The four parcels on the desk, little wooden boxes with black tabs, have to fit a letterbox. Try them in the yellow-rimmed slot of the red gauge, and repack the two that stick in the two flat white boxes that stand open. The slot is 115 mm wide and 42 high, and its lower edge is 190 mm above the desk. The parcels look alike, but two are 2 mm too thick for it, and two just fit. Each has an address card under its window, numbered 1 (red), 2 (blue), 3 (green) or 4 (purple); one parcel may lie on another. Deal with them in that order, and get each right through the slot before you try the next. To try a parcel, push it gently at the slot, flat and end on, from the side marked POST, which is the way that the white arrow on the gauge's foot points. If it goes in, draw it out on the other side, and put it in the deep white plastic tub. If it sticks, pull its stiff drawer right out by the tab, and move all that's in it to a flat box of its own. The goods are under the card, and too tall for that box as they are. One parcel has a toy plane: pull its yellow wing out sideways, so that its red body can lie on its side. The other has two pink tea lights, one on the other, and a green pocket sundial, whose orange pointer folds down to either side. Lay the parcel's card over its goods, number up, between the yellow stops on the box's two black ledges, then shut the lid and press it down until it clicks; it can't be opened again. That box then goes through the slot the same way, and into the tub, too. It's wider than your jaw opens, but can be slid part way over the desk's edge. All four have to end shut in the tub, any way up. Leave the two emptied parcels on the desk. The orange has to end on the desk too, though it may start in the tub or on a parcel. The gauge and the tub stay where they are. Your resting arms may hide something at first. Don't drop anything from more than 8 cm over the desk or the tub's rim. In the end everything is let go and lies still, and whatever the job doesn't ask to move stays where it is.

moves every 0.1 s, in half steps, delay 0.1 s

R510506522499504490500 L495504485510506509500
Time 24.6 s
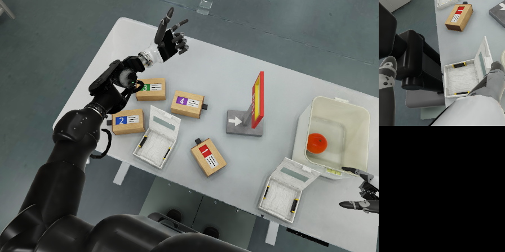C569 R599656267421561507540542581095e613605181 L500651392574443536537579549094e431641298

R517510545499508479500 L487508468519512519500
R524512578501512466500 L472516448532520532500
R531516599501518458500 L467522433541528541500
R529514613502518455500 L461524427547530545500
R527514618501516453500 L459522423547530545500
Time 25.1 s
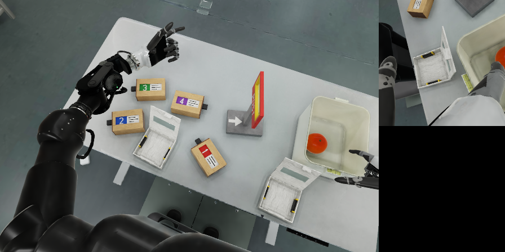C569 R609662285447584516564527572095e614611192 L495655377593463503526570566094e422637296

R523516619502514455500 L459522423548530547500
R521514619502514455500 L459520421548532547500
R513510597503512465500e481512595 L459518423549532547500
R502506575502508476500e481500574 L459518423549530547500
R504494543502504487500 L461518422549532547500
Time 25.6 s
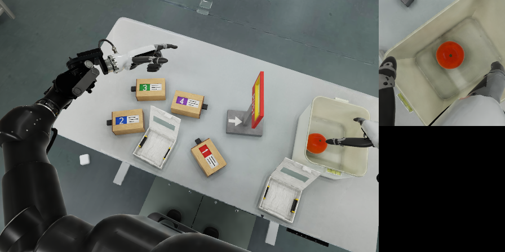C569 R616667309484597520579501561095e612618213 L485661357594512468524545586094e406626293

R494494519 L461518420549532547500
R499498503 L463514422549532545500
L464512419549532547500
L465514421549532547500
L464514419549532547500
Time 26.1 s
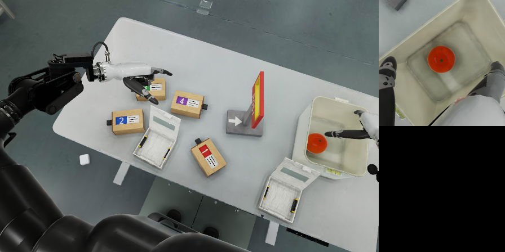C569 R615666311485597520579500562095e611618217 L475667337565565461537517591094e394611284

L468514422547530545500
Re502486499 L468512424546530544500
Re504486499 L476508441536524532500
R503490503 L483506455525516523500
L490504478513508513500
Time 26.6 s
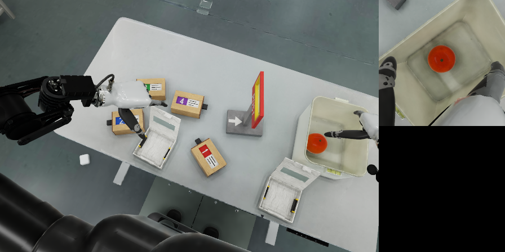C569 R615666311485597520579499562095e611617217 L468670322532592477554502584094e387600275

R499504498 L497500492
hold
hold
hold
hold
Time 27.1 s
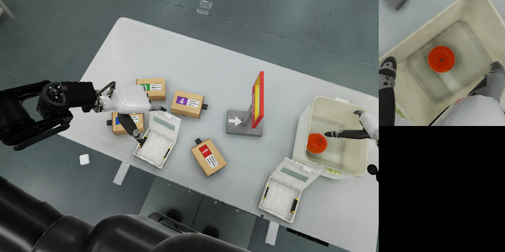C569 R615666311485597520579500562095e611617217 L468670320529594480556501583094e387599274

hold
R500524500
R498548501
R495574497501500502500
R493582498
R494578496
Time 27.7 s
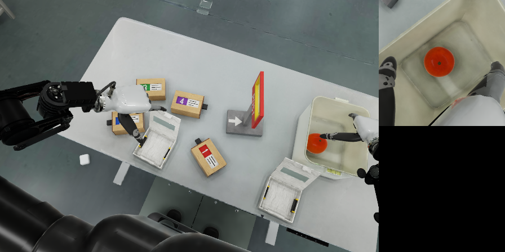C569 R616677312485596522579498561095e610621217 L468670320529594480556501583094e387599274

R493568498
R493556498
R493548498
R496544499
R496544499
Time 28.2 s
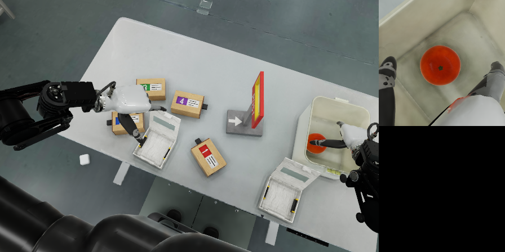C569 R615690312485596522579499561095e608627218 L468670320529594480556501583094e387599274

R495544497
R495544497
R495544497
R495544497
R496542499
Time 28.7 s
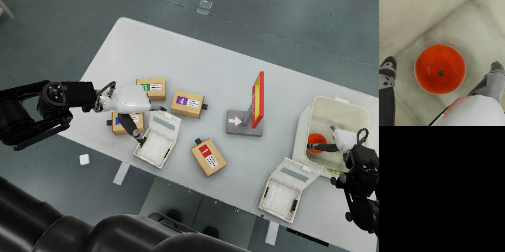C569 R615699311485596522579499561095e606631220 L468670320529594480556501583094e387599274

R496542499
R495526497
R495512497
R496502499498498501460
R496502499498498501460
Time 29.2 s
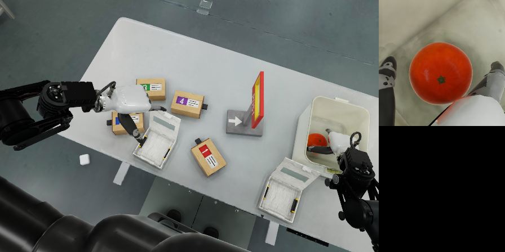C569 R615705311484596521579499561074e605633221 L468670320529594480556501583094e387599274

R498502501500500500468
R498502501500500500473
R498500501500500500473
R498500501500500500473
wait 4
R500478500
R500456500
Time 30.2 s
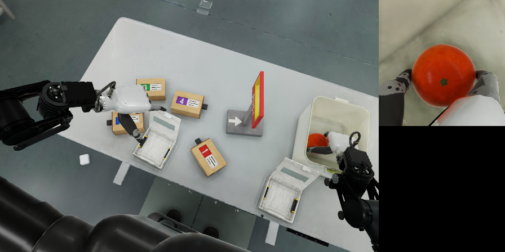C569 R614705311484597521579500562069e605633221 L468670320529594480556501583094e387599274

R505432503
R507422502
R508420504
R509420503
R508420504
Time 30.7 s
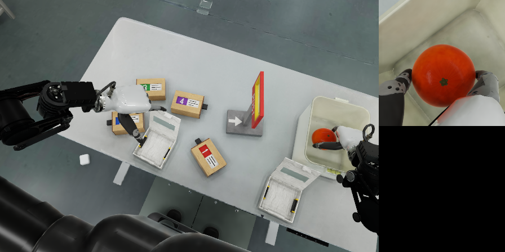C569 R614688311484597520579501562069e609626218 L468670320529594480556501583094e387599274

R508420504
R505420503
R505418503
R503432482
R497444461
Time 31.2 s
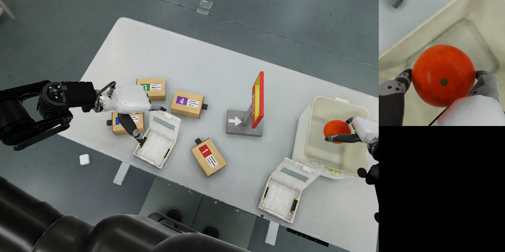C569 R613669310484596521579500562069e611618213 L468670320529594480556501583094e387599274

R502472417
R507492384
R526504365
R538504363
R545510369
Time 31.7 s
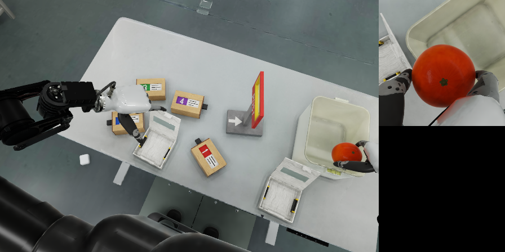C569 R614665284483596522578499563069e614608193 L468670320529594480556501583094e387599274

R547516375
R546538398497504497490
R545556421497504497490
R535588461
R533610491
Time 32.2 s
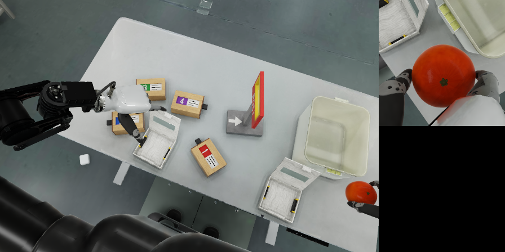C569 R624677264486597522579498562069e611599177 L468670320529594480556501583094e387599274

R515616506
R505608509
R500588506
R495574504
R496552501
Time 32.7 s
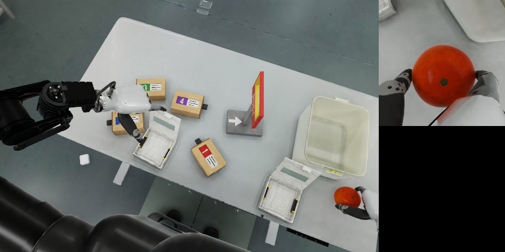C569 R627701265485597521579499562069e613613183 L468670320529594480556501583094e387599274

R496538499
R499518503
R498508501
R500500500500500500528
R502500499500500500528
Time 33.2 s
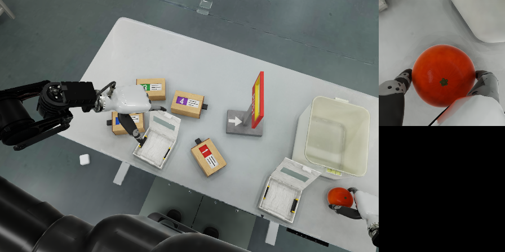C569 R626706265484596521579499562069e613617185 L468670320529594480556501583094e387599274

R502500499500500500522
R502500499500502500505
hold
hold
hold
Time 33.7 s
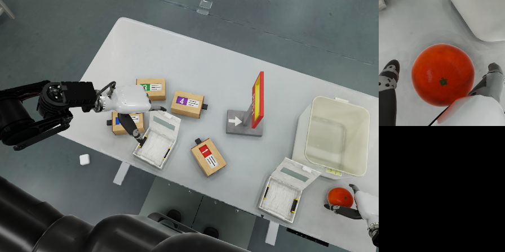C569 R626706265484596521579499561091e613616184 L468670320529594480556501583094e388600276

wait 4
R501478502 L520508497504504501500
R501458502 L543516496508508504500
R504434501504496499500 L578528488512516504500
R503424495506494498500 L603534487518520504500
R480420473515482499500 L616538480516522505500
R458424451524470502500 L617540478517524507500
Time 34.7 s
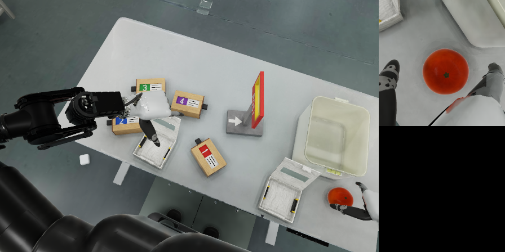C569 R623690264481594527574496567091e612606180 L485677319520597490565494576094e396610286

R446436440518464503500 L612546481512526504500
R439440449513462500500 L607550479507528502500
R427442482504460499500 L584564480491530499500
R420448506495460497500 L566576478477534495500
R414448533491460497500 L537568490475528496500
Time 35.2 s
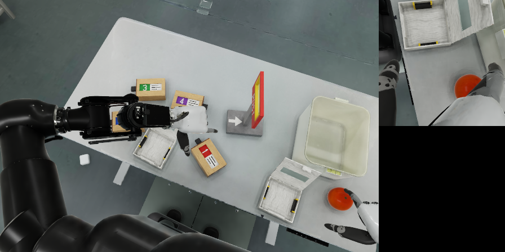C569 R604675257468591526547491588091e608591173 L508693315517597484582495556094e413623299

R410454545485460494500 L520556491475522496500
R424462543488466496500 L509530497486510496500
R440470535494474500500 L504512499
R469484521498486501500 L503502495
R489494512 L501502496
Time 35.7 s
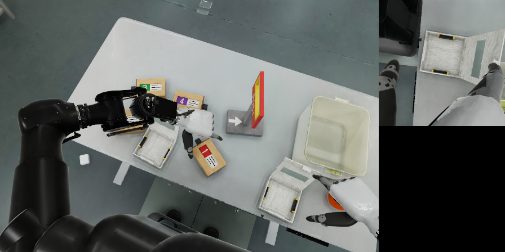C569 R587667265466594508523500597091e610595175 L511699315517595473587498549094e420628301

L501502496
L501502496
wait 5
L502518499
L502536499
L498544501
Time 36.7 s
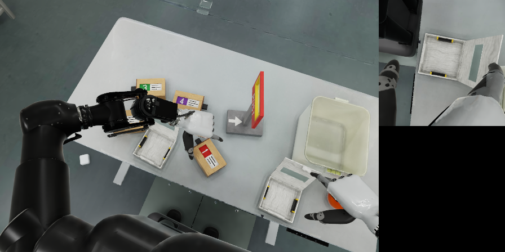C569 R587667266466594508522500597091e610596176 L512702314518594472587498548094e421629300

L498542501
L498538501
L497534499
L497520499
L497508499
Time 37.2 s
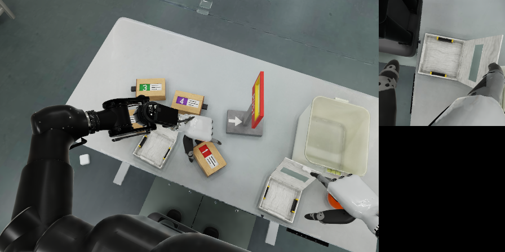C569 R587667266466594508522500597091e610596176 L511711314517594472587498549094e423633300

L499502503501502502466
L499500503501502502466
L499500503500500500486
L499500503500500500486
L499500503500500500486
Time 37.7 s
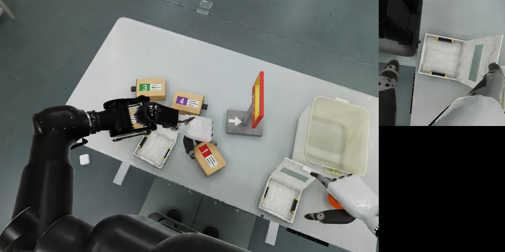C569 R587667266466594508522500597091e610596176 L511711314517594472588499548077e423632300

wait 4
L500476500
L500452500
L504422513502490499490
L506410525503480501490
L509396552506456504490
L511388570509436508490
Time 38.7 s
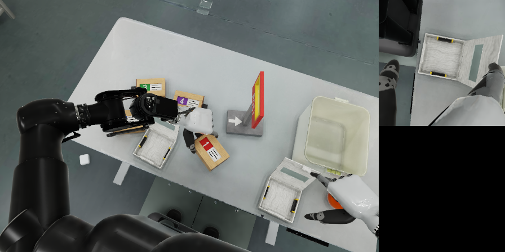C569 R587667266466594508522500597091e610596176 L511694319518595476577502564077e421626301

L513392570509438508490
L513400559508446506490
L517412551506452504490
L520418546506456504490
L522430539505460503490
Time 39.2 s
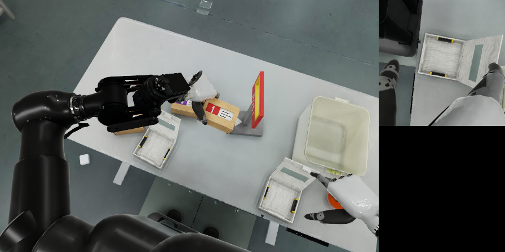C569 R587667266466594508522500597091e610596176 L511670336519598491533502594077e426616303

L526436533505466503490e557316513
L527446535510478505490
L536452532511486503490e564390489
L529472511506496500490
L515490499
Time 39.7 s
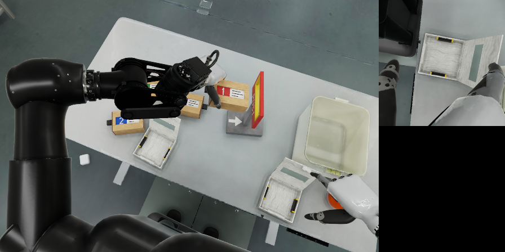C569 R587667266466594508522500597091e610596176 L518661340519598497516500599077e438594305

L504498499
L503500497
L505500496
L505500496
hold
hold
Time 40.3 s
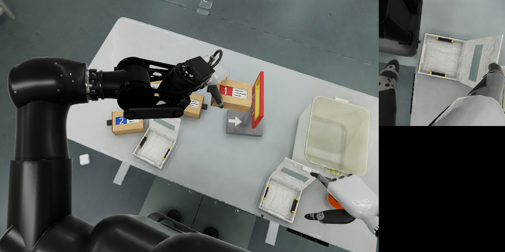C569 R587667266466594508522500597091e610596176 L518661340519598497517500599076e440593304

hold
L514500497501500497490
L525500494501498497490
L528502495e537472492
L527498499
L517488501501500497490
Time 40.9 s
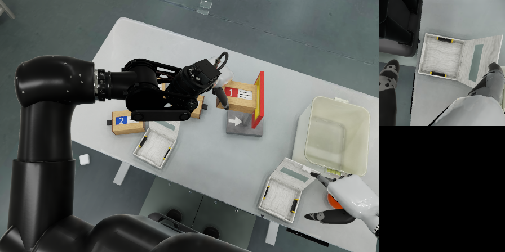C569 R587667266466594508522500597091e610596176 L523661339520598497516499599076e443590304

L506486500501500496490
L501494502501500489490e493476492
L501506502499500485490e489478493
L499510503499500485490
L501512502499500484490
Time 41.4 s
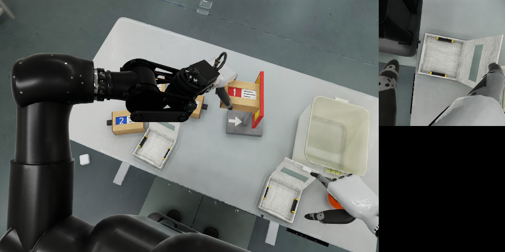C569 R587667266466594508522500597091e610596176 L525662339529596497516499599076e444587302

L505510503499500490490
L511506501e519484494
L509502501e520480491
L504498501
hold
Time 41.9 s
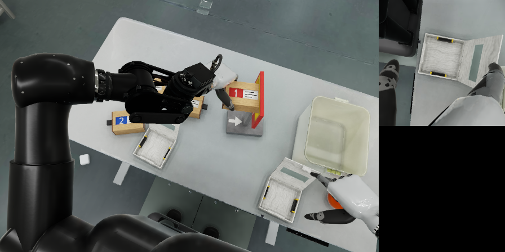C569 R587667266466594508522500597091e611597176 L526663339533594496516498599076e445586302

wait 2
R494494521502498499500 L511502501
R487488544504498499500 L523502499
R476478580508494499500 L535502497
R467472604509490501500 L540504495e549492490
R457466618511490503500 L542504494e552488487
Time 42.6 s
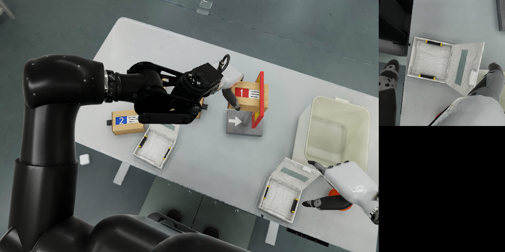C569 R586665276467594509521497598091e613604184 L531663339534594496515499599076e449587302

R454464621511490501500 L542500494
R455464623511488501500 L526500496
R454464621511488501500 L508500497
R453464619511490501500 Le511484490
R455464618511490501500 Le515480487
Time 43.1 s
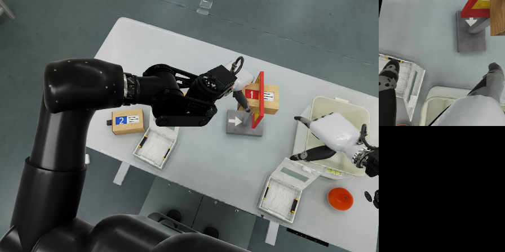C569 R577657308467593515513489599091e612616212 L538664338534594496515499599076e457585300

R455464616509488501500
R454464615511488501500
R462470593509492501500
R468476568506494500500
R482488535 Le511486490
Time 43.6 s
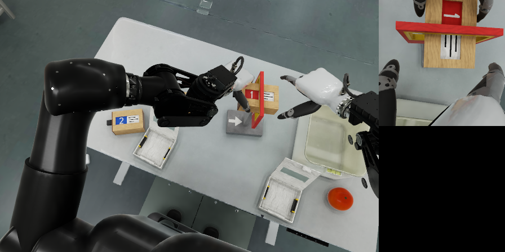C569 R569650333466592519506482598091e603615233 L538664338533594496516498599076e458583298

R489494512 Le511486490
hold
hold
hold
hold
hold
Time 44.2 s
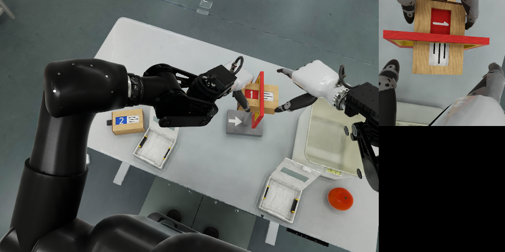C569 R568649334466592519505481598091e601614236 L538664338533594496516498599076e459582298

hold
hold
hold
R496518499
R490538501499502503500
R487548498
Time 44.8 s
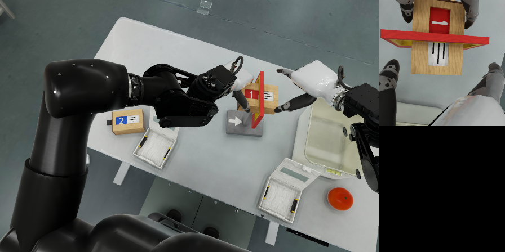C569 R568651334466592520506481598091e600615236 L538664338533594496516498599076e459582297

R487546498
R487540498
R489536497
R493520498
R497508497
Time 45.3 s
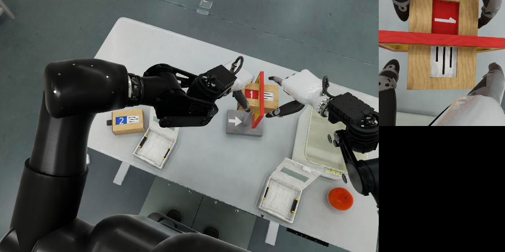C569 R565661334465592519506482598091e599620236 L538664338533594496516498599076e459582297

R497502499500500500467
R499502498500500500467
R500502500498500501485
R499502498498500501488
R499502498500500500488
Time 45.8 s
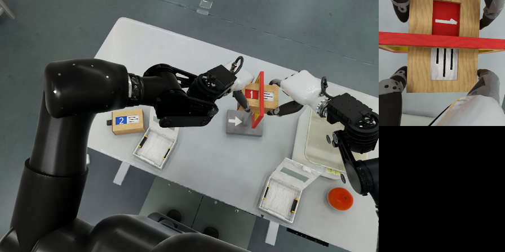C569 R565661335465592519506482598074e599620237 L538663338533594496516498599076e459582297

R499502498500500500488
hold
hold
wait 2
L500500500500498500521
L500500500500498500521
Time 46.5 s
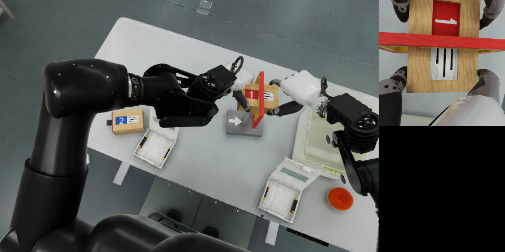C569 R565661334465592519506482598074e599620236 L538663338533594496516498599077e459582297

L500500500500500500514
hold
hold
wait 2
R527502497 L490480501
R551500495 L480460503
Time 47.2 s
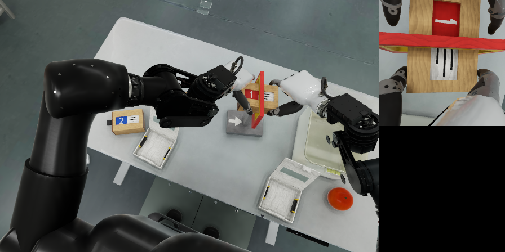C569 R565661334464591519505482598074e600620236 L537663338533594496516499599091e457580297

R581500496 L465446503
R594498496501502496490 L456444500499502498500
R598494497 L427474489499510498500
R594490498 L402506478499516498500e410474490
R606482488503508482490 L384526469497516499500e399484489
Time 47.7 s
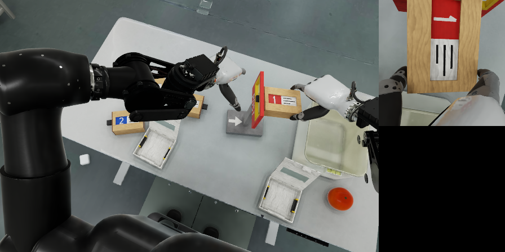C569 R586663331465592517504484599074e603617233 L522656335533594493523499597091e442574295

R619476477502514468490 L384524469497518499500
R627468470500516462490 L384528467496518499500
R634470466499516460490 L382528468497518499500
R630466467501516460490 L384528467497518497500
R630468467501518458490e516452467 L384528467497518497500
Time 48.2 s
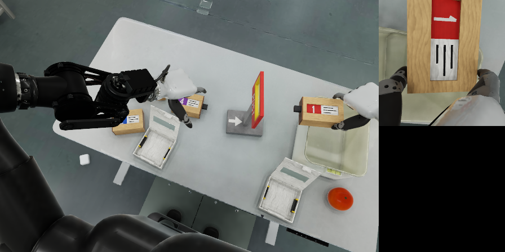C569 R617660322500599516511484598074e607610227 L493663326530594486542500591091e416575289

R603484474501514466490e509462478 L386528469497516497500
R578488488506508475490 L390526467497514497500
R539526497504504488490 L413520474497512499500
R513556500 L435514482497508497500e439544455
R499572503 L466506494e464530474
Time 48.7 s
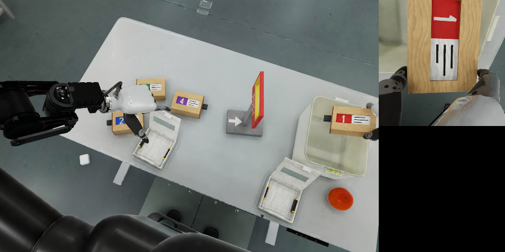C569 R634664318520597515515482597074e609607223 L470669319528594480555501583091e397582279

R497572503e492524515 L490502501
R497572503e489524518
R497564509
R496560508
R496558506
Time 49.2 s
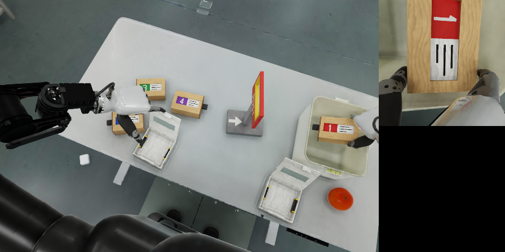C569 R634685317520597514516482597074e607615226 L468670319529594480555501583091e393585276

R498530507502500499522
R497508505502500499522
R501492508502500499515
R500492506
R500492506
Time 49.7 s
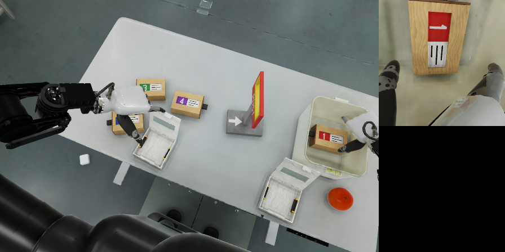C569 R633690317520597514516483597091e606619228 L467670319529594480555501583091e393586276

R501490508
R500492506
R499494504
hold
hold
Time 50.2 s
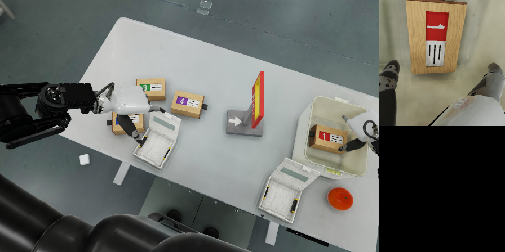C569 R633689318520597515515482597091e606617228 L467670319529594480555501583091e392586275

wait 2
R500474500 L482514508502492499500
R500450500 L461528517503486497500
R504424501 L435548526502476493500
R504414501 L417562534502468493500
R504408501 L406572534499460498500
R504408501 L405576532499458503500
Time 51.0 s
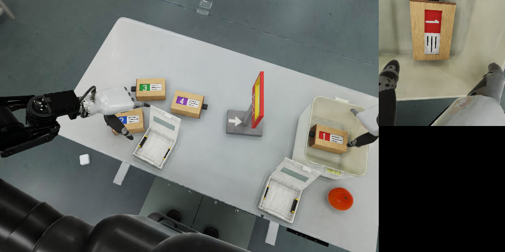C569 R633674318520597514515483597091e608610225 L453679325537592489538496592091e390590274

R502410499 L409578531496458508500
R500412500 L412582527493458511500
R478442473501500508500 L432566518495468510500
R455470448501500516500 L451552510495476510500e510522524
R440502417497502522500 L477526506497488505500e497518505
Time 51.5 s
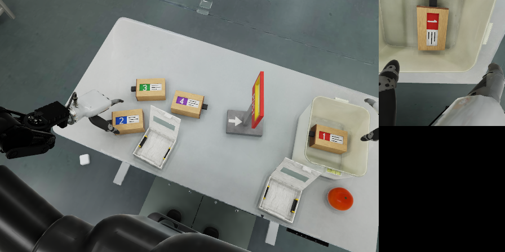C569 R628656315516598515515483597091e610601219 L433696333534594500503499600091e394591282

R430522399494504527500 L491512497
R427530389494504527500 L497502499
R426530388494502527500
R427532389492502528500
R426530392494504527500
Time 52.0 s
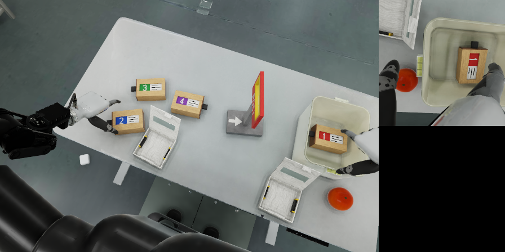C569 R608660291491599512519490598091e614599197 L430699333532595500500500600091e394593282

R424530393494504527500 Le490506491
R424530393492502528500 Le490508491
R441526412494502521500 L495504497
R457520434495504516500
R479510463497504509500
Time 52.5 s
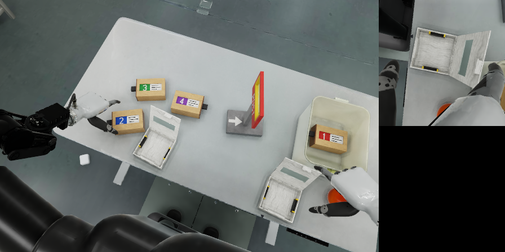C569 R588666267468594509522499598091e611595179 L430699333532595500500500600091e393594281

R497504486
R501502497
R499504498
R499504498
R499502496
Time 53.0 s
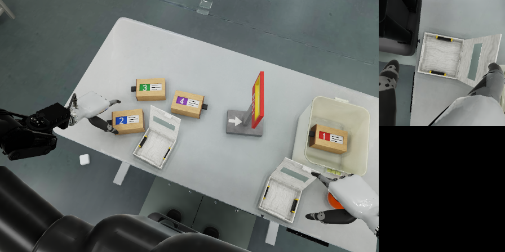C569 R588667265467594509523499597091e610594177 L431699333532595500500500600091e394595282

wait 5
L501518502
L503536503
L506544498
L504544494
L503540495e504534511
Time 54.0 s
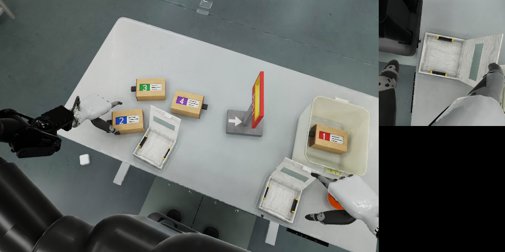C569 R587667265467594508523499597091e610594177 L431706334532595501499499600091e396598287

L503536495e497534503
L496522495
L499510496
L504502499499502498467
L504500499499502498467
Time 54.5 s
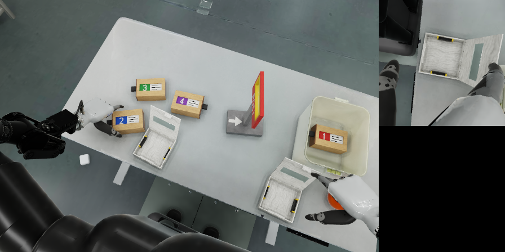C569 R587667265467594508523499597091e610594177 L430710334532595500500500600077e397603288

L502500499500500500486
L502500499500500500486
L502500499500500500486
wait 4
L502478499
L502456499
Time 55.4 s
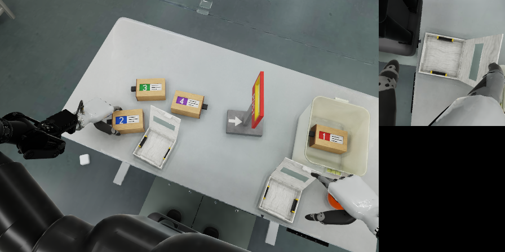C569 R587667265467594508523499597091e610594177 L431710334532595500500500600077e396602287

L496426506504506499490
L494412506506512500490
L487390504509530503490
L483372499512548504490
L490370508514544504490
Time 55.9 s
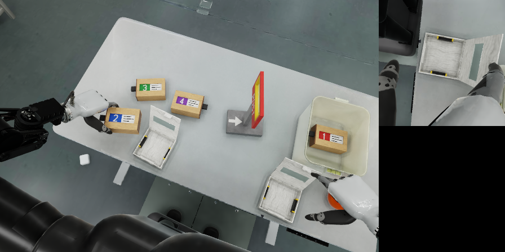C569 R587667265467594508523499597091e610594177 L430687330527596493527500596077e387594271

L499380509514540504490
L528404509509530503490
L551426513508518504490
L584450510503510503490
L603466512503502501490
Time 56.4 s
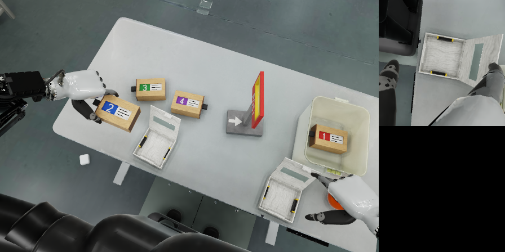C569 R587667265467594508523499597091e610594177 L437667332522597493547496588077e383595262

L620480512501494502490
L629488514499490503490
L632492511499492503490
L632492511499490503490
L633494512497490503490e582500593
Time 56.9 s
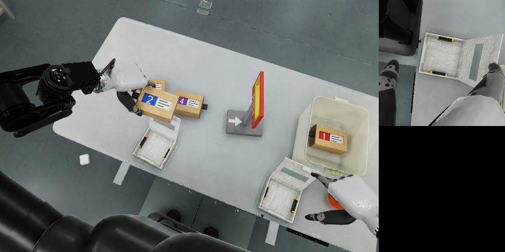C569 R587667265467594508523499597091e610594177 L470663337521598494536498593077e397590282

L635494512497492505490e595508588
L632502509497490503490
L632498509499490503490
L632494511498490501490
L632492511498490501490
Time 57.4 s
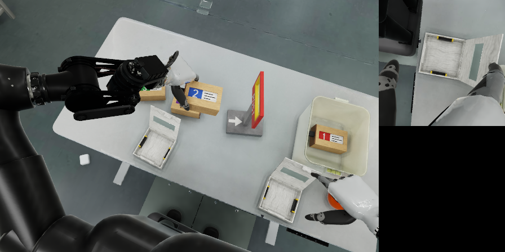C569 R587667265467594508523499597091e610594177 L499662340518598494527501596077e419590299

L604494503498494501490
L578496495
L540496499e542488499
L515496501e518486496
L502492506
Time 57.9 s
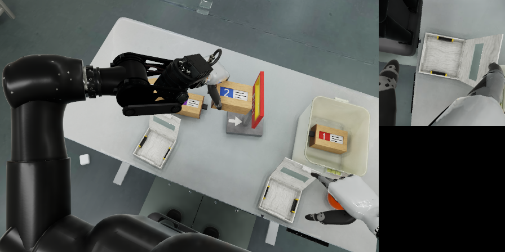C569 R587667265467594508523499597091e610594177 L518662340518598493523503597077e439590304

L503494503
L503496501
L501496502
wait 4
L512500498502496499490
L523500494502494499490
L527502493
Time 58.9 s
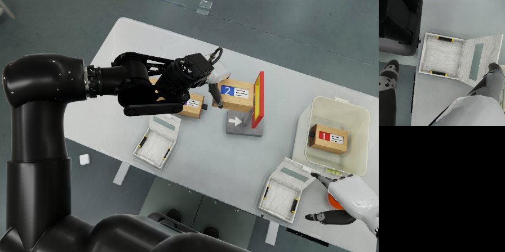C569 R587667265467594508523499597091e610594177 L519661340519598495521501598077e440589303

L524500496e533480491
L515494499499500498490e521472489
L505484503503500497490
L501494502501500491490
L500508500500500487490
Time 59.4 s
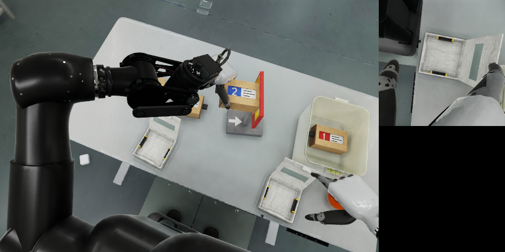C569 R587667265467594508523499597091e610594177 L523660339521598495521501598077e444586302

L501514502499500485490e487498500
L501516502497500486490e491496499
L500508500500500494490
hold
hold
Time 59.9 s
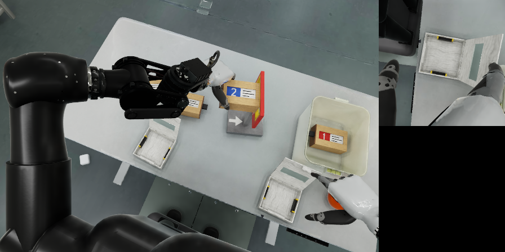C569 R587667265467594508523499597091e610594177 L524662340530595495520499598077e441586302

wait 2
L482502502499502503490
L464502506500504506490
L435512507503500509490
L418520502506498513490
L421530484510500505490
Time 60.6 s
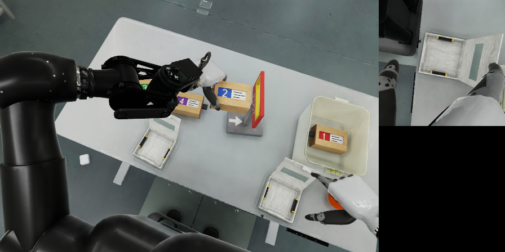C569 R587667265467594508523499597091e610594177 L515664340525597495522499597077e436585301

L433532470515506495490e447494488
L462530443515518474490e437510489
L489516430515528457490
L504522418508530455490
L510532416506528460490
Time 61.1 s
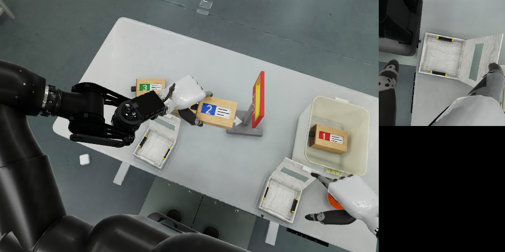C569 R587667265467594508523499597091e610594177 L508669327550587504536475590077e422590300

L516552416499520479490
L517570418493512498490e511574520
L522570427489508510490e518568517
L516570440487500517490
R476516510503500501500 L516562448490500520490
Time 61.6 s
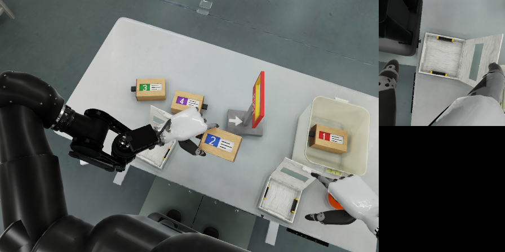C569 R587667265467594508523499597091e611595179 L513683309553585495544477587077e421608303

R454532520504502505500 L518558447490500520490
R415554530507502508500 L517554456490498520490e440680455
R395568539510504511500 L508558460490494520490e441720419
R375576538509502514500 L501568464489490523490e471696406
R374576538507504515500 L498576463484488522490e504658410
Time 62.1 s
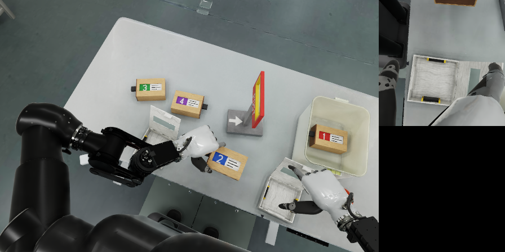C569 R573678273464592517528493596091e613603189 L518693300539591491549487586077e420632298

R372574539508502516500 L506568460484492516490
R374574538510502516500 L509560465491498511490
R394562529506502513500e465616558 L507550483496500508490
R412548521504500511500e463598534 L501544491e504532467
R451532506500500506500 L499522496e497524472
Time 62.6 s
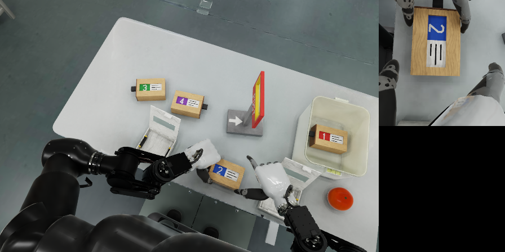C569 R547695283456586526533488594091e611627208 L518708294529595487546498589076e424653286

R478510499 L495512491
L496506495498500501521
L498506494498500501521
L497504497498500501514
L497504499
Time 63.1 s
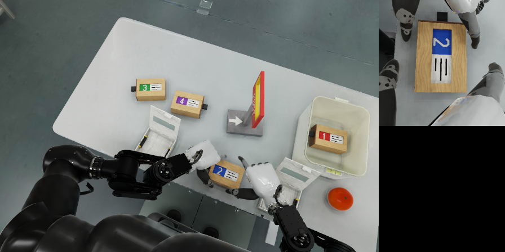C569 R543697283455585526533489594091e608633210 L519710294530594486546499589090e423656283

L497504499
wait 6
R503518501501502502500 L498474501
R503536501501504504500 L498450501499498496500
R501546497 L487440513490490472460e439496470
R499544496500502500500e483540480 L469448521479484450460e397486446
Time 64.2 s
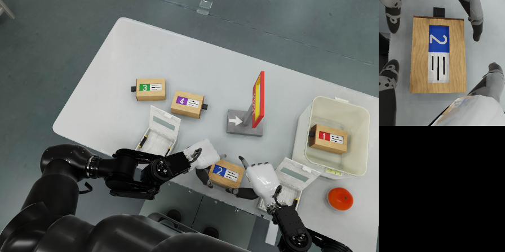C569 R543702283454584528535489593091e607637209 L519702294539591483544499590072e419655281

R499538496e484538478 L453474518477482455462
R496542489 L457486517480484465483
R498522494 L477494508490492482494
R499508498 L487504504
R499502498498500501467
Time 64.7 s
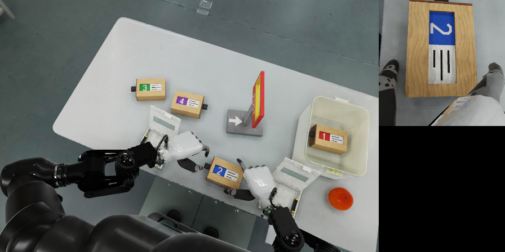C569 R543708283454584528536488593091e605642207 L511698297562575476534501594033e403652272

R499502498498500501467
R500502500500500500485
R500502500500500500488
R500502500500500500488
R500502500500500500488
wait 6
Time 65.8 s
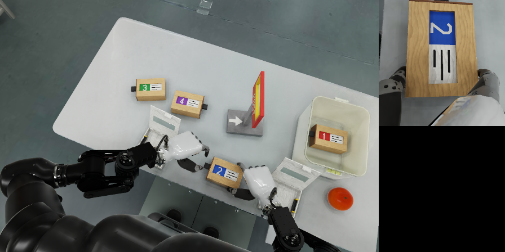C569 R543708283454584528536488593074e605642207 L511698296562575476534501594033e404652272

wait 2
L508514497
L513530496
L517536494
L516534492
L516530492
L515528493
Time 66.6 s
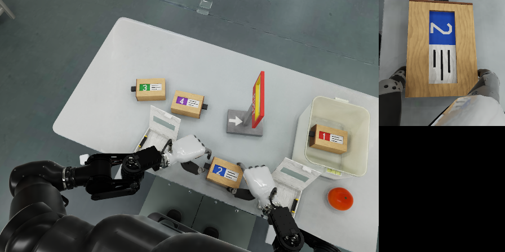C569 R543708283454584528536488593074e604642207 L514706296562575477534501594033e407655271

L509516495
L503504497
L502500499499500498469
L502500499499500498469
L500502500498500501487
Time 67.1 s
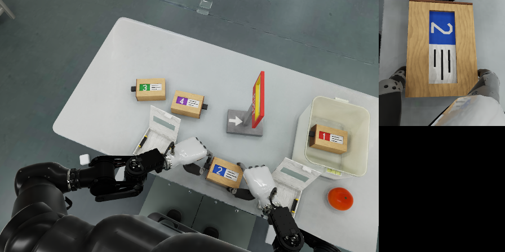C569 R543708283454584528536488593074e604642207 L516708295563574477534501594016e408656271

L500502500498500501487
L500500500500500500487
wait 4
L489500506
L476500510
L461502515
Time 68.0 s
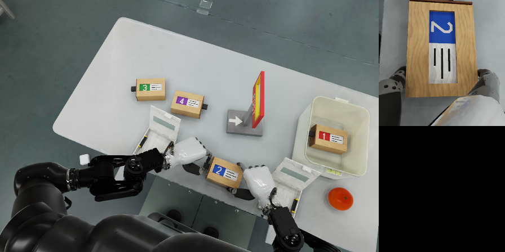C569 R543708283454584528536488593074e604642207 L514708296563574476535501594016e406655270

Re496510482 L451502518
Re495514479 L448502522
R501502496 L448502520
L448502522
L448502522
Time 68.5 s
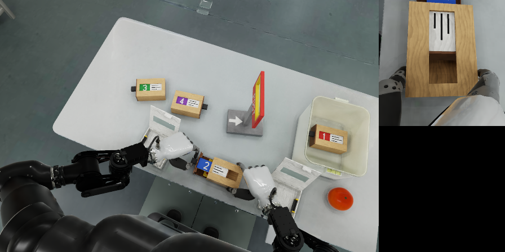C569 R543708283454584528536488593074e604644205 L502708300563574476535501594016e399649270

L448502522
Re492514477 L448502522
Re492516475 L456502519
R499502496 L461502515
L476502510
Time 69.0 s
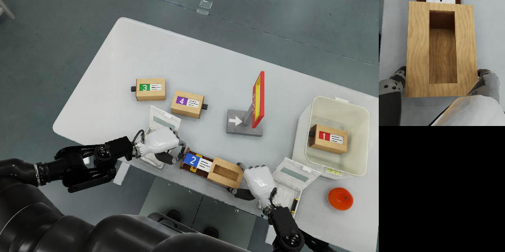C569 R543708283454584528536488593074e603645202 L492708304563574476535501594016e394643269

L489502506
L495502504
L495502504
R500500500500500500522 L495502504501498502523
R500500500500500500522 L496502506501498502523
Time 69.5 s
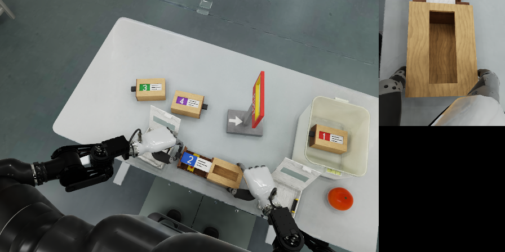C569 R543709283454584528536489593077e603646202 L491708304563574476535501594017e393642269

R501498502500500500514 L497500503501498502516
R499496504 L503498497499502498505
R499496504 L503498497
R499496504
R499496504 L504496499
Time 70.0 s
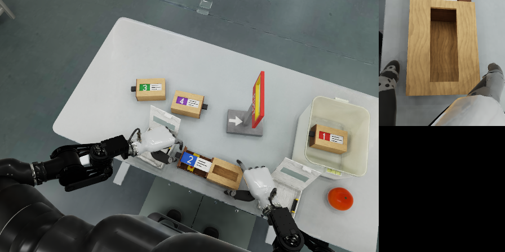C569 R543709283454585527536489593090e603646202 L490708305562574476534501594032e393642269

L502498499
hold
hold
hold
R508476497 L494478502
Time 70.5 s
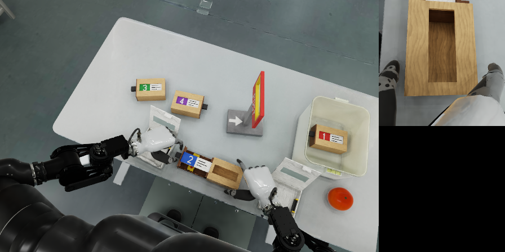C569 R543709283454584528536489593090e604644201 L490708305563574476534501594032e392641269

R515452493 L489458506
R535434486499498496500 L496446501507496508514
R552426480498498494500e535440461 L506446494513494515514
R583424470494496489500e540412444 L545458477518498521507
R602432451487492487500 L578476468523500530500
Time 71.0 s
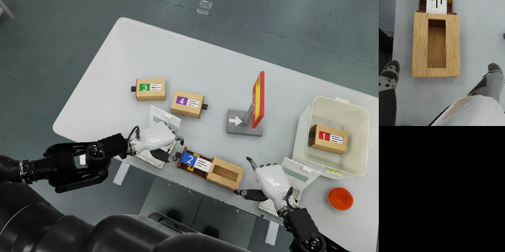C569 R550694281454585526534490593090e609634196 L491698304557580483531498595044e391637270

R618428454488492483500 L587486464508512516500
R620426456487494481500 L576494468491520505500
R618426456488494483500 L535502490493512504500
R617426459490494482500 L515496499
R601442466492496484500 Le502514487
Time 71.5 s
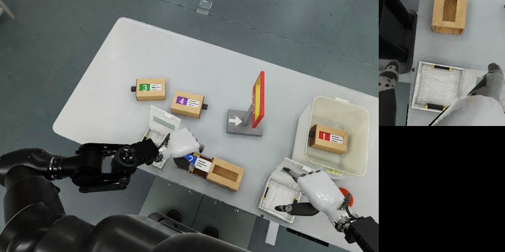C569 R577673268462592511524498597090e613605181 L505696299545587481539500592044e403647277

R580454473494498487500 Le503516482
R544476485496500493500 L501504496
R520492496
hold
hold
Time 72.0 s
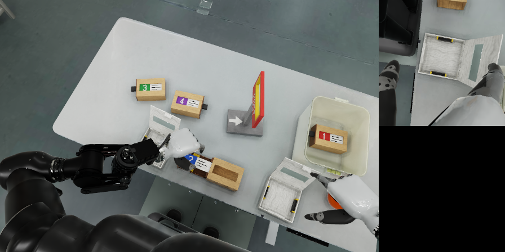C569 R587667265467594508523499597090e610596176 L505697298545587481539500592044e404649276

hold
hold
hold
hold
hold
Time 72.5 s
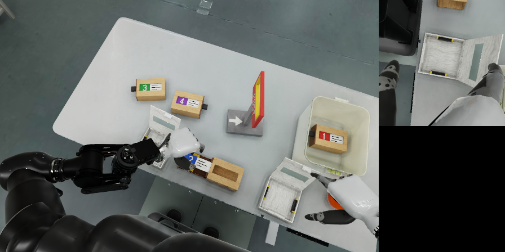C569 R587667265467594508523499597090e610596176 L505696299545587481539500592044e404650275

L500520500
L500540500
L499546496
L501542497
L501528497
L501514497
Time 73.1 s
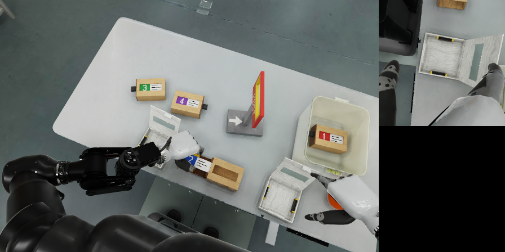C569 R587667265467594508523499597090e610596176 L505705299545587481539500592044e404651274

L499504498
hold
L499500498500500500460
L500500500500500500460
L500500500500500500470
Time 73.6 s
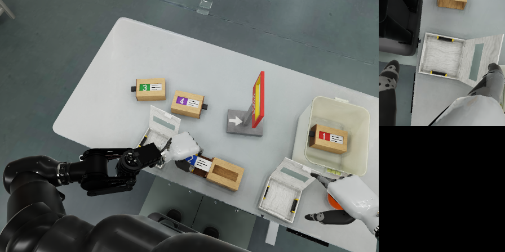C569 R587667265467594508523499597090e610596176 L505706299545587481539500592034e405652274

L500500500500500500470
L500500500500500500470
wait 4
L500490500
L500482500
L506458500502502499490
L510442499
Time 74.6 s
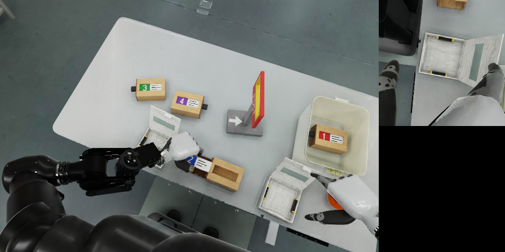C569 R587667265467594508523499597090e610596176 L505703298544587480539501592034e407652275

L551456487501514497490
L586478473502526499490
L609488461499530498490
L617490459499530498490
L582512473501520497490
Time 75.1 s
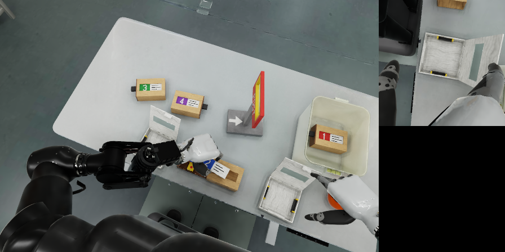C569 R587667265467594508523499597090e610596176 L522698292540588473554501584034e417654281

L546528485501512497490
L513534494
L506524498
L502514499
L501506497
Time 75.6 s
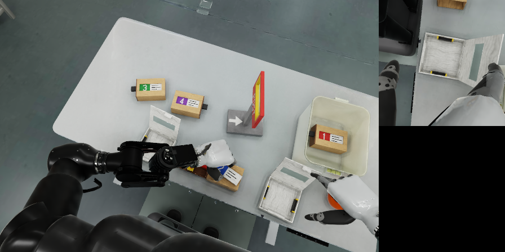C569 R587667265467594508523499597090e610596176 L530703290539587471560500580034e426656284

L501502497500500500517
L501502497500500500517
L501502497500500500514
hold
hold
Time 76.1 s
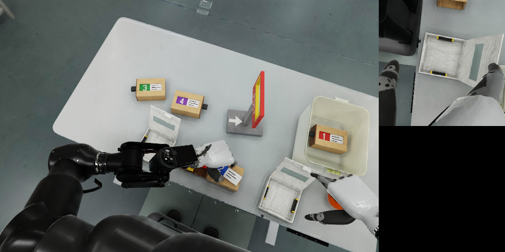C569 R587667265467594508523499597090e610596176 L530704290539587471560500580043e426656284

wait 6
L498474501
L494448502500498500500
L456464532504478507487
L417496555508460516487
L411518549504462520495
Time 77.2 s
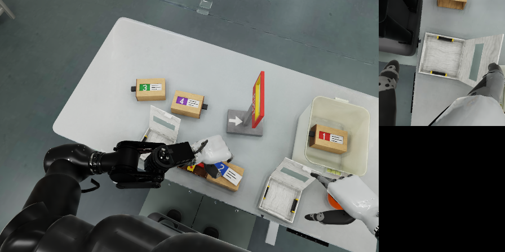C569 R587667265467594508523499597091e610596176 L524698294538589477551501586037e424656283

L429518539505470515500
L461512522503484508500e487518467
L487504504e496514476
L502500493
hold
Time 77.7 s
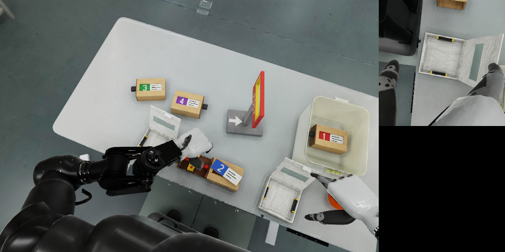C569 R587667265467594508523499597091e610596176 L512701301533593486535502594034e418659276

hold
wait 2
L498516494500504500500
L497534486500508500500
L490548484
L491548486e491512473
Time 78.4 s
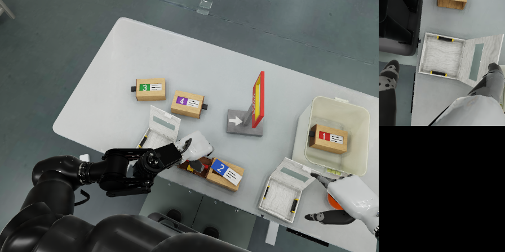C569 R587667265467594508523499597091e610596176 L512706298534593485538502592034e417659275

L492540488e495514472
L496530489
L498518494
L499510496
L499504498
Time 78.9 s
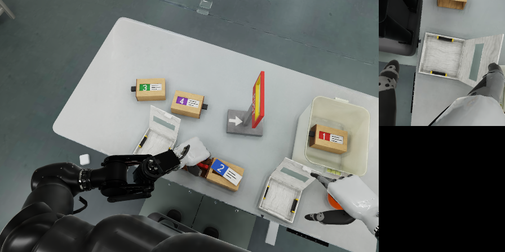C569 R587667265467594508523499597091e610596176 L511712297533593484538502592034e416661272

hold
L499502498500502500468
L500502500500502500468
L499502503500500500495
L499502503500500500494
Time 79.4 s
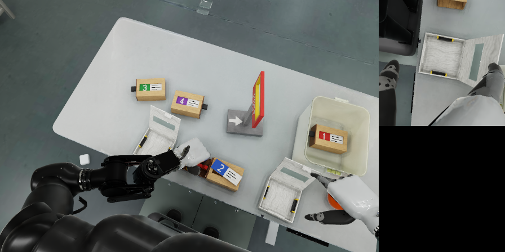C569 R587667265467594508523499597091e610596176 L511712296533593484539502592009e416661272

L498502501500500500494
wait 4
L496500501
L492500503
L492494503501504502494
L497486499500508500494
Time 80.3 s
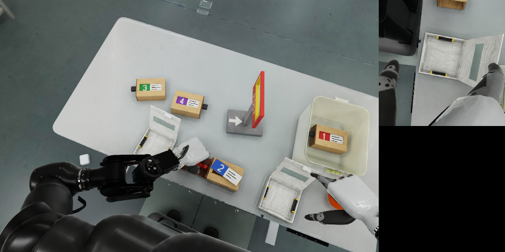C569 R587667265467594508523499597091e610596176 L510712297533593484539502592009e415659273

L501484496499522498494
L504486494501536497494
L500492500502542499494
L500492500502542499494e497448560
L501492502504536499494e501450554
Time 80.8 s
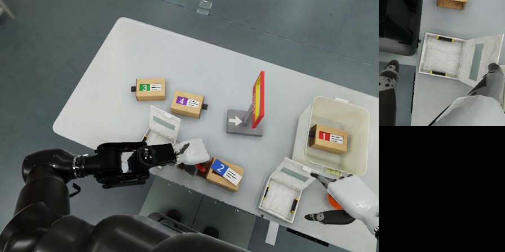C569 R587667265467594508523499597091e610596176 L510711294527593474562503578009e413653280

L501490502504532499494
L503470501502518499494
L505452503
L510438499
L512432498501504497494
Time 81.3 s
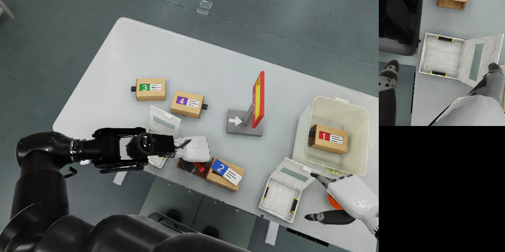C569 R587667265467594508523499597091e610596176 L510705295522593471574503567009e414645288

L551446481501524497494e545478540
L589464464501544496494e591480556
L615472453501556496494
L621476451501558496494
L583496464501538497494
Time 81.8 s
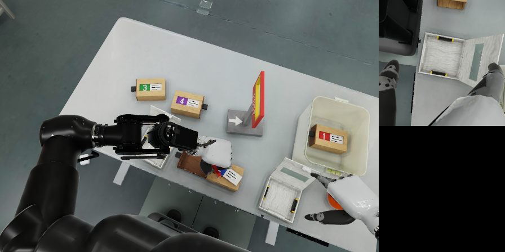C569 R587667265467594508523499597091e610596176 L529697287511593464593503536009e429640297

L542518482501516497494
L513526489499506498494
L505520490e509494503
L503510491e506490506
hold
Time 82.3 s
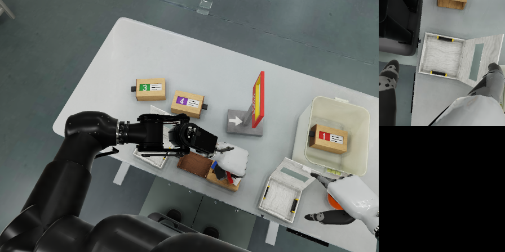C569 R587667265467594508523499597091e610596176 L535701285509593464595502530009e440639299

L501498497500500500519
L501498497500500500519
L501498497500502500513
L503498495
L503498497
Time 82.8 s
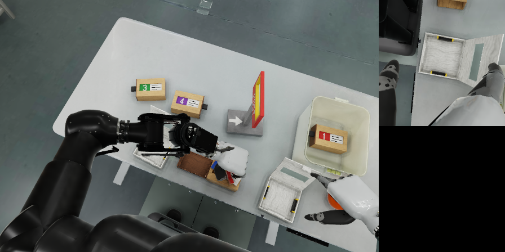C569 R587667265467594508523499597091e611596176 L535702285509593464595502530021e441638300

L501498497
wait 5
R479508513500492500460 L498478501
R458518525500484500460 L496458501
R426526544501472502463 L464450525502488499500
R405534555499464503485 L430454542502476499500
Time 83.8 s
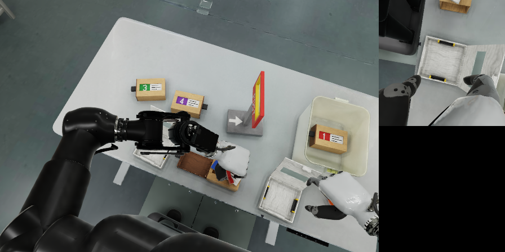C569 R581671269468595503513501599042e612603184 L533694285510593464595501531021e435636300

R389536565499458504494 L405464555501470502500
R385536566501456504500 L394468556501470502500
R383534567501458504500 L391468558501468502500
R382534565499458504500 L389468558501468504500
R386532563499458504500 L391468558501468504500e401436455
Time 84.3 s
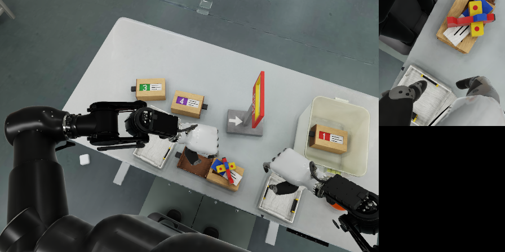C569 R555683283468594489477503597035e611621208 L508684298519593468584501554021e411626295

R388530563501458502500 L391468560503468501500
R408522552501466502500 L389468560503468503500
R425514540501476502500 L388468556501468504500
R459506522503488501500 L392466555501468504500
R482500508 L392468555501468504500
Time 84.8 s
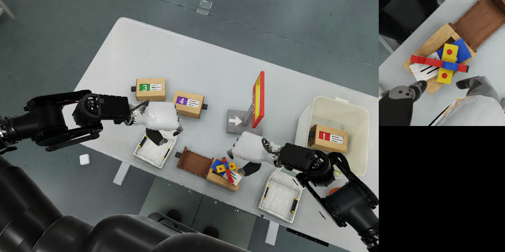C569 R537689293471594481455504589035e602628229 L484675311526593475568501573021e392612283

Re501480510 L413474544501476502500
Re501478510 L430482536501480504500
R503490509 L462492519501490502500
R502494506 L485500507
L496504501
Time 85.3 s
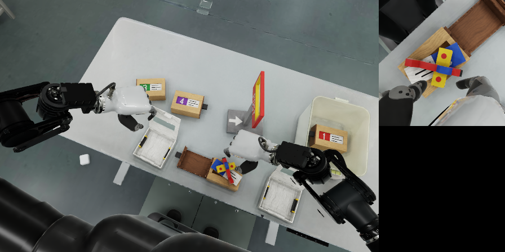C569 R536689294471594482453503588035e602626231 L468669319529593480556501583021e386600273

L496504501
L496502501
L496502501
hold
hold
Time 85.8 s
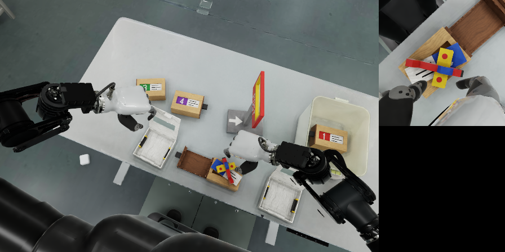C569 R536689294471594482453503588035e602626231 L468670319529593480556501583021e386600273

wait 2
R504500499500516500500
R508500497500530500500
R505520490498530501500
R503538489498526501500
R496548489496514501500
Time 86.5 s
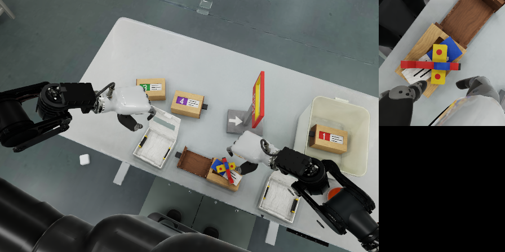C569 R538691295469594488471502596035e603628228 L468670319529593480556501583021e386600273

R490550491
R492534496
R495516497
R497506499
R497504497
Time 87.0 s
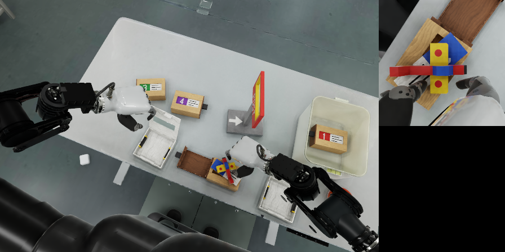C569 R537699294467594488475503597035e602633226 L468670319529593480556501583021e386600273

R497502497500498500466
R497502497500498500466
R497500499500500500483
R497500499500500500483
R499500498500500500483
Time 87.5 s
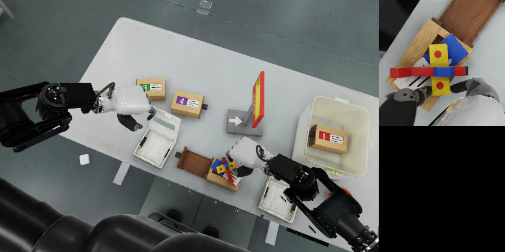C569 R537699294468594489475503597020e602633226 L468670319529593480556501583021e386600273

hold
hold
hold
hold
R500480500 L524500484503508491521
R500460500499500503490 L551498468508518478521
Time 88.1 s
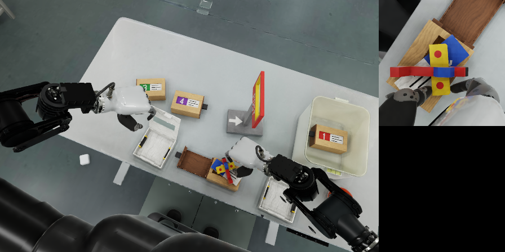C569 R536698293468594488475504597020e602633226 L468670319530593480556500583026e386601273

R492446496486508522490 L585500444509530463511
R485448488474514536490 L606500431510538454500
R484454482467520547490 L613500422509542453500
R479456475462522555490 L617498421511544450500
R481462475459522554490 L618496423511542450500
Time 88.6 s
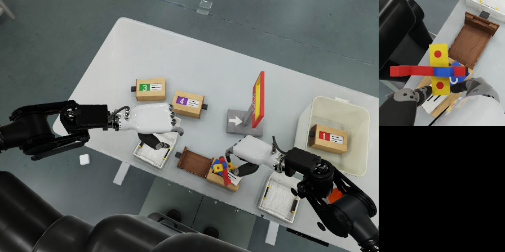C569 R532685290440576475482517597020e604632224 L492669305554581477573468561040e390612279

R482462477459522554490 L618496423509542451500
R485470482470518542490 L597496438508534460500
R490482484478512528490 L577496453506526468500
R495492491488506515490 L542494475503514482500
R499500498497502505490 L516494490500504494500
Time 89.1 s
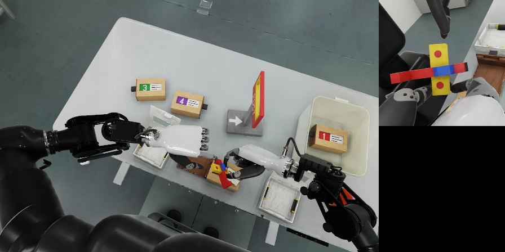C569 R529678285413540470485538591020e604637218 L517668289571561464571439535040e402634287

L504496499
R501498504 L504496499
R501498504 L502496499
R501498504 L502496499
L502496499
L502496499
hold
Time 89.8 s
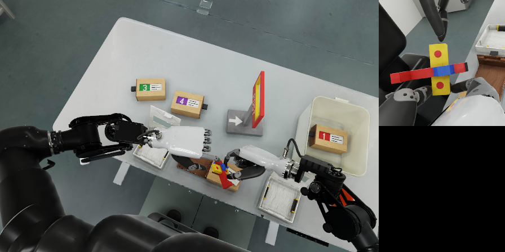C569 R529678285413539470485538591020e604638218 L517668290571561464571438534040e403635287

hold
hold
L506502494502492506500
L511502488506482511500
L518518485504488507500
L528534490
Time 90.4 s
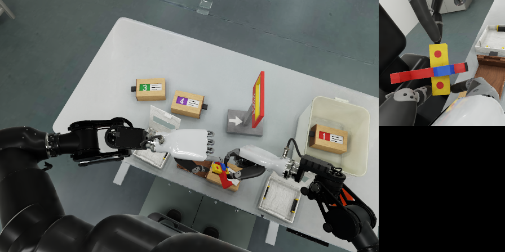C569 R529678285413539470485538591020e604638218 L519668288571564471570440538040e403636287

L532536494
L528528495
L516516499
L508510499
L503506501
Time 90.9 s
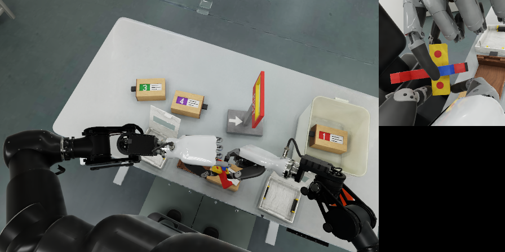C569 R529678285413539470485538591020e604638218 L525674287571564471570440538040e408641287

hold
L499502503500500500460
L499502503500500500460
L501500502500500500481
L501500502500500500481
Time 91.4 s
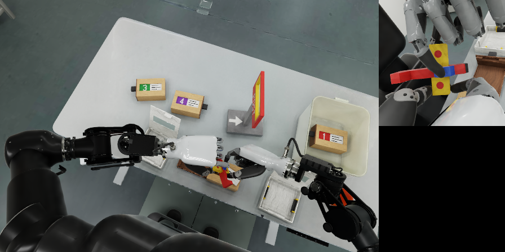C569 R529677285413539470486537592020e604638218 L525674287571564471570440538022e408641287

L501500502500500500481
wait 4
R503506497 L494494502
R509510497 L488490502
R516518499 L483486506
R518520498 L483486506
R518520498 L483486506
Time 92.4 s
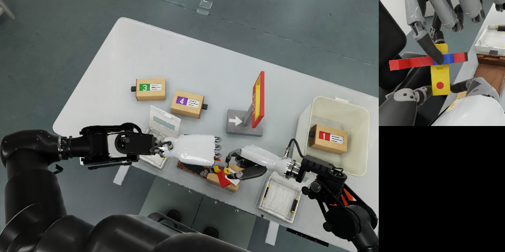C569 R530679285413538470485537592020e604638218 L523672287571564470571440538022e406640287

R518520498 L482486504
R515514499 L489492504
R506506500 L496498499
R506502504 L498500494
R504500505 L498502494
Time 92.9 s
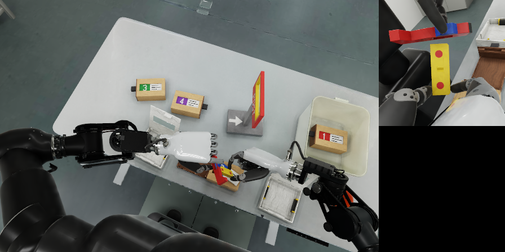C569 R533682284413539469485538591020e604638217 L521670288571564471570440538022e403637286

R504500505 L499502496
R504500505 L499502496
R503500503 L499502496
L499502496
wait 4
L475508508495486510490
L453516518489472518490
L420534531483452531490
L400548540477440539490
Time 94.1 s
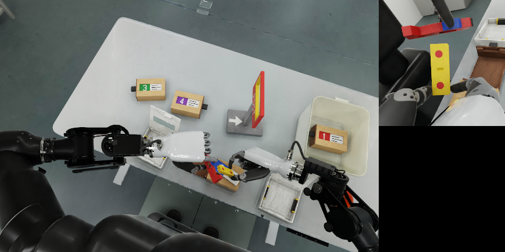C569 R533682284413539470485538591020e604638217 L512674292567571480567452556022e397632283

L389562539476436542490
L389568541479436543490
L388572538476438542490
L393570538476438542490
L395570539478438541490
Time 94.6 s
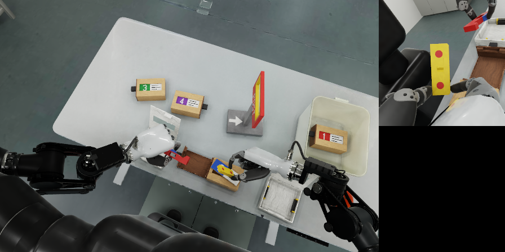C569 R533682284413539470485538591020e604638217 L485690301545589494538487592022e389625274

L401566539479440539490
L424554530482452529490
L432552518482456523490e541678353
L457536504485470513490e539618396
L489518491489484499490e521546457
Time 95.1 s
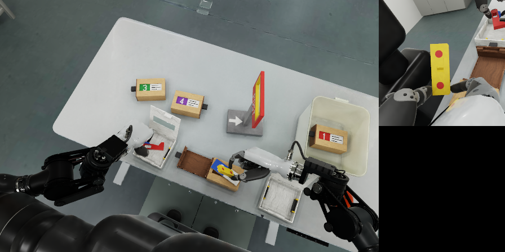C569 R533682284413539470485538591020e604638217 L463703310520598496499504600022e391644259

hold
hold
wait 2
L502518499500498500490
L506534498502496499490
L506538494e518528473
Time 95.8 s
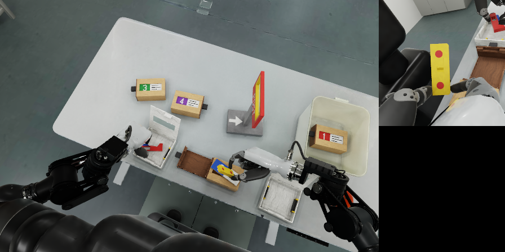C569 R533682284413539470485538591020e604638217 L463706309520598495494506600022e394650254

L503532495e520528470
L501528496
L499526498
L501516497
L501508497e506508494
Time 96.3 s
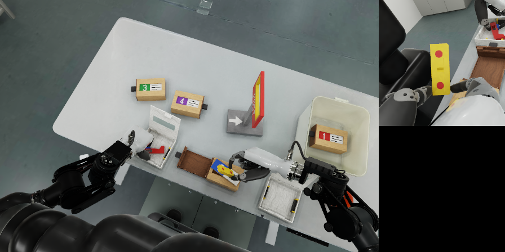C569 R533682284413539470485538591020e604638217 L463713309521598496493506600022e397654250

L499504496498500501516
L499504496498500501516
L499504496498500501513
L499504496498500501505
L499504496
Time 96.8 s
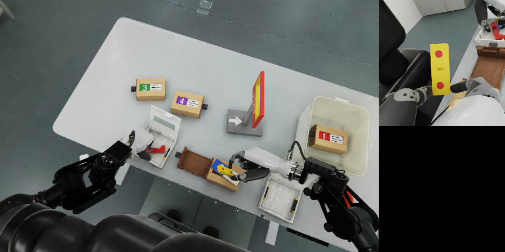C569 R533682284413539470485538591020e604638217 L464713309521598496493506600028e397655249

L499504496
L499504496
L499504496
L499504496
L499504496
L499504496
L499504496
L497504497
L497504497
L499504496
L499504496
L497504497
L499504496
L499504496
L497504497
R505508509497508486490 L499480496
R511516515496514474490 L499456496
R516522524492520458490 L530442488504504492510
R522530533490526444490 L558442477508506487510
R520528533490526440490 L590450459509510478506e533532472
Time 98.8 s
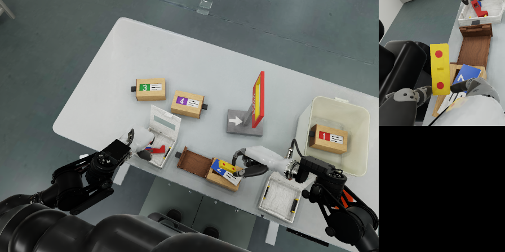C569 R538688290425563480514544589020e604636219 L469704306525597496495505600037e400657248

R515526533491524442490 L610458450511514471500e539534470
R507520527493518454490 L621464453498516469500
R499512522496512468490 L619466466489518472500
R494504513497504484490 L625462496478520473500
R499488517503500495490e502462525 L626464511468524475500
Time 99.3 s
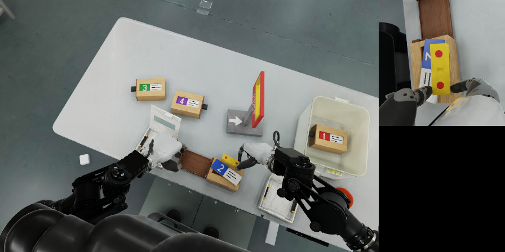C569 R541693295450585485543539581020e600633229 L498696296546588485511511599038e413664252

R498496507e504468513 L628456535460526475500
R503494508 L626458542451528479500
R503496503 L604462541460524482500e570462628
R502500499 L575472536471518489500e540450607
Re504478507 L534490525486508496500
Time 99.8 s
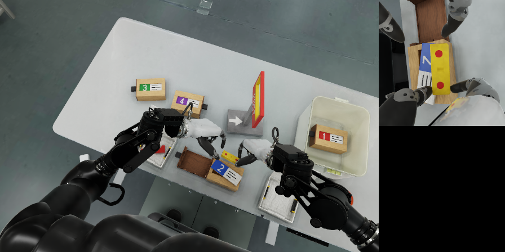C569 R540693296449585486543539581020e600628232 L524689302552566447535541584038e433665273

Re503476508 L510494516
R501490508
hold
R499504498
hold
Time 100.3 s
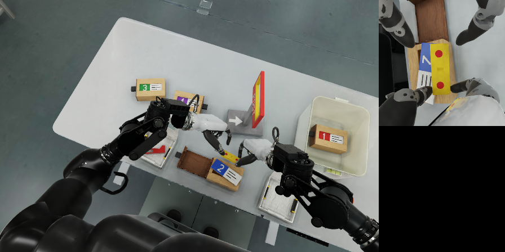C569 R540693296450585486543539581020e600626233 L527688304552563443537543582038e435662279

hold
hold
hold
hold
hold
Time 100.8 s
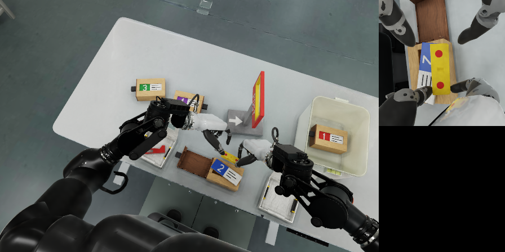C569 R540693296450585486543539581020e600626233 L527688304552564443537543582038e435662279

L505518490
L508536480
L508542472e480496503
L506536475e479490511
L497522492
L499506498
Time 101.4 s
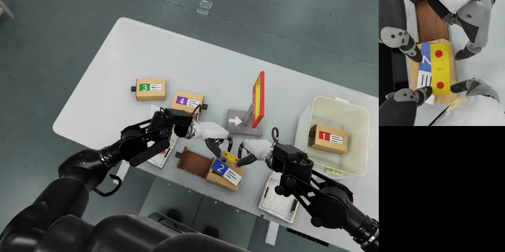C569 R540693296450585486543539581020e600626233 L529695300552564443537543582038e432661279

L500500500500502500460
L500500500500502500460
L499500498500500500483
L499500498500500500483
L499500498500500500483
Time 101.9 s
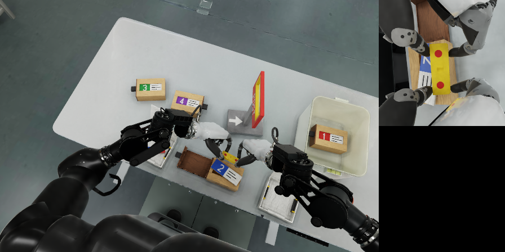C569 R540693296449585486543539581020e600626233 L529696300552564443537543582020e432661280

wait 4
R502500499502500499518
R502500499502500499518
R502500499500502500514
R496498499499500503505
R496498499
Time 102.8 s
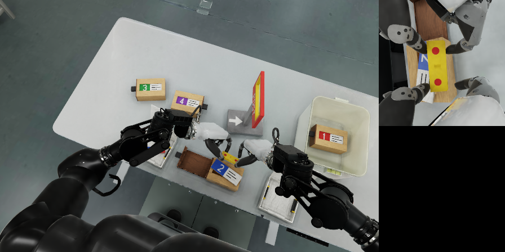C569 R541693296450585486544539581031e600626233 L529696300552564443537543582020e431661279

R496498499
hold
R511480503 L475496494504496501490
R525462504 L447492486507494502490
R541444497505500496500 L407490474511490503490e397486465
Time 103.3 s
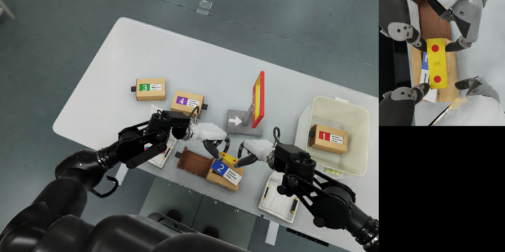C569 R542690296449585485543540581031e603622231 L524694298553566446536541584020e424660276

R544432479505498496500e535428467 L382486470518488503490e367470450
R547424451509494495500e544414443 L367494473519486506490
R549410439518492492500 L369496481518486504490
R565432430518490490500 L379506498518486504490
R581450435520490489500 L387516515519486506490
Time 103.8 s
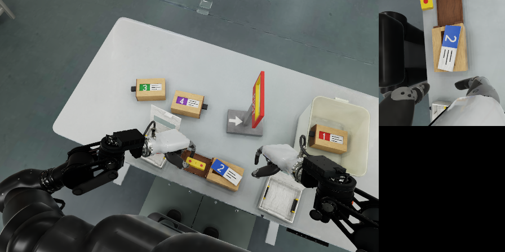C569 R552671283454588490537529588031e611608215 L495691294558573465525525594020e398651262

R600472439521490489500 L396528541518486504490
R613486441521490489500 L403536558516486505490
R622498442521490489500 L409546581517484507490
R624504444521490487500 L417548591518484504490
R605506454515494489500 L434538579516486503490
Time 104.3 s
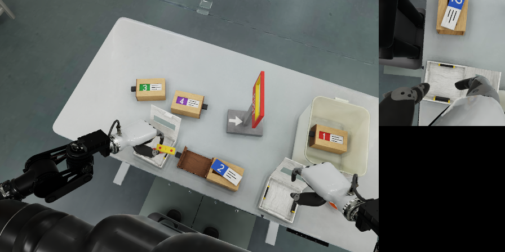C569 R577667270463593505524505597031e613598187 L472698311560579486512509599020e386639253

R581504464510496492500 L450530559511490503490e499496509
R542504480 L477514531507496502490e499496509
R518504492 L492504513
R503502497 L499498504
hold
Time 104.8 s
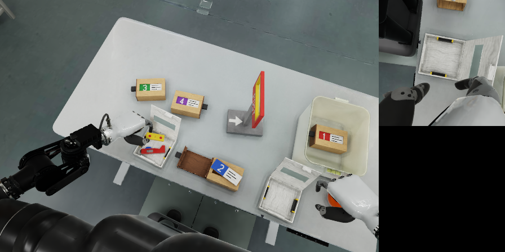C569 R587667265466594508523499597031e610594177 L466702319559580492508504600020e386639253

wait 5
L503518501501498496490
L503536501503496491490
L504540499501498491490
L503536497
L504528499
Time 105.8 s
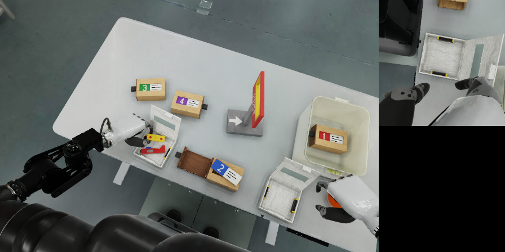C569 R587667265466594508523500597031e610594177 L466709319562578494507501600020e388643252

L504524499
L504514499
L504504499
L502500499499500498517
L502500499499500498517
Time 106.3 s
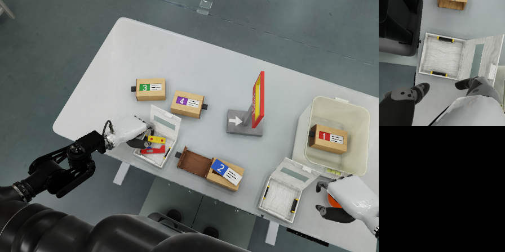C569 R587667265466594508523500597031e610594177 L466712319562578494507502600020e389645252

L503500501500498500514
hold
hold
hold
hold
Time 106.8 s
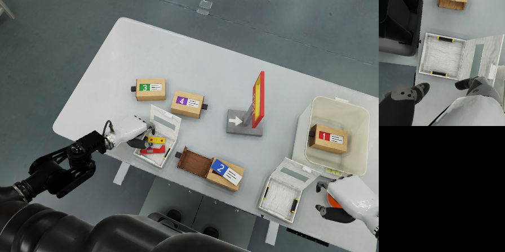C569 R587667265466594508523500597031e610594177 L466712319562578495506502600029e389644252

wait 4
L500478500
L500456500
L512448485508504506517
L528448470516508509517
L558454447528514514509
L578466432537518521500
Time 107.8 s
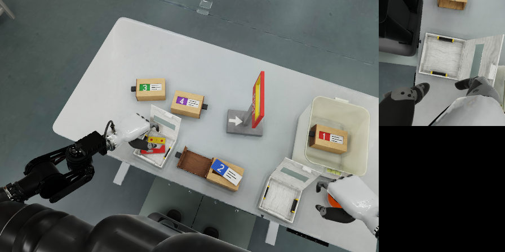C569 R587667265466594508523500597031e610594177 L473700315556583502512489599044e388643253

L598470427527522518500
L603470436519524513500e537540549
L608474451510524509500e553544575
L612480456501528508500
L619480466491530505500
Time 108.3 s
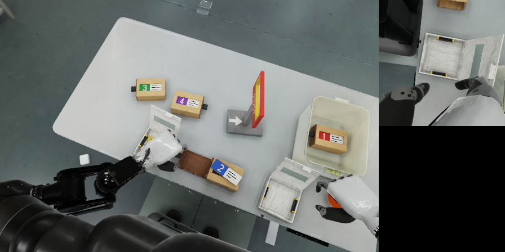C569 R587667265466594508523500597031e610594177 L495696300544590505533479592044e397650260

L621486470483528506500
L622488474482528504500e616526588
L622488474480530503500e616506588
L593490488487522504500
L574490488491516503500
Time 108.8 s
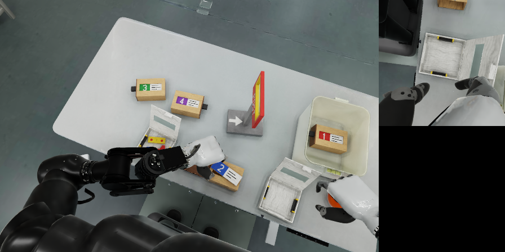C569 R587667265466594508523500597031e610594177 L526694292536591478557497582044e422659278

L537496490494510502500
L512498498e511492513
hold
L497502505
hold
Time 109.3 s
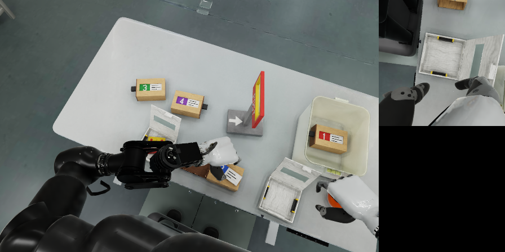C569 R587667265466594508523500597031e610594177 L531694290535590474561499579044e430659282

hold
L499522503
L499542503
L497550499498498501500
L497546497
L498530494e497494505
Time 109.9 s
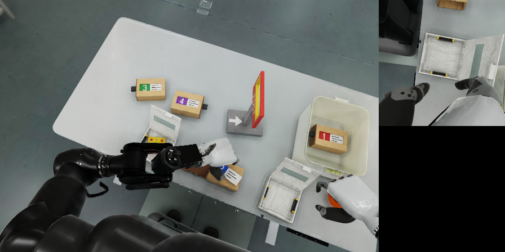C569 R587667265466594508523500597031e610594177 L531701291535590475560499580044e429659282

L499516496e499490511
L499506504
hold
L498502501501500502460
L498502501501500502460
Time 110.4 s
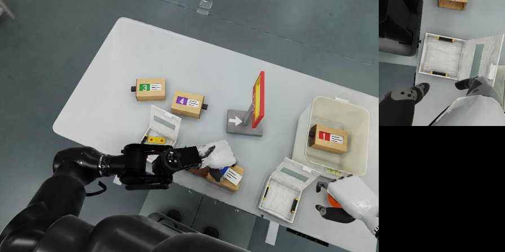C569 R587667265466594508523500597031e610594177 L531703290535590474560500580033e429658282

L497504503501500502471
L497504503501500502471
L497504503501500502471
L496504501
L496504501
L496504501
L498504501
L498504501
L496504501
L496504501
L498504501
L498504501
L496504501
L496504501
L498504501
L498504501
L496494501
L496486501
L494462502
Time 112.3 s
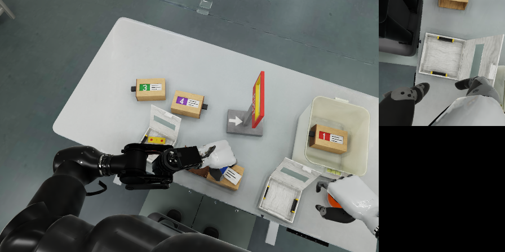C569 R587667265466594508523500597031e610594177 L530703291534590474560500580033e428658282

L496438501499498498490
L465446514507488496490
L430468525512478498490
L400488529511474503490
L393492532513474500490
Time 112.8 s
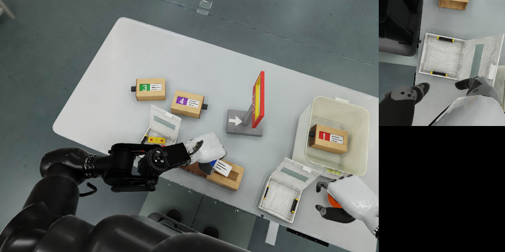C569 R587667265466594508523500597031e610594177 L516694297535593486548495587033e417655279

L389498535513480502490
L387504534513486502490e399454451
L389508535513496502490e399426458
L386518532512504504490
L386518538515512506490
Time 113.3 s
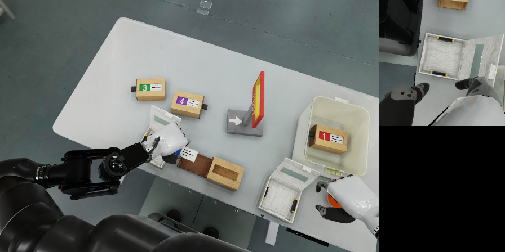C569 R587667265466594508523500597031e610594177 L491694306535593501539484590033e396644270

L387522536515516506490
L408520529512514504490
L430516519508510504490e482434502
L468506506503506501490e494462508
L494498502
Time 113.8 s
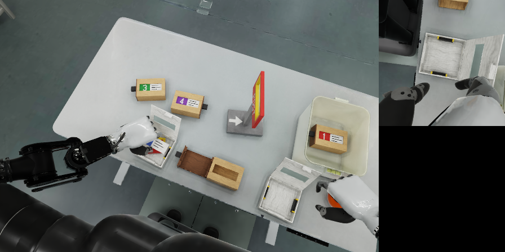C569 R587667265466594508523500597031e610594177 L468699314532595508549477584033e384623267

L509492497
L507494496
L507494496
L509494495
L507496496
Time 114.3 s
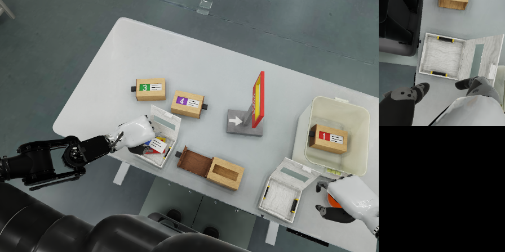C569 R587667265466594508523500597032e610594177 L468699314532594507550476583033e384622268

L504498499
hold
hold
hold
L507514502500498500490
L509530503499494498490
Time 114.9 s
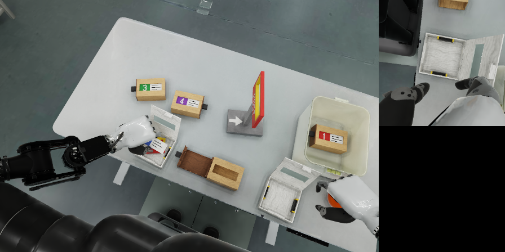C569 R587667265466594508523500597032e610594177 L469699314533594507550476583033e384622268

L509536501
L508534497
L506526498e509512514
L504520499e508504516
L501512504498502494490
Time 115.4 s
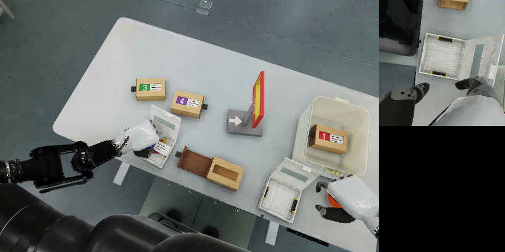C569 R587667265466594508523500597032e610594177 L471706314534594508548476585033e386629268

L496510501494500489490
L496510499492500488490
L497510497492500488490
L492506490496498493490
L487504481e497484503
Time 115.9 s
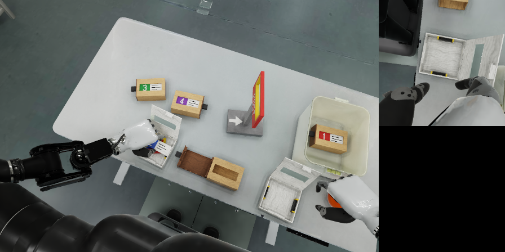C569 R587667265466594508523500597032e610594177 L471708313544590503545475586033e387629270

L489506487487500506490e502478518
L495508497475500515490
L497508503472500518490
L497508503472500516490
L497504503484500510518
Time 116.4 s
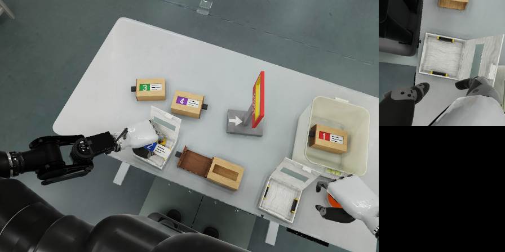C569 R587667265466594508523500597032e610594177 L470710311535592485545497589033e388626273

L497502505497500505518
L496502501501500502515
hold
hold
hold
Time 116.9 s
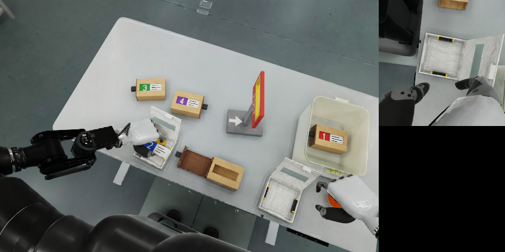C569 R587667265466594508523500597032e610594177 L470710312534593483546499589043e388625274

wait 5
L500478500
L500456500
L505424509498502501500
L510402516495506504500
L516384524493510504500
L523378530491512505500
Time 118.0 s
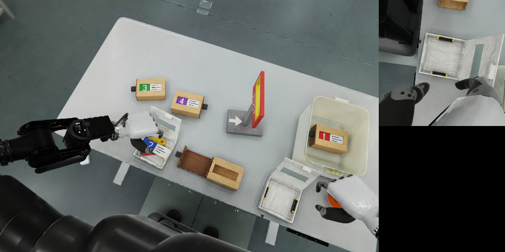C569 R587667265466594508523500597032e610594177 L471692312530592476548507587043e389617278

L530390558489518510500
L536406581485522513500
L541444590491514510500
L536484587496508508500
L524520564498506507500
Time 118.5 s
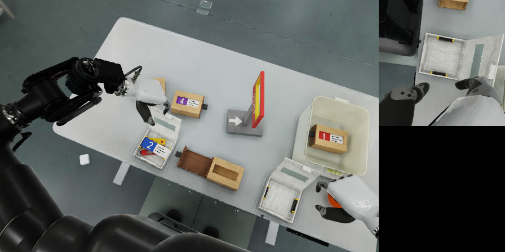C569 R587667265466594508523500597032e610594177 L475676328516592463557522579043e398617289

L518532549501502504500
L512522523e523496518
L508504506e509490508
L503494503
L501496504
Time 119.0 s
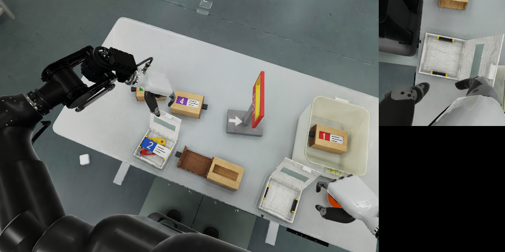C569 R587667265466594508523500597032e610594177 L478681336513592463557524578043e405618295

L503496501
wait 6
L496516489
L493532479500502500500
L481534462
L476526453497502503500
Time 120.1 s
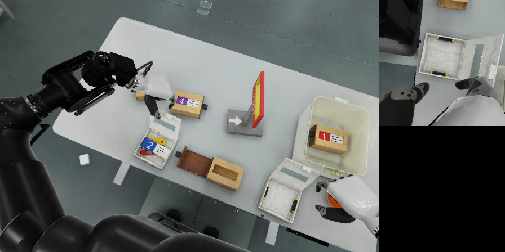C569 R587667265466594508523500597032e610594177 L478683333513592464558523578043e404619293

L468508443
L464492436
L458496432
L458506432
L460522431
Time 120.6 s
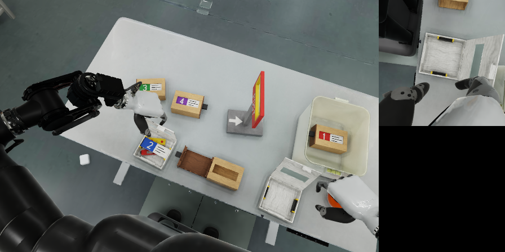C569 R587667265466594508523500597032e610594177 L470684316512592463559524577044e393614284

L461532435
L464546438
L466554442
L471562451
L475564456
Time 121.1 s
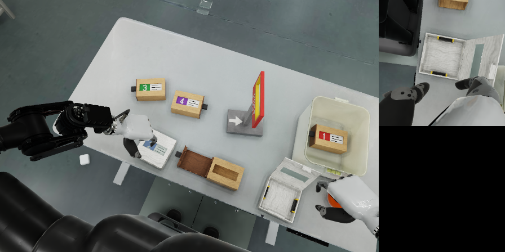C569 R587667265466594508523500597032e610594177 L463693303512592463559523578044e388610277

L485560467
L491552473
L496534487
L497520492
L499514498
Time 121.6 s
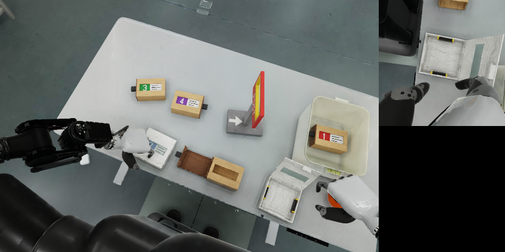C569 R587667265466594508523500597032e610594177 L460705298512592463558524578044e387614276

L499514498
L499510496
L497506497
L497484499
L497462499
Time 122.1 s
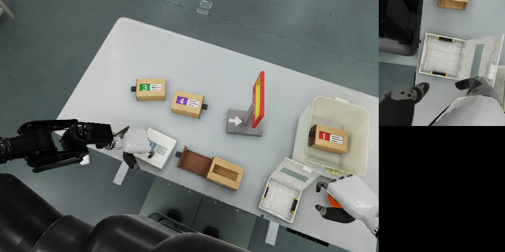C569 R587667265466594508523500597032e610594177 L460705297512592462558525578044e388615278

L504464532500506506535
L510478562498510513535
L524490589497514516517
L531498597497516516500
L532500584497514511500
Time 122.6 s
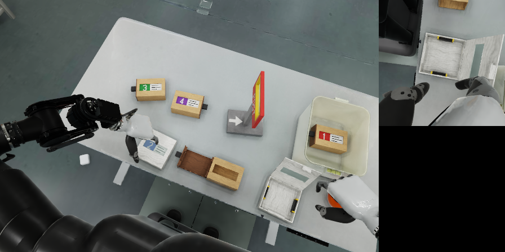C569 R587667265466594508523500597032e610594177 L462701313496591459561535571077e394617284

L527500567497512509500e566506558
L515500537498506507500e539494535
L510496518
hold
hold
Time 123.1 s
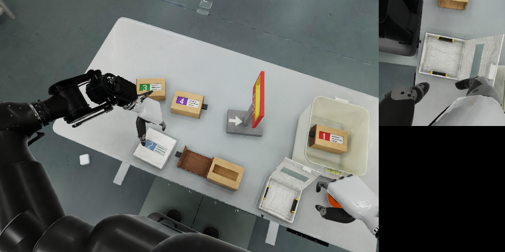C569 R587667265466594508523500597032e610594177 L465700321490590458563538568077e404620293

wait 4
L500518500
L500536500
L497544492
L494540487
L487524475
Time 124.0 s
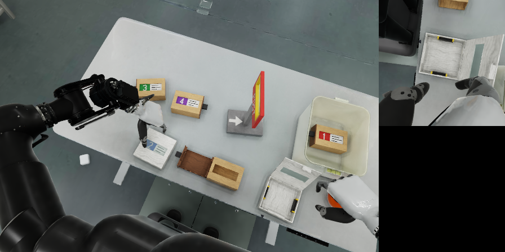C569 R587667265466594508523500597032e610594177 L465707321490590458563538568077e404622293

L482510466e482484489
L478502461e477478487
L478500465
L479500463
L478502459
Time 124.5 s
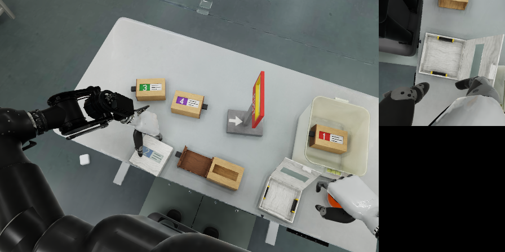C569 R587667265466594508523500597032e610594177 L461709312490590458563538567077e400620290

L479500463
L480500465
L487502479
L492502490
L497500497
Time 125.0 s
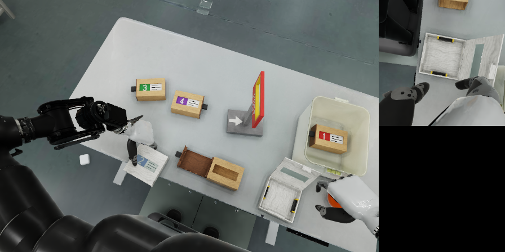C569 R587667265466594508523500597032e610594177 L458709306490590458563538567077e396617287

hold
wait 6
L504480505
L506460513
L501442504497494499472
L492434488493486498472
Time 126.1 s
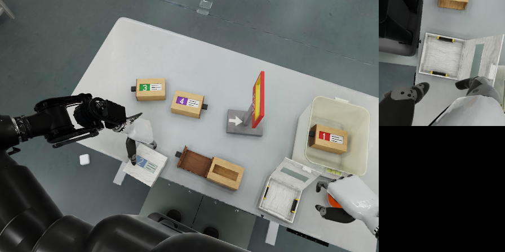C569 R587667265466594508523500597032e610594177 L458702306491589455562540568064e394614285

L471458465478464499489
L459484448468446498500
L454502450460438501500
L461504465458434499500
L463504479458432499500
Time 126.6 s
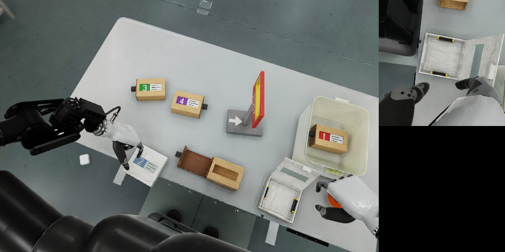C569 R587667265466594508523500597032e610594177 L452697294516574435534558574050e388607278

L465506482458434499500
L467506484458434499500
L469506483456434500500
L469506483456434500500
L468506481456434500500
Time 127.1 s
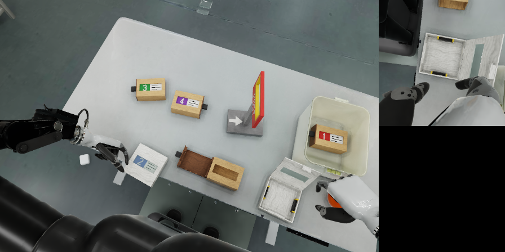C569 R587667265466594508523500597032e610594177 L445697288565541436492587549050e386603273

L468506481456436500500
L468508481456436500500
L472516484458436499500
L475522487458438499500
L484544501460440499500
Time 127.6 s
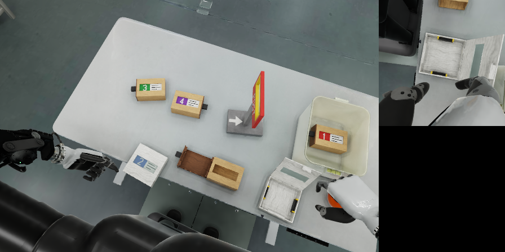C569 R587667265466594508523500597032e610594177 L440698284593522469479598506050e385602271

L494562513461444498500
L504568518470458498500
L509564520478472499500
L510536511489488497500
L507512502
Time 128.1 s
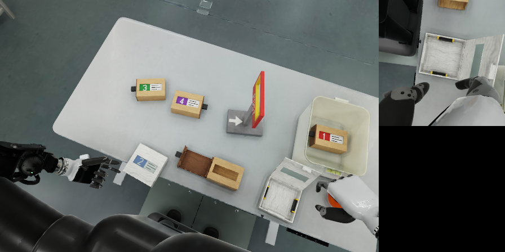C569 R587667265466594508523500597032e610594177 L440712287599517503485595471050e385613272

hold
hold
hold
L524500502
L547500503
L556496502
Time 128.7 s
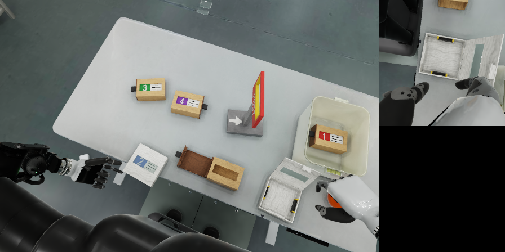C569 R587667265466594508523500597032e610594177 L443712288598517503484594471050e386615273

L552496504
L530498502
L513498502
L503500501503500501460
L501500502503500501460
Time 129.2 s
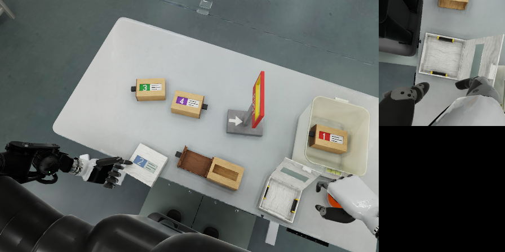C569 R587667265466594508523500597032e610594177 L450712288598517503484595472026e386616274

L500498500500500500477
L498498501500500500477
L501498502500500500477
hold
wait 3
R496498512496512512516 L500476500
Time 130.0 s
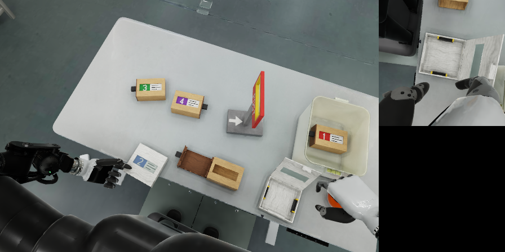C569 R587667265466594508523500597032e610594177 L450712288598517503484595472027e386615274

R491496522492524522516 L500454500
R486494539486538534509 L506436506
R480494549482550546500 L515430512502496499490
R476492554480554549500 L551432533502490499490
R474494555479554551500 L582438549501484502490
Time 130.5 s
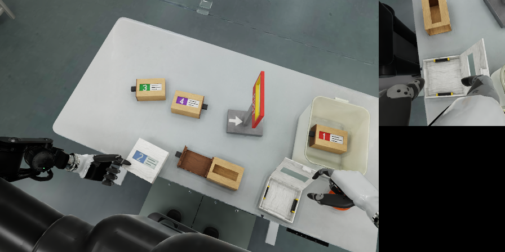C569 R585666274440579515554527580045e613598184 L455698291598518507485594470027e385606273

R474494555479554551500 L605434555501484497490
R476494554479556551500 L605436555501484497490
R474492555481556551500 L611436555501484497490
R474492555481554551500 L613436553501484497490
R474492555480554553500 L615434554503484495490
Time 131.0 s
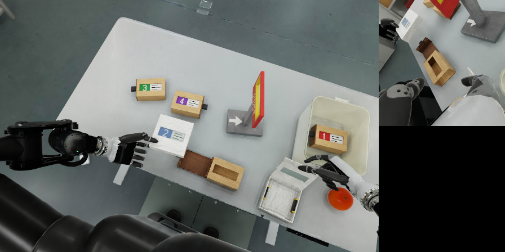C569 R580665287423552538564565541045e615603193 L478684305595519523489594468027e388607277

R474494553480556553500 L615434554503484495490
R474496553477556552500 L615434554501484497490
R473498551477554552500 L617434554501484497490
R472496554480556553500 L617434554503484495490
R471498552478556554500e493512549 L616432556508488497490
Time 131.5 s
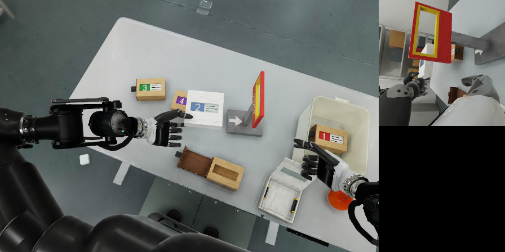C569 R574663301437523574528596494045e614610204 L508669321589519542497593464026e404614293

R470498550479554551500e490508552 L596450535508494499490
R475482557484554546500 L577472510
R476490542486540539500 L541494497
R477504527487528530500 L515498499
R490504514494514515500e494490521 Le509478501
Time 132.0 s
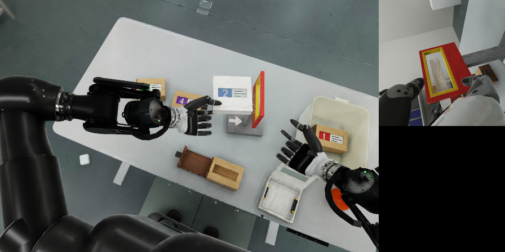C569 R568663311466518592481595474045e612614214 L523662325588517545498595467026e420606303

R497490509 Le509478501
R499494504 L503494503
hold
hold
hold
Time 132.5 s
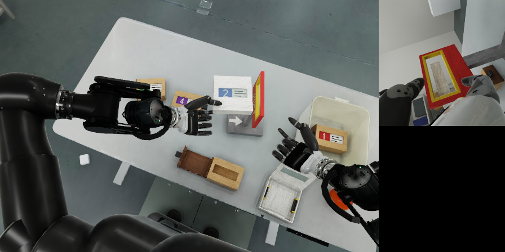C569 R568662312466517593481595476045e612613216 L523662325588517545498595468026e421604303

hold
hold
hold
hold
hold
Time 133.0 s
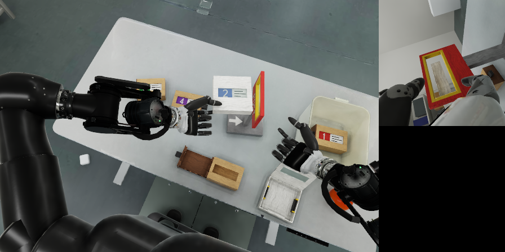C569 R568662312466517593481595476045e612613216 L523662326588517545498595468026e422603304

L510500499
L520500497498502501490
L523498494
L523498494e531472504
L514500491e526464502
L506494492
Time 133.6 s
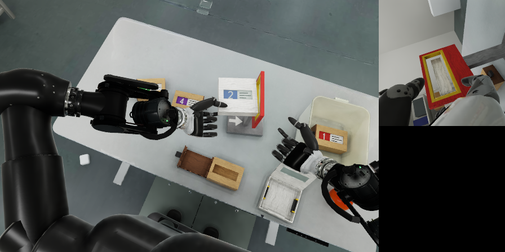C569 R568662312466517593481595476045e612613216 L528663325588518544498594467026e427601304

L505496490
L510500492
L515500495e527472499
L516500499e531464498
L513494500
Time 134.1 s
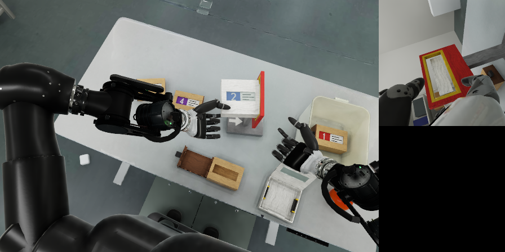C569 R568662312466517593481595476045e612613216 L530663323588518544498594466026e430597305

L504498499
hold
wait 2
L507500502498504501490
L516500505498508501490
L522500508500510500490
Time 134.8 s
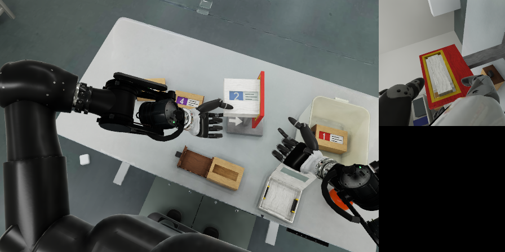C569 R568662312466517593481595476045e612613216 L532662324589518541497594466026e434594304

L522500508500508500490e530476496
L527500504e539474496
L535496499503504501490
L539498496
L539500496
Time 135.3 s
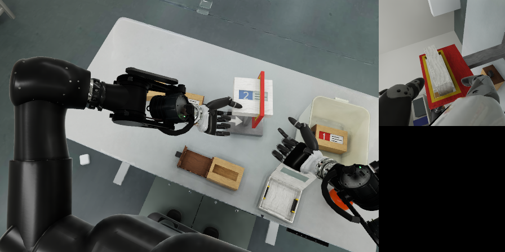C569 R568662312466517593481595476045e612613216 L538662324591518538495594467026e440592304

L540498495e545490495
L539498496e546486493
L522498497
L508500497
hold
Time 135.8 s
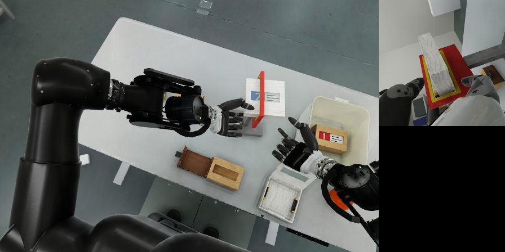C569 R568662312466517593481595476045e612613216 L546662323591518537495594467026e449590303

hold
hold
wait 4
R496502514504498499500
R491504528510498499500
R484502535508498499500
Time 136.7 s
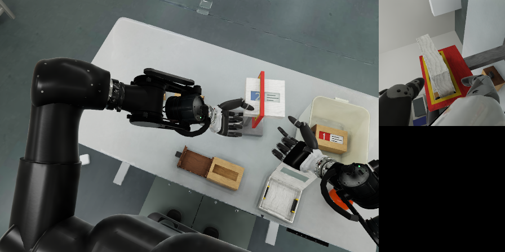C569 R568662314466515593481596478045e611613217 L546662324591518538495594467025e449590303

R484504533504498501500e488488534
R485498530e486476534
R488482534
R490488520
R494498506
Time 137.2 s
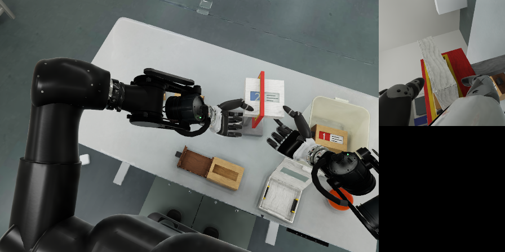C569 R565662322465512593482596481045e609612224 L546663324591518538495594467025e449590303

R498500501500498500460
R498500501500498500460
R498498501500500500475
R497498499500500500475
R497498499500500500475
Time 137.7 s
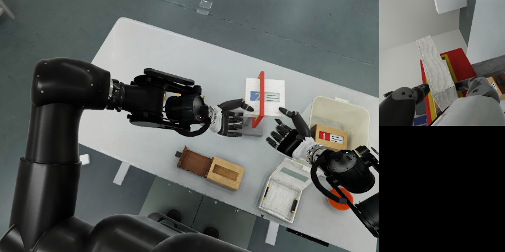C569 R565663322465512593482596480028e608612224 L546662324591518538495594467024e449590303

hold
hold
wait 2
L500500500500500500532
L500500500500500500532
L498500501500500500523
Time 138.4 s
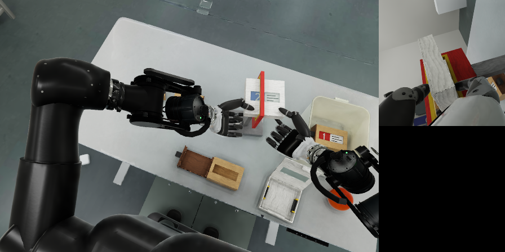C569 R564662322465512593482596480027e609612224 L546662323591518537495594467046e449590303

L498502501500500500505
hold
L497502503
L497502503
R521500499 L478502492
R541500497 L458502482
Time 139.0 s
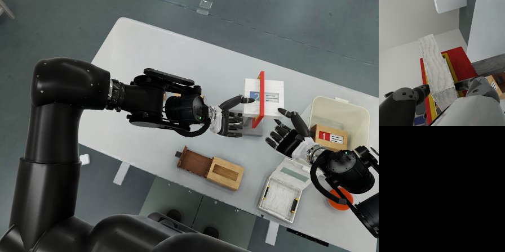C569 R565662322464512593481596480027e609611223 L545662322591518537495594467049e447590303

R562502496 L442508477509506503490
R568502494 L435512477518514504490
R573500490499502496490e508470480 L436524479533530510495
R574498488496502493490e507466483 L440534484547540516500e481484494
R593476475485506475490 L440538484552544516500e492486494
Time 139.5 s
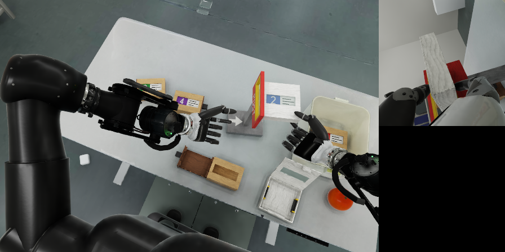C569 R580663320464515592483596478027e610606219 L529668317596518522483598493042e439588303

R608470457474510460490 L441538480553548518500
R604462457475510458490 L441540482553548518500
R591460463478508461490 L443540481553548518500
R583466466480508465490e472410505 L443542481553546518500
R582458473482508466490 L443542481554546518500
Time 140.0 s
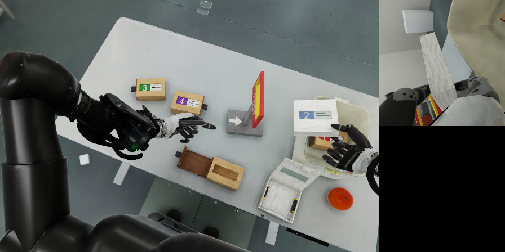C569 R603661307480546586510589455027e609592217 L515678313595529492478586545042e438587302

R570444487487504467490 L445544480553548518500e503520508
R559452489487502467490 L444546479553548518500e499524509
R549470490488500470490 L449540487549542515500
R541486490490500476490 L455540486544538517500
R523526494494500487490 L460534488535540516500e499516504
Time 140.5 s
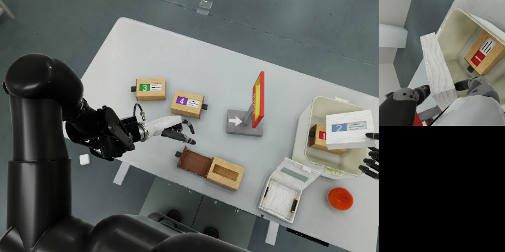C569 R621655300500563578532574440027e598574222 L500689310580554473498547588042e436592304

R508526499e484498522 L477520493520522508500e394536498
R503518495e479490520 L489508506509498501500
R499524504 L479510507522504501500e372554482
R501552502 L464522499532520508500e409548480
R502576493 L456532496538528513500
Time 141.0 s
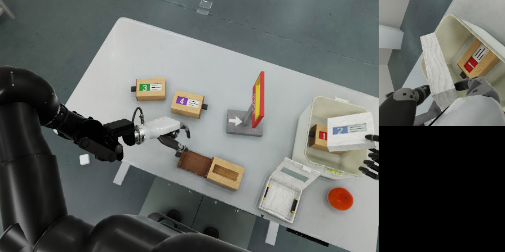C569 R623662301501562578534573441027e595575227 L495693308569566470515527595042e421600302

R501574491e494528534 L456534494538530513500
R502566493e491524535 L459532491538532513500
R500534500497500497528 L464528493534526512500
R501514497497500499528 L472522497527520510500
R503502497500502500522 L485512499512510504500
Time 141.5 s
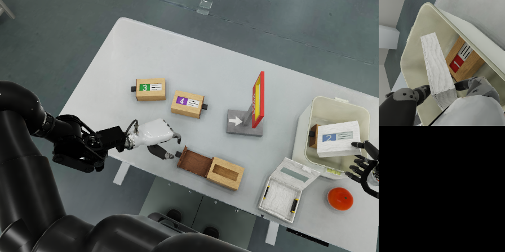C569 R622674300501563577534573440044e595580232 L487699306554581478539499592042e412605300

R503502497500502500506 L492506501e487508494
R503502497e494498506 Le487506494
R503502497
hold
hold
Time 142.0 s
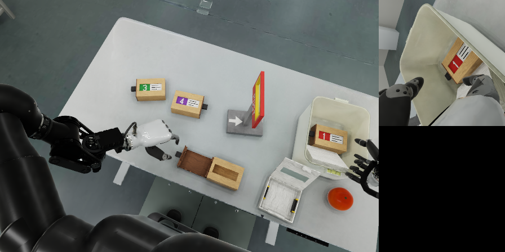C569 R622674300501563577533573440047e594579233 L486700307554581478540499592042e411606299

hold
hold
hold
hold
hold
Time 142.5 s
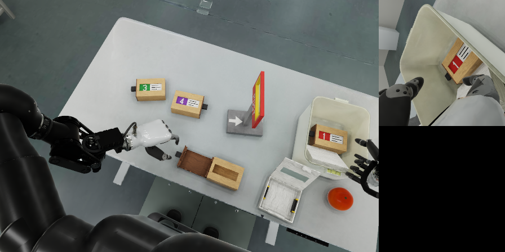C569 R623674300502564577533573440047e594579232 L485700307554581478540499592042e411606299

R499476496
R500452494
R502428493
R501416491
R500410494e470446472
R500410494e465448476
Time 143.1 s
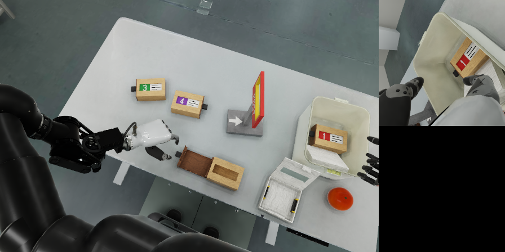C569 R624658296502564576532572438047e592570225 L485700307554581478540499592042e411606299

R475420494511482494540
R459438486520468489540
R435458471531452485523
R416470465538440481508
R403480463539434483500
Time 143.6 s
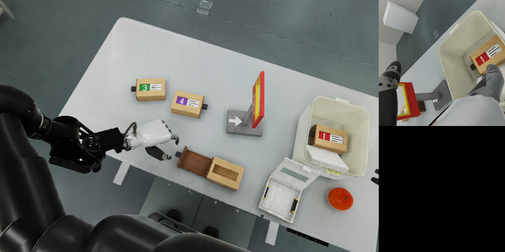C569 R613645291482550585559574468090e591562210 L485700307554581478540499592042e411606299

R404484467540434480500
R406500470535438478500
R405516475528440476500
R410544477520444470500
R415566478514448466500e529538554
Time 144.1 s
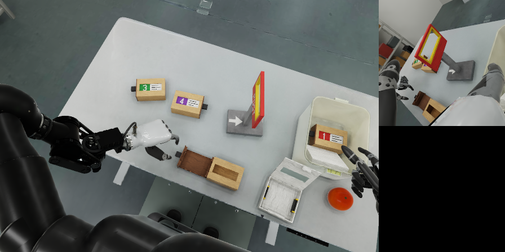C569 R590645286444536575577555531090e598567200 L485700307554581478540499592042e411606299

R422586480504454463500e526544578
R429596484498462463500
R434596484497466465500
R436590486496468470500
R460584488502478468500e575648447
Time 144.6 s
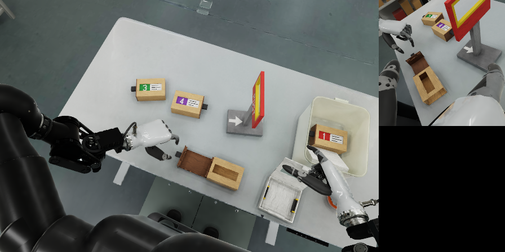C569 R568662285432552552571529564090e605581213 L485700307554581478540499592042e411606299

R468594486504478461500e550636479
R459612484504474454500e525622523
R440620484502466451500e501606565
R415624484501458451500e476596599
R401618487499454454500
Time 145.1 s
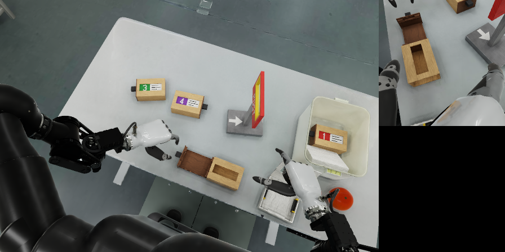C569 R556684284445574538556499583090e611606215 L485700307554581478540499592042e411606299

R415588491501460464500
R434564493500470475500
R482554477494492487500e504594444
R496534474491502499500e502544468
R502514487
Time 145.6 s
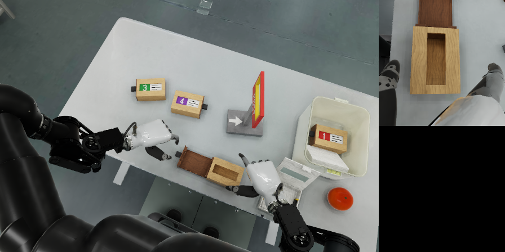C569 R543697283454584528535489593090e608626219 L485700307554581478540499592042e411607299

hold
hold
hold
R500518500 L508522499
R500534500 L514544497502498499500
R497542499 L516554490e507560502
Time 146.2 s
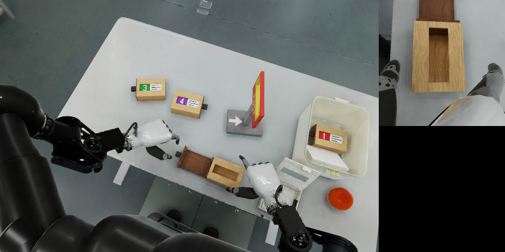C569 R543699284454584528536489593090e608629218 L486703307554581479539498592042e412608299

R497540499e489542480 L513554487
R497536497e491544473 L506532492
R498544488 L504510494
R497524492 Le482510489
R496506499 Le482510489
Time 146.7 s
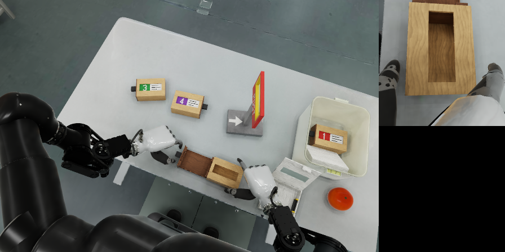C569 R543708284454585528536489593090e606636215 L489710306554581479539498592042e413617300

R497500499502500499468 L496502501
R497500499502500499468
R497502499501500502485 L504498501
R497502499498498501488
R499502498500500500488
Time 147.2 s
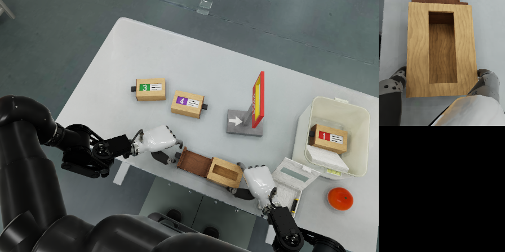C569 R543708284454584528536489593074e605637215 L489710306554581479539498592042e411618299

R499502498500500500488
hold
hold
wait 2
L517500494
L535498486
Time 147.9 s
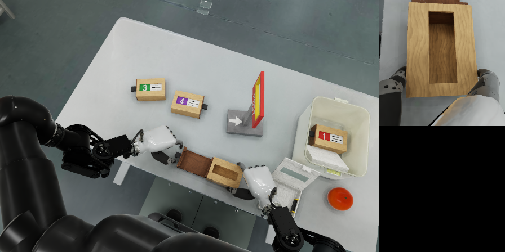C569 R543708284454584529536488592074e605637215 L489711306554581479539498592042e412619299

L555496475
L561496473e509536497
L564496472e506542494
L558500470
L561500467
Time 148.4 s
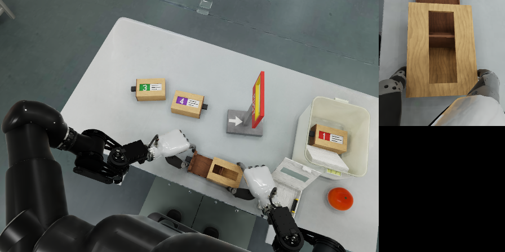C569 R543708284454584529536489592074e605637215 L502711302554582480538497593042e416626299

L563498466
L555496469e519540494
L548496473e509540489
L533500480
L528500482
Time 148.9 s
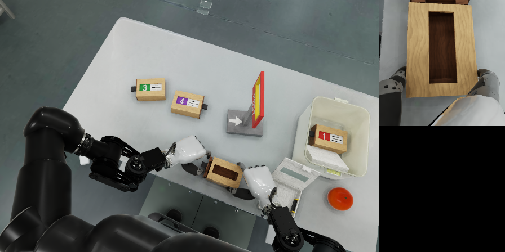C569 R543708284454584529536489592074e605637215 L514710296554582480538497592042e421633299

L517500488
L509498490
L500496494
L492496496
L493498498e480506490
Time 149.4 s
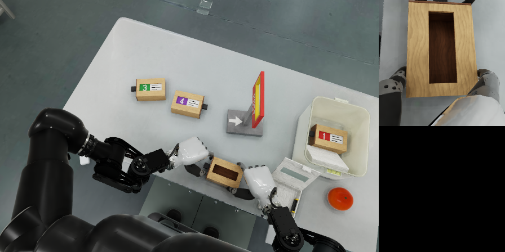C569 R543708284454584529537489592074e605637215 L514710296554581479539498592042e422635299

Le484510491
hold
hold
hold
hold
R500500500500498500522
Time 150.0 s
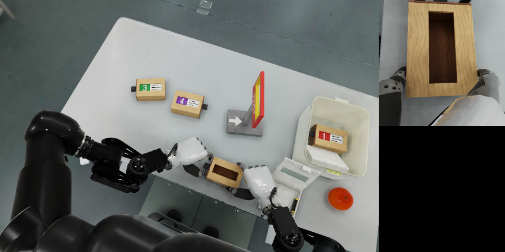C569 R543708284454584529537489592074e605637215 L514710296554581479539498592042e420635298

R500500500500498500522
R502500499499500498515
hold
R499496503
hold
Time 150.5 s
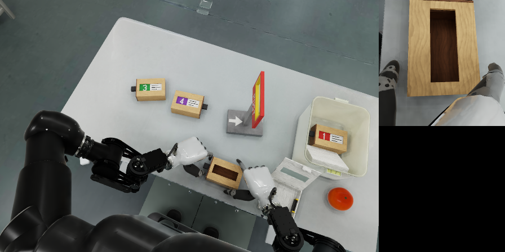C569 R543709283454584528536489593091e606635214 L514710296554581479539498592042e419634298

hold
R500478500 L485492505
R500456500 L470482510
R513438500 L472458511
R524430496499500498500e525464462 L480438511
R559430482496496493500e534440438 L508448504506504511540
R585444459490494491500 L530470494513506519540e530498515
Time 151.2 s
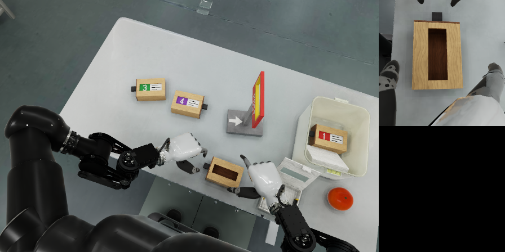C569 R546694281453585525533491594091e610626208 L508702298550584479539499592059e415631297

R608440464491496486500 L547476484514510516532e532536502
R611436467491496486500 L544486479510508516518
R611434467493498485500 L535496480507506515508
R609432468493498485500 L530506477503502514500
R607434466494496487500 L521504482500502506500e521580442
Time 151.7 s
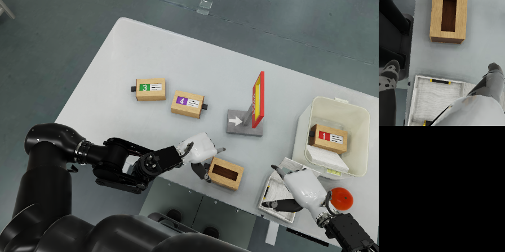C569 R569678271460591513525497597091e614605190 L517699296534593488546495588091e419645291

R607434468494498487500 L511500484e507542464
R589448475494500489500 L502502493
R566460484497500491500 L503500495
R535480492 L503498497e503516484
R516492499 L503498497e503516484
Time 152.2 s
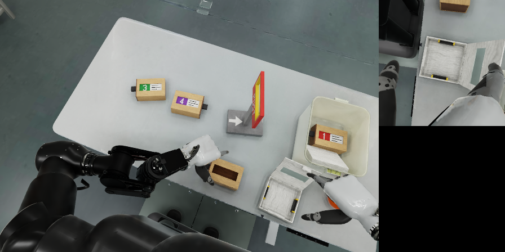C569 R587667265466594508523500597091e610594177 L519699295534593487547495588091e421654284

R504500499 L503500495
hold
hold
hold
hold
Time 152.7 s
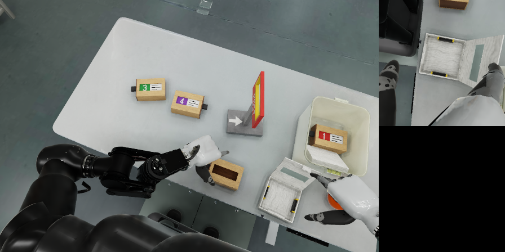C569 R587667265466594508523500597091e610594177 L519699295535593486546496588091e421655283

hold
hold
hold
L499518498
L499536498500498500500
L497546499e498522469
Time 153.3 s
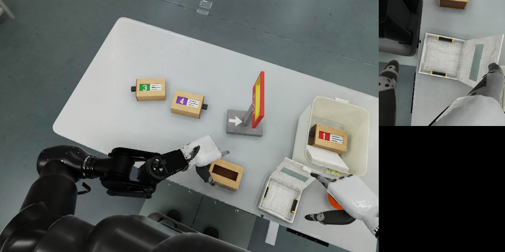C569 R587667265467594508523500597091e610594177 L519701294535593487546495588091e421656282

L497542499e498524469
L497538497
L497532499
L499520498
L499508498
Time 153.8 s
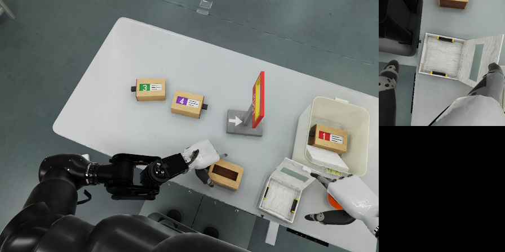C569 R587667265467594508523500597091e610594177 L519710294535593487546496589091e420659278

L500502500500500500468
L500502500500500500468
L498502501500500500487
L498502501501500502488
L498502501501500502488
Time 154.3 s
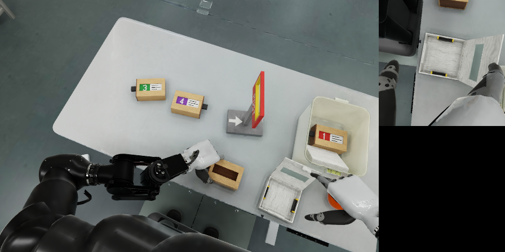C569 R587667265467594508523500597091e610594177 L519710294535593487546495589075e420659278

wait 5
L498480501
L498458501
L492440509
L484436514e480498492
L443460532e441478486
L412484540
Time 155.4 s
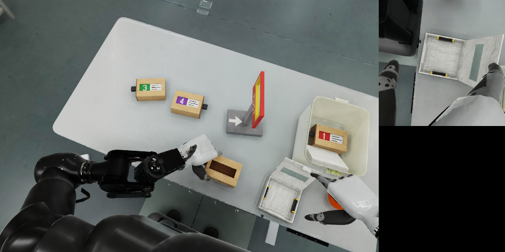C569 R587667265467594508523500597091e610594177 L513699296534593486547496588075e414654277

L385496553
L381496555
L377498556
L376500556
L376500556
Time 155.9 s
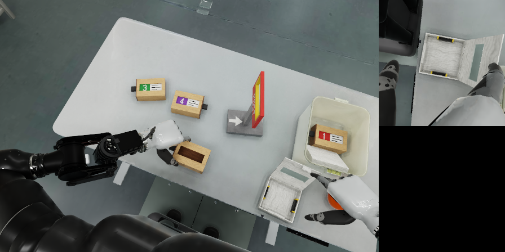C569 R587667265467594508523500597091e610594177 L487699308535593486547496588075e394638274

L377500556
L385502553
L392504549
L434528530
L471552514
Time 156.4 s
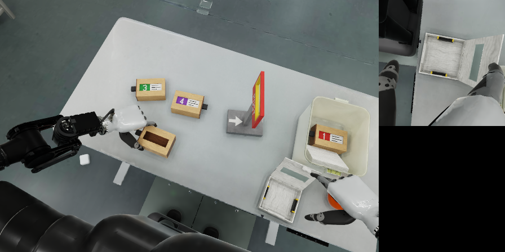C569 R587667265467594508523500597091e610594177 L459700320534593487546496589075e385621269

L501550497
L508538499
L511516501
L509502501
L504500499499500498522
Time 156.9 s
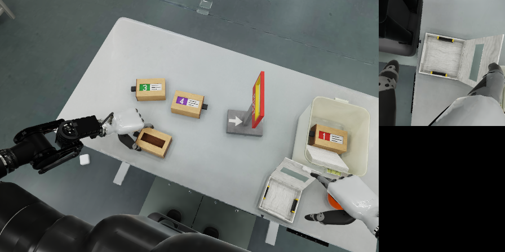C569 R587667265467594508523500597091e610594177 L457710321534593487546496589075e386627269

L503500497499500498522
L504500499501502497514
L506498500
L504498499
Le500492506
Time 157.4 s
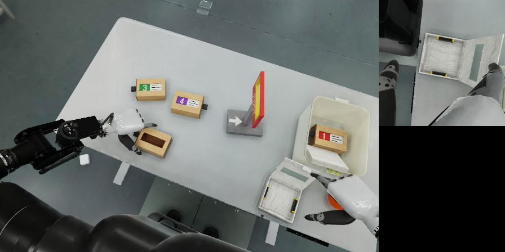C569 R587667265467594508523500597091e610594177 L457710321534593487546496589091e386627269

hold
L499496504
hold
hold
hold
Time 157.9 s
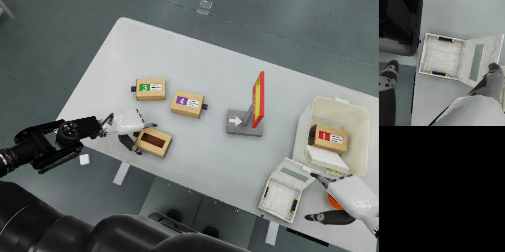C569 R587667265467594508523500597091e610594177 L458710321535593487546495589091e386625269

L500476500
L501452502
L496446520500494500500
L491450535500490500500
L487470576501480497500
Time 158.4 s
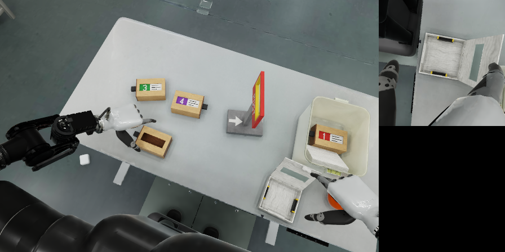C569 R587667265467594508523500597091e610594177 L457700324536592487543496590091e386622271

L484492609501472496500
L486502623499468492500
L489500626499468490500
L489500626499468492500
L491500623499468492500
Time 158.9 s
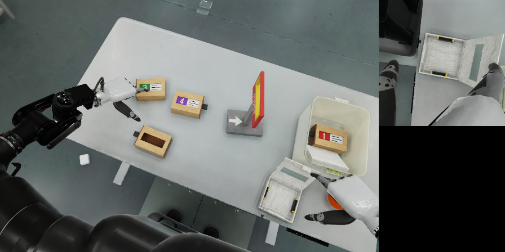C569 R587667265467594508523500597091e610594177 L451700354542591498516495599091e392629277

L497498598499476492500
L501498573500482494500
L502500537501490496500
L506500511
hold
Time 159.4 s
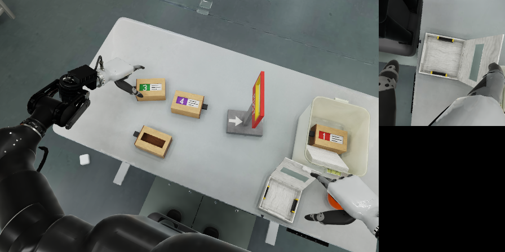C569 R587667265467594508523500597091e610594177 L450700369546589504502495600091e400636284

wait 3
L500518500
L500536500
L503544497
L503542497
L504536499
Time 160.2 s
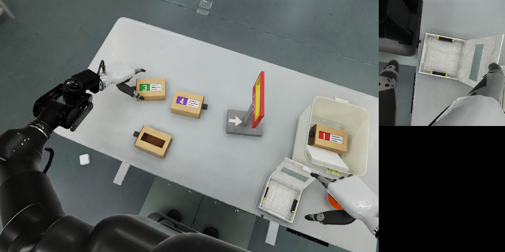C569 R587667265467594508523500597091e610594177 L449708369546589504501495600091e402639284

L504532499
L504518499
L501506497
L502500499499502503468
L499500498499502503468
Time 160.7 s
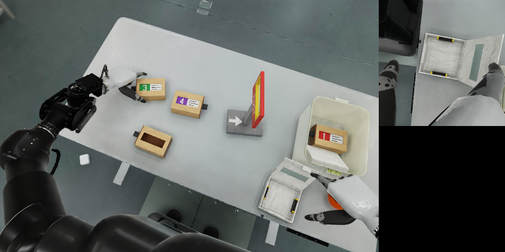C569 R587667265467594508523500597091e610594177 L450712369546589504501495600076e405641285

L500500500500500500487
L497502499500500500488
L499502498500500500488
L499502498500500500488
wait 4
L500478500
L499454498
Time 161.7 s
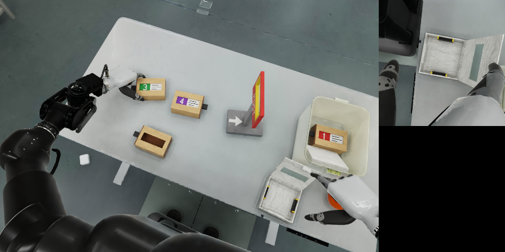C569 R587667265467594508523500597091e610594177 L450711369545589503502496600075e404639285

L509430497
L518424490501502502490
L551418468501506504490
L575416452504506505490
L590416440502508506490
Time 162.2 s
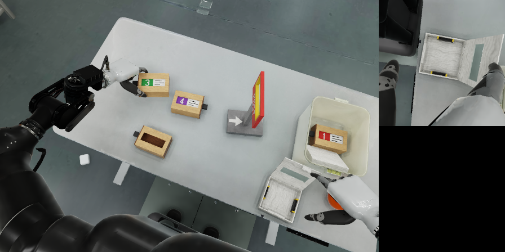C569 R587667265467594508523500597091e610594177 L457694364544590502503496600075e398633283

L588418441502508506490
L593412444503510503490
L593412444503510503490
L598414446503508503490
L603416449505508503490e553496550
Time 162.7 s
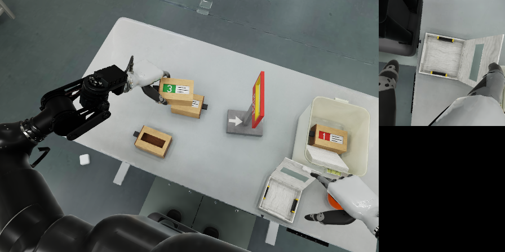C569 R587667265467594508523500597091e610594177 L481674347537593499509497600075e402629288

L613424458504510501490e572492558
L614434468503512503490
L628456485503512503490
L631472507506508504490e603342569
L605476518508502504490e598364547
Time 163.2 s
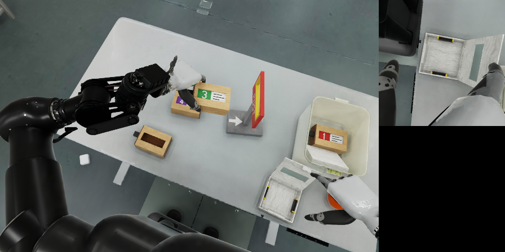C569 R587667265467594508523500597091e610594177 L506665338534594495517499599075e416622300

L589472514509500501490e590406525
L551476506508502499490
L520488502
L503494503
L504494501
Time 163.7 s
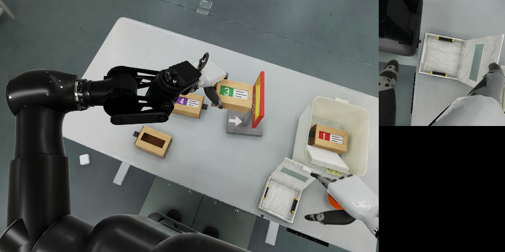C569 R587667265467594508523500597091e610594177 L519662340533594498518496598075e430605306

L504494501
L504494501
L503496501
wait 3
L512498498500498500490
L523500494500494500490
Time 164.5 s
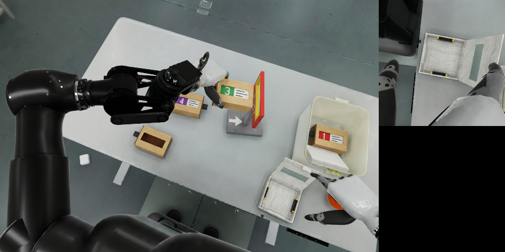C569 R587667265467594508523500597091e610594177 L520662340533594498517496598075e431604306

L526496496
L523492501
L513492500499500498490
L504488501499500496490
L501496502499500490490e490482495
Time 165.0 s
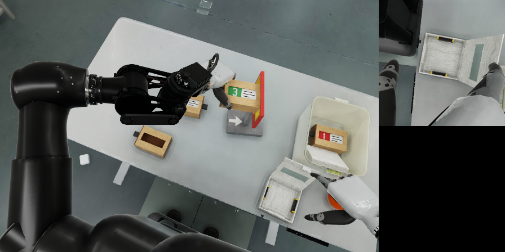C569 R587667265467594508523500597091e610594177 L525660339535594498515496599075e436597305

L501508502499500484490e486486496
L501508502499500484490
L501510502499500484490
L507508502499500490490
L513504500e515488499
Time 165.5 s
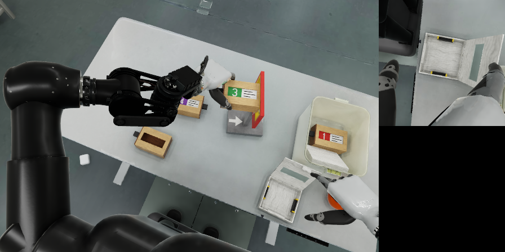C569 R587667265467594508523500597091e610594177 L525663339545589497515496599075e434597305

L510502499e516484499
L504498499
hold
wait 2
R493494523502498499500 L510502499
R488488546 L522502497
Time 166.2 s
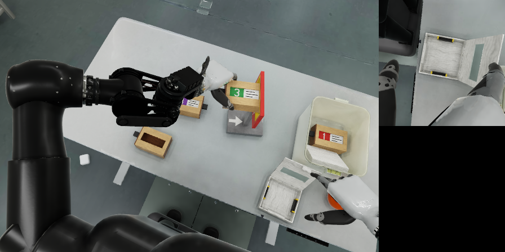C569 R587667266467594508523500597091e610594178 L527663339546589497515496599075e437595305

R475478582506494500500 L537502496
R467472604508490499500 L543500496e547488497
R459468617509488501500 L542500494e551482494
R458468620509488501500 L542498494
R458468620510488499500 L526500496
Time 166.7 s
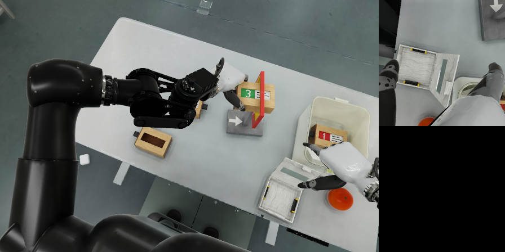C569 R583662288467594511518495598091e614600195 L536664339546589497515496599075e445594305

R455468618510488499500 L508502497
R455468616508488499500 Le510480492
R455466618508490499500 Le514476491
R455466618508490499500
R454468615508488499500
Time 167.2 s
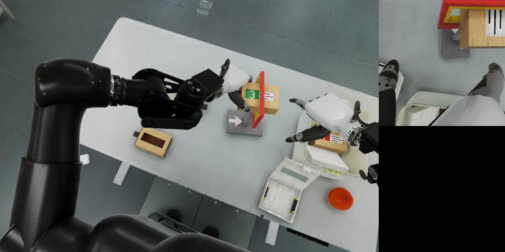C569 R574653320467593516510487599091e609605222 L538664338546589497515496599075e449591303

R460474589506490500500
R466480568506494498500 Le514478491
R480490536 Le514478491
R487494513
R496498501
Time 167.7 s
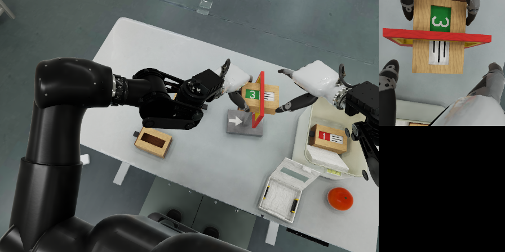C569 R569650334467593518506483598091e601605236 L538664338546589497515496599075e450589303

hold
hold
hold
hold
hold
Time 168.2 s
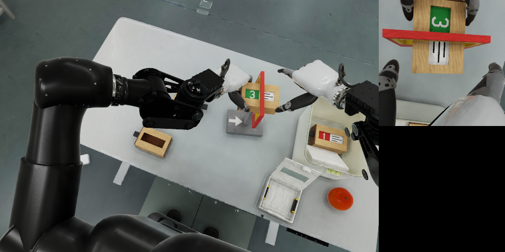C569 R568649334467593518506483598091e601605237 L538664338546589497515496599075e451589303

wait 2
R496518499501500502500
R491536499501502504500
R489546497
R487544498
R487538498
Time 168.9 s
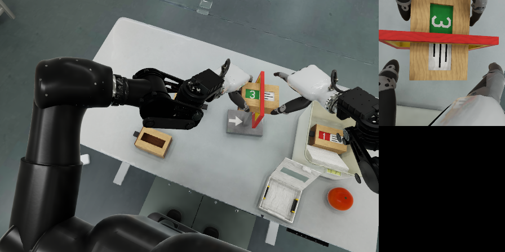C569 R567656334466592519507482598091e601608237 L538664338546589497515496599075e451589302

R489534497
R496520499
R497510499
R500502500498502501467
R502502499498502501467
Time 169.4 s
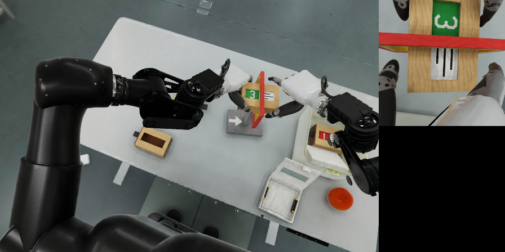C569 R565661334466592519507483598083e600611237 L538664338546589497515496599075e451589302

R500500500500500500486
R500500500500500500488
R500500500500500500488
R500500500500500500488
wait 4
L500500500502498499522
L500500500502498499522
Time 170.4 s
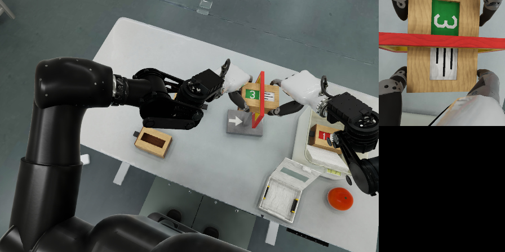C569 R565661334466592519507483598074e600611237 L538664338546589497515496599076e451589302

L500500500500500500514
hold
hold
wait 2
R522500497 L489480499
R545500495 L479460501
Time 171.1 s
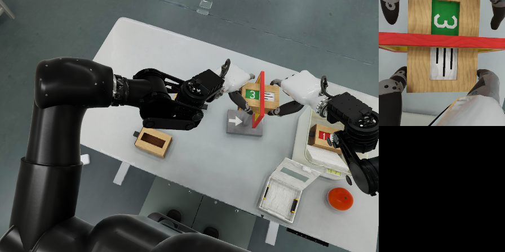C569 R566661334466592518506483598074e600610237 L537663338546589497515496599091e449587302

R572500495 L465446503
R580500494499500498490 L454444503500502500500
R585500495 L425474489501510502500e430458481
R583498495501500497490 L402504478501518504500e415470480
R588500479503504495490 L387522472500520506500
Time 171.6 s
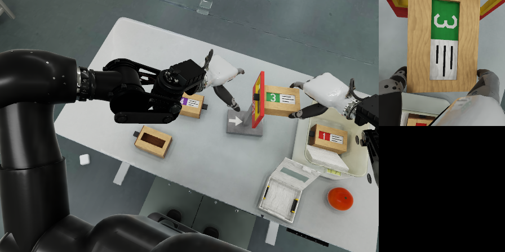C569 R584661332466593517505484599074e603610233 L522656335544590494523495597091e434581298

R591504463502508493490 L385524471500518506500
R600510441504512492490 L382528468498518507500
R605512429504516492490 L384528467497518505500
R611514421503518491490 L384528469497518505500
R611512423503518489490 L384528469497518505500
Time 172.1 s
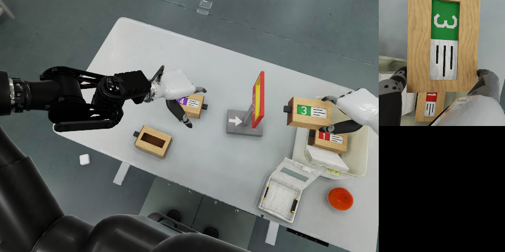C569 R607663319474594523513479597074e610609221 L493663326536592486542498591091e410582290

R609514421503518491490 L384526469499518504500
R607512422505518490490 L389526470499518504500
R591522432503514491490 L412520477499512503500
R576530443502512493490 L434514486499508503500
R542550467499508496490 L466506494
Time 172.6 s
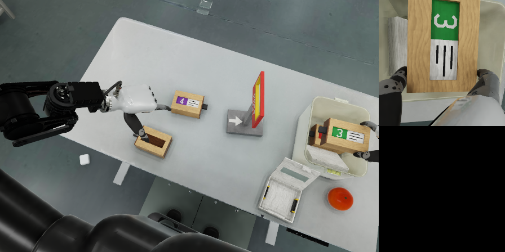C569 R628666304484594529523475594074e614608207 L471669320529594480555500583091e394587278

R518566485 L490500501
R499566496
R497558499
R499534498500500500522
R499514498500500500522
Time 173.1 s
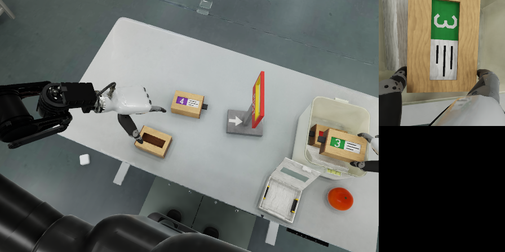C569 R632679301486595529525475593075e614613207 L468670319529594480556501583091e391588276

R502502499500500500515
hold
hold
hold
hold
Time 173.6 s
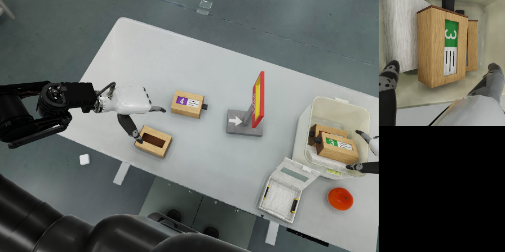C569 R632680301486595529525475593090e614613207 L468670319529594480556501583091e392588277

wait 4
R500476500 L509516520501494497500
R500450500 L519530538501490496500
R500426500 L528556558499488498500
R499416498 L539572578501484497500
R473436477497498503500 L544582582499482498500
R447460456494498506500 L546586580499484496500
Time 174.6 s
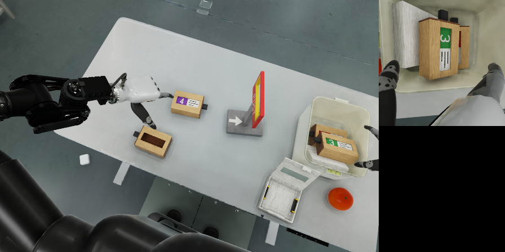C569 R630667299485595528525476594090e615607203 L475679335536592487545496589091e405589290

R423486433491498510500 L546584582501484496500
R411500418489498510500 L545584578499482496500
R404508410485498511500 L539568561499486496500
R404510410485498511500 L531554542499492496500
R406510414485498511500 L517530520
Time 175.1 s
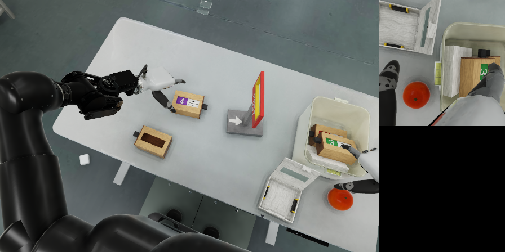C569 R607665282475595518524488596090e614599188 L485696356541591493531493595091e422603303

R406510414485498511500 L506514500
R424508431488498508500 L503504497
R444506447492500507500 L501502497
R473504471 L503502497
R494502489
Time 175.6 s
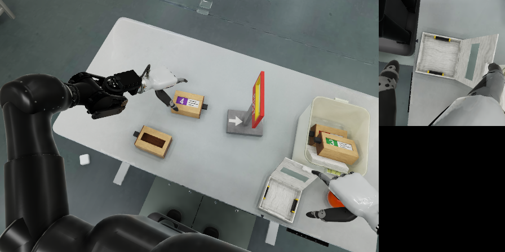C569 R587667266466594509522499597090e610594177 L486699357542591493530493595091e425607305

hold
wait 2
L500518500
L500536500
L499544496
L499542498
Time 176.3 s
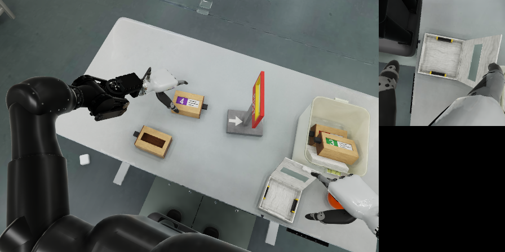C569 R587667266466594509523499597091e610594177 L486703357542590493530493595091e426610305

L499536498
L499534498
L500520500
L500506500
L501498502502498499468
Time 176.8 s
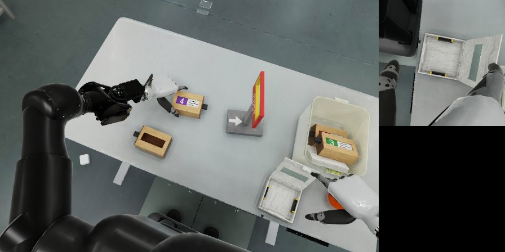C569 R587667265466594509523499597091e610594177 L486711357542590493530494595091e428616305

L499498503502498499468
L498500501501500502487
L496500501501500502488
L496500501501500502488
hold
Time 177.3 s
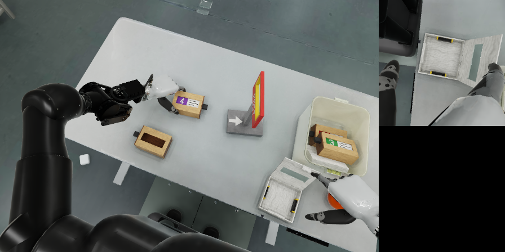C569 R587667265466594508523499597091e610594177 L487710357542590494529493595075e428615305

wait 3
L498476501
L498452501
L515422499
L527408493502498499490
L552392478503494503490
L573382465504492507490
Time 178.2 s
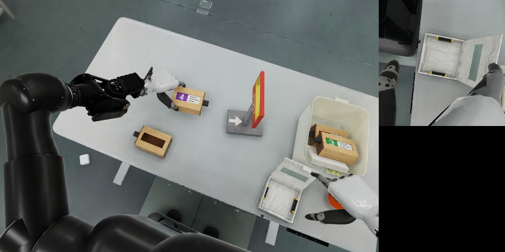C569 R587667265466594508523499597091e610594177 L488697354539592494527495596075e426603304

L585374459504494507490
L587374456504494505490
L588378456504496505490e525436481
L588384454504496507490e538442481
L580424469
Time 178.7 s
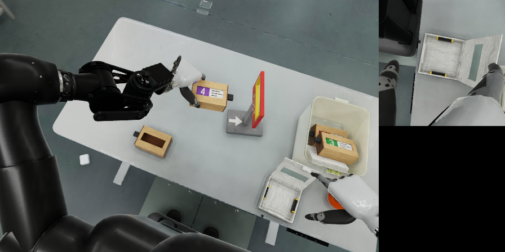C569 R587667265466594508523499597091e610594177 L505669344530595499518496598075e430584300

L575460479
L541488490
L521492495
L508494499
L508494497
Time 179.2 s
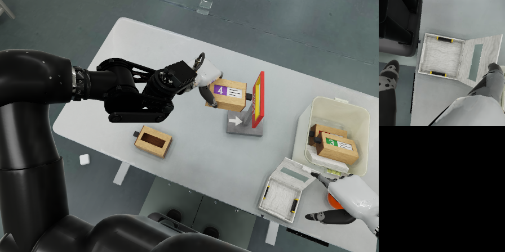C569 R587667265466594508523499597091e610594177 L515662341529596500518494598075e438580299

L508494497
L508494497
L508496497
L506498498
hold
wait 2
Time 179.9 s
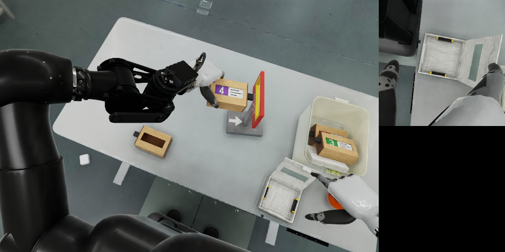C569 R587667265466594508523499597091e610594177 L516661341530595500519494598075e439580299

L515500499
L528500497
L534502493501498502490
L532506494e542492494
L527506493e539488491
L522500497
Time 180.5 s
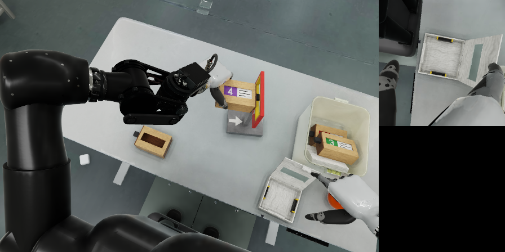C569 R587667265466594508523499597091e610594177 L523661340530595500517494598075e445580299

L513492500501500497490
L503488501501500496490
L500496500499500490490e496490495
L500508500498500488490e495496497
L503510501500500487490
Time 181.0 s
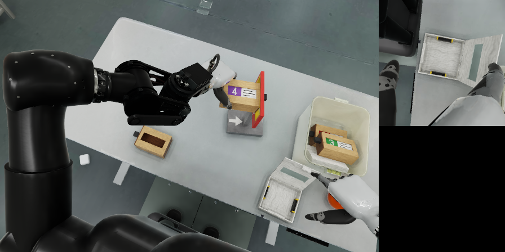C569 R587667265466594508523499597091e610594177 L525661340534594500517494598075e447579298

L503512501499500485490
L500508500499500490490
hold
hold
hold
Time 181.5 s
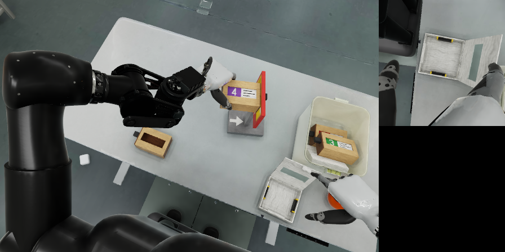C569 R587667265466594508523499597091e610594177 L525663340541591500516493598075e444580299

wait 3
L480500503499500503490
L460500505499500504490
L440506503500502506490
L434512499
R479512507502502506460 L450542464500512500490
R459522516504506511460 L470568430499522498490
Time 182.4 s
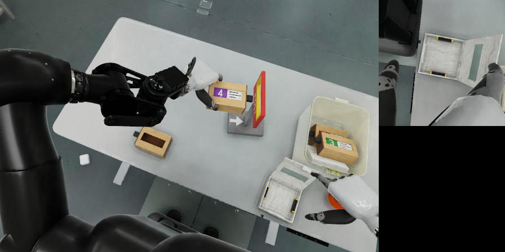C569 R587667266466593510524499597073e611595179 L514665338540592499522491597075e437581300

R424540525505510521461 L475594405496528499490
R403550532505512528483 L475598405496528499490
R389558533506510530494 L474600403494528502490
R387558536506512532500 L476600403496528501490
R383558535506512532500 L478598408496526499490
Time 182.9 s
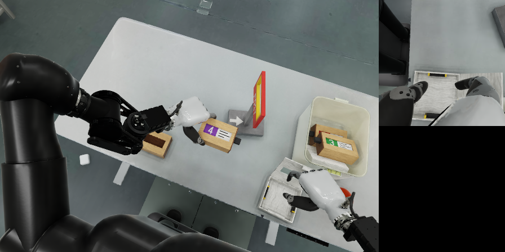C569 R569677274451585521536498593033e614605189 L510685317541591489544491589075e436590303

R383560535506512532500 L476600411494524502490e494594519
R382558533507510534500 L483592449497514503490e481594513
R384558532506510532500 L488584483
R405548524504508526500 L494562496
R423536515503506520500e460588513 L497544492e484552497
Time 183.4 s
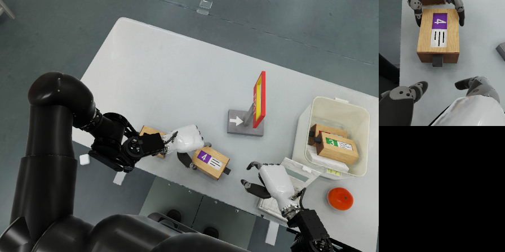C569 R542692284433566534547502588033e611630206 L508708304539590482556493583075e437609307

R460518507501504510500e476554498 L497524497e478534497
R481514494497502505500 L492512501
R497504499 L496504501
L498504501
L498504501
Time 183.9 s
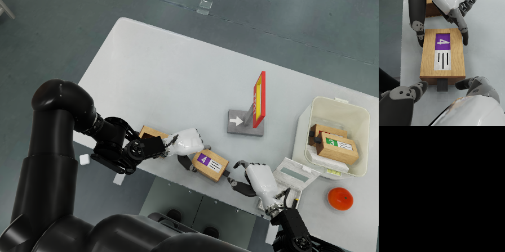C569 R537695285431563536549504587033e606639207 L508710304539590482556493583075e435614306

L497504499
L497504499
L497504499
L497504499
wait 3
R495516504
R490532508502502499500
R485538505
R482536504
R484532503e477536489
R486528503e477536482
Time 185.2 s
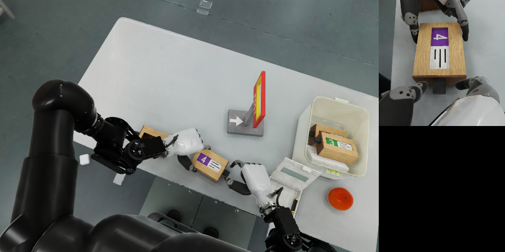C569 R535701288432563538550502587033e603644209 L507710304539590482556493583075e435614306

R489524493
R494510496
R500500500499500498468
R500500500499500498468
R500500500500500500486
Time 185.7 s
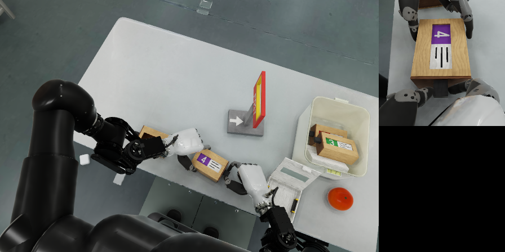C569 R533705288432563537550503587016e600648207 L507710304539590482556493583075e435614306

R500500500500500500486
R500500500500500500486
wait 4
R511500494
R523500488
R537500479 Le473514496
R544500475 Le466518494
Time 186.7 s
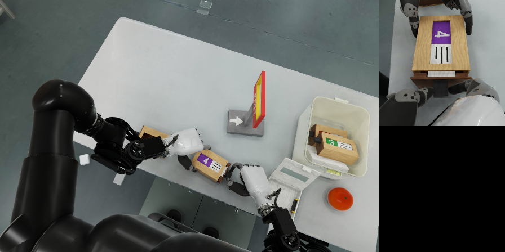C569 R537705285431563537549503587017e602646204 L508710304538591482556493582075e434615306

R548500473e516482454
R549500475e514484453
R550502473
R550502473 Le470516493
R550502473 Le468520492
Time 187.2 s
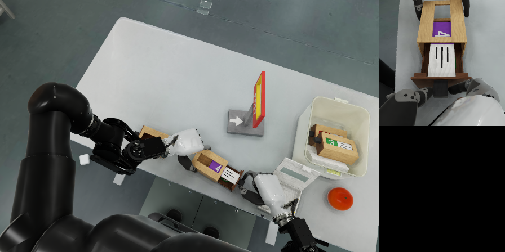C569 R547705279431563537549503587017e606641195 L508710303539590481556493582075e431617306

R551500475 L497500503
R546500478 L497500503
R539502483e501490466 L497500503
R524502490e497500473 L497500503
R511504494 Le481510494
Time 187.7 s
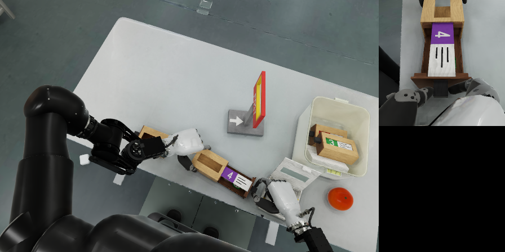C569 R555704274431563536549503587017e608637190 L508710304539590481556493583075e429618305

R506502498 Le484510495
R506502500
R506502500499500498522 L499500503500500500522
R506502500499500498522 L499500503500500500522
R506500500499500498517 L499498504500498500514
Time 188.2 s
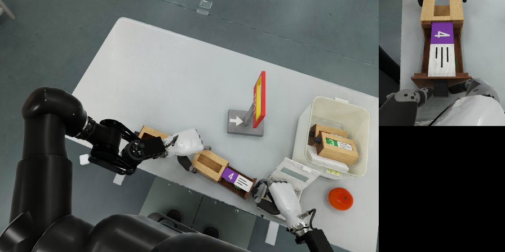C569 R557705274432563537550503587029e608637188 L506712303537591480557494582090e427619304

R498498501500500500505 L507492508
L506494504
L503496501
hold
hold
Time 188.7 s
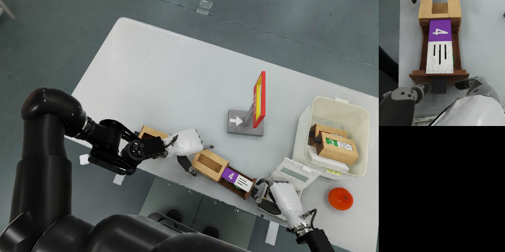C569 R557705274432563537550503587031e608636188 L507711303538590481556493583091e426619304

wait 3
R505482496 L495478504
R510462492 L488456508
R508452499498500494515 L475434519
R499450503497500491515 L463424523
R462464525495500479508 L437420534501500504500
R432484542490498470500 L414420539501500508500
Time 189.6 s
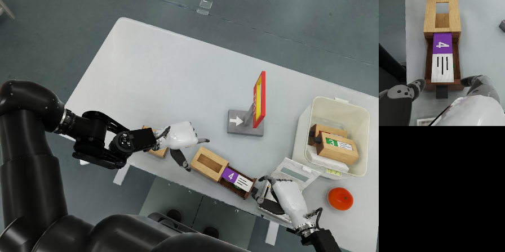C569 R555696275439571535551502586043e609633190 L499696306537591479557495582091e415606299

R418484544494496477500 L406418546503496508500
R430484538498496482500e466564556 L406418546502496506500
R458492520497498492500e473548520 L408418546502496506500
R478498503 L408418548502496506500
R494504496 L427434541501496504500
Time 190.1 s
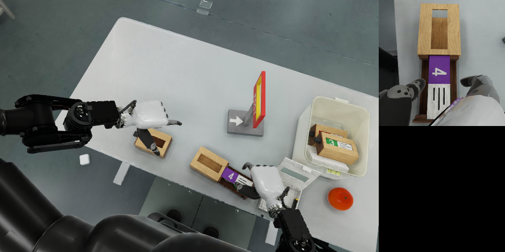C569 R542693282449580531549498587043e605643199 L475676315530593478557501582091e395593283

L446448535503496503500
Re492512484 L472472518
Re493512485 L492488509
R497506492
hold
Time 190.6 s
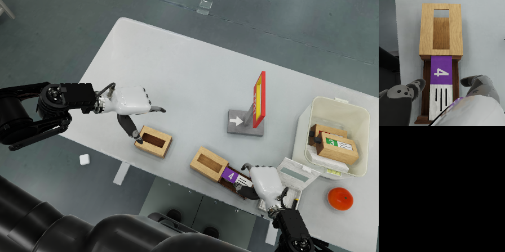C569 R542694281448580530549499587043e604644198 L468670319529594480556501583091e389592275

R503498503
hold
hold
hold
hold
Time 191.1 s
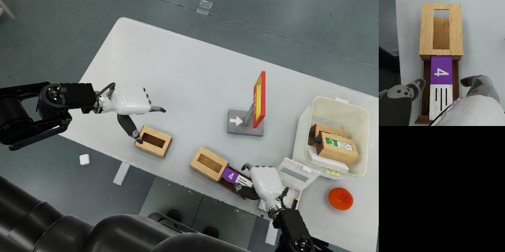C569 R542693282448580530549499587043e604645198 L468670319529594480556500583091e389592275

hold
R501520502
R501540502
R499548498
R499544498e477530480
R499530498e478528478
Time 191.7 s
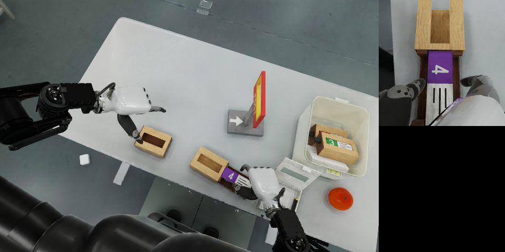C569 R543701283449580532549497587043e602647197 L468670319529594480556500583091e389592275

R495522491
R497508497
hold
R500500500502500499460
R500500500502500499460
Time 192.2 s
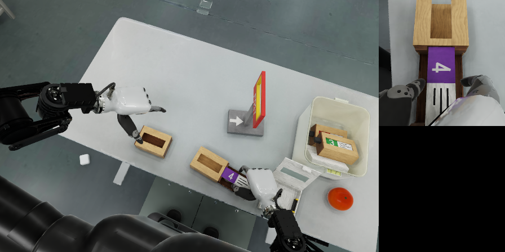C569 R542703282449580531549498587034e600650195 L468670319529594480556500583091e389592275

R500502500500500500469
R500500500500500500469
R500500500500500500469
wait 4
R500490500
R500482500
R497458503500496500490
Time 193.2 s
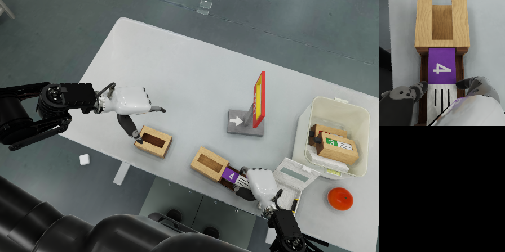C569 R542702282449580530549498587034e599650196 L468670319529594480556500583091e389592275

R492440507e501498496
R458454531504480499490e486516528
R415484543501464502490
R401488563503456501490
R399486570504454501490
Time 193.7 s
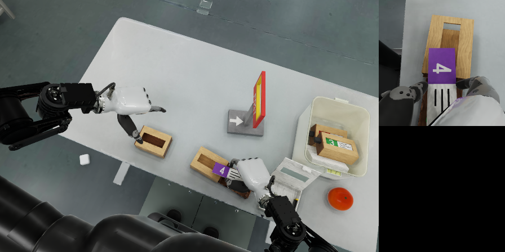C569 R529696289443581517528499596034e597652204 L468670319529594480556500583091e389592275

R429504551504470501490
R462522532504486501490
R485530511
R496524506
R498512501
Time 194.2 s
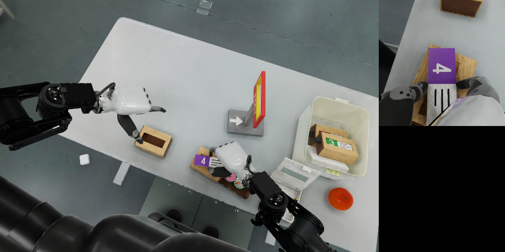C569 R520700296441580510514498599034e592653217 L468670319529594480556500583091e389592275

R497504499
R498498501501500502516
R498498501500500500516
R500500500500500500514
R498498501500500500505
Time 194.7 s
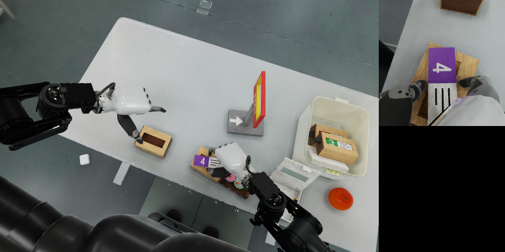C569 R519701296441580510514498599042e592653216 L468670319529594480556500583091e389592275

hold
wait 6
R504476499
R507450496500502500500
R550462473506516494500
R588486449510528486500
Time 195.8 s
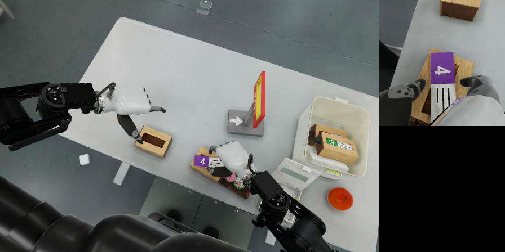C569 R521694295442580513517496599042e594652215 L468670319529594480556500583091e389592275

R594510439506530485500
R579512446503526491500
R544512466501514496500
R516510486e498504475
R501502497e494508489
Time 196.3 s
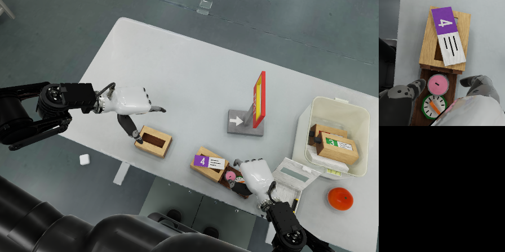C569 R538694285453584528535488593042e600650199 L468670319529594480556500583091e389592275

R496504495
R499502496
hold
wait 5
R501520502500496500500
R501540504500494500500
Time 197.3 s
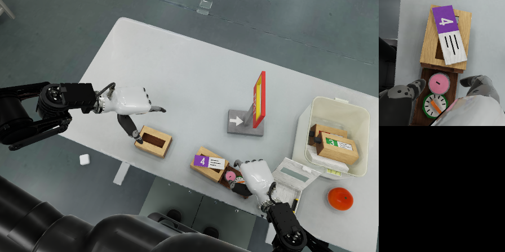C569 R537695285452583527533489594042e599651198 L468670319529594480556500583092e389592275

R503548501
R500542500
R497536499
R498534501
R498520501
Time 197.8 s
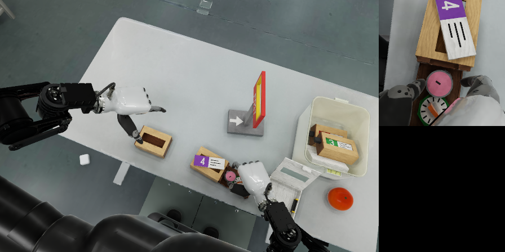C569 R538705285452584526532489594042e598652198 L468670319529594480556500583092e389592275

R497508499
R497502499500498500460
R499502498498498501460
R500502500497500499469
R503502501499500498469
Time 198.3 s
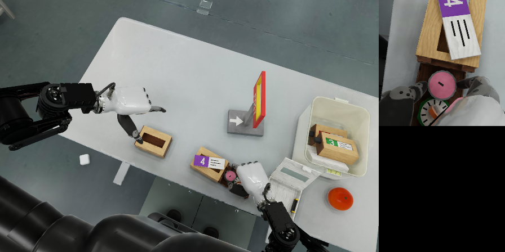C569 R537706285452584525531490594034e597653198 L468670319529594480556500583092e389592275

R500502500500500500469
hold
hold
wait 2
R500480500
R502460499
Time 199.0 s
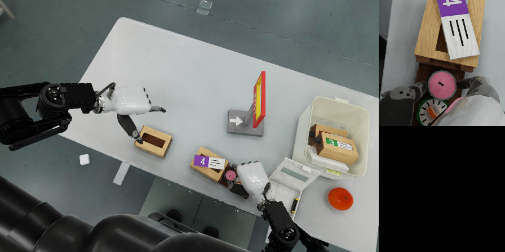C569 R537706285452584525531490594034e598652198 L468670319529594480556500583092e389592275

R505440503
R509436501502502499490
R539454491502512499490
R567474480504520499490
R595504464500530500490e511476420
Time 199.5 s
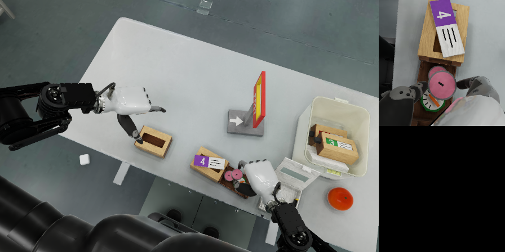C569 R543694284453584528537489592034e601648195 L468670319529594480556500583092e389592275

R609520459498534501490e505476414
R606536450496532501490
R605536454498532501490
R587530463497526499490
R566522471497520499490
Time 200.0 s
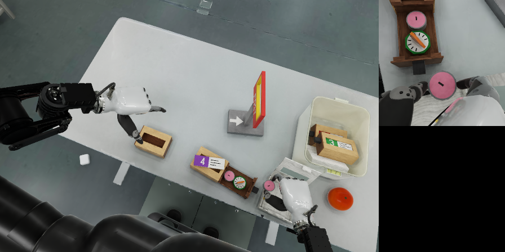C569 R570700274463584541563490577034e603641178 L468670319529594480556500583092e389592275

R533508487500510500490e492498475
R511502494e491504486
R494502496
hold
R499496503
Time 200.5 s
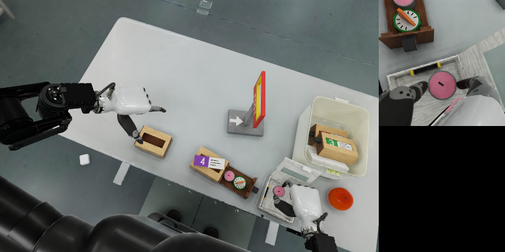C569 R575701272466584542566490574034e602640174 L468670319529594480556500583092e389592275

R499496503
R499496503
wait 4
R498516501
R498532501
R497538499
R500532500
R500528500
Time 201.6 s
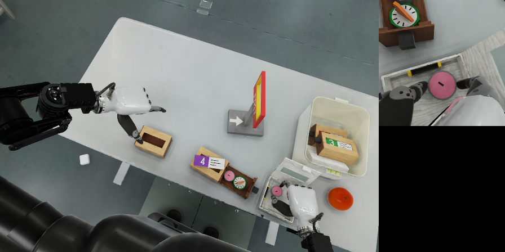C569 R574707272465584543566489574034e600643175 L468670319529594480556500583092e389592275

R500526500
R500516500
R500506500
R500502500499500498516
R500502500499500498516
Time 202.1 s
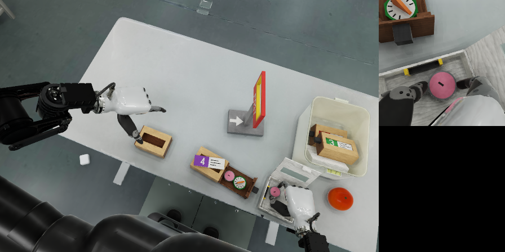C569 R574710272466584543566489574034e599645175 L468670319529594480556500583092e389592275

R497502499500500500514
hold
hold
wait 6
R502476499
R500452500
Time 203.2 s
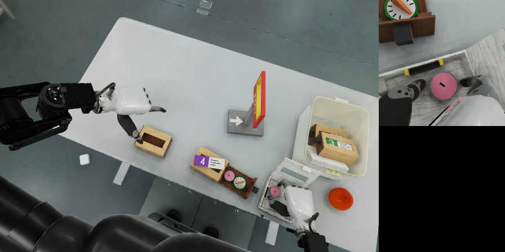C569 R574709272465584543566490574042e599645176 L468670319529594480556500583092e389592275

R480446509490496495500
R458454514480490492500
R437454532482486491500
R428462537482486491500e467566564
R415466541487484492500e430592561
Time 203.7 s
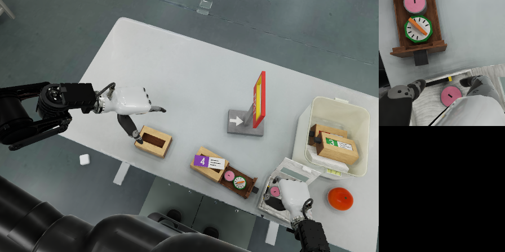C569 R566700275470591527561497579042e600647182 L468670319529594480556500583092e389592275

R403476539489484497500
R395486539501484504500
R392492543513484508500e437544538
R412500534515486508500e456528519
R424504525516488509500
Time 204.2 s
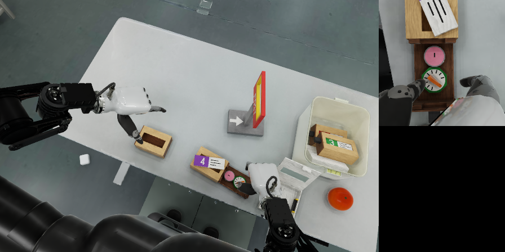C569 R541697284468592523548495587042e584663194 L468670319529594480556500583092e389592275

R462504513508494506500
R491500503
hold
hold
hold
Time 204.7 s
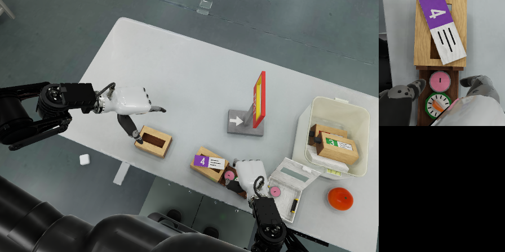C569 R536697286465590525546493588042e581665196 L468670319529594480556500583092e389592275

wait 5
R501520502
R503540501
R503548497
R503546497
R501540497
R501536497e511494507
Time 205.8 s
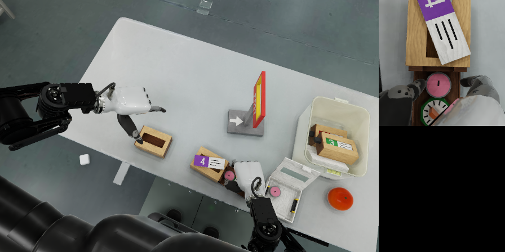C569 R537707287465590526546493588042e582664195 L468670319529594480556500583092e389592275

R499520498e511494507
R509506501
R504500501501500497460
R502502499501500497460
R501502497500500500470
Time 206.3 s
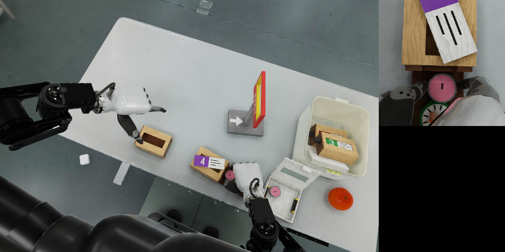C569 R537709286465590526546492588033e583664196 L468670319529594480556500583092e389592275

R499502498500500500470
R500502500500500500470
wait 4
R501496497
R503492497
R505488496
R508486497
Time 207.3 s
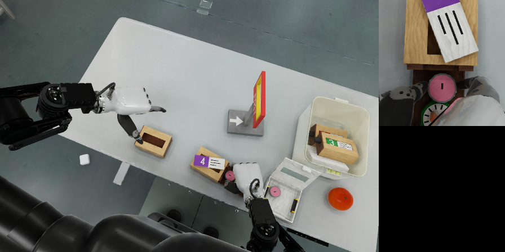C569 R537708286465590525546493588033e583664195 L468670319529594480556500583092e389592275

R504482499
R503478501
R501456502
R501436502
R520440496502504499490
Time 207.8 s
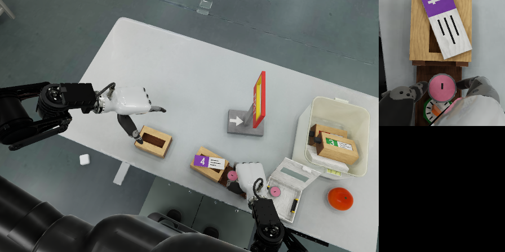C569 R538700285466591525547494588033e585663193 L468670319529594480556500583092e389592275

R540456489502508499490
R576486470500516500490
R604506459500524500490e519474413
R618520448497526499490e516468404
R612526444496524501490
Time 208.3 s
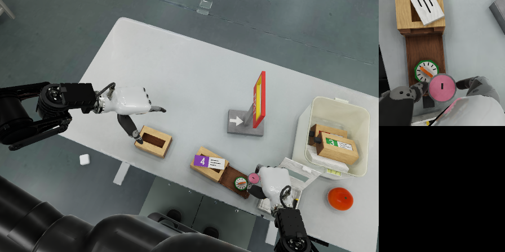C569 R558695279470590532560492579033e588658183 L468670319529594480556500583092e389592275

R612526445497524499490
R614526445497524499490
R590522455496520499490
R568518464495514497490
R532508483500506500490
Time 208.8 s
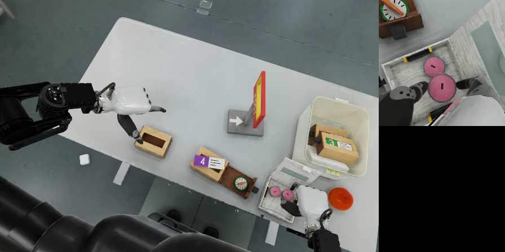C569 R583700269476590537574493567033e592649168 L468670319529594480556500583092e389592275

R510504492e492500490
Re492506494
hold
hold
hold
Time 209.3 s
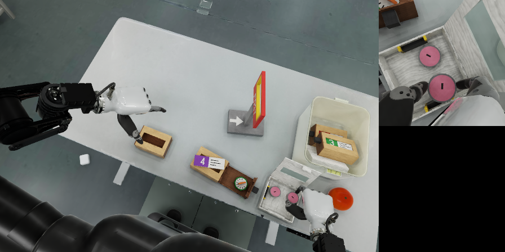C569 R584701268476590537575493566033e591648166 L468670319529594480556500583092e389592275

hold
R499514503
R497530503
R495534504
R497528503
R499524503
R499524503
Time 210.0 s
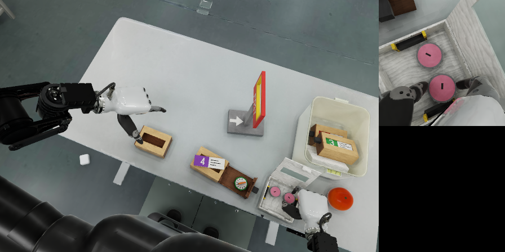C569 R584708268476590537575493566033e590650167 L468670319529594480556500583092e389592275

R499514503
hold
R500502500500500500516
R500502500500500500516
R500502500497500499515
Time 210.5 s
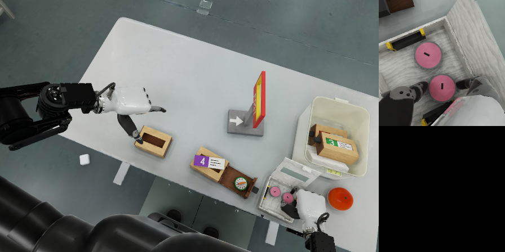C569 R584710268476590537575493566040e589651168 L468670319529594480556500583092e389592275

R498498501500500500505
R499496503
hold
hold
hold
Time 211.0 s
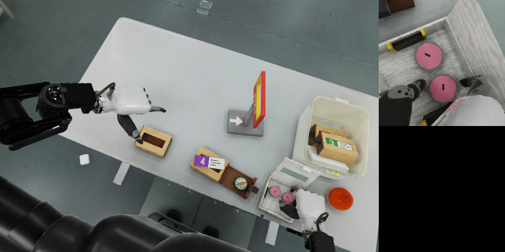C569 R583710268476590537575493566042e589651168 L468670319529594480556500583092e389592275

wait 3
R500476500
R500452500
R470448506496482495500
R440454510492464490500
R408462522490444484500
R387470529489430480500
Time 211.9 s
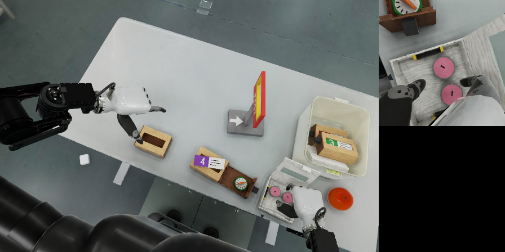C569 R574701269475593527562494579042e594649172 L468670319529594480556500583092e389592275

R386470536491428480500
R387468540493430479500e540490638
R409472537497444484500e531482629
R443470542502458487500
R468484523500478494500
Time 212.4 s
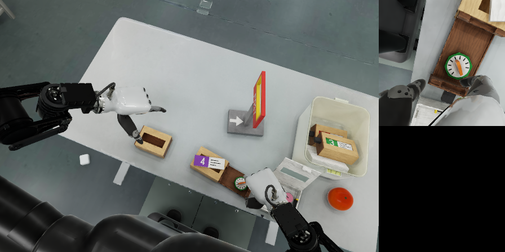C569 R547697273481598502508499600042e602648196 L468670319529594480556500583092e389592275

R488490515504494499500
R497498505
Re504494507
Re504494507
R503498503
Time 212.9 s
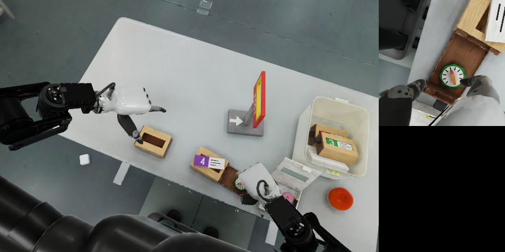C569 R544696275482598502502498600042e602647202 L468670319529594480556500583092e389592275

hold
hold
hold
R499520498
R499542498
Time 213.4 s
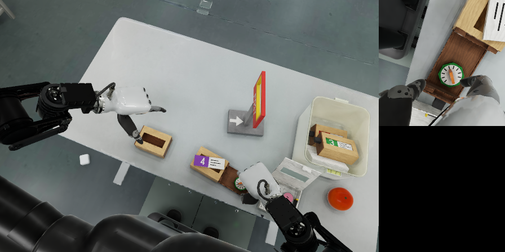C569 R544697276482598503502497600042e602646203 L468670319529594480556500583092e389592275

R499546498
R497540499e506488519
R498526494e513480521
R512506504
R506500494
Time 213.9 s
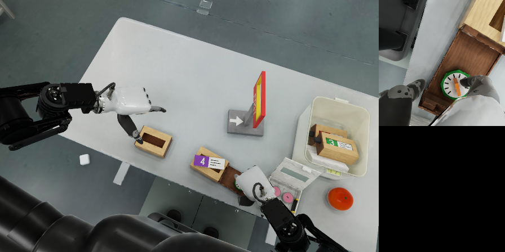C569 R544705275482598502502498600042e603644204 L468670319529594480556500583092e389592275

R504498486
R504500482e513480500
R504504480e513478502
R509502489
R504506488
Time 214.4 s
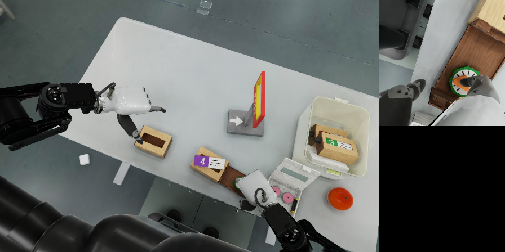C569 R545706271482598502502498600042e605642203 L468670319529594480556500583092e389592275

R503506491
R501502496
hold
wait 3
R499482498
R499462498
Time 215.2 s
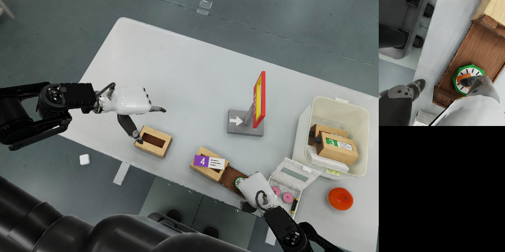C569 R545705270482598502502499600042e606640204 L468670319529594480556500583092e389592275

R503454522497494492508
R504458539494486487508
R501468559495480485505
R503484566496478482500
R500492544499488490500
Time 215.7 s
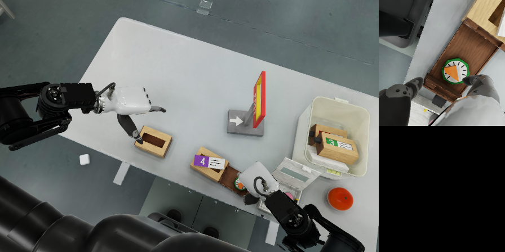C569 R546699278493600493489506599047e606637212 L468670319529594480556500583092e389592275

R497490522
R497498503e503490508
Re504490505
R504496505
R501498504
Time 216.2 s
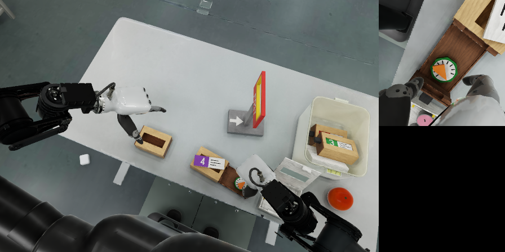C569 R546697281494600494488505599047e605635218 L468670319529594480556500583092e389592275

R502500499
hold
hold
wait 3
R498520501500498500500
R498538501
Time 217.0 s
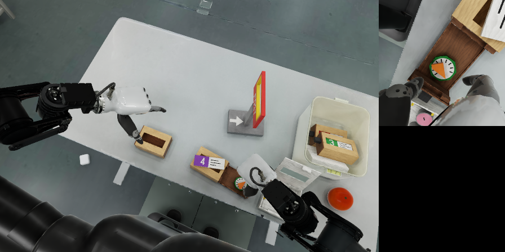C569 R546699281495600495488505599048e605635218 L468670319529594480556500583092e389592275

R499544498
R497542499499498503500
R497536499
R499530498e497498509
R497518499e499492511
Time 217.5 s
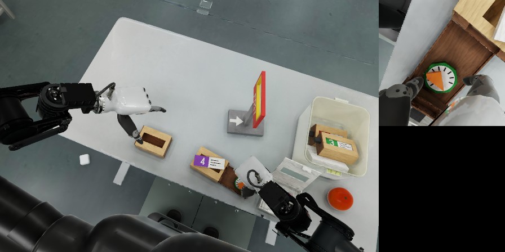C569 R546709280494600493487506599048e604637218 L468670319529594480556500583092e389592275

R500504506
R501504502
hold
R500502500499500498460
R500502500499500498460
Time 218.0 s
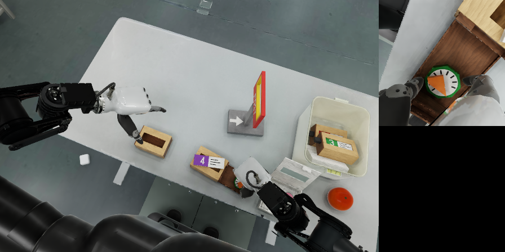C569 R546709281494600494487505599045e604636219 L468670319529594480556500583092e389592275

R500502500500500500461
R502502499500500500461
R501502497500500500461
hold
hold
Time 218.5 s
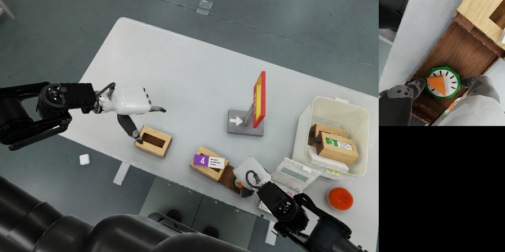C569 R546709281494600495487505599042e604636219 L468670319529594480556500583092e389592275

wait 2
R501482497
R501462497
R502440506502498499490
R504432507504494499490
R527442493504476501490
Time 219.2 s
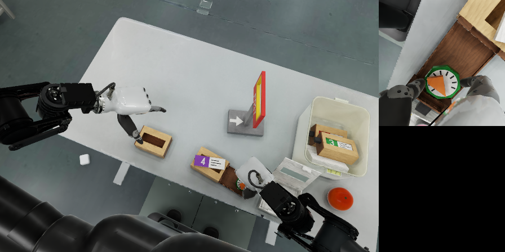C569 R546701279494600493485506599042e607630217 L468670319529594480556500583092e389592275

R550454479503458501490
R582470468504444499490
R596480466506436498490
R603506461505436496490e515436470
R595522464503438497490e504460494
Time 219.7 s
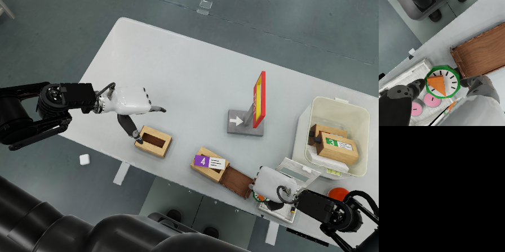C569 R560697269496599490441505580042e613616210 L468670319529594480556500583092e389592275

R572514482506452498490
R549514490504466499490
R521508495502482499490
R503496509504494501490
R495492510
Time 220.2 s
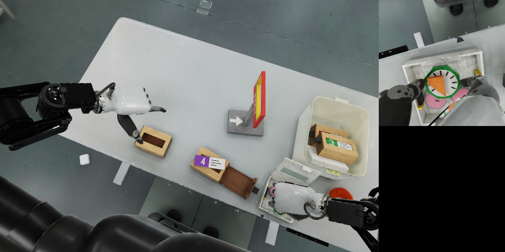C569 R574701263500600491418505557042e614611210 L468670319529594480556500583092e389592275

R497496505
R497496505
R498496507
R497496505
R497498505
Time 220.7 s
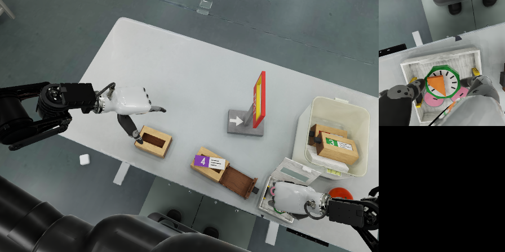C569 R574701263500600492418505557042e614611210 L468670319529594480556500583092e389592275

hold
hold
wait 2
R504514499500506500490
R509530497500514500490
R509536495497510499490
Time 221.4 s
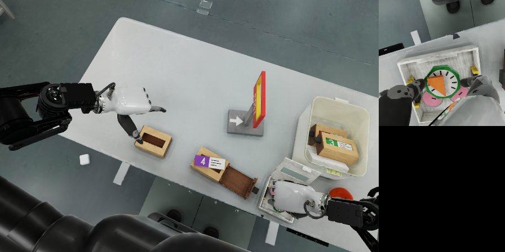C569 R575704263499600493421504561042e613612211 L468670319529594480556500583092e389592275

R503532495
R499528496
R498524501
R499514503
R498504501
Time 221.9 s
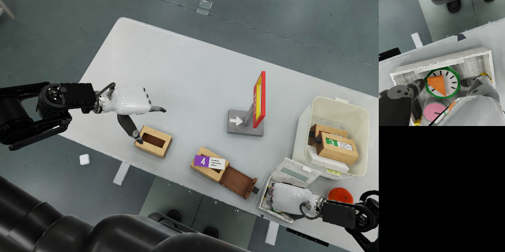C569 R575710263499600492422505562042e612613214 L468670319529594480556500583092e389592275

R499502498500500500516
R501502497500502500516
R501502497500500500515
R501502496498500501505
R501502496
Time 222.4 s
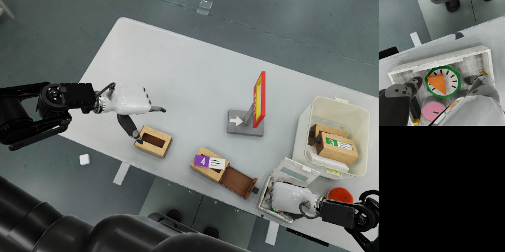C569 R575710263499600492422504562049e612613214 L468670319529594480556500583092e389592275

R501502496
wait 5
R499478498
R499454498
R477438525508518504496
R455438542513534506500e503458489
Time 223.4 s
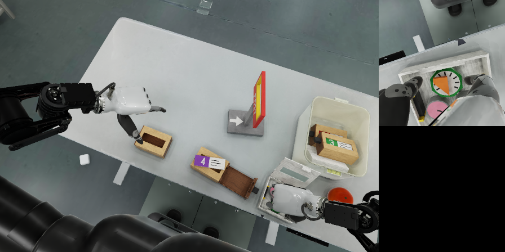C569 R574705262498600491423505564050e613610213 L468670319529594480556500583092e389592275

R423448553515552512500e500474500
R404452572520562515500
R391464564512560517500
R384474556505558521500
R380480557499548523500
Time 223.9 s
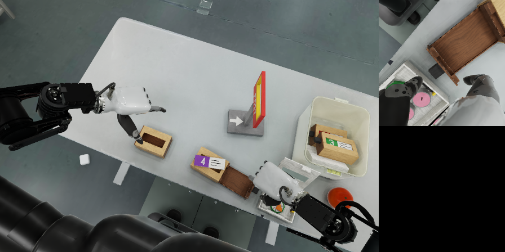C569 R551693280485599508472488595049e610611218 L468670319529594480556500583092e389592275

R377488554492540528500
R376492558489534529500
R379496560485530530500
R400496548487522525500e444568548
R423496534490516520500e453558530
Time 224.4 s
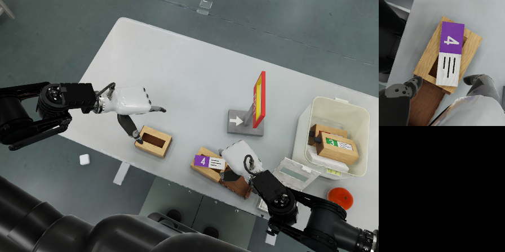C569 R527691293466594507504494600049e601624233 L468670319529594480556500583092e389592275

R460504513493510511500
R485500505
R499496504
R499496504
R499496504
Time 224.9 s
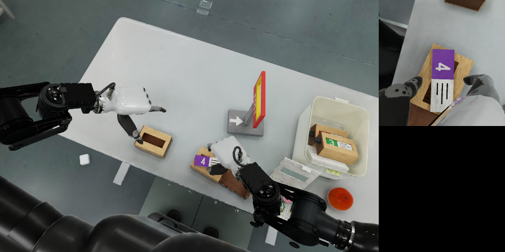C569 R519691296460592505509499600049e596631236 L468670319529594480556500583092e389592275

R501496504
R501496504
hold
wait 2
R501520502
R503540501498502501500
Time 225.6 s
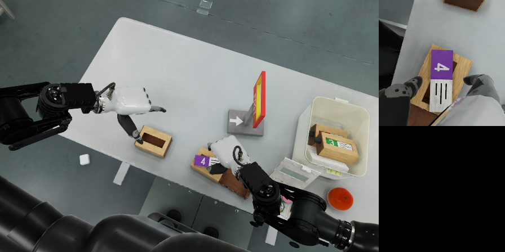C569 R520692297460592506510498599049e595632236 L468670319529594480556500583092e389592275

R499548496
R497544497
R497530497e492526490
R497516497e496522489
R496508495
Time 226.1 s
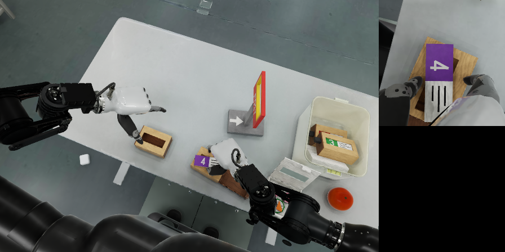C569 R520700297460592505511499599049e594636235 L468670319529594480556500583092e389592275

R497504497
R498500501501500502460
R498500501501500502460
R500502500500500500470
R500500500500500500470
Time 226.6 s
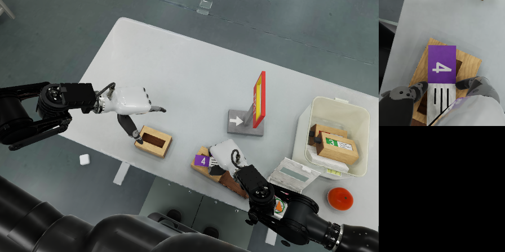C569 R519701296459591505511499599033e594637234 L468670319529594480556500583092e389592275

R500500500500500500470
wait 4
R500488500
R500476500
R511454496504498499490
R522440490
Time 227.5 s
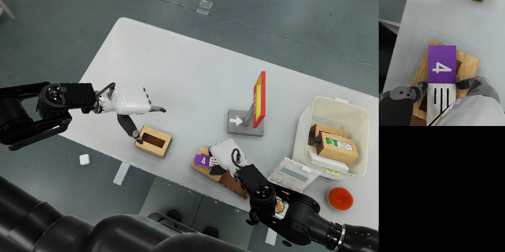C569 R520696296460591505510499599033e597635232 L468670319529594480556500583092e389592275

R568456471508494493490
R607480454513488487490e573460414
R633498445509496484490e573458391
R638506439508502485490
R635510438510514486490
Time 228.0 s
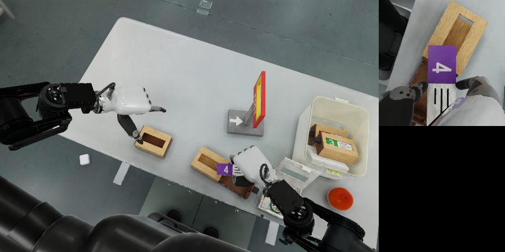C569 R540690286467594511503490599033e608627218 L468670319529594480556500583092e389592275

R636514440510524486490
R630524435508534487490
R628526436508542487490
R599524442505536490490
R575520454504528492490e496498444
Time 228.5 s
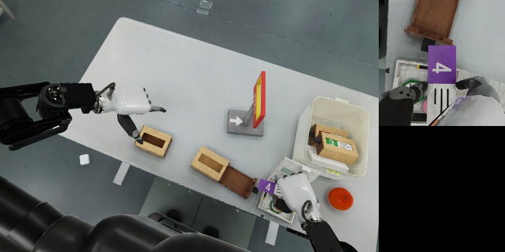C569 R571694273483595527525478594033e614618195 L468670319529594480556500583092e389592275

R536512475501514497490e497506465
R510514480496506501490
R501502496
R500498500
hold
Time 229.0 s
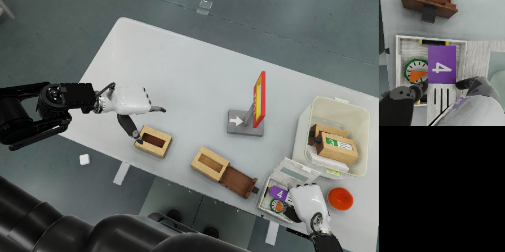C569 R578696268488595529533476591033e614618189 L468670319529594480556500583092e389592275

hold
R496514501
R494530500500502500490
R491538499
R488534502
R490528501e492532494
R492522501e490530489
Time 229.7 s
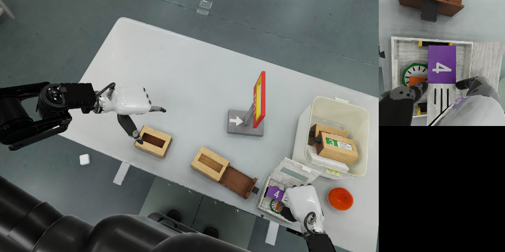C569 R577702270489594531534474590033e613624190 L468670319529594480556500583092e389592275

R494522489501500508490
R496514495504500513490
R498512494505500515490
R500510494505500515490
R497508486501500508490
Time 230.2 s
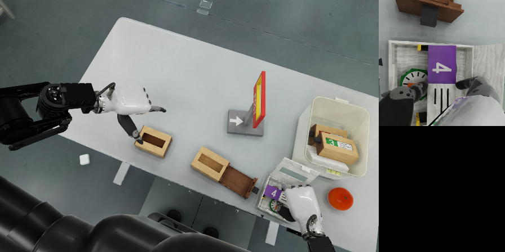C569 R576705269479592534537475590033e612626187 L468670319529594480556500583092e389592275

R493504479
R494506483487500504490e499496490
R497508492474502511490e503492501
R501510496468502513490
R501510497468500513490
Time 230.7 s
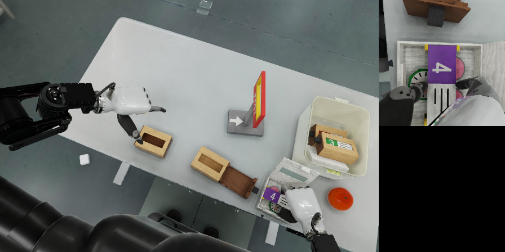C569 R576706267471593522540491591033e612625187 L468670319529594480556500583092e389592275

R503506501483498506517
R503502501496498499517
R502502499497500499515
hold
hold
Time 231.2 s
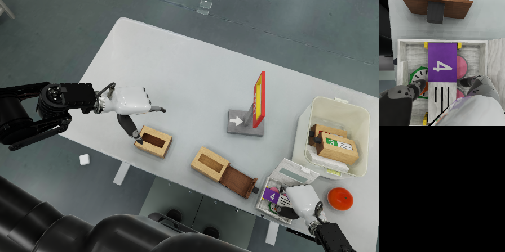C569 R576707267469594514540500592042e613623189 L468670319529594480556500583092e389592275

hold
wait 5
R499478498
R499456498
R501424510500494500500
R500404519496488499500
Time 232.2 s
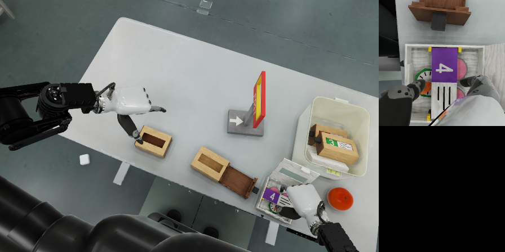C569 R575699267467594512538502592042e614619189 L468670319529594480556500583093e389592275

R496388533493482498500
R493382542491476499500
R501396565485464494500
R512412587482456489500
R520442599485464486500
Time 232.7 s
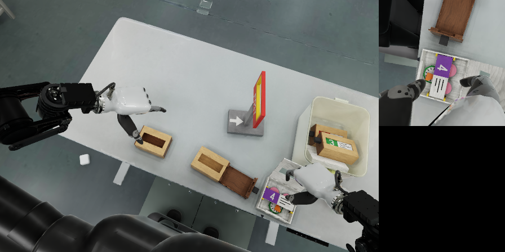C569 R575676277470594487512518598042e614611198 L468670319529594480556500583093e389592275

R527472594488472483500
R522508571491482486500
R515524556497490491500
R506520525499494496500
R499504509
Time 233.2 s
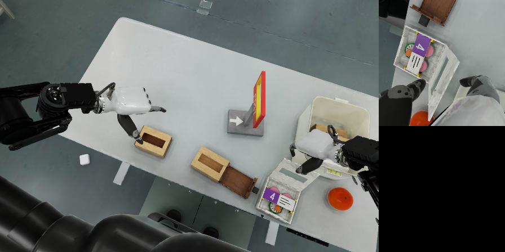C569 R580677292483596476500524597042e611611218 L468670319529594480556500583093e389592275

hold
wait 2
R498516494
R493534485
R484530465
R479518450
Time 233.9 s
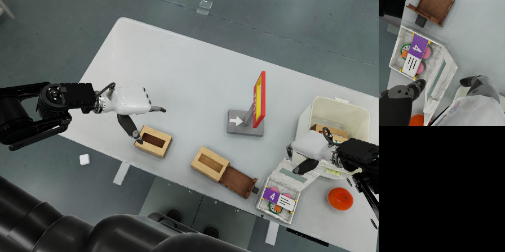C569 R579680291483596477500523597042e611613217 L468670319529594480556500583093e389592275

R477502438
R476494428
R483498424
R490508421
R497522423
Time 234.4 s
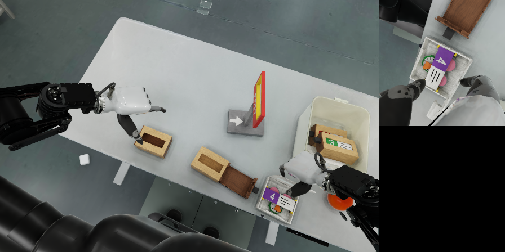C569 R572681273483596477499523597042e614612205 L468670319529594480556500583093e389592275

R502530423
R503544427
R505550433
R502558442
R501562451
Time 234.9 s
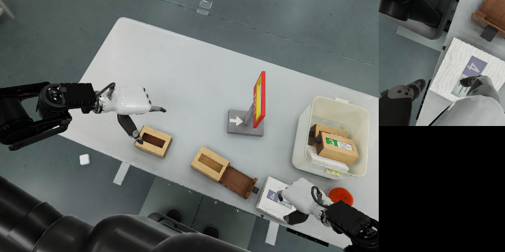C569 R572690259483596477500523597042e615611194 L468670319529594480556500583093e389592275

R496556463
R496548474
R498532488
R498518494
R499512498
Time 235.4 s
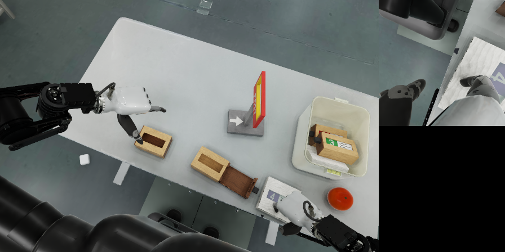C569 R572702252483596477500524597042e615614191 L468670319529594480556500583093e389592275

R499512498
R499508498
R499504498
R500480500498502501500
R501458502498504501500
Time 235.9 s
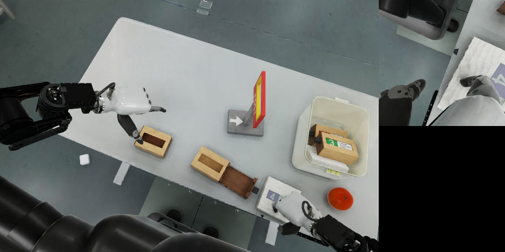C569 R572702252482596476500524597042e615615192 L468670319529594480556500583093e389592275

R513462527497524503536
R527482548494544506536
R532498563492556509516
R529504568489562512500
R523506558491552510500
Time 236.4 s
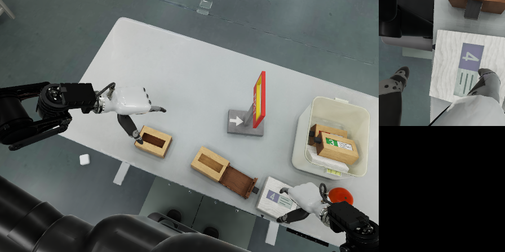C569 R577697262468593479532531590076e615616194 L468670319529594480556500583093e389592275

R516506547494540508500
R506502525497520505500
R501500508
hold
hold
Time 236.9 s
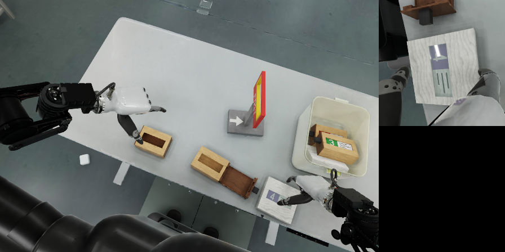C569 R580698269460590484550536578076e614621199 L468670319529594480556500583093e389592275

hold
R501516502
R501534504
R496544495
R495540491
R488524477
R482510466
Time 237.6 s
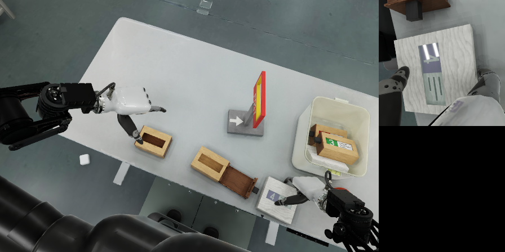C569 R580706269460590485550536579076e613623199 L468670319529594480556500583093e389592275

R482504460
R483504457
R487504460
R487504460
R492502475
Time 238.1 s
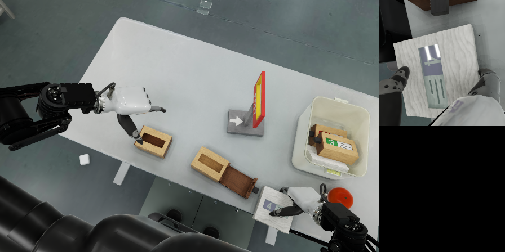C569 R576706260460590485550536579076e614623195 L468670319529594480556500583093e389592275

R498502488
R501502496
R501502496
R501502496
R501502496
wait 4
R502482506
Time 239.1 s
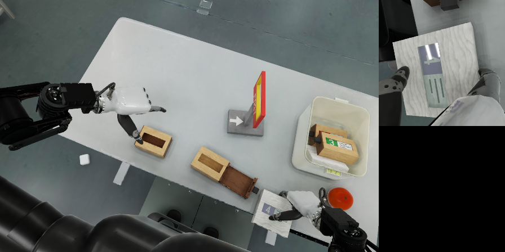C569 R575706259460590484550536578076e614621193 L468670319529594480556500583093e389592275

R504462513
R505442509501506502472
R502434493498512507472
R497458461494530519488
R496482438489548531500
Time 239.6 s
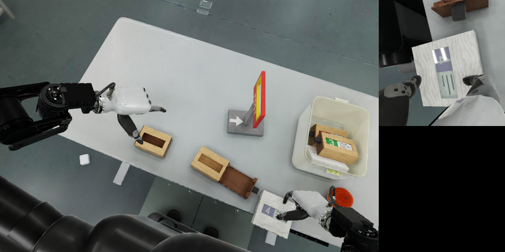C569 R574696257453587485553542574049e614615190 L468670319529594480556500583093e389592275

R495500415483558537500
R496502413482562540500
R499508414480564541500
R504512423480564541500
R507516439480562541500
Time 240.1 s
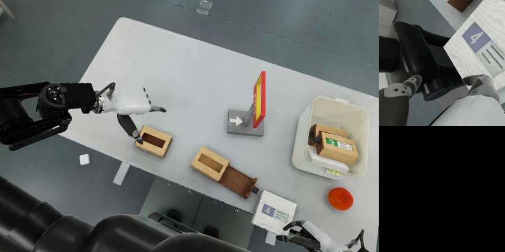C569 R571695237420558513559575529049e611603176 L468670319529594480556500583093e389592275

R513522451482562540500
R518528471482562542500
R520532483482562542500
R521536499482562542500
R524540509483562544500
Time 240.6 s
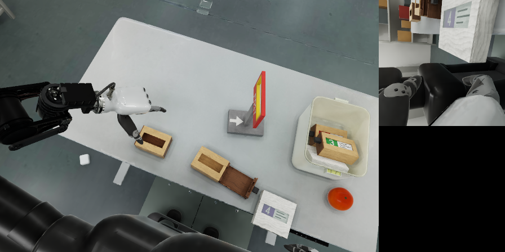C569 R576702230422532554530595487049e611604174 L468670319529594480556500583093e389592275

R525540517485558543500
R523540518486556541500
R515532514489544531500
R508526510491532524500
R502512506496516514500
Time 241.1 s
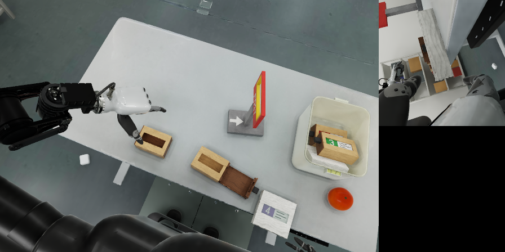C569 R582711233446518582489595472049e611614174 L468670319529594480556500583093e389592275

R499504503
hold
hold
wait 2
R487500519
R473500539
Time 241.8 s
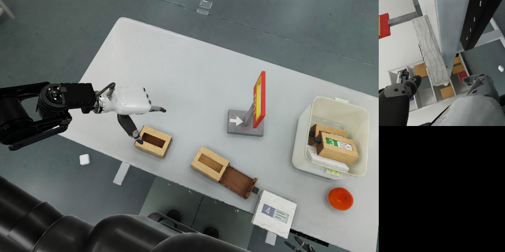C569 R581712233447518583487595471049e611616174 L468670319529594480556500583093e389592275

R469496546
R472496543
R484496527
R494496513
R499498504500500500460
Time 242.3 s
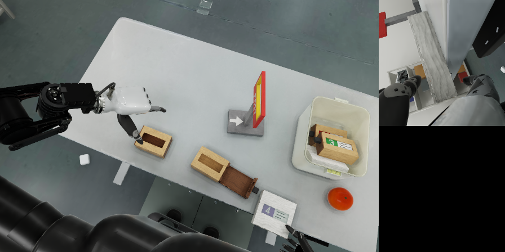C569 R576711241447517583486595472049e611619176 L468670319529594480556500583093e389592275

R501498502500500500460
R501498502500500500476
R501500502500500500476
R501500502502500499476
hold
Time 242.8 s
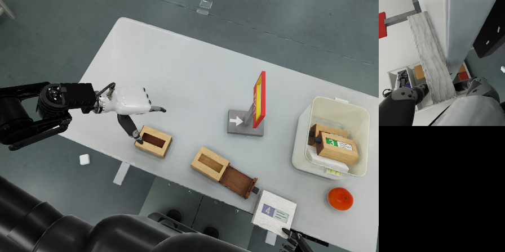C569 R576711242447517583486595472027e611619176 L468670319529594480556500583093e389592275

hold
hold
hold
R500478500 L507504496487488498460
R500458500 L514506491475476496460
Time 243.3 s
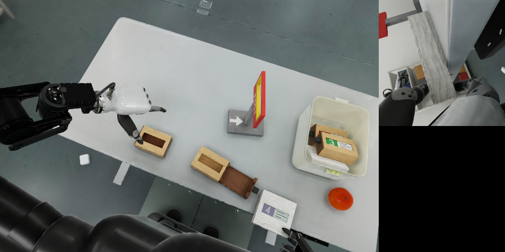C569 R575710242447517583486595472027e611617176 L468670319531592478552503585072e390592276

R499442504 L525512485460462494480
R494436508499502498490 L533516478449452492500
R470440537499508498490 L537520473443448494500
R446448560500514500490 L537522471441446493500
R423450579503516503490 L537520471442448492500
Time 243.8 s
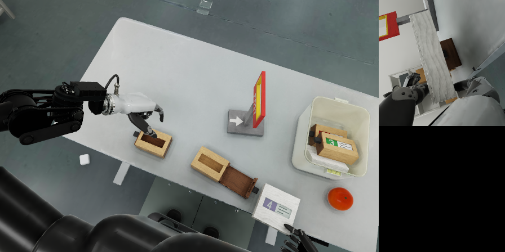C569 R572698246451518585486595471026e611611176 L475673314550576459517538591052e394592281

R413452586503516503490 L537520471442446492500
R406454591505508503490 L539520470441446493500
R402456592506500504490 L537522471441446493500
R403460594506490504490 L537522473442446492500
R400462597506482504490 L537522471440446491500
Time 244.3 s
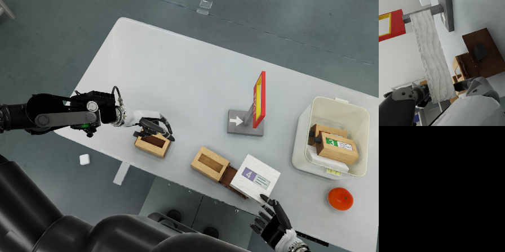C569 R550688269458519589484595472026e611626189 L487678306581544461480583552052e399594288

R405466599506476504490e496504659 L536520469440446491500
R415456613513470500490 L536522469441446493500
R432462592511474501490 L536520469442448492500
R443476561506480500490 L536520469444448491500
R468488532504490499490e489474554 L527516474456460494500
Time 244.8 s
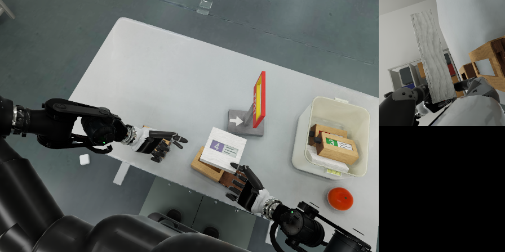C569 R531683289441516579487595471026e608630215 L497681299597521492478597490052e403600293

R487492513e497468535 L520514477466472494500
R501488510 L511508488482486497500
R502492506 L504506492494498500500
hold
hold
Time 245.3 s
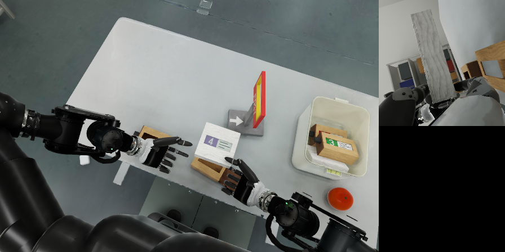C569 R529682291440515578487595472026e607627221 L500682296598519501482595473052e405603295

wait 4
L515500501496502499500
L531500504491502499500
L540498506493502498500
L539498504
L534498501
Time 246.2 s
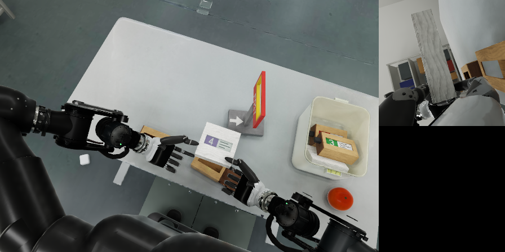C569 R529682291440515579487595472026e607627221 L506683296598518499483593468052e409605298

L530498501
L518498503
L507498502
L501498504500500500460
L501498502500500500460
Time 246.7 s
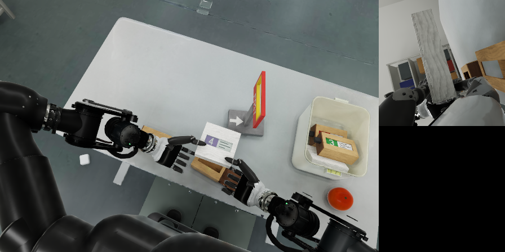C569 R529682291440515579487595472026e607627221 L510683296598518498482593468026e413606300

L503498501500500500476
L503498501502500499477
L503498501502500499477
L500498500500500500477
hold
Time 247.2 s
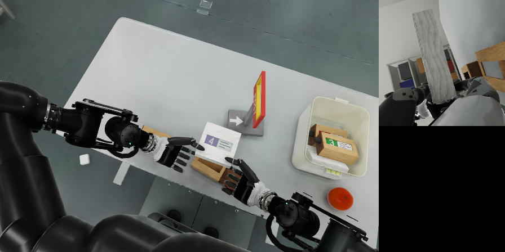C569 R529682291440515579487595472026e607627221 L510683296598518499482593468027e413606300

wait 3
R500500500500500500529
R500500500500500500529
R500500500500500500522
R500502500500500500505
hold
hold
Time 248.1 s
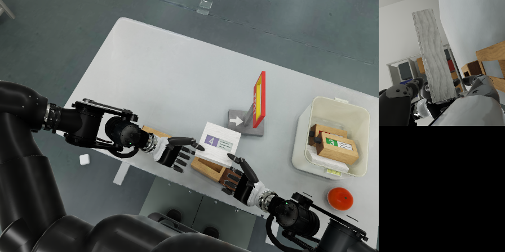C569 R529682291440515579487595472047e608626220 L510682296598518499482593468027e413606300

hold
R515500482
R528500463
R549492469498504501500 L506484525502494499490
R563484485497508499500e524446465 L513468551502486499490
R579468528499516498500e518438484 L520444586506474500490
R587448570503522497500 L522430604506468500490
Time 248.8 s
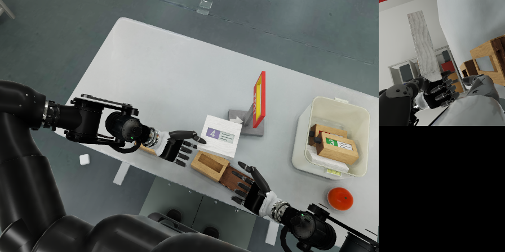C569 R538680285442516580485594470047e611620214 L512678303598518506485593467027e413605300

R592442585503522495500 L528422609508468499490
R591446581501522496500 L529426604506470500490
R591444581503522497500 L542452562506482498490
R585446577501520497500e496454518 L553480525504494499490
R570454563501518497500e492454522 L534498501e540484512
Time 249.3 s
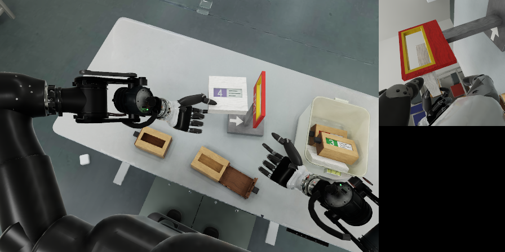C569 R562668306461519590481594472047e612610215 L522663325594517529493594468027e418600301

R550452555505512496500 L513498500e522474503
R522474528 L501498504
R507492508
hold
hold
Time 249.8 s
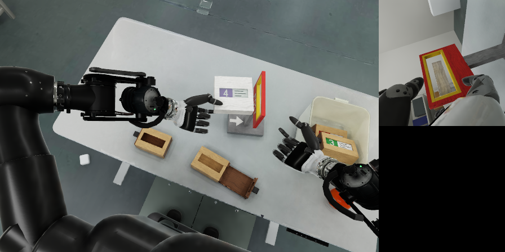C569 R568662313466517592481595475047e611604218 L523662325594517529493595468026e422598303

hold
L510502499504500499490
L520500496506500498490
L522502490
L522504490
L512504492e520484502
L503502489e512478498
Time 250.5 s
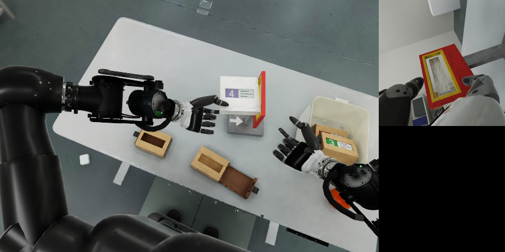C569 R568662313466517592481595475047e611604218 L528663324594515530494595470026e425598304

L505498490
L512498492
L515500495
L516498499
L510498499e517486501
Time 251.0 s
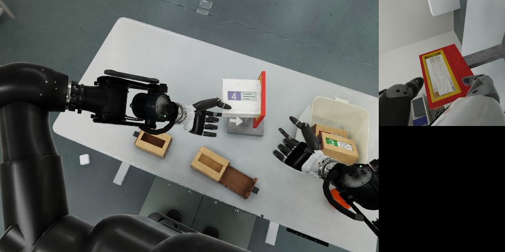C569 R568662312466517592481595475047e611604217 L530663323594516530493595470026e429596304

L504500499e512484498
hold
hold
hold
hold
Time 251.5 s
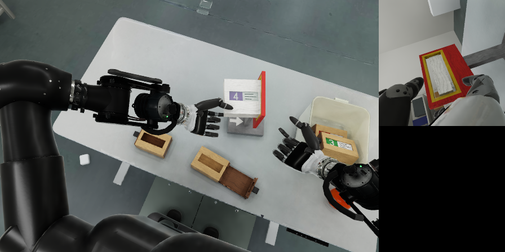C569 R568662312466517592481595475047e611604217 L531663323594516530493595471026e431594304

L509498503500504500490
L517498507500508500490
L520498508500510500490
L520500508500510500490
L527500504
L534502499
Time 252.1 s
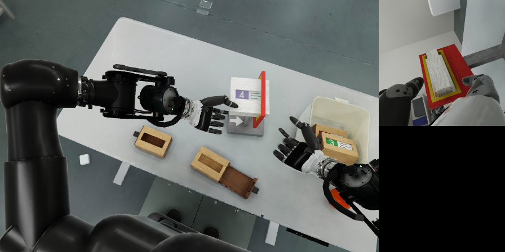C569 R568662312466517592481595475047e611604217 L535662324596515523492595471026e434594304

L539500496
L540500495e542496501
L539500496e542494499
L537500496
L520500497
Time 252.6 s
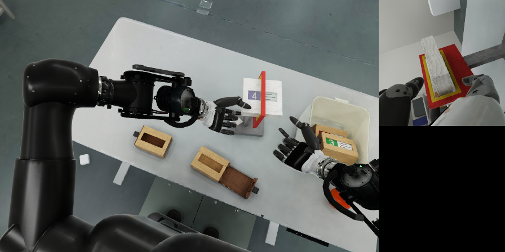C569 R568662312466517592481595475047e611604218 L545663323596515523492595471026e443594305

L506500498
hold
hold
R495500516
R490500533502498499500
R485500537
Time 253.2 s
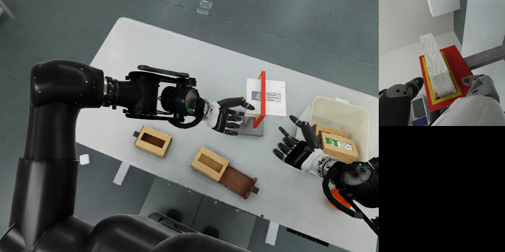C569 R568662314466517592481595475047e611604219 L546663323596516523491595471026e445594305

R482500535
R484500533e480482536
R487500530e480478534
R489484525
R492492509
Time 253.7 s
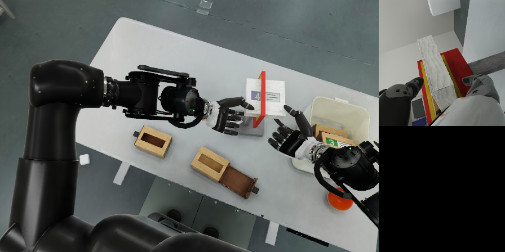C569 R566662322465517592481595475047e607603227 L546663323596516523491595471026e445594305

R498500501502500499460
R500500500502500499460
R498500501500500500475
R498500501500500500476
R498500501500500500476
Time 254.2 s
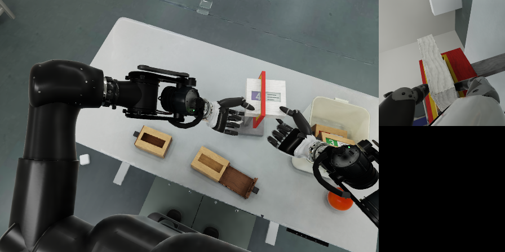C569 R565662323465516592482595476027e607603227 L546662323596515523492595471026e445594305

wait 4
L500500500500500500530
L500500500500500500530
L500500500500500500521
L500500500500500500505
hold
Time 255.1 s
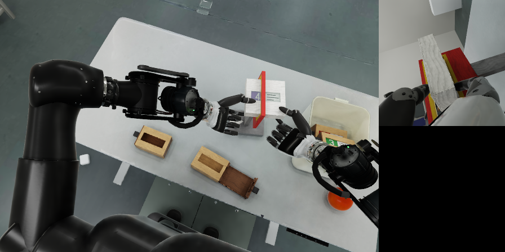C569 R565662323465516592482595476027e607603227 L546662323596515523492595471048e443594305

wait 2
R520500497 L479500494
R539500496 L456502489
R562502496 L442510484509508503540
R566500495 L439514480518516504540
R571500493 L448526477537530509522
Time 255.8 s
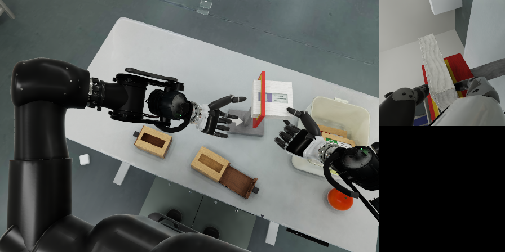C569 R572662322464516592482595476027e608602225 L538664320597515519489597476077e438593304

R573500492499504496490 L458536474550540511508
R596498485490512482490e503468484 L462542468555546513500
R614492476482518472490e497452486 L460542469555548513500
R622472480485522467490 L463542470556548515500
R623472482485522467490 L465544472556546515500
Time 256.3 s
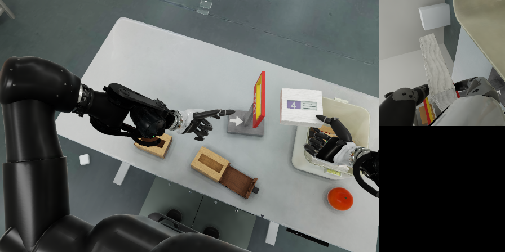C569 R598662316478532592494594466027e608595221 L525674314596525486481591536091e436591304

R623480478483522468490 L470544472558546514500
R621480478483520468490 L470544472556548515500
R595494483487516475490e482472516 L471544472556548517500
R571508491491512480490e482480523 L473544475558546516500
R532530502496504489490 L477540476552544516500
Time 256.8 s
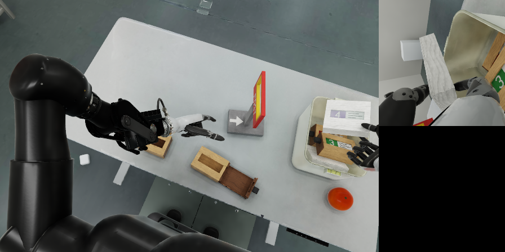C569 R623662310501547588509588453027e607589221 L517684310582548469495560580091e442590304

R508552506 L478538478547540516500
R501566497 L482532483544536513500
R503540495 L489522485522520508500
R501536497e489502518 L484522501527514506500e404562515
R503522501500502500528e487492519 L478528497534522508500
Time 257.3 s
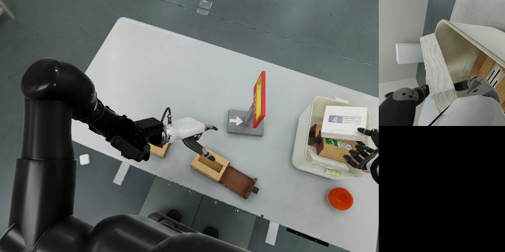C569 R626672310504548588511587452027e606593225 L514691306566568466519529594091e442595305

R497502505501500497528 L477532489537528511500
R500492506501500497521 L478532486540530512500
R503500497497500499506 L478534484540532512500
R506500498 L480532484533526510500e499526503
R504500499e489486510 L485526486526522508500e498524501
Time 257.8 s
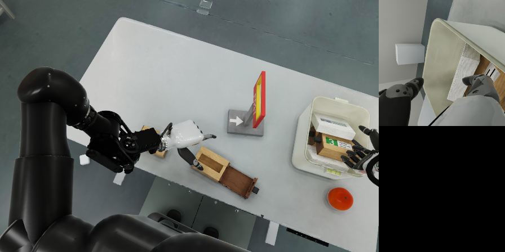C569 R626674310504548588511587452047e604592227 L509698304550584480546494589091e435604306

Re489486510 L490516491512510504500
R496492508 L495508497
L499504496
R504506494 L499504496
R503504497 L499502496
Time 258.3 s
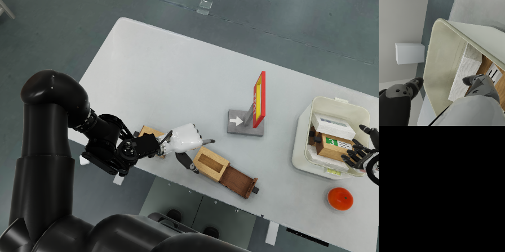C569 R626674310504548587512587452047e603591228 L508699304547586483550490586091e435606306

L499502496
hold
hold
hold
hold
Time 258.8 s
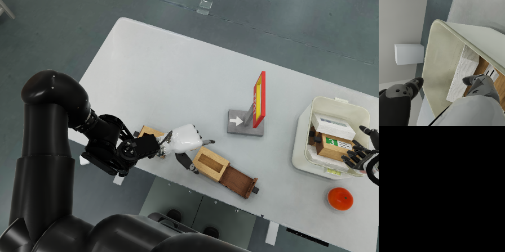C569 R626674310504548587511587452048e603590228 L508700303547586482550490586091e435606306

R501476496
R501452489
R504428486
R503418484
R493428479506490492490
R482444472508480485490e493448454
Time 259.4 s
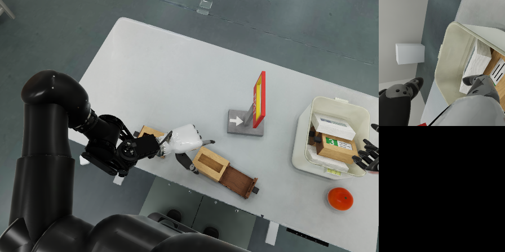C569 R625661307503548587513586452047e603582222 L508700303547586482550490586091e435606306

R460480456512462473500e499458441
R439494455518444460500
R429516439516440461500
R428520438516438459500
R423530441516438459500
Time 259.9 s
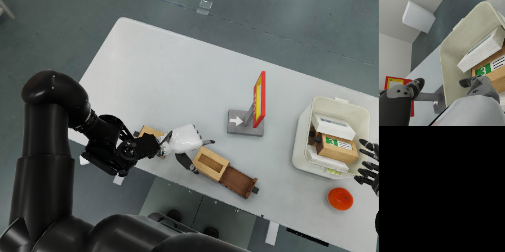C569 R613660293475541588563576482042e605577209 L508700303547586482550490586091e435606306

R420536444516438459500
R423548448510444461500
R428554456507448464500
R432558462506452466500
R435560465504458469500
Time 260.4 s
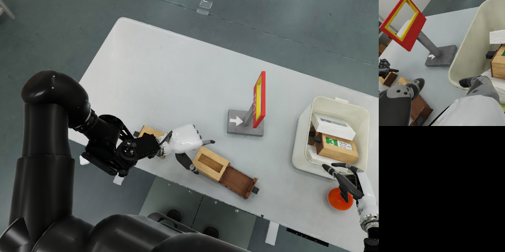C569 R595669283449545573584546529042e608583207 L508700303547586482550490586091e435606306

R442560467500458468500
R461542479500476481500e550600391
R472542478506486479500e550616378
R471574451505474465500e534618406
R456598439503460453500e517604450
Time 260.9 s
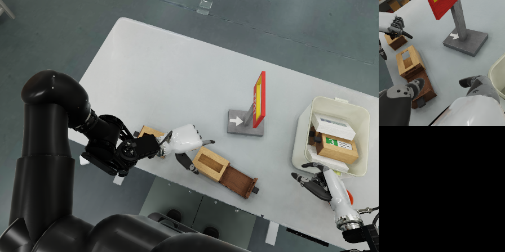C569 R579676281437553557577527558042e613598204 L508700303547586482550490586091e435606306

R433610438503448446500e506594492
R411612443506440447500e499586523
R414590457505446458500e496570531
R429566471503458472500e494556525
R463532485501482489500
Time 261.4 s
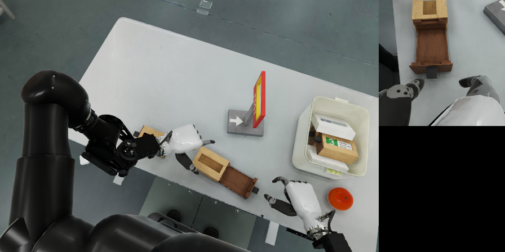C569 R562696272443574535549497587042e614614203 L508700303547586482550490586091e435606306

R490510495
hold
hold
hold
R493522504 L501518502
R487544506 L501536504
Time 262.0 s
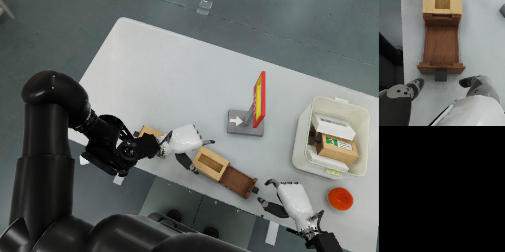C569 R561699272443575534549497587042e614619204 L508701303547586482550490586091e435608306

R483552506 L501544502e484548497
R482550504e486556490 L502540499e473550496
R488528502e493542473 L495536504
R496524482494500500500 L497532503
R501508491 L500518500
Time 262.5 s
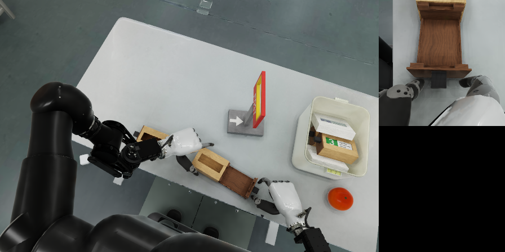C569 R558708273443575534548497588042e612628205 L508710304547586482550491586091e433617306

L502506499e484514497
L503500501500502500467e482508497
L497500505500500500467
L497500505500500500488
L497502503501500502489
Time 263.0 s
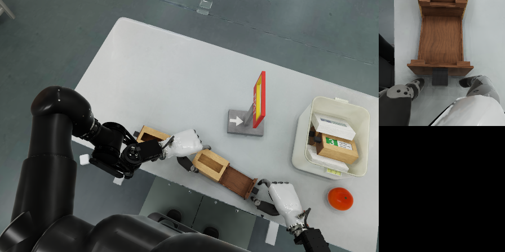C569 R559708273443575534548497588042e612628204 L508711303547586481551491586074e432619305

L497500503503500501489
L497500503501500502489
L497502503
hold
hold
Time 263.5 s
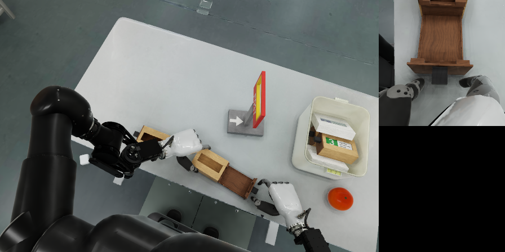C569 R559708273443575534548497588042e611628204 L508711303547586481551491586074e432619305

hold
R482500510
R465500520
R448496528
R443496532e482544502
R435494532e476552498
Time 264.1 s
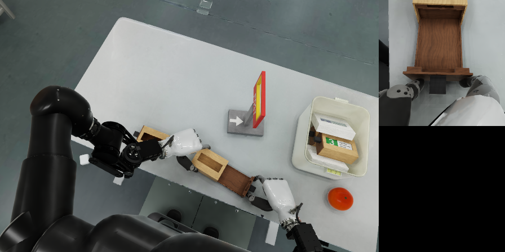C569 R553708278444576534549496587042e609632208 L508711304547587482551491586074e431619305

R436508515
R435504520
R436498528
R444496527e470542510
R449496523e470542499
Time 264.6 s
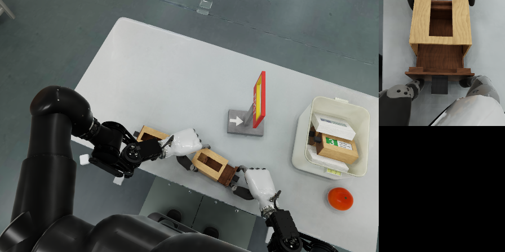C569 R539707286444575535548496587042e603642211 L508711304547587482550491586074e431619305

R461504509
R466502507
R480498504
R488498502e494510494
R501498497e500508481
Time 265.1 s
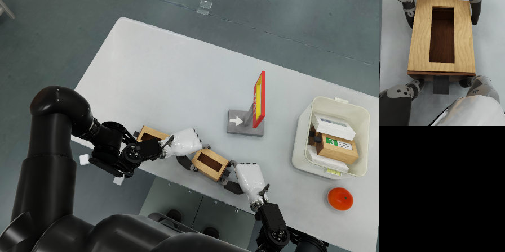C569 R534708288444575534548497588042e600647212 L508711304547587482550491586074e431619305

R509500489
R509502490
R505500496
hold
hold
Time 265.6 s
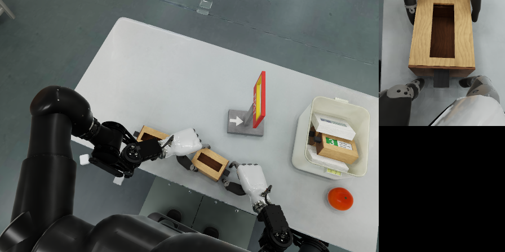C569 R535708287443575534548497588042e600648209 L508711304547587482550491586074e431619305

hold
L501500497500500500523
L501500497500500500523
L502498499501500497515
L504496505
L502498506
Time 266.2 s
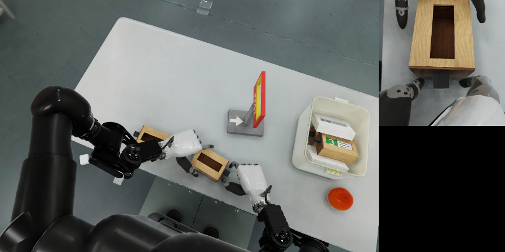C569 R535708287443575534548497588042e600647209 L508711303546587482551491585091e432619305

L501498504
L501496504
R514490491 L501474502
R530478482 L501450502
R536452482 L485428511501500502500
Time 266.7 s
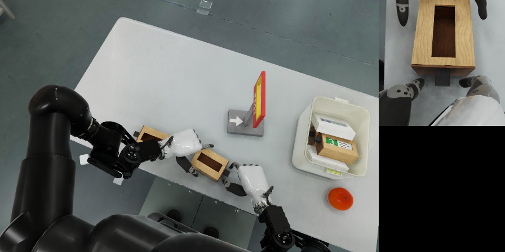C569 R536706285443575533548497588042e602645208 L508708303547586482551491586091e429617305

R533430487e531462460 L468418519501500504500e420442482
R559424480497494491500e540438451 L437418532503502508500e392432462
R582438462490488484500 L407420544501500510500
R607438462492486477500 L397418551502500512500
R617434465493486473500 L400416553504500511500
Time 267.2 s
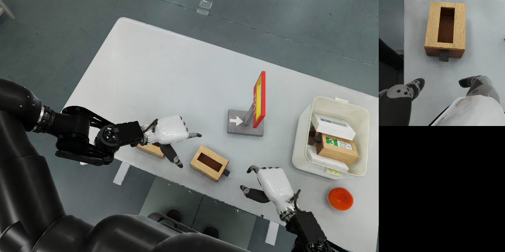C569 R551688278446580525540499592041e611627196 L491688309538590479554497584091e408600295

R623434463493486473500 L401418552504500511500
R621432464493486473500 L403418549504500511500
R621434464491488473500 L422432545504498507500
R618434467492488475500 L441446537504498505500
R599446473495490479500 L469472521
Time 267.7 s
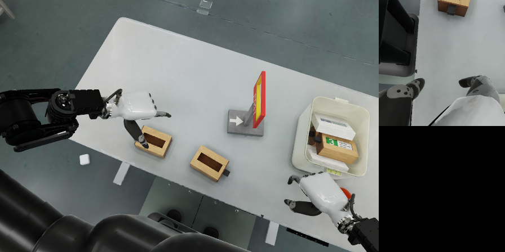C569 R578672268460591510525500597041e613602182 L469671318528593478556502583091e391591278

R578458480497494484500 L494488513
R541478490497498492500
R517492501
hold
hold
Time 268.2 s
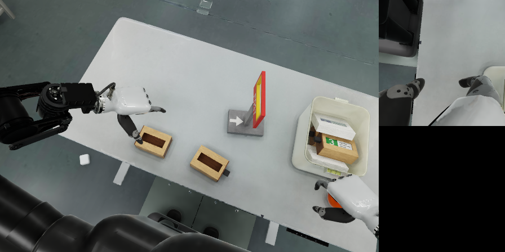C569 R587667265466594508523500597041e610595176 L468670319529594480556501583091e390591275

hold
hold
hold
hold
hold
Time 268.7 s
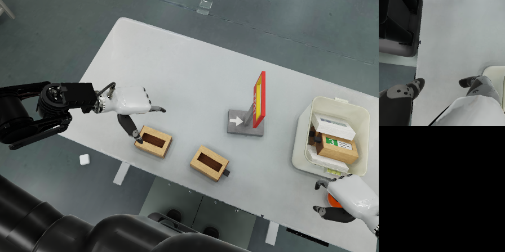C569 R587667265466594508523500597041e610595176 L468670319529594480556501583091e390591275

hold
hold
hold
hold
hold
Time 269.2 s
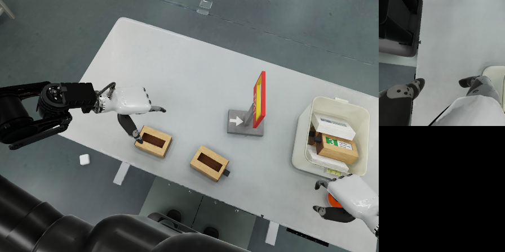C569 R587667266466594508523500597041e610595177 L468670319529594480556501583091e390591275

done
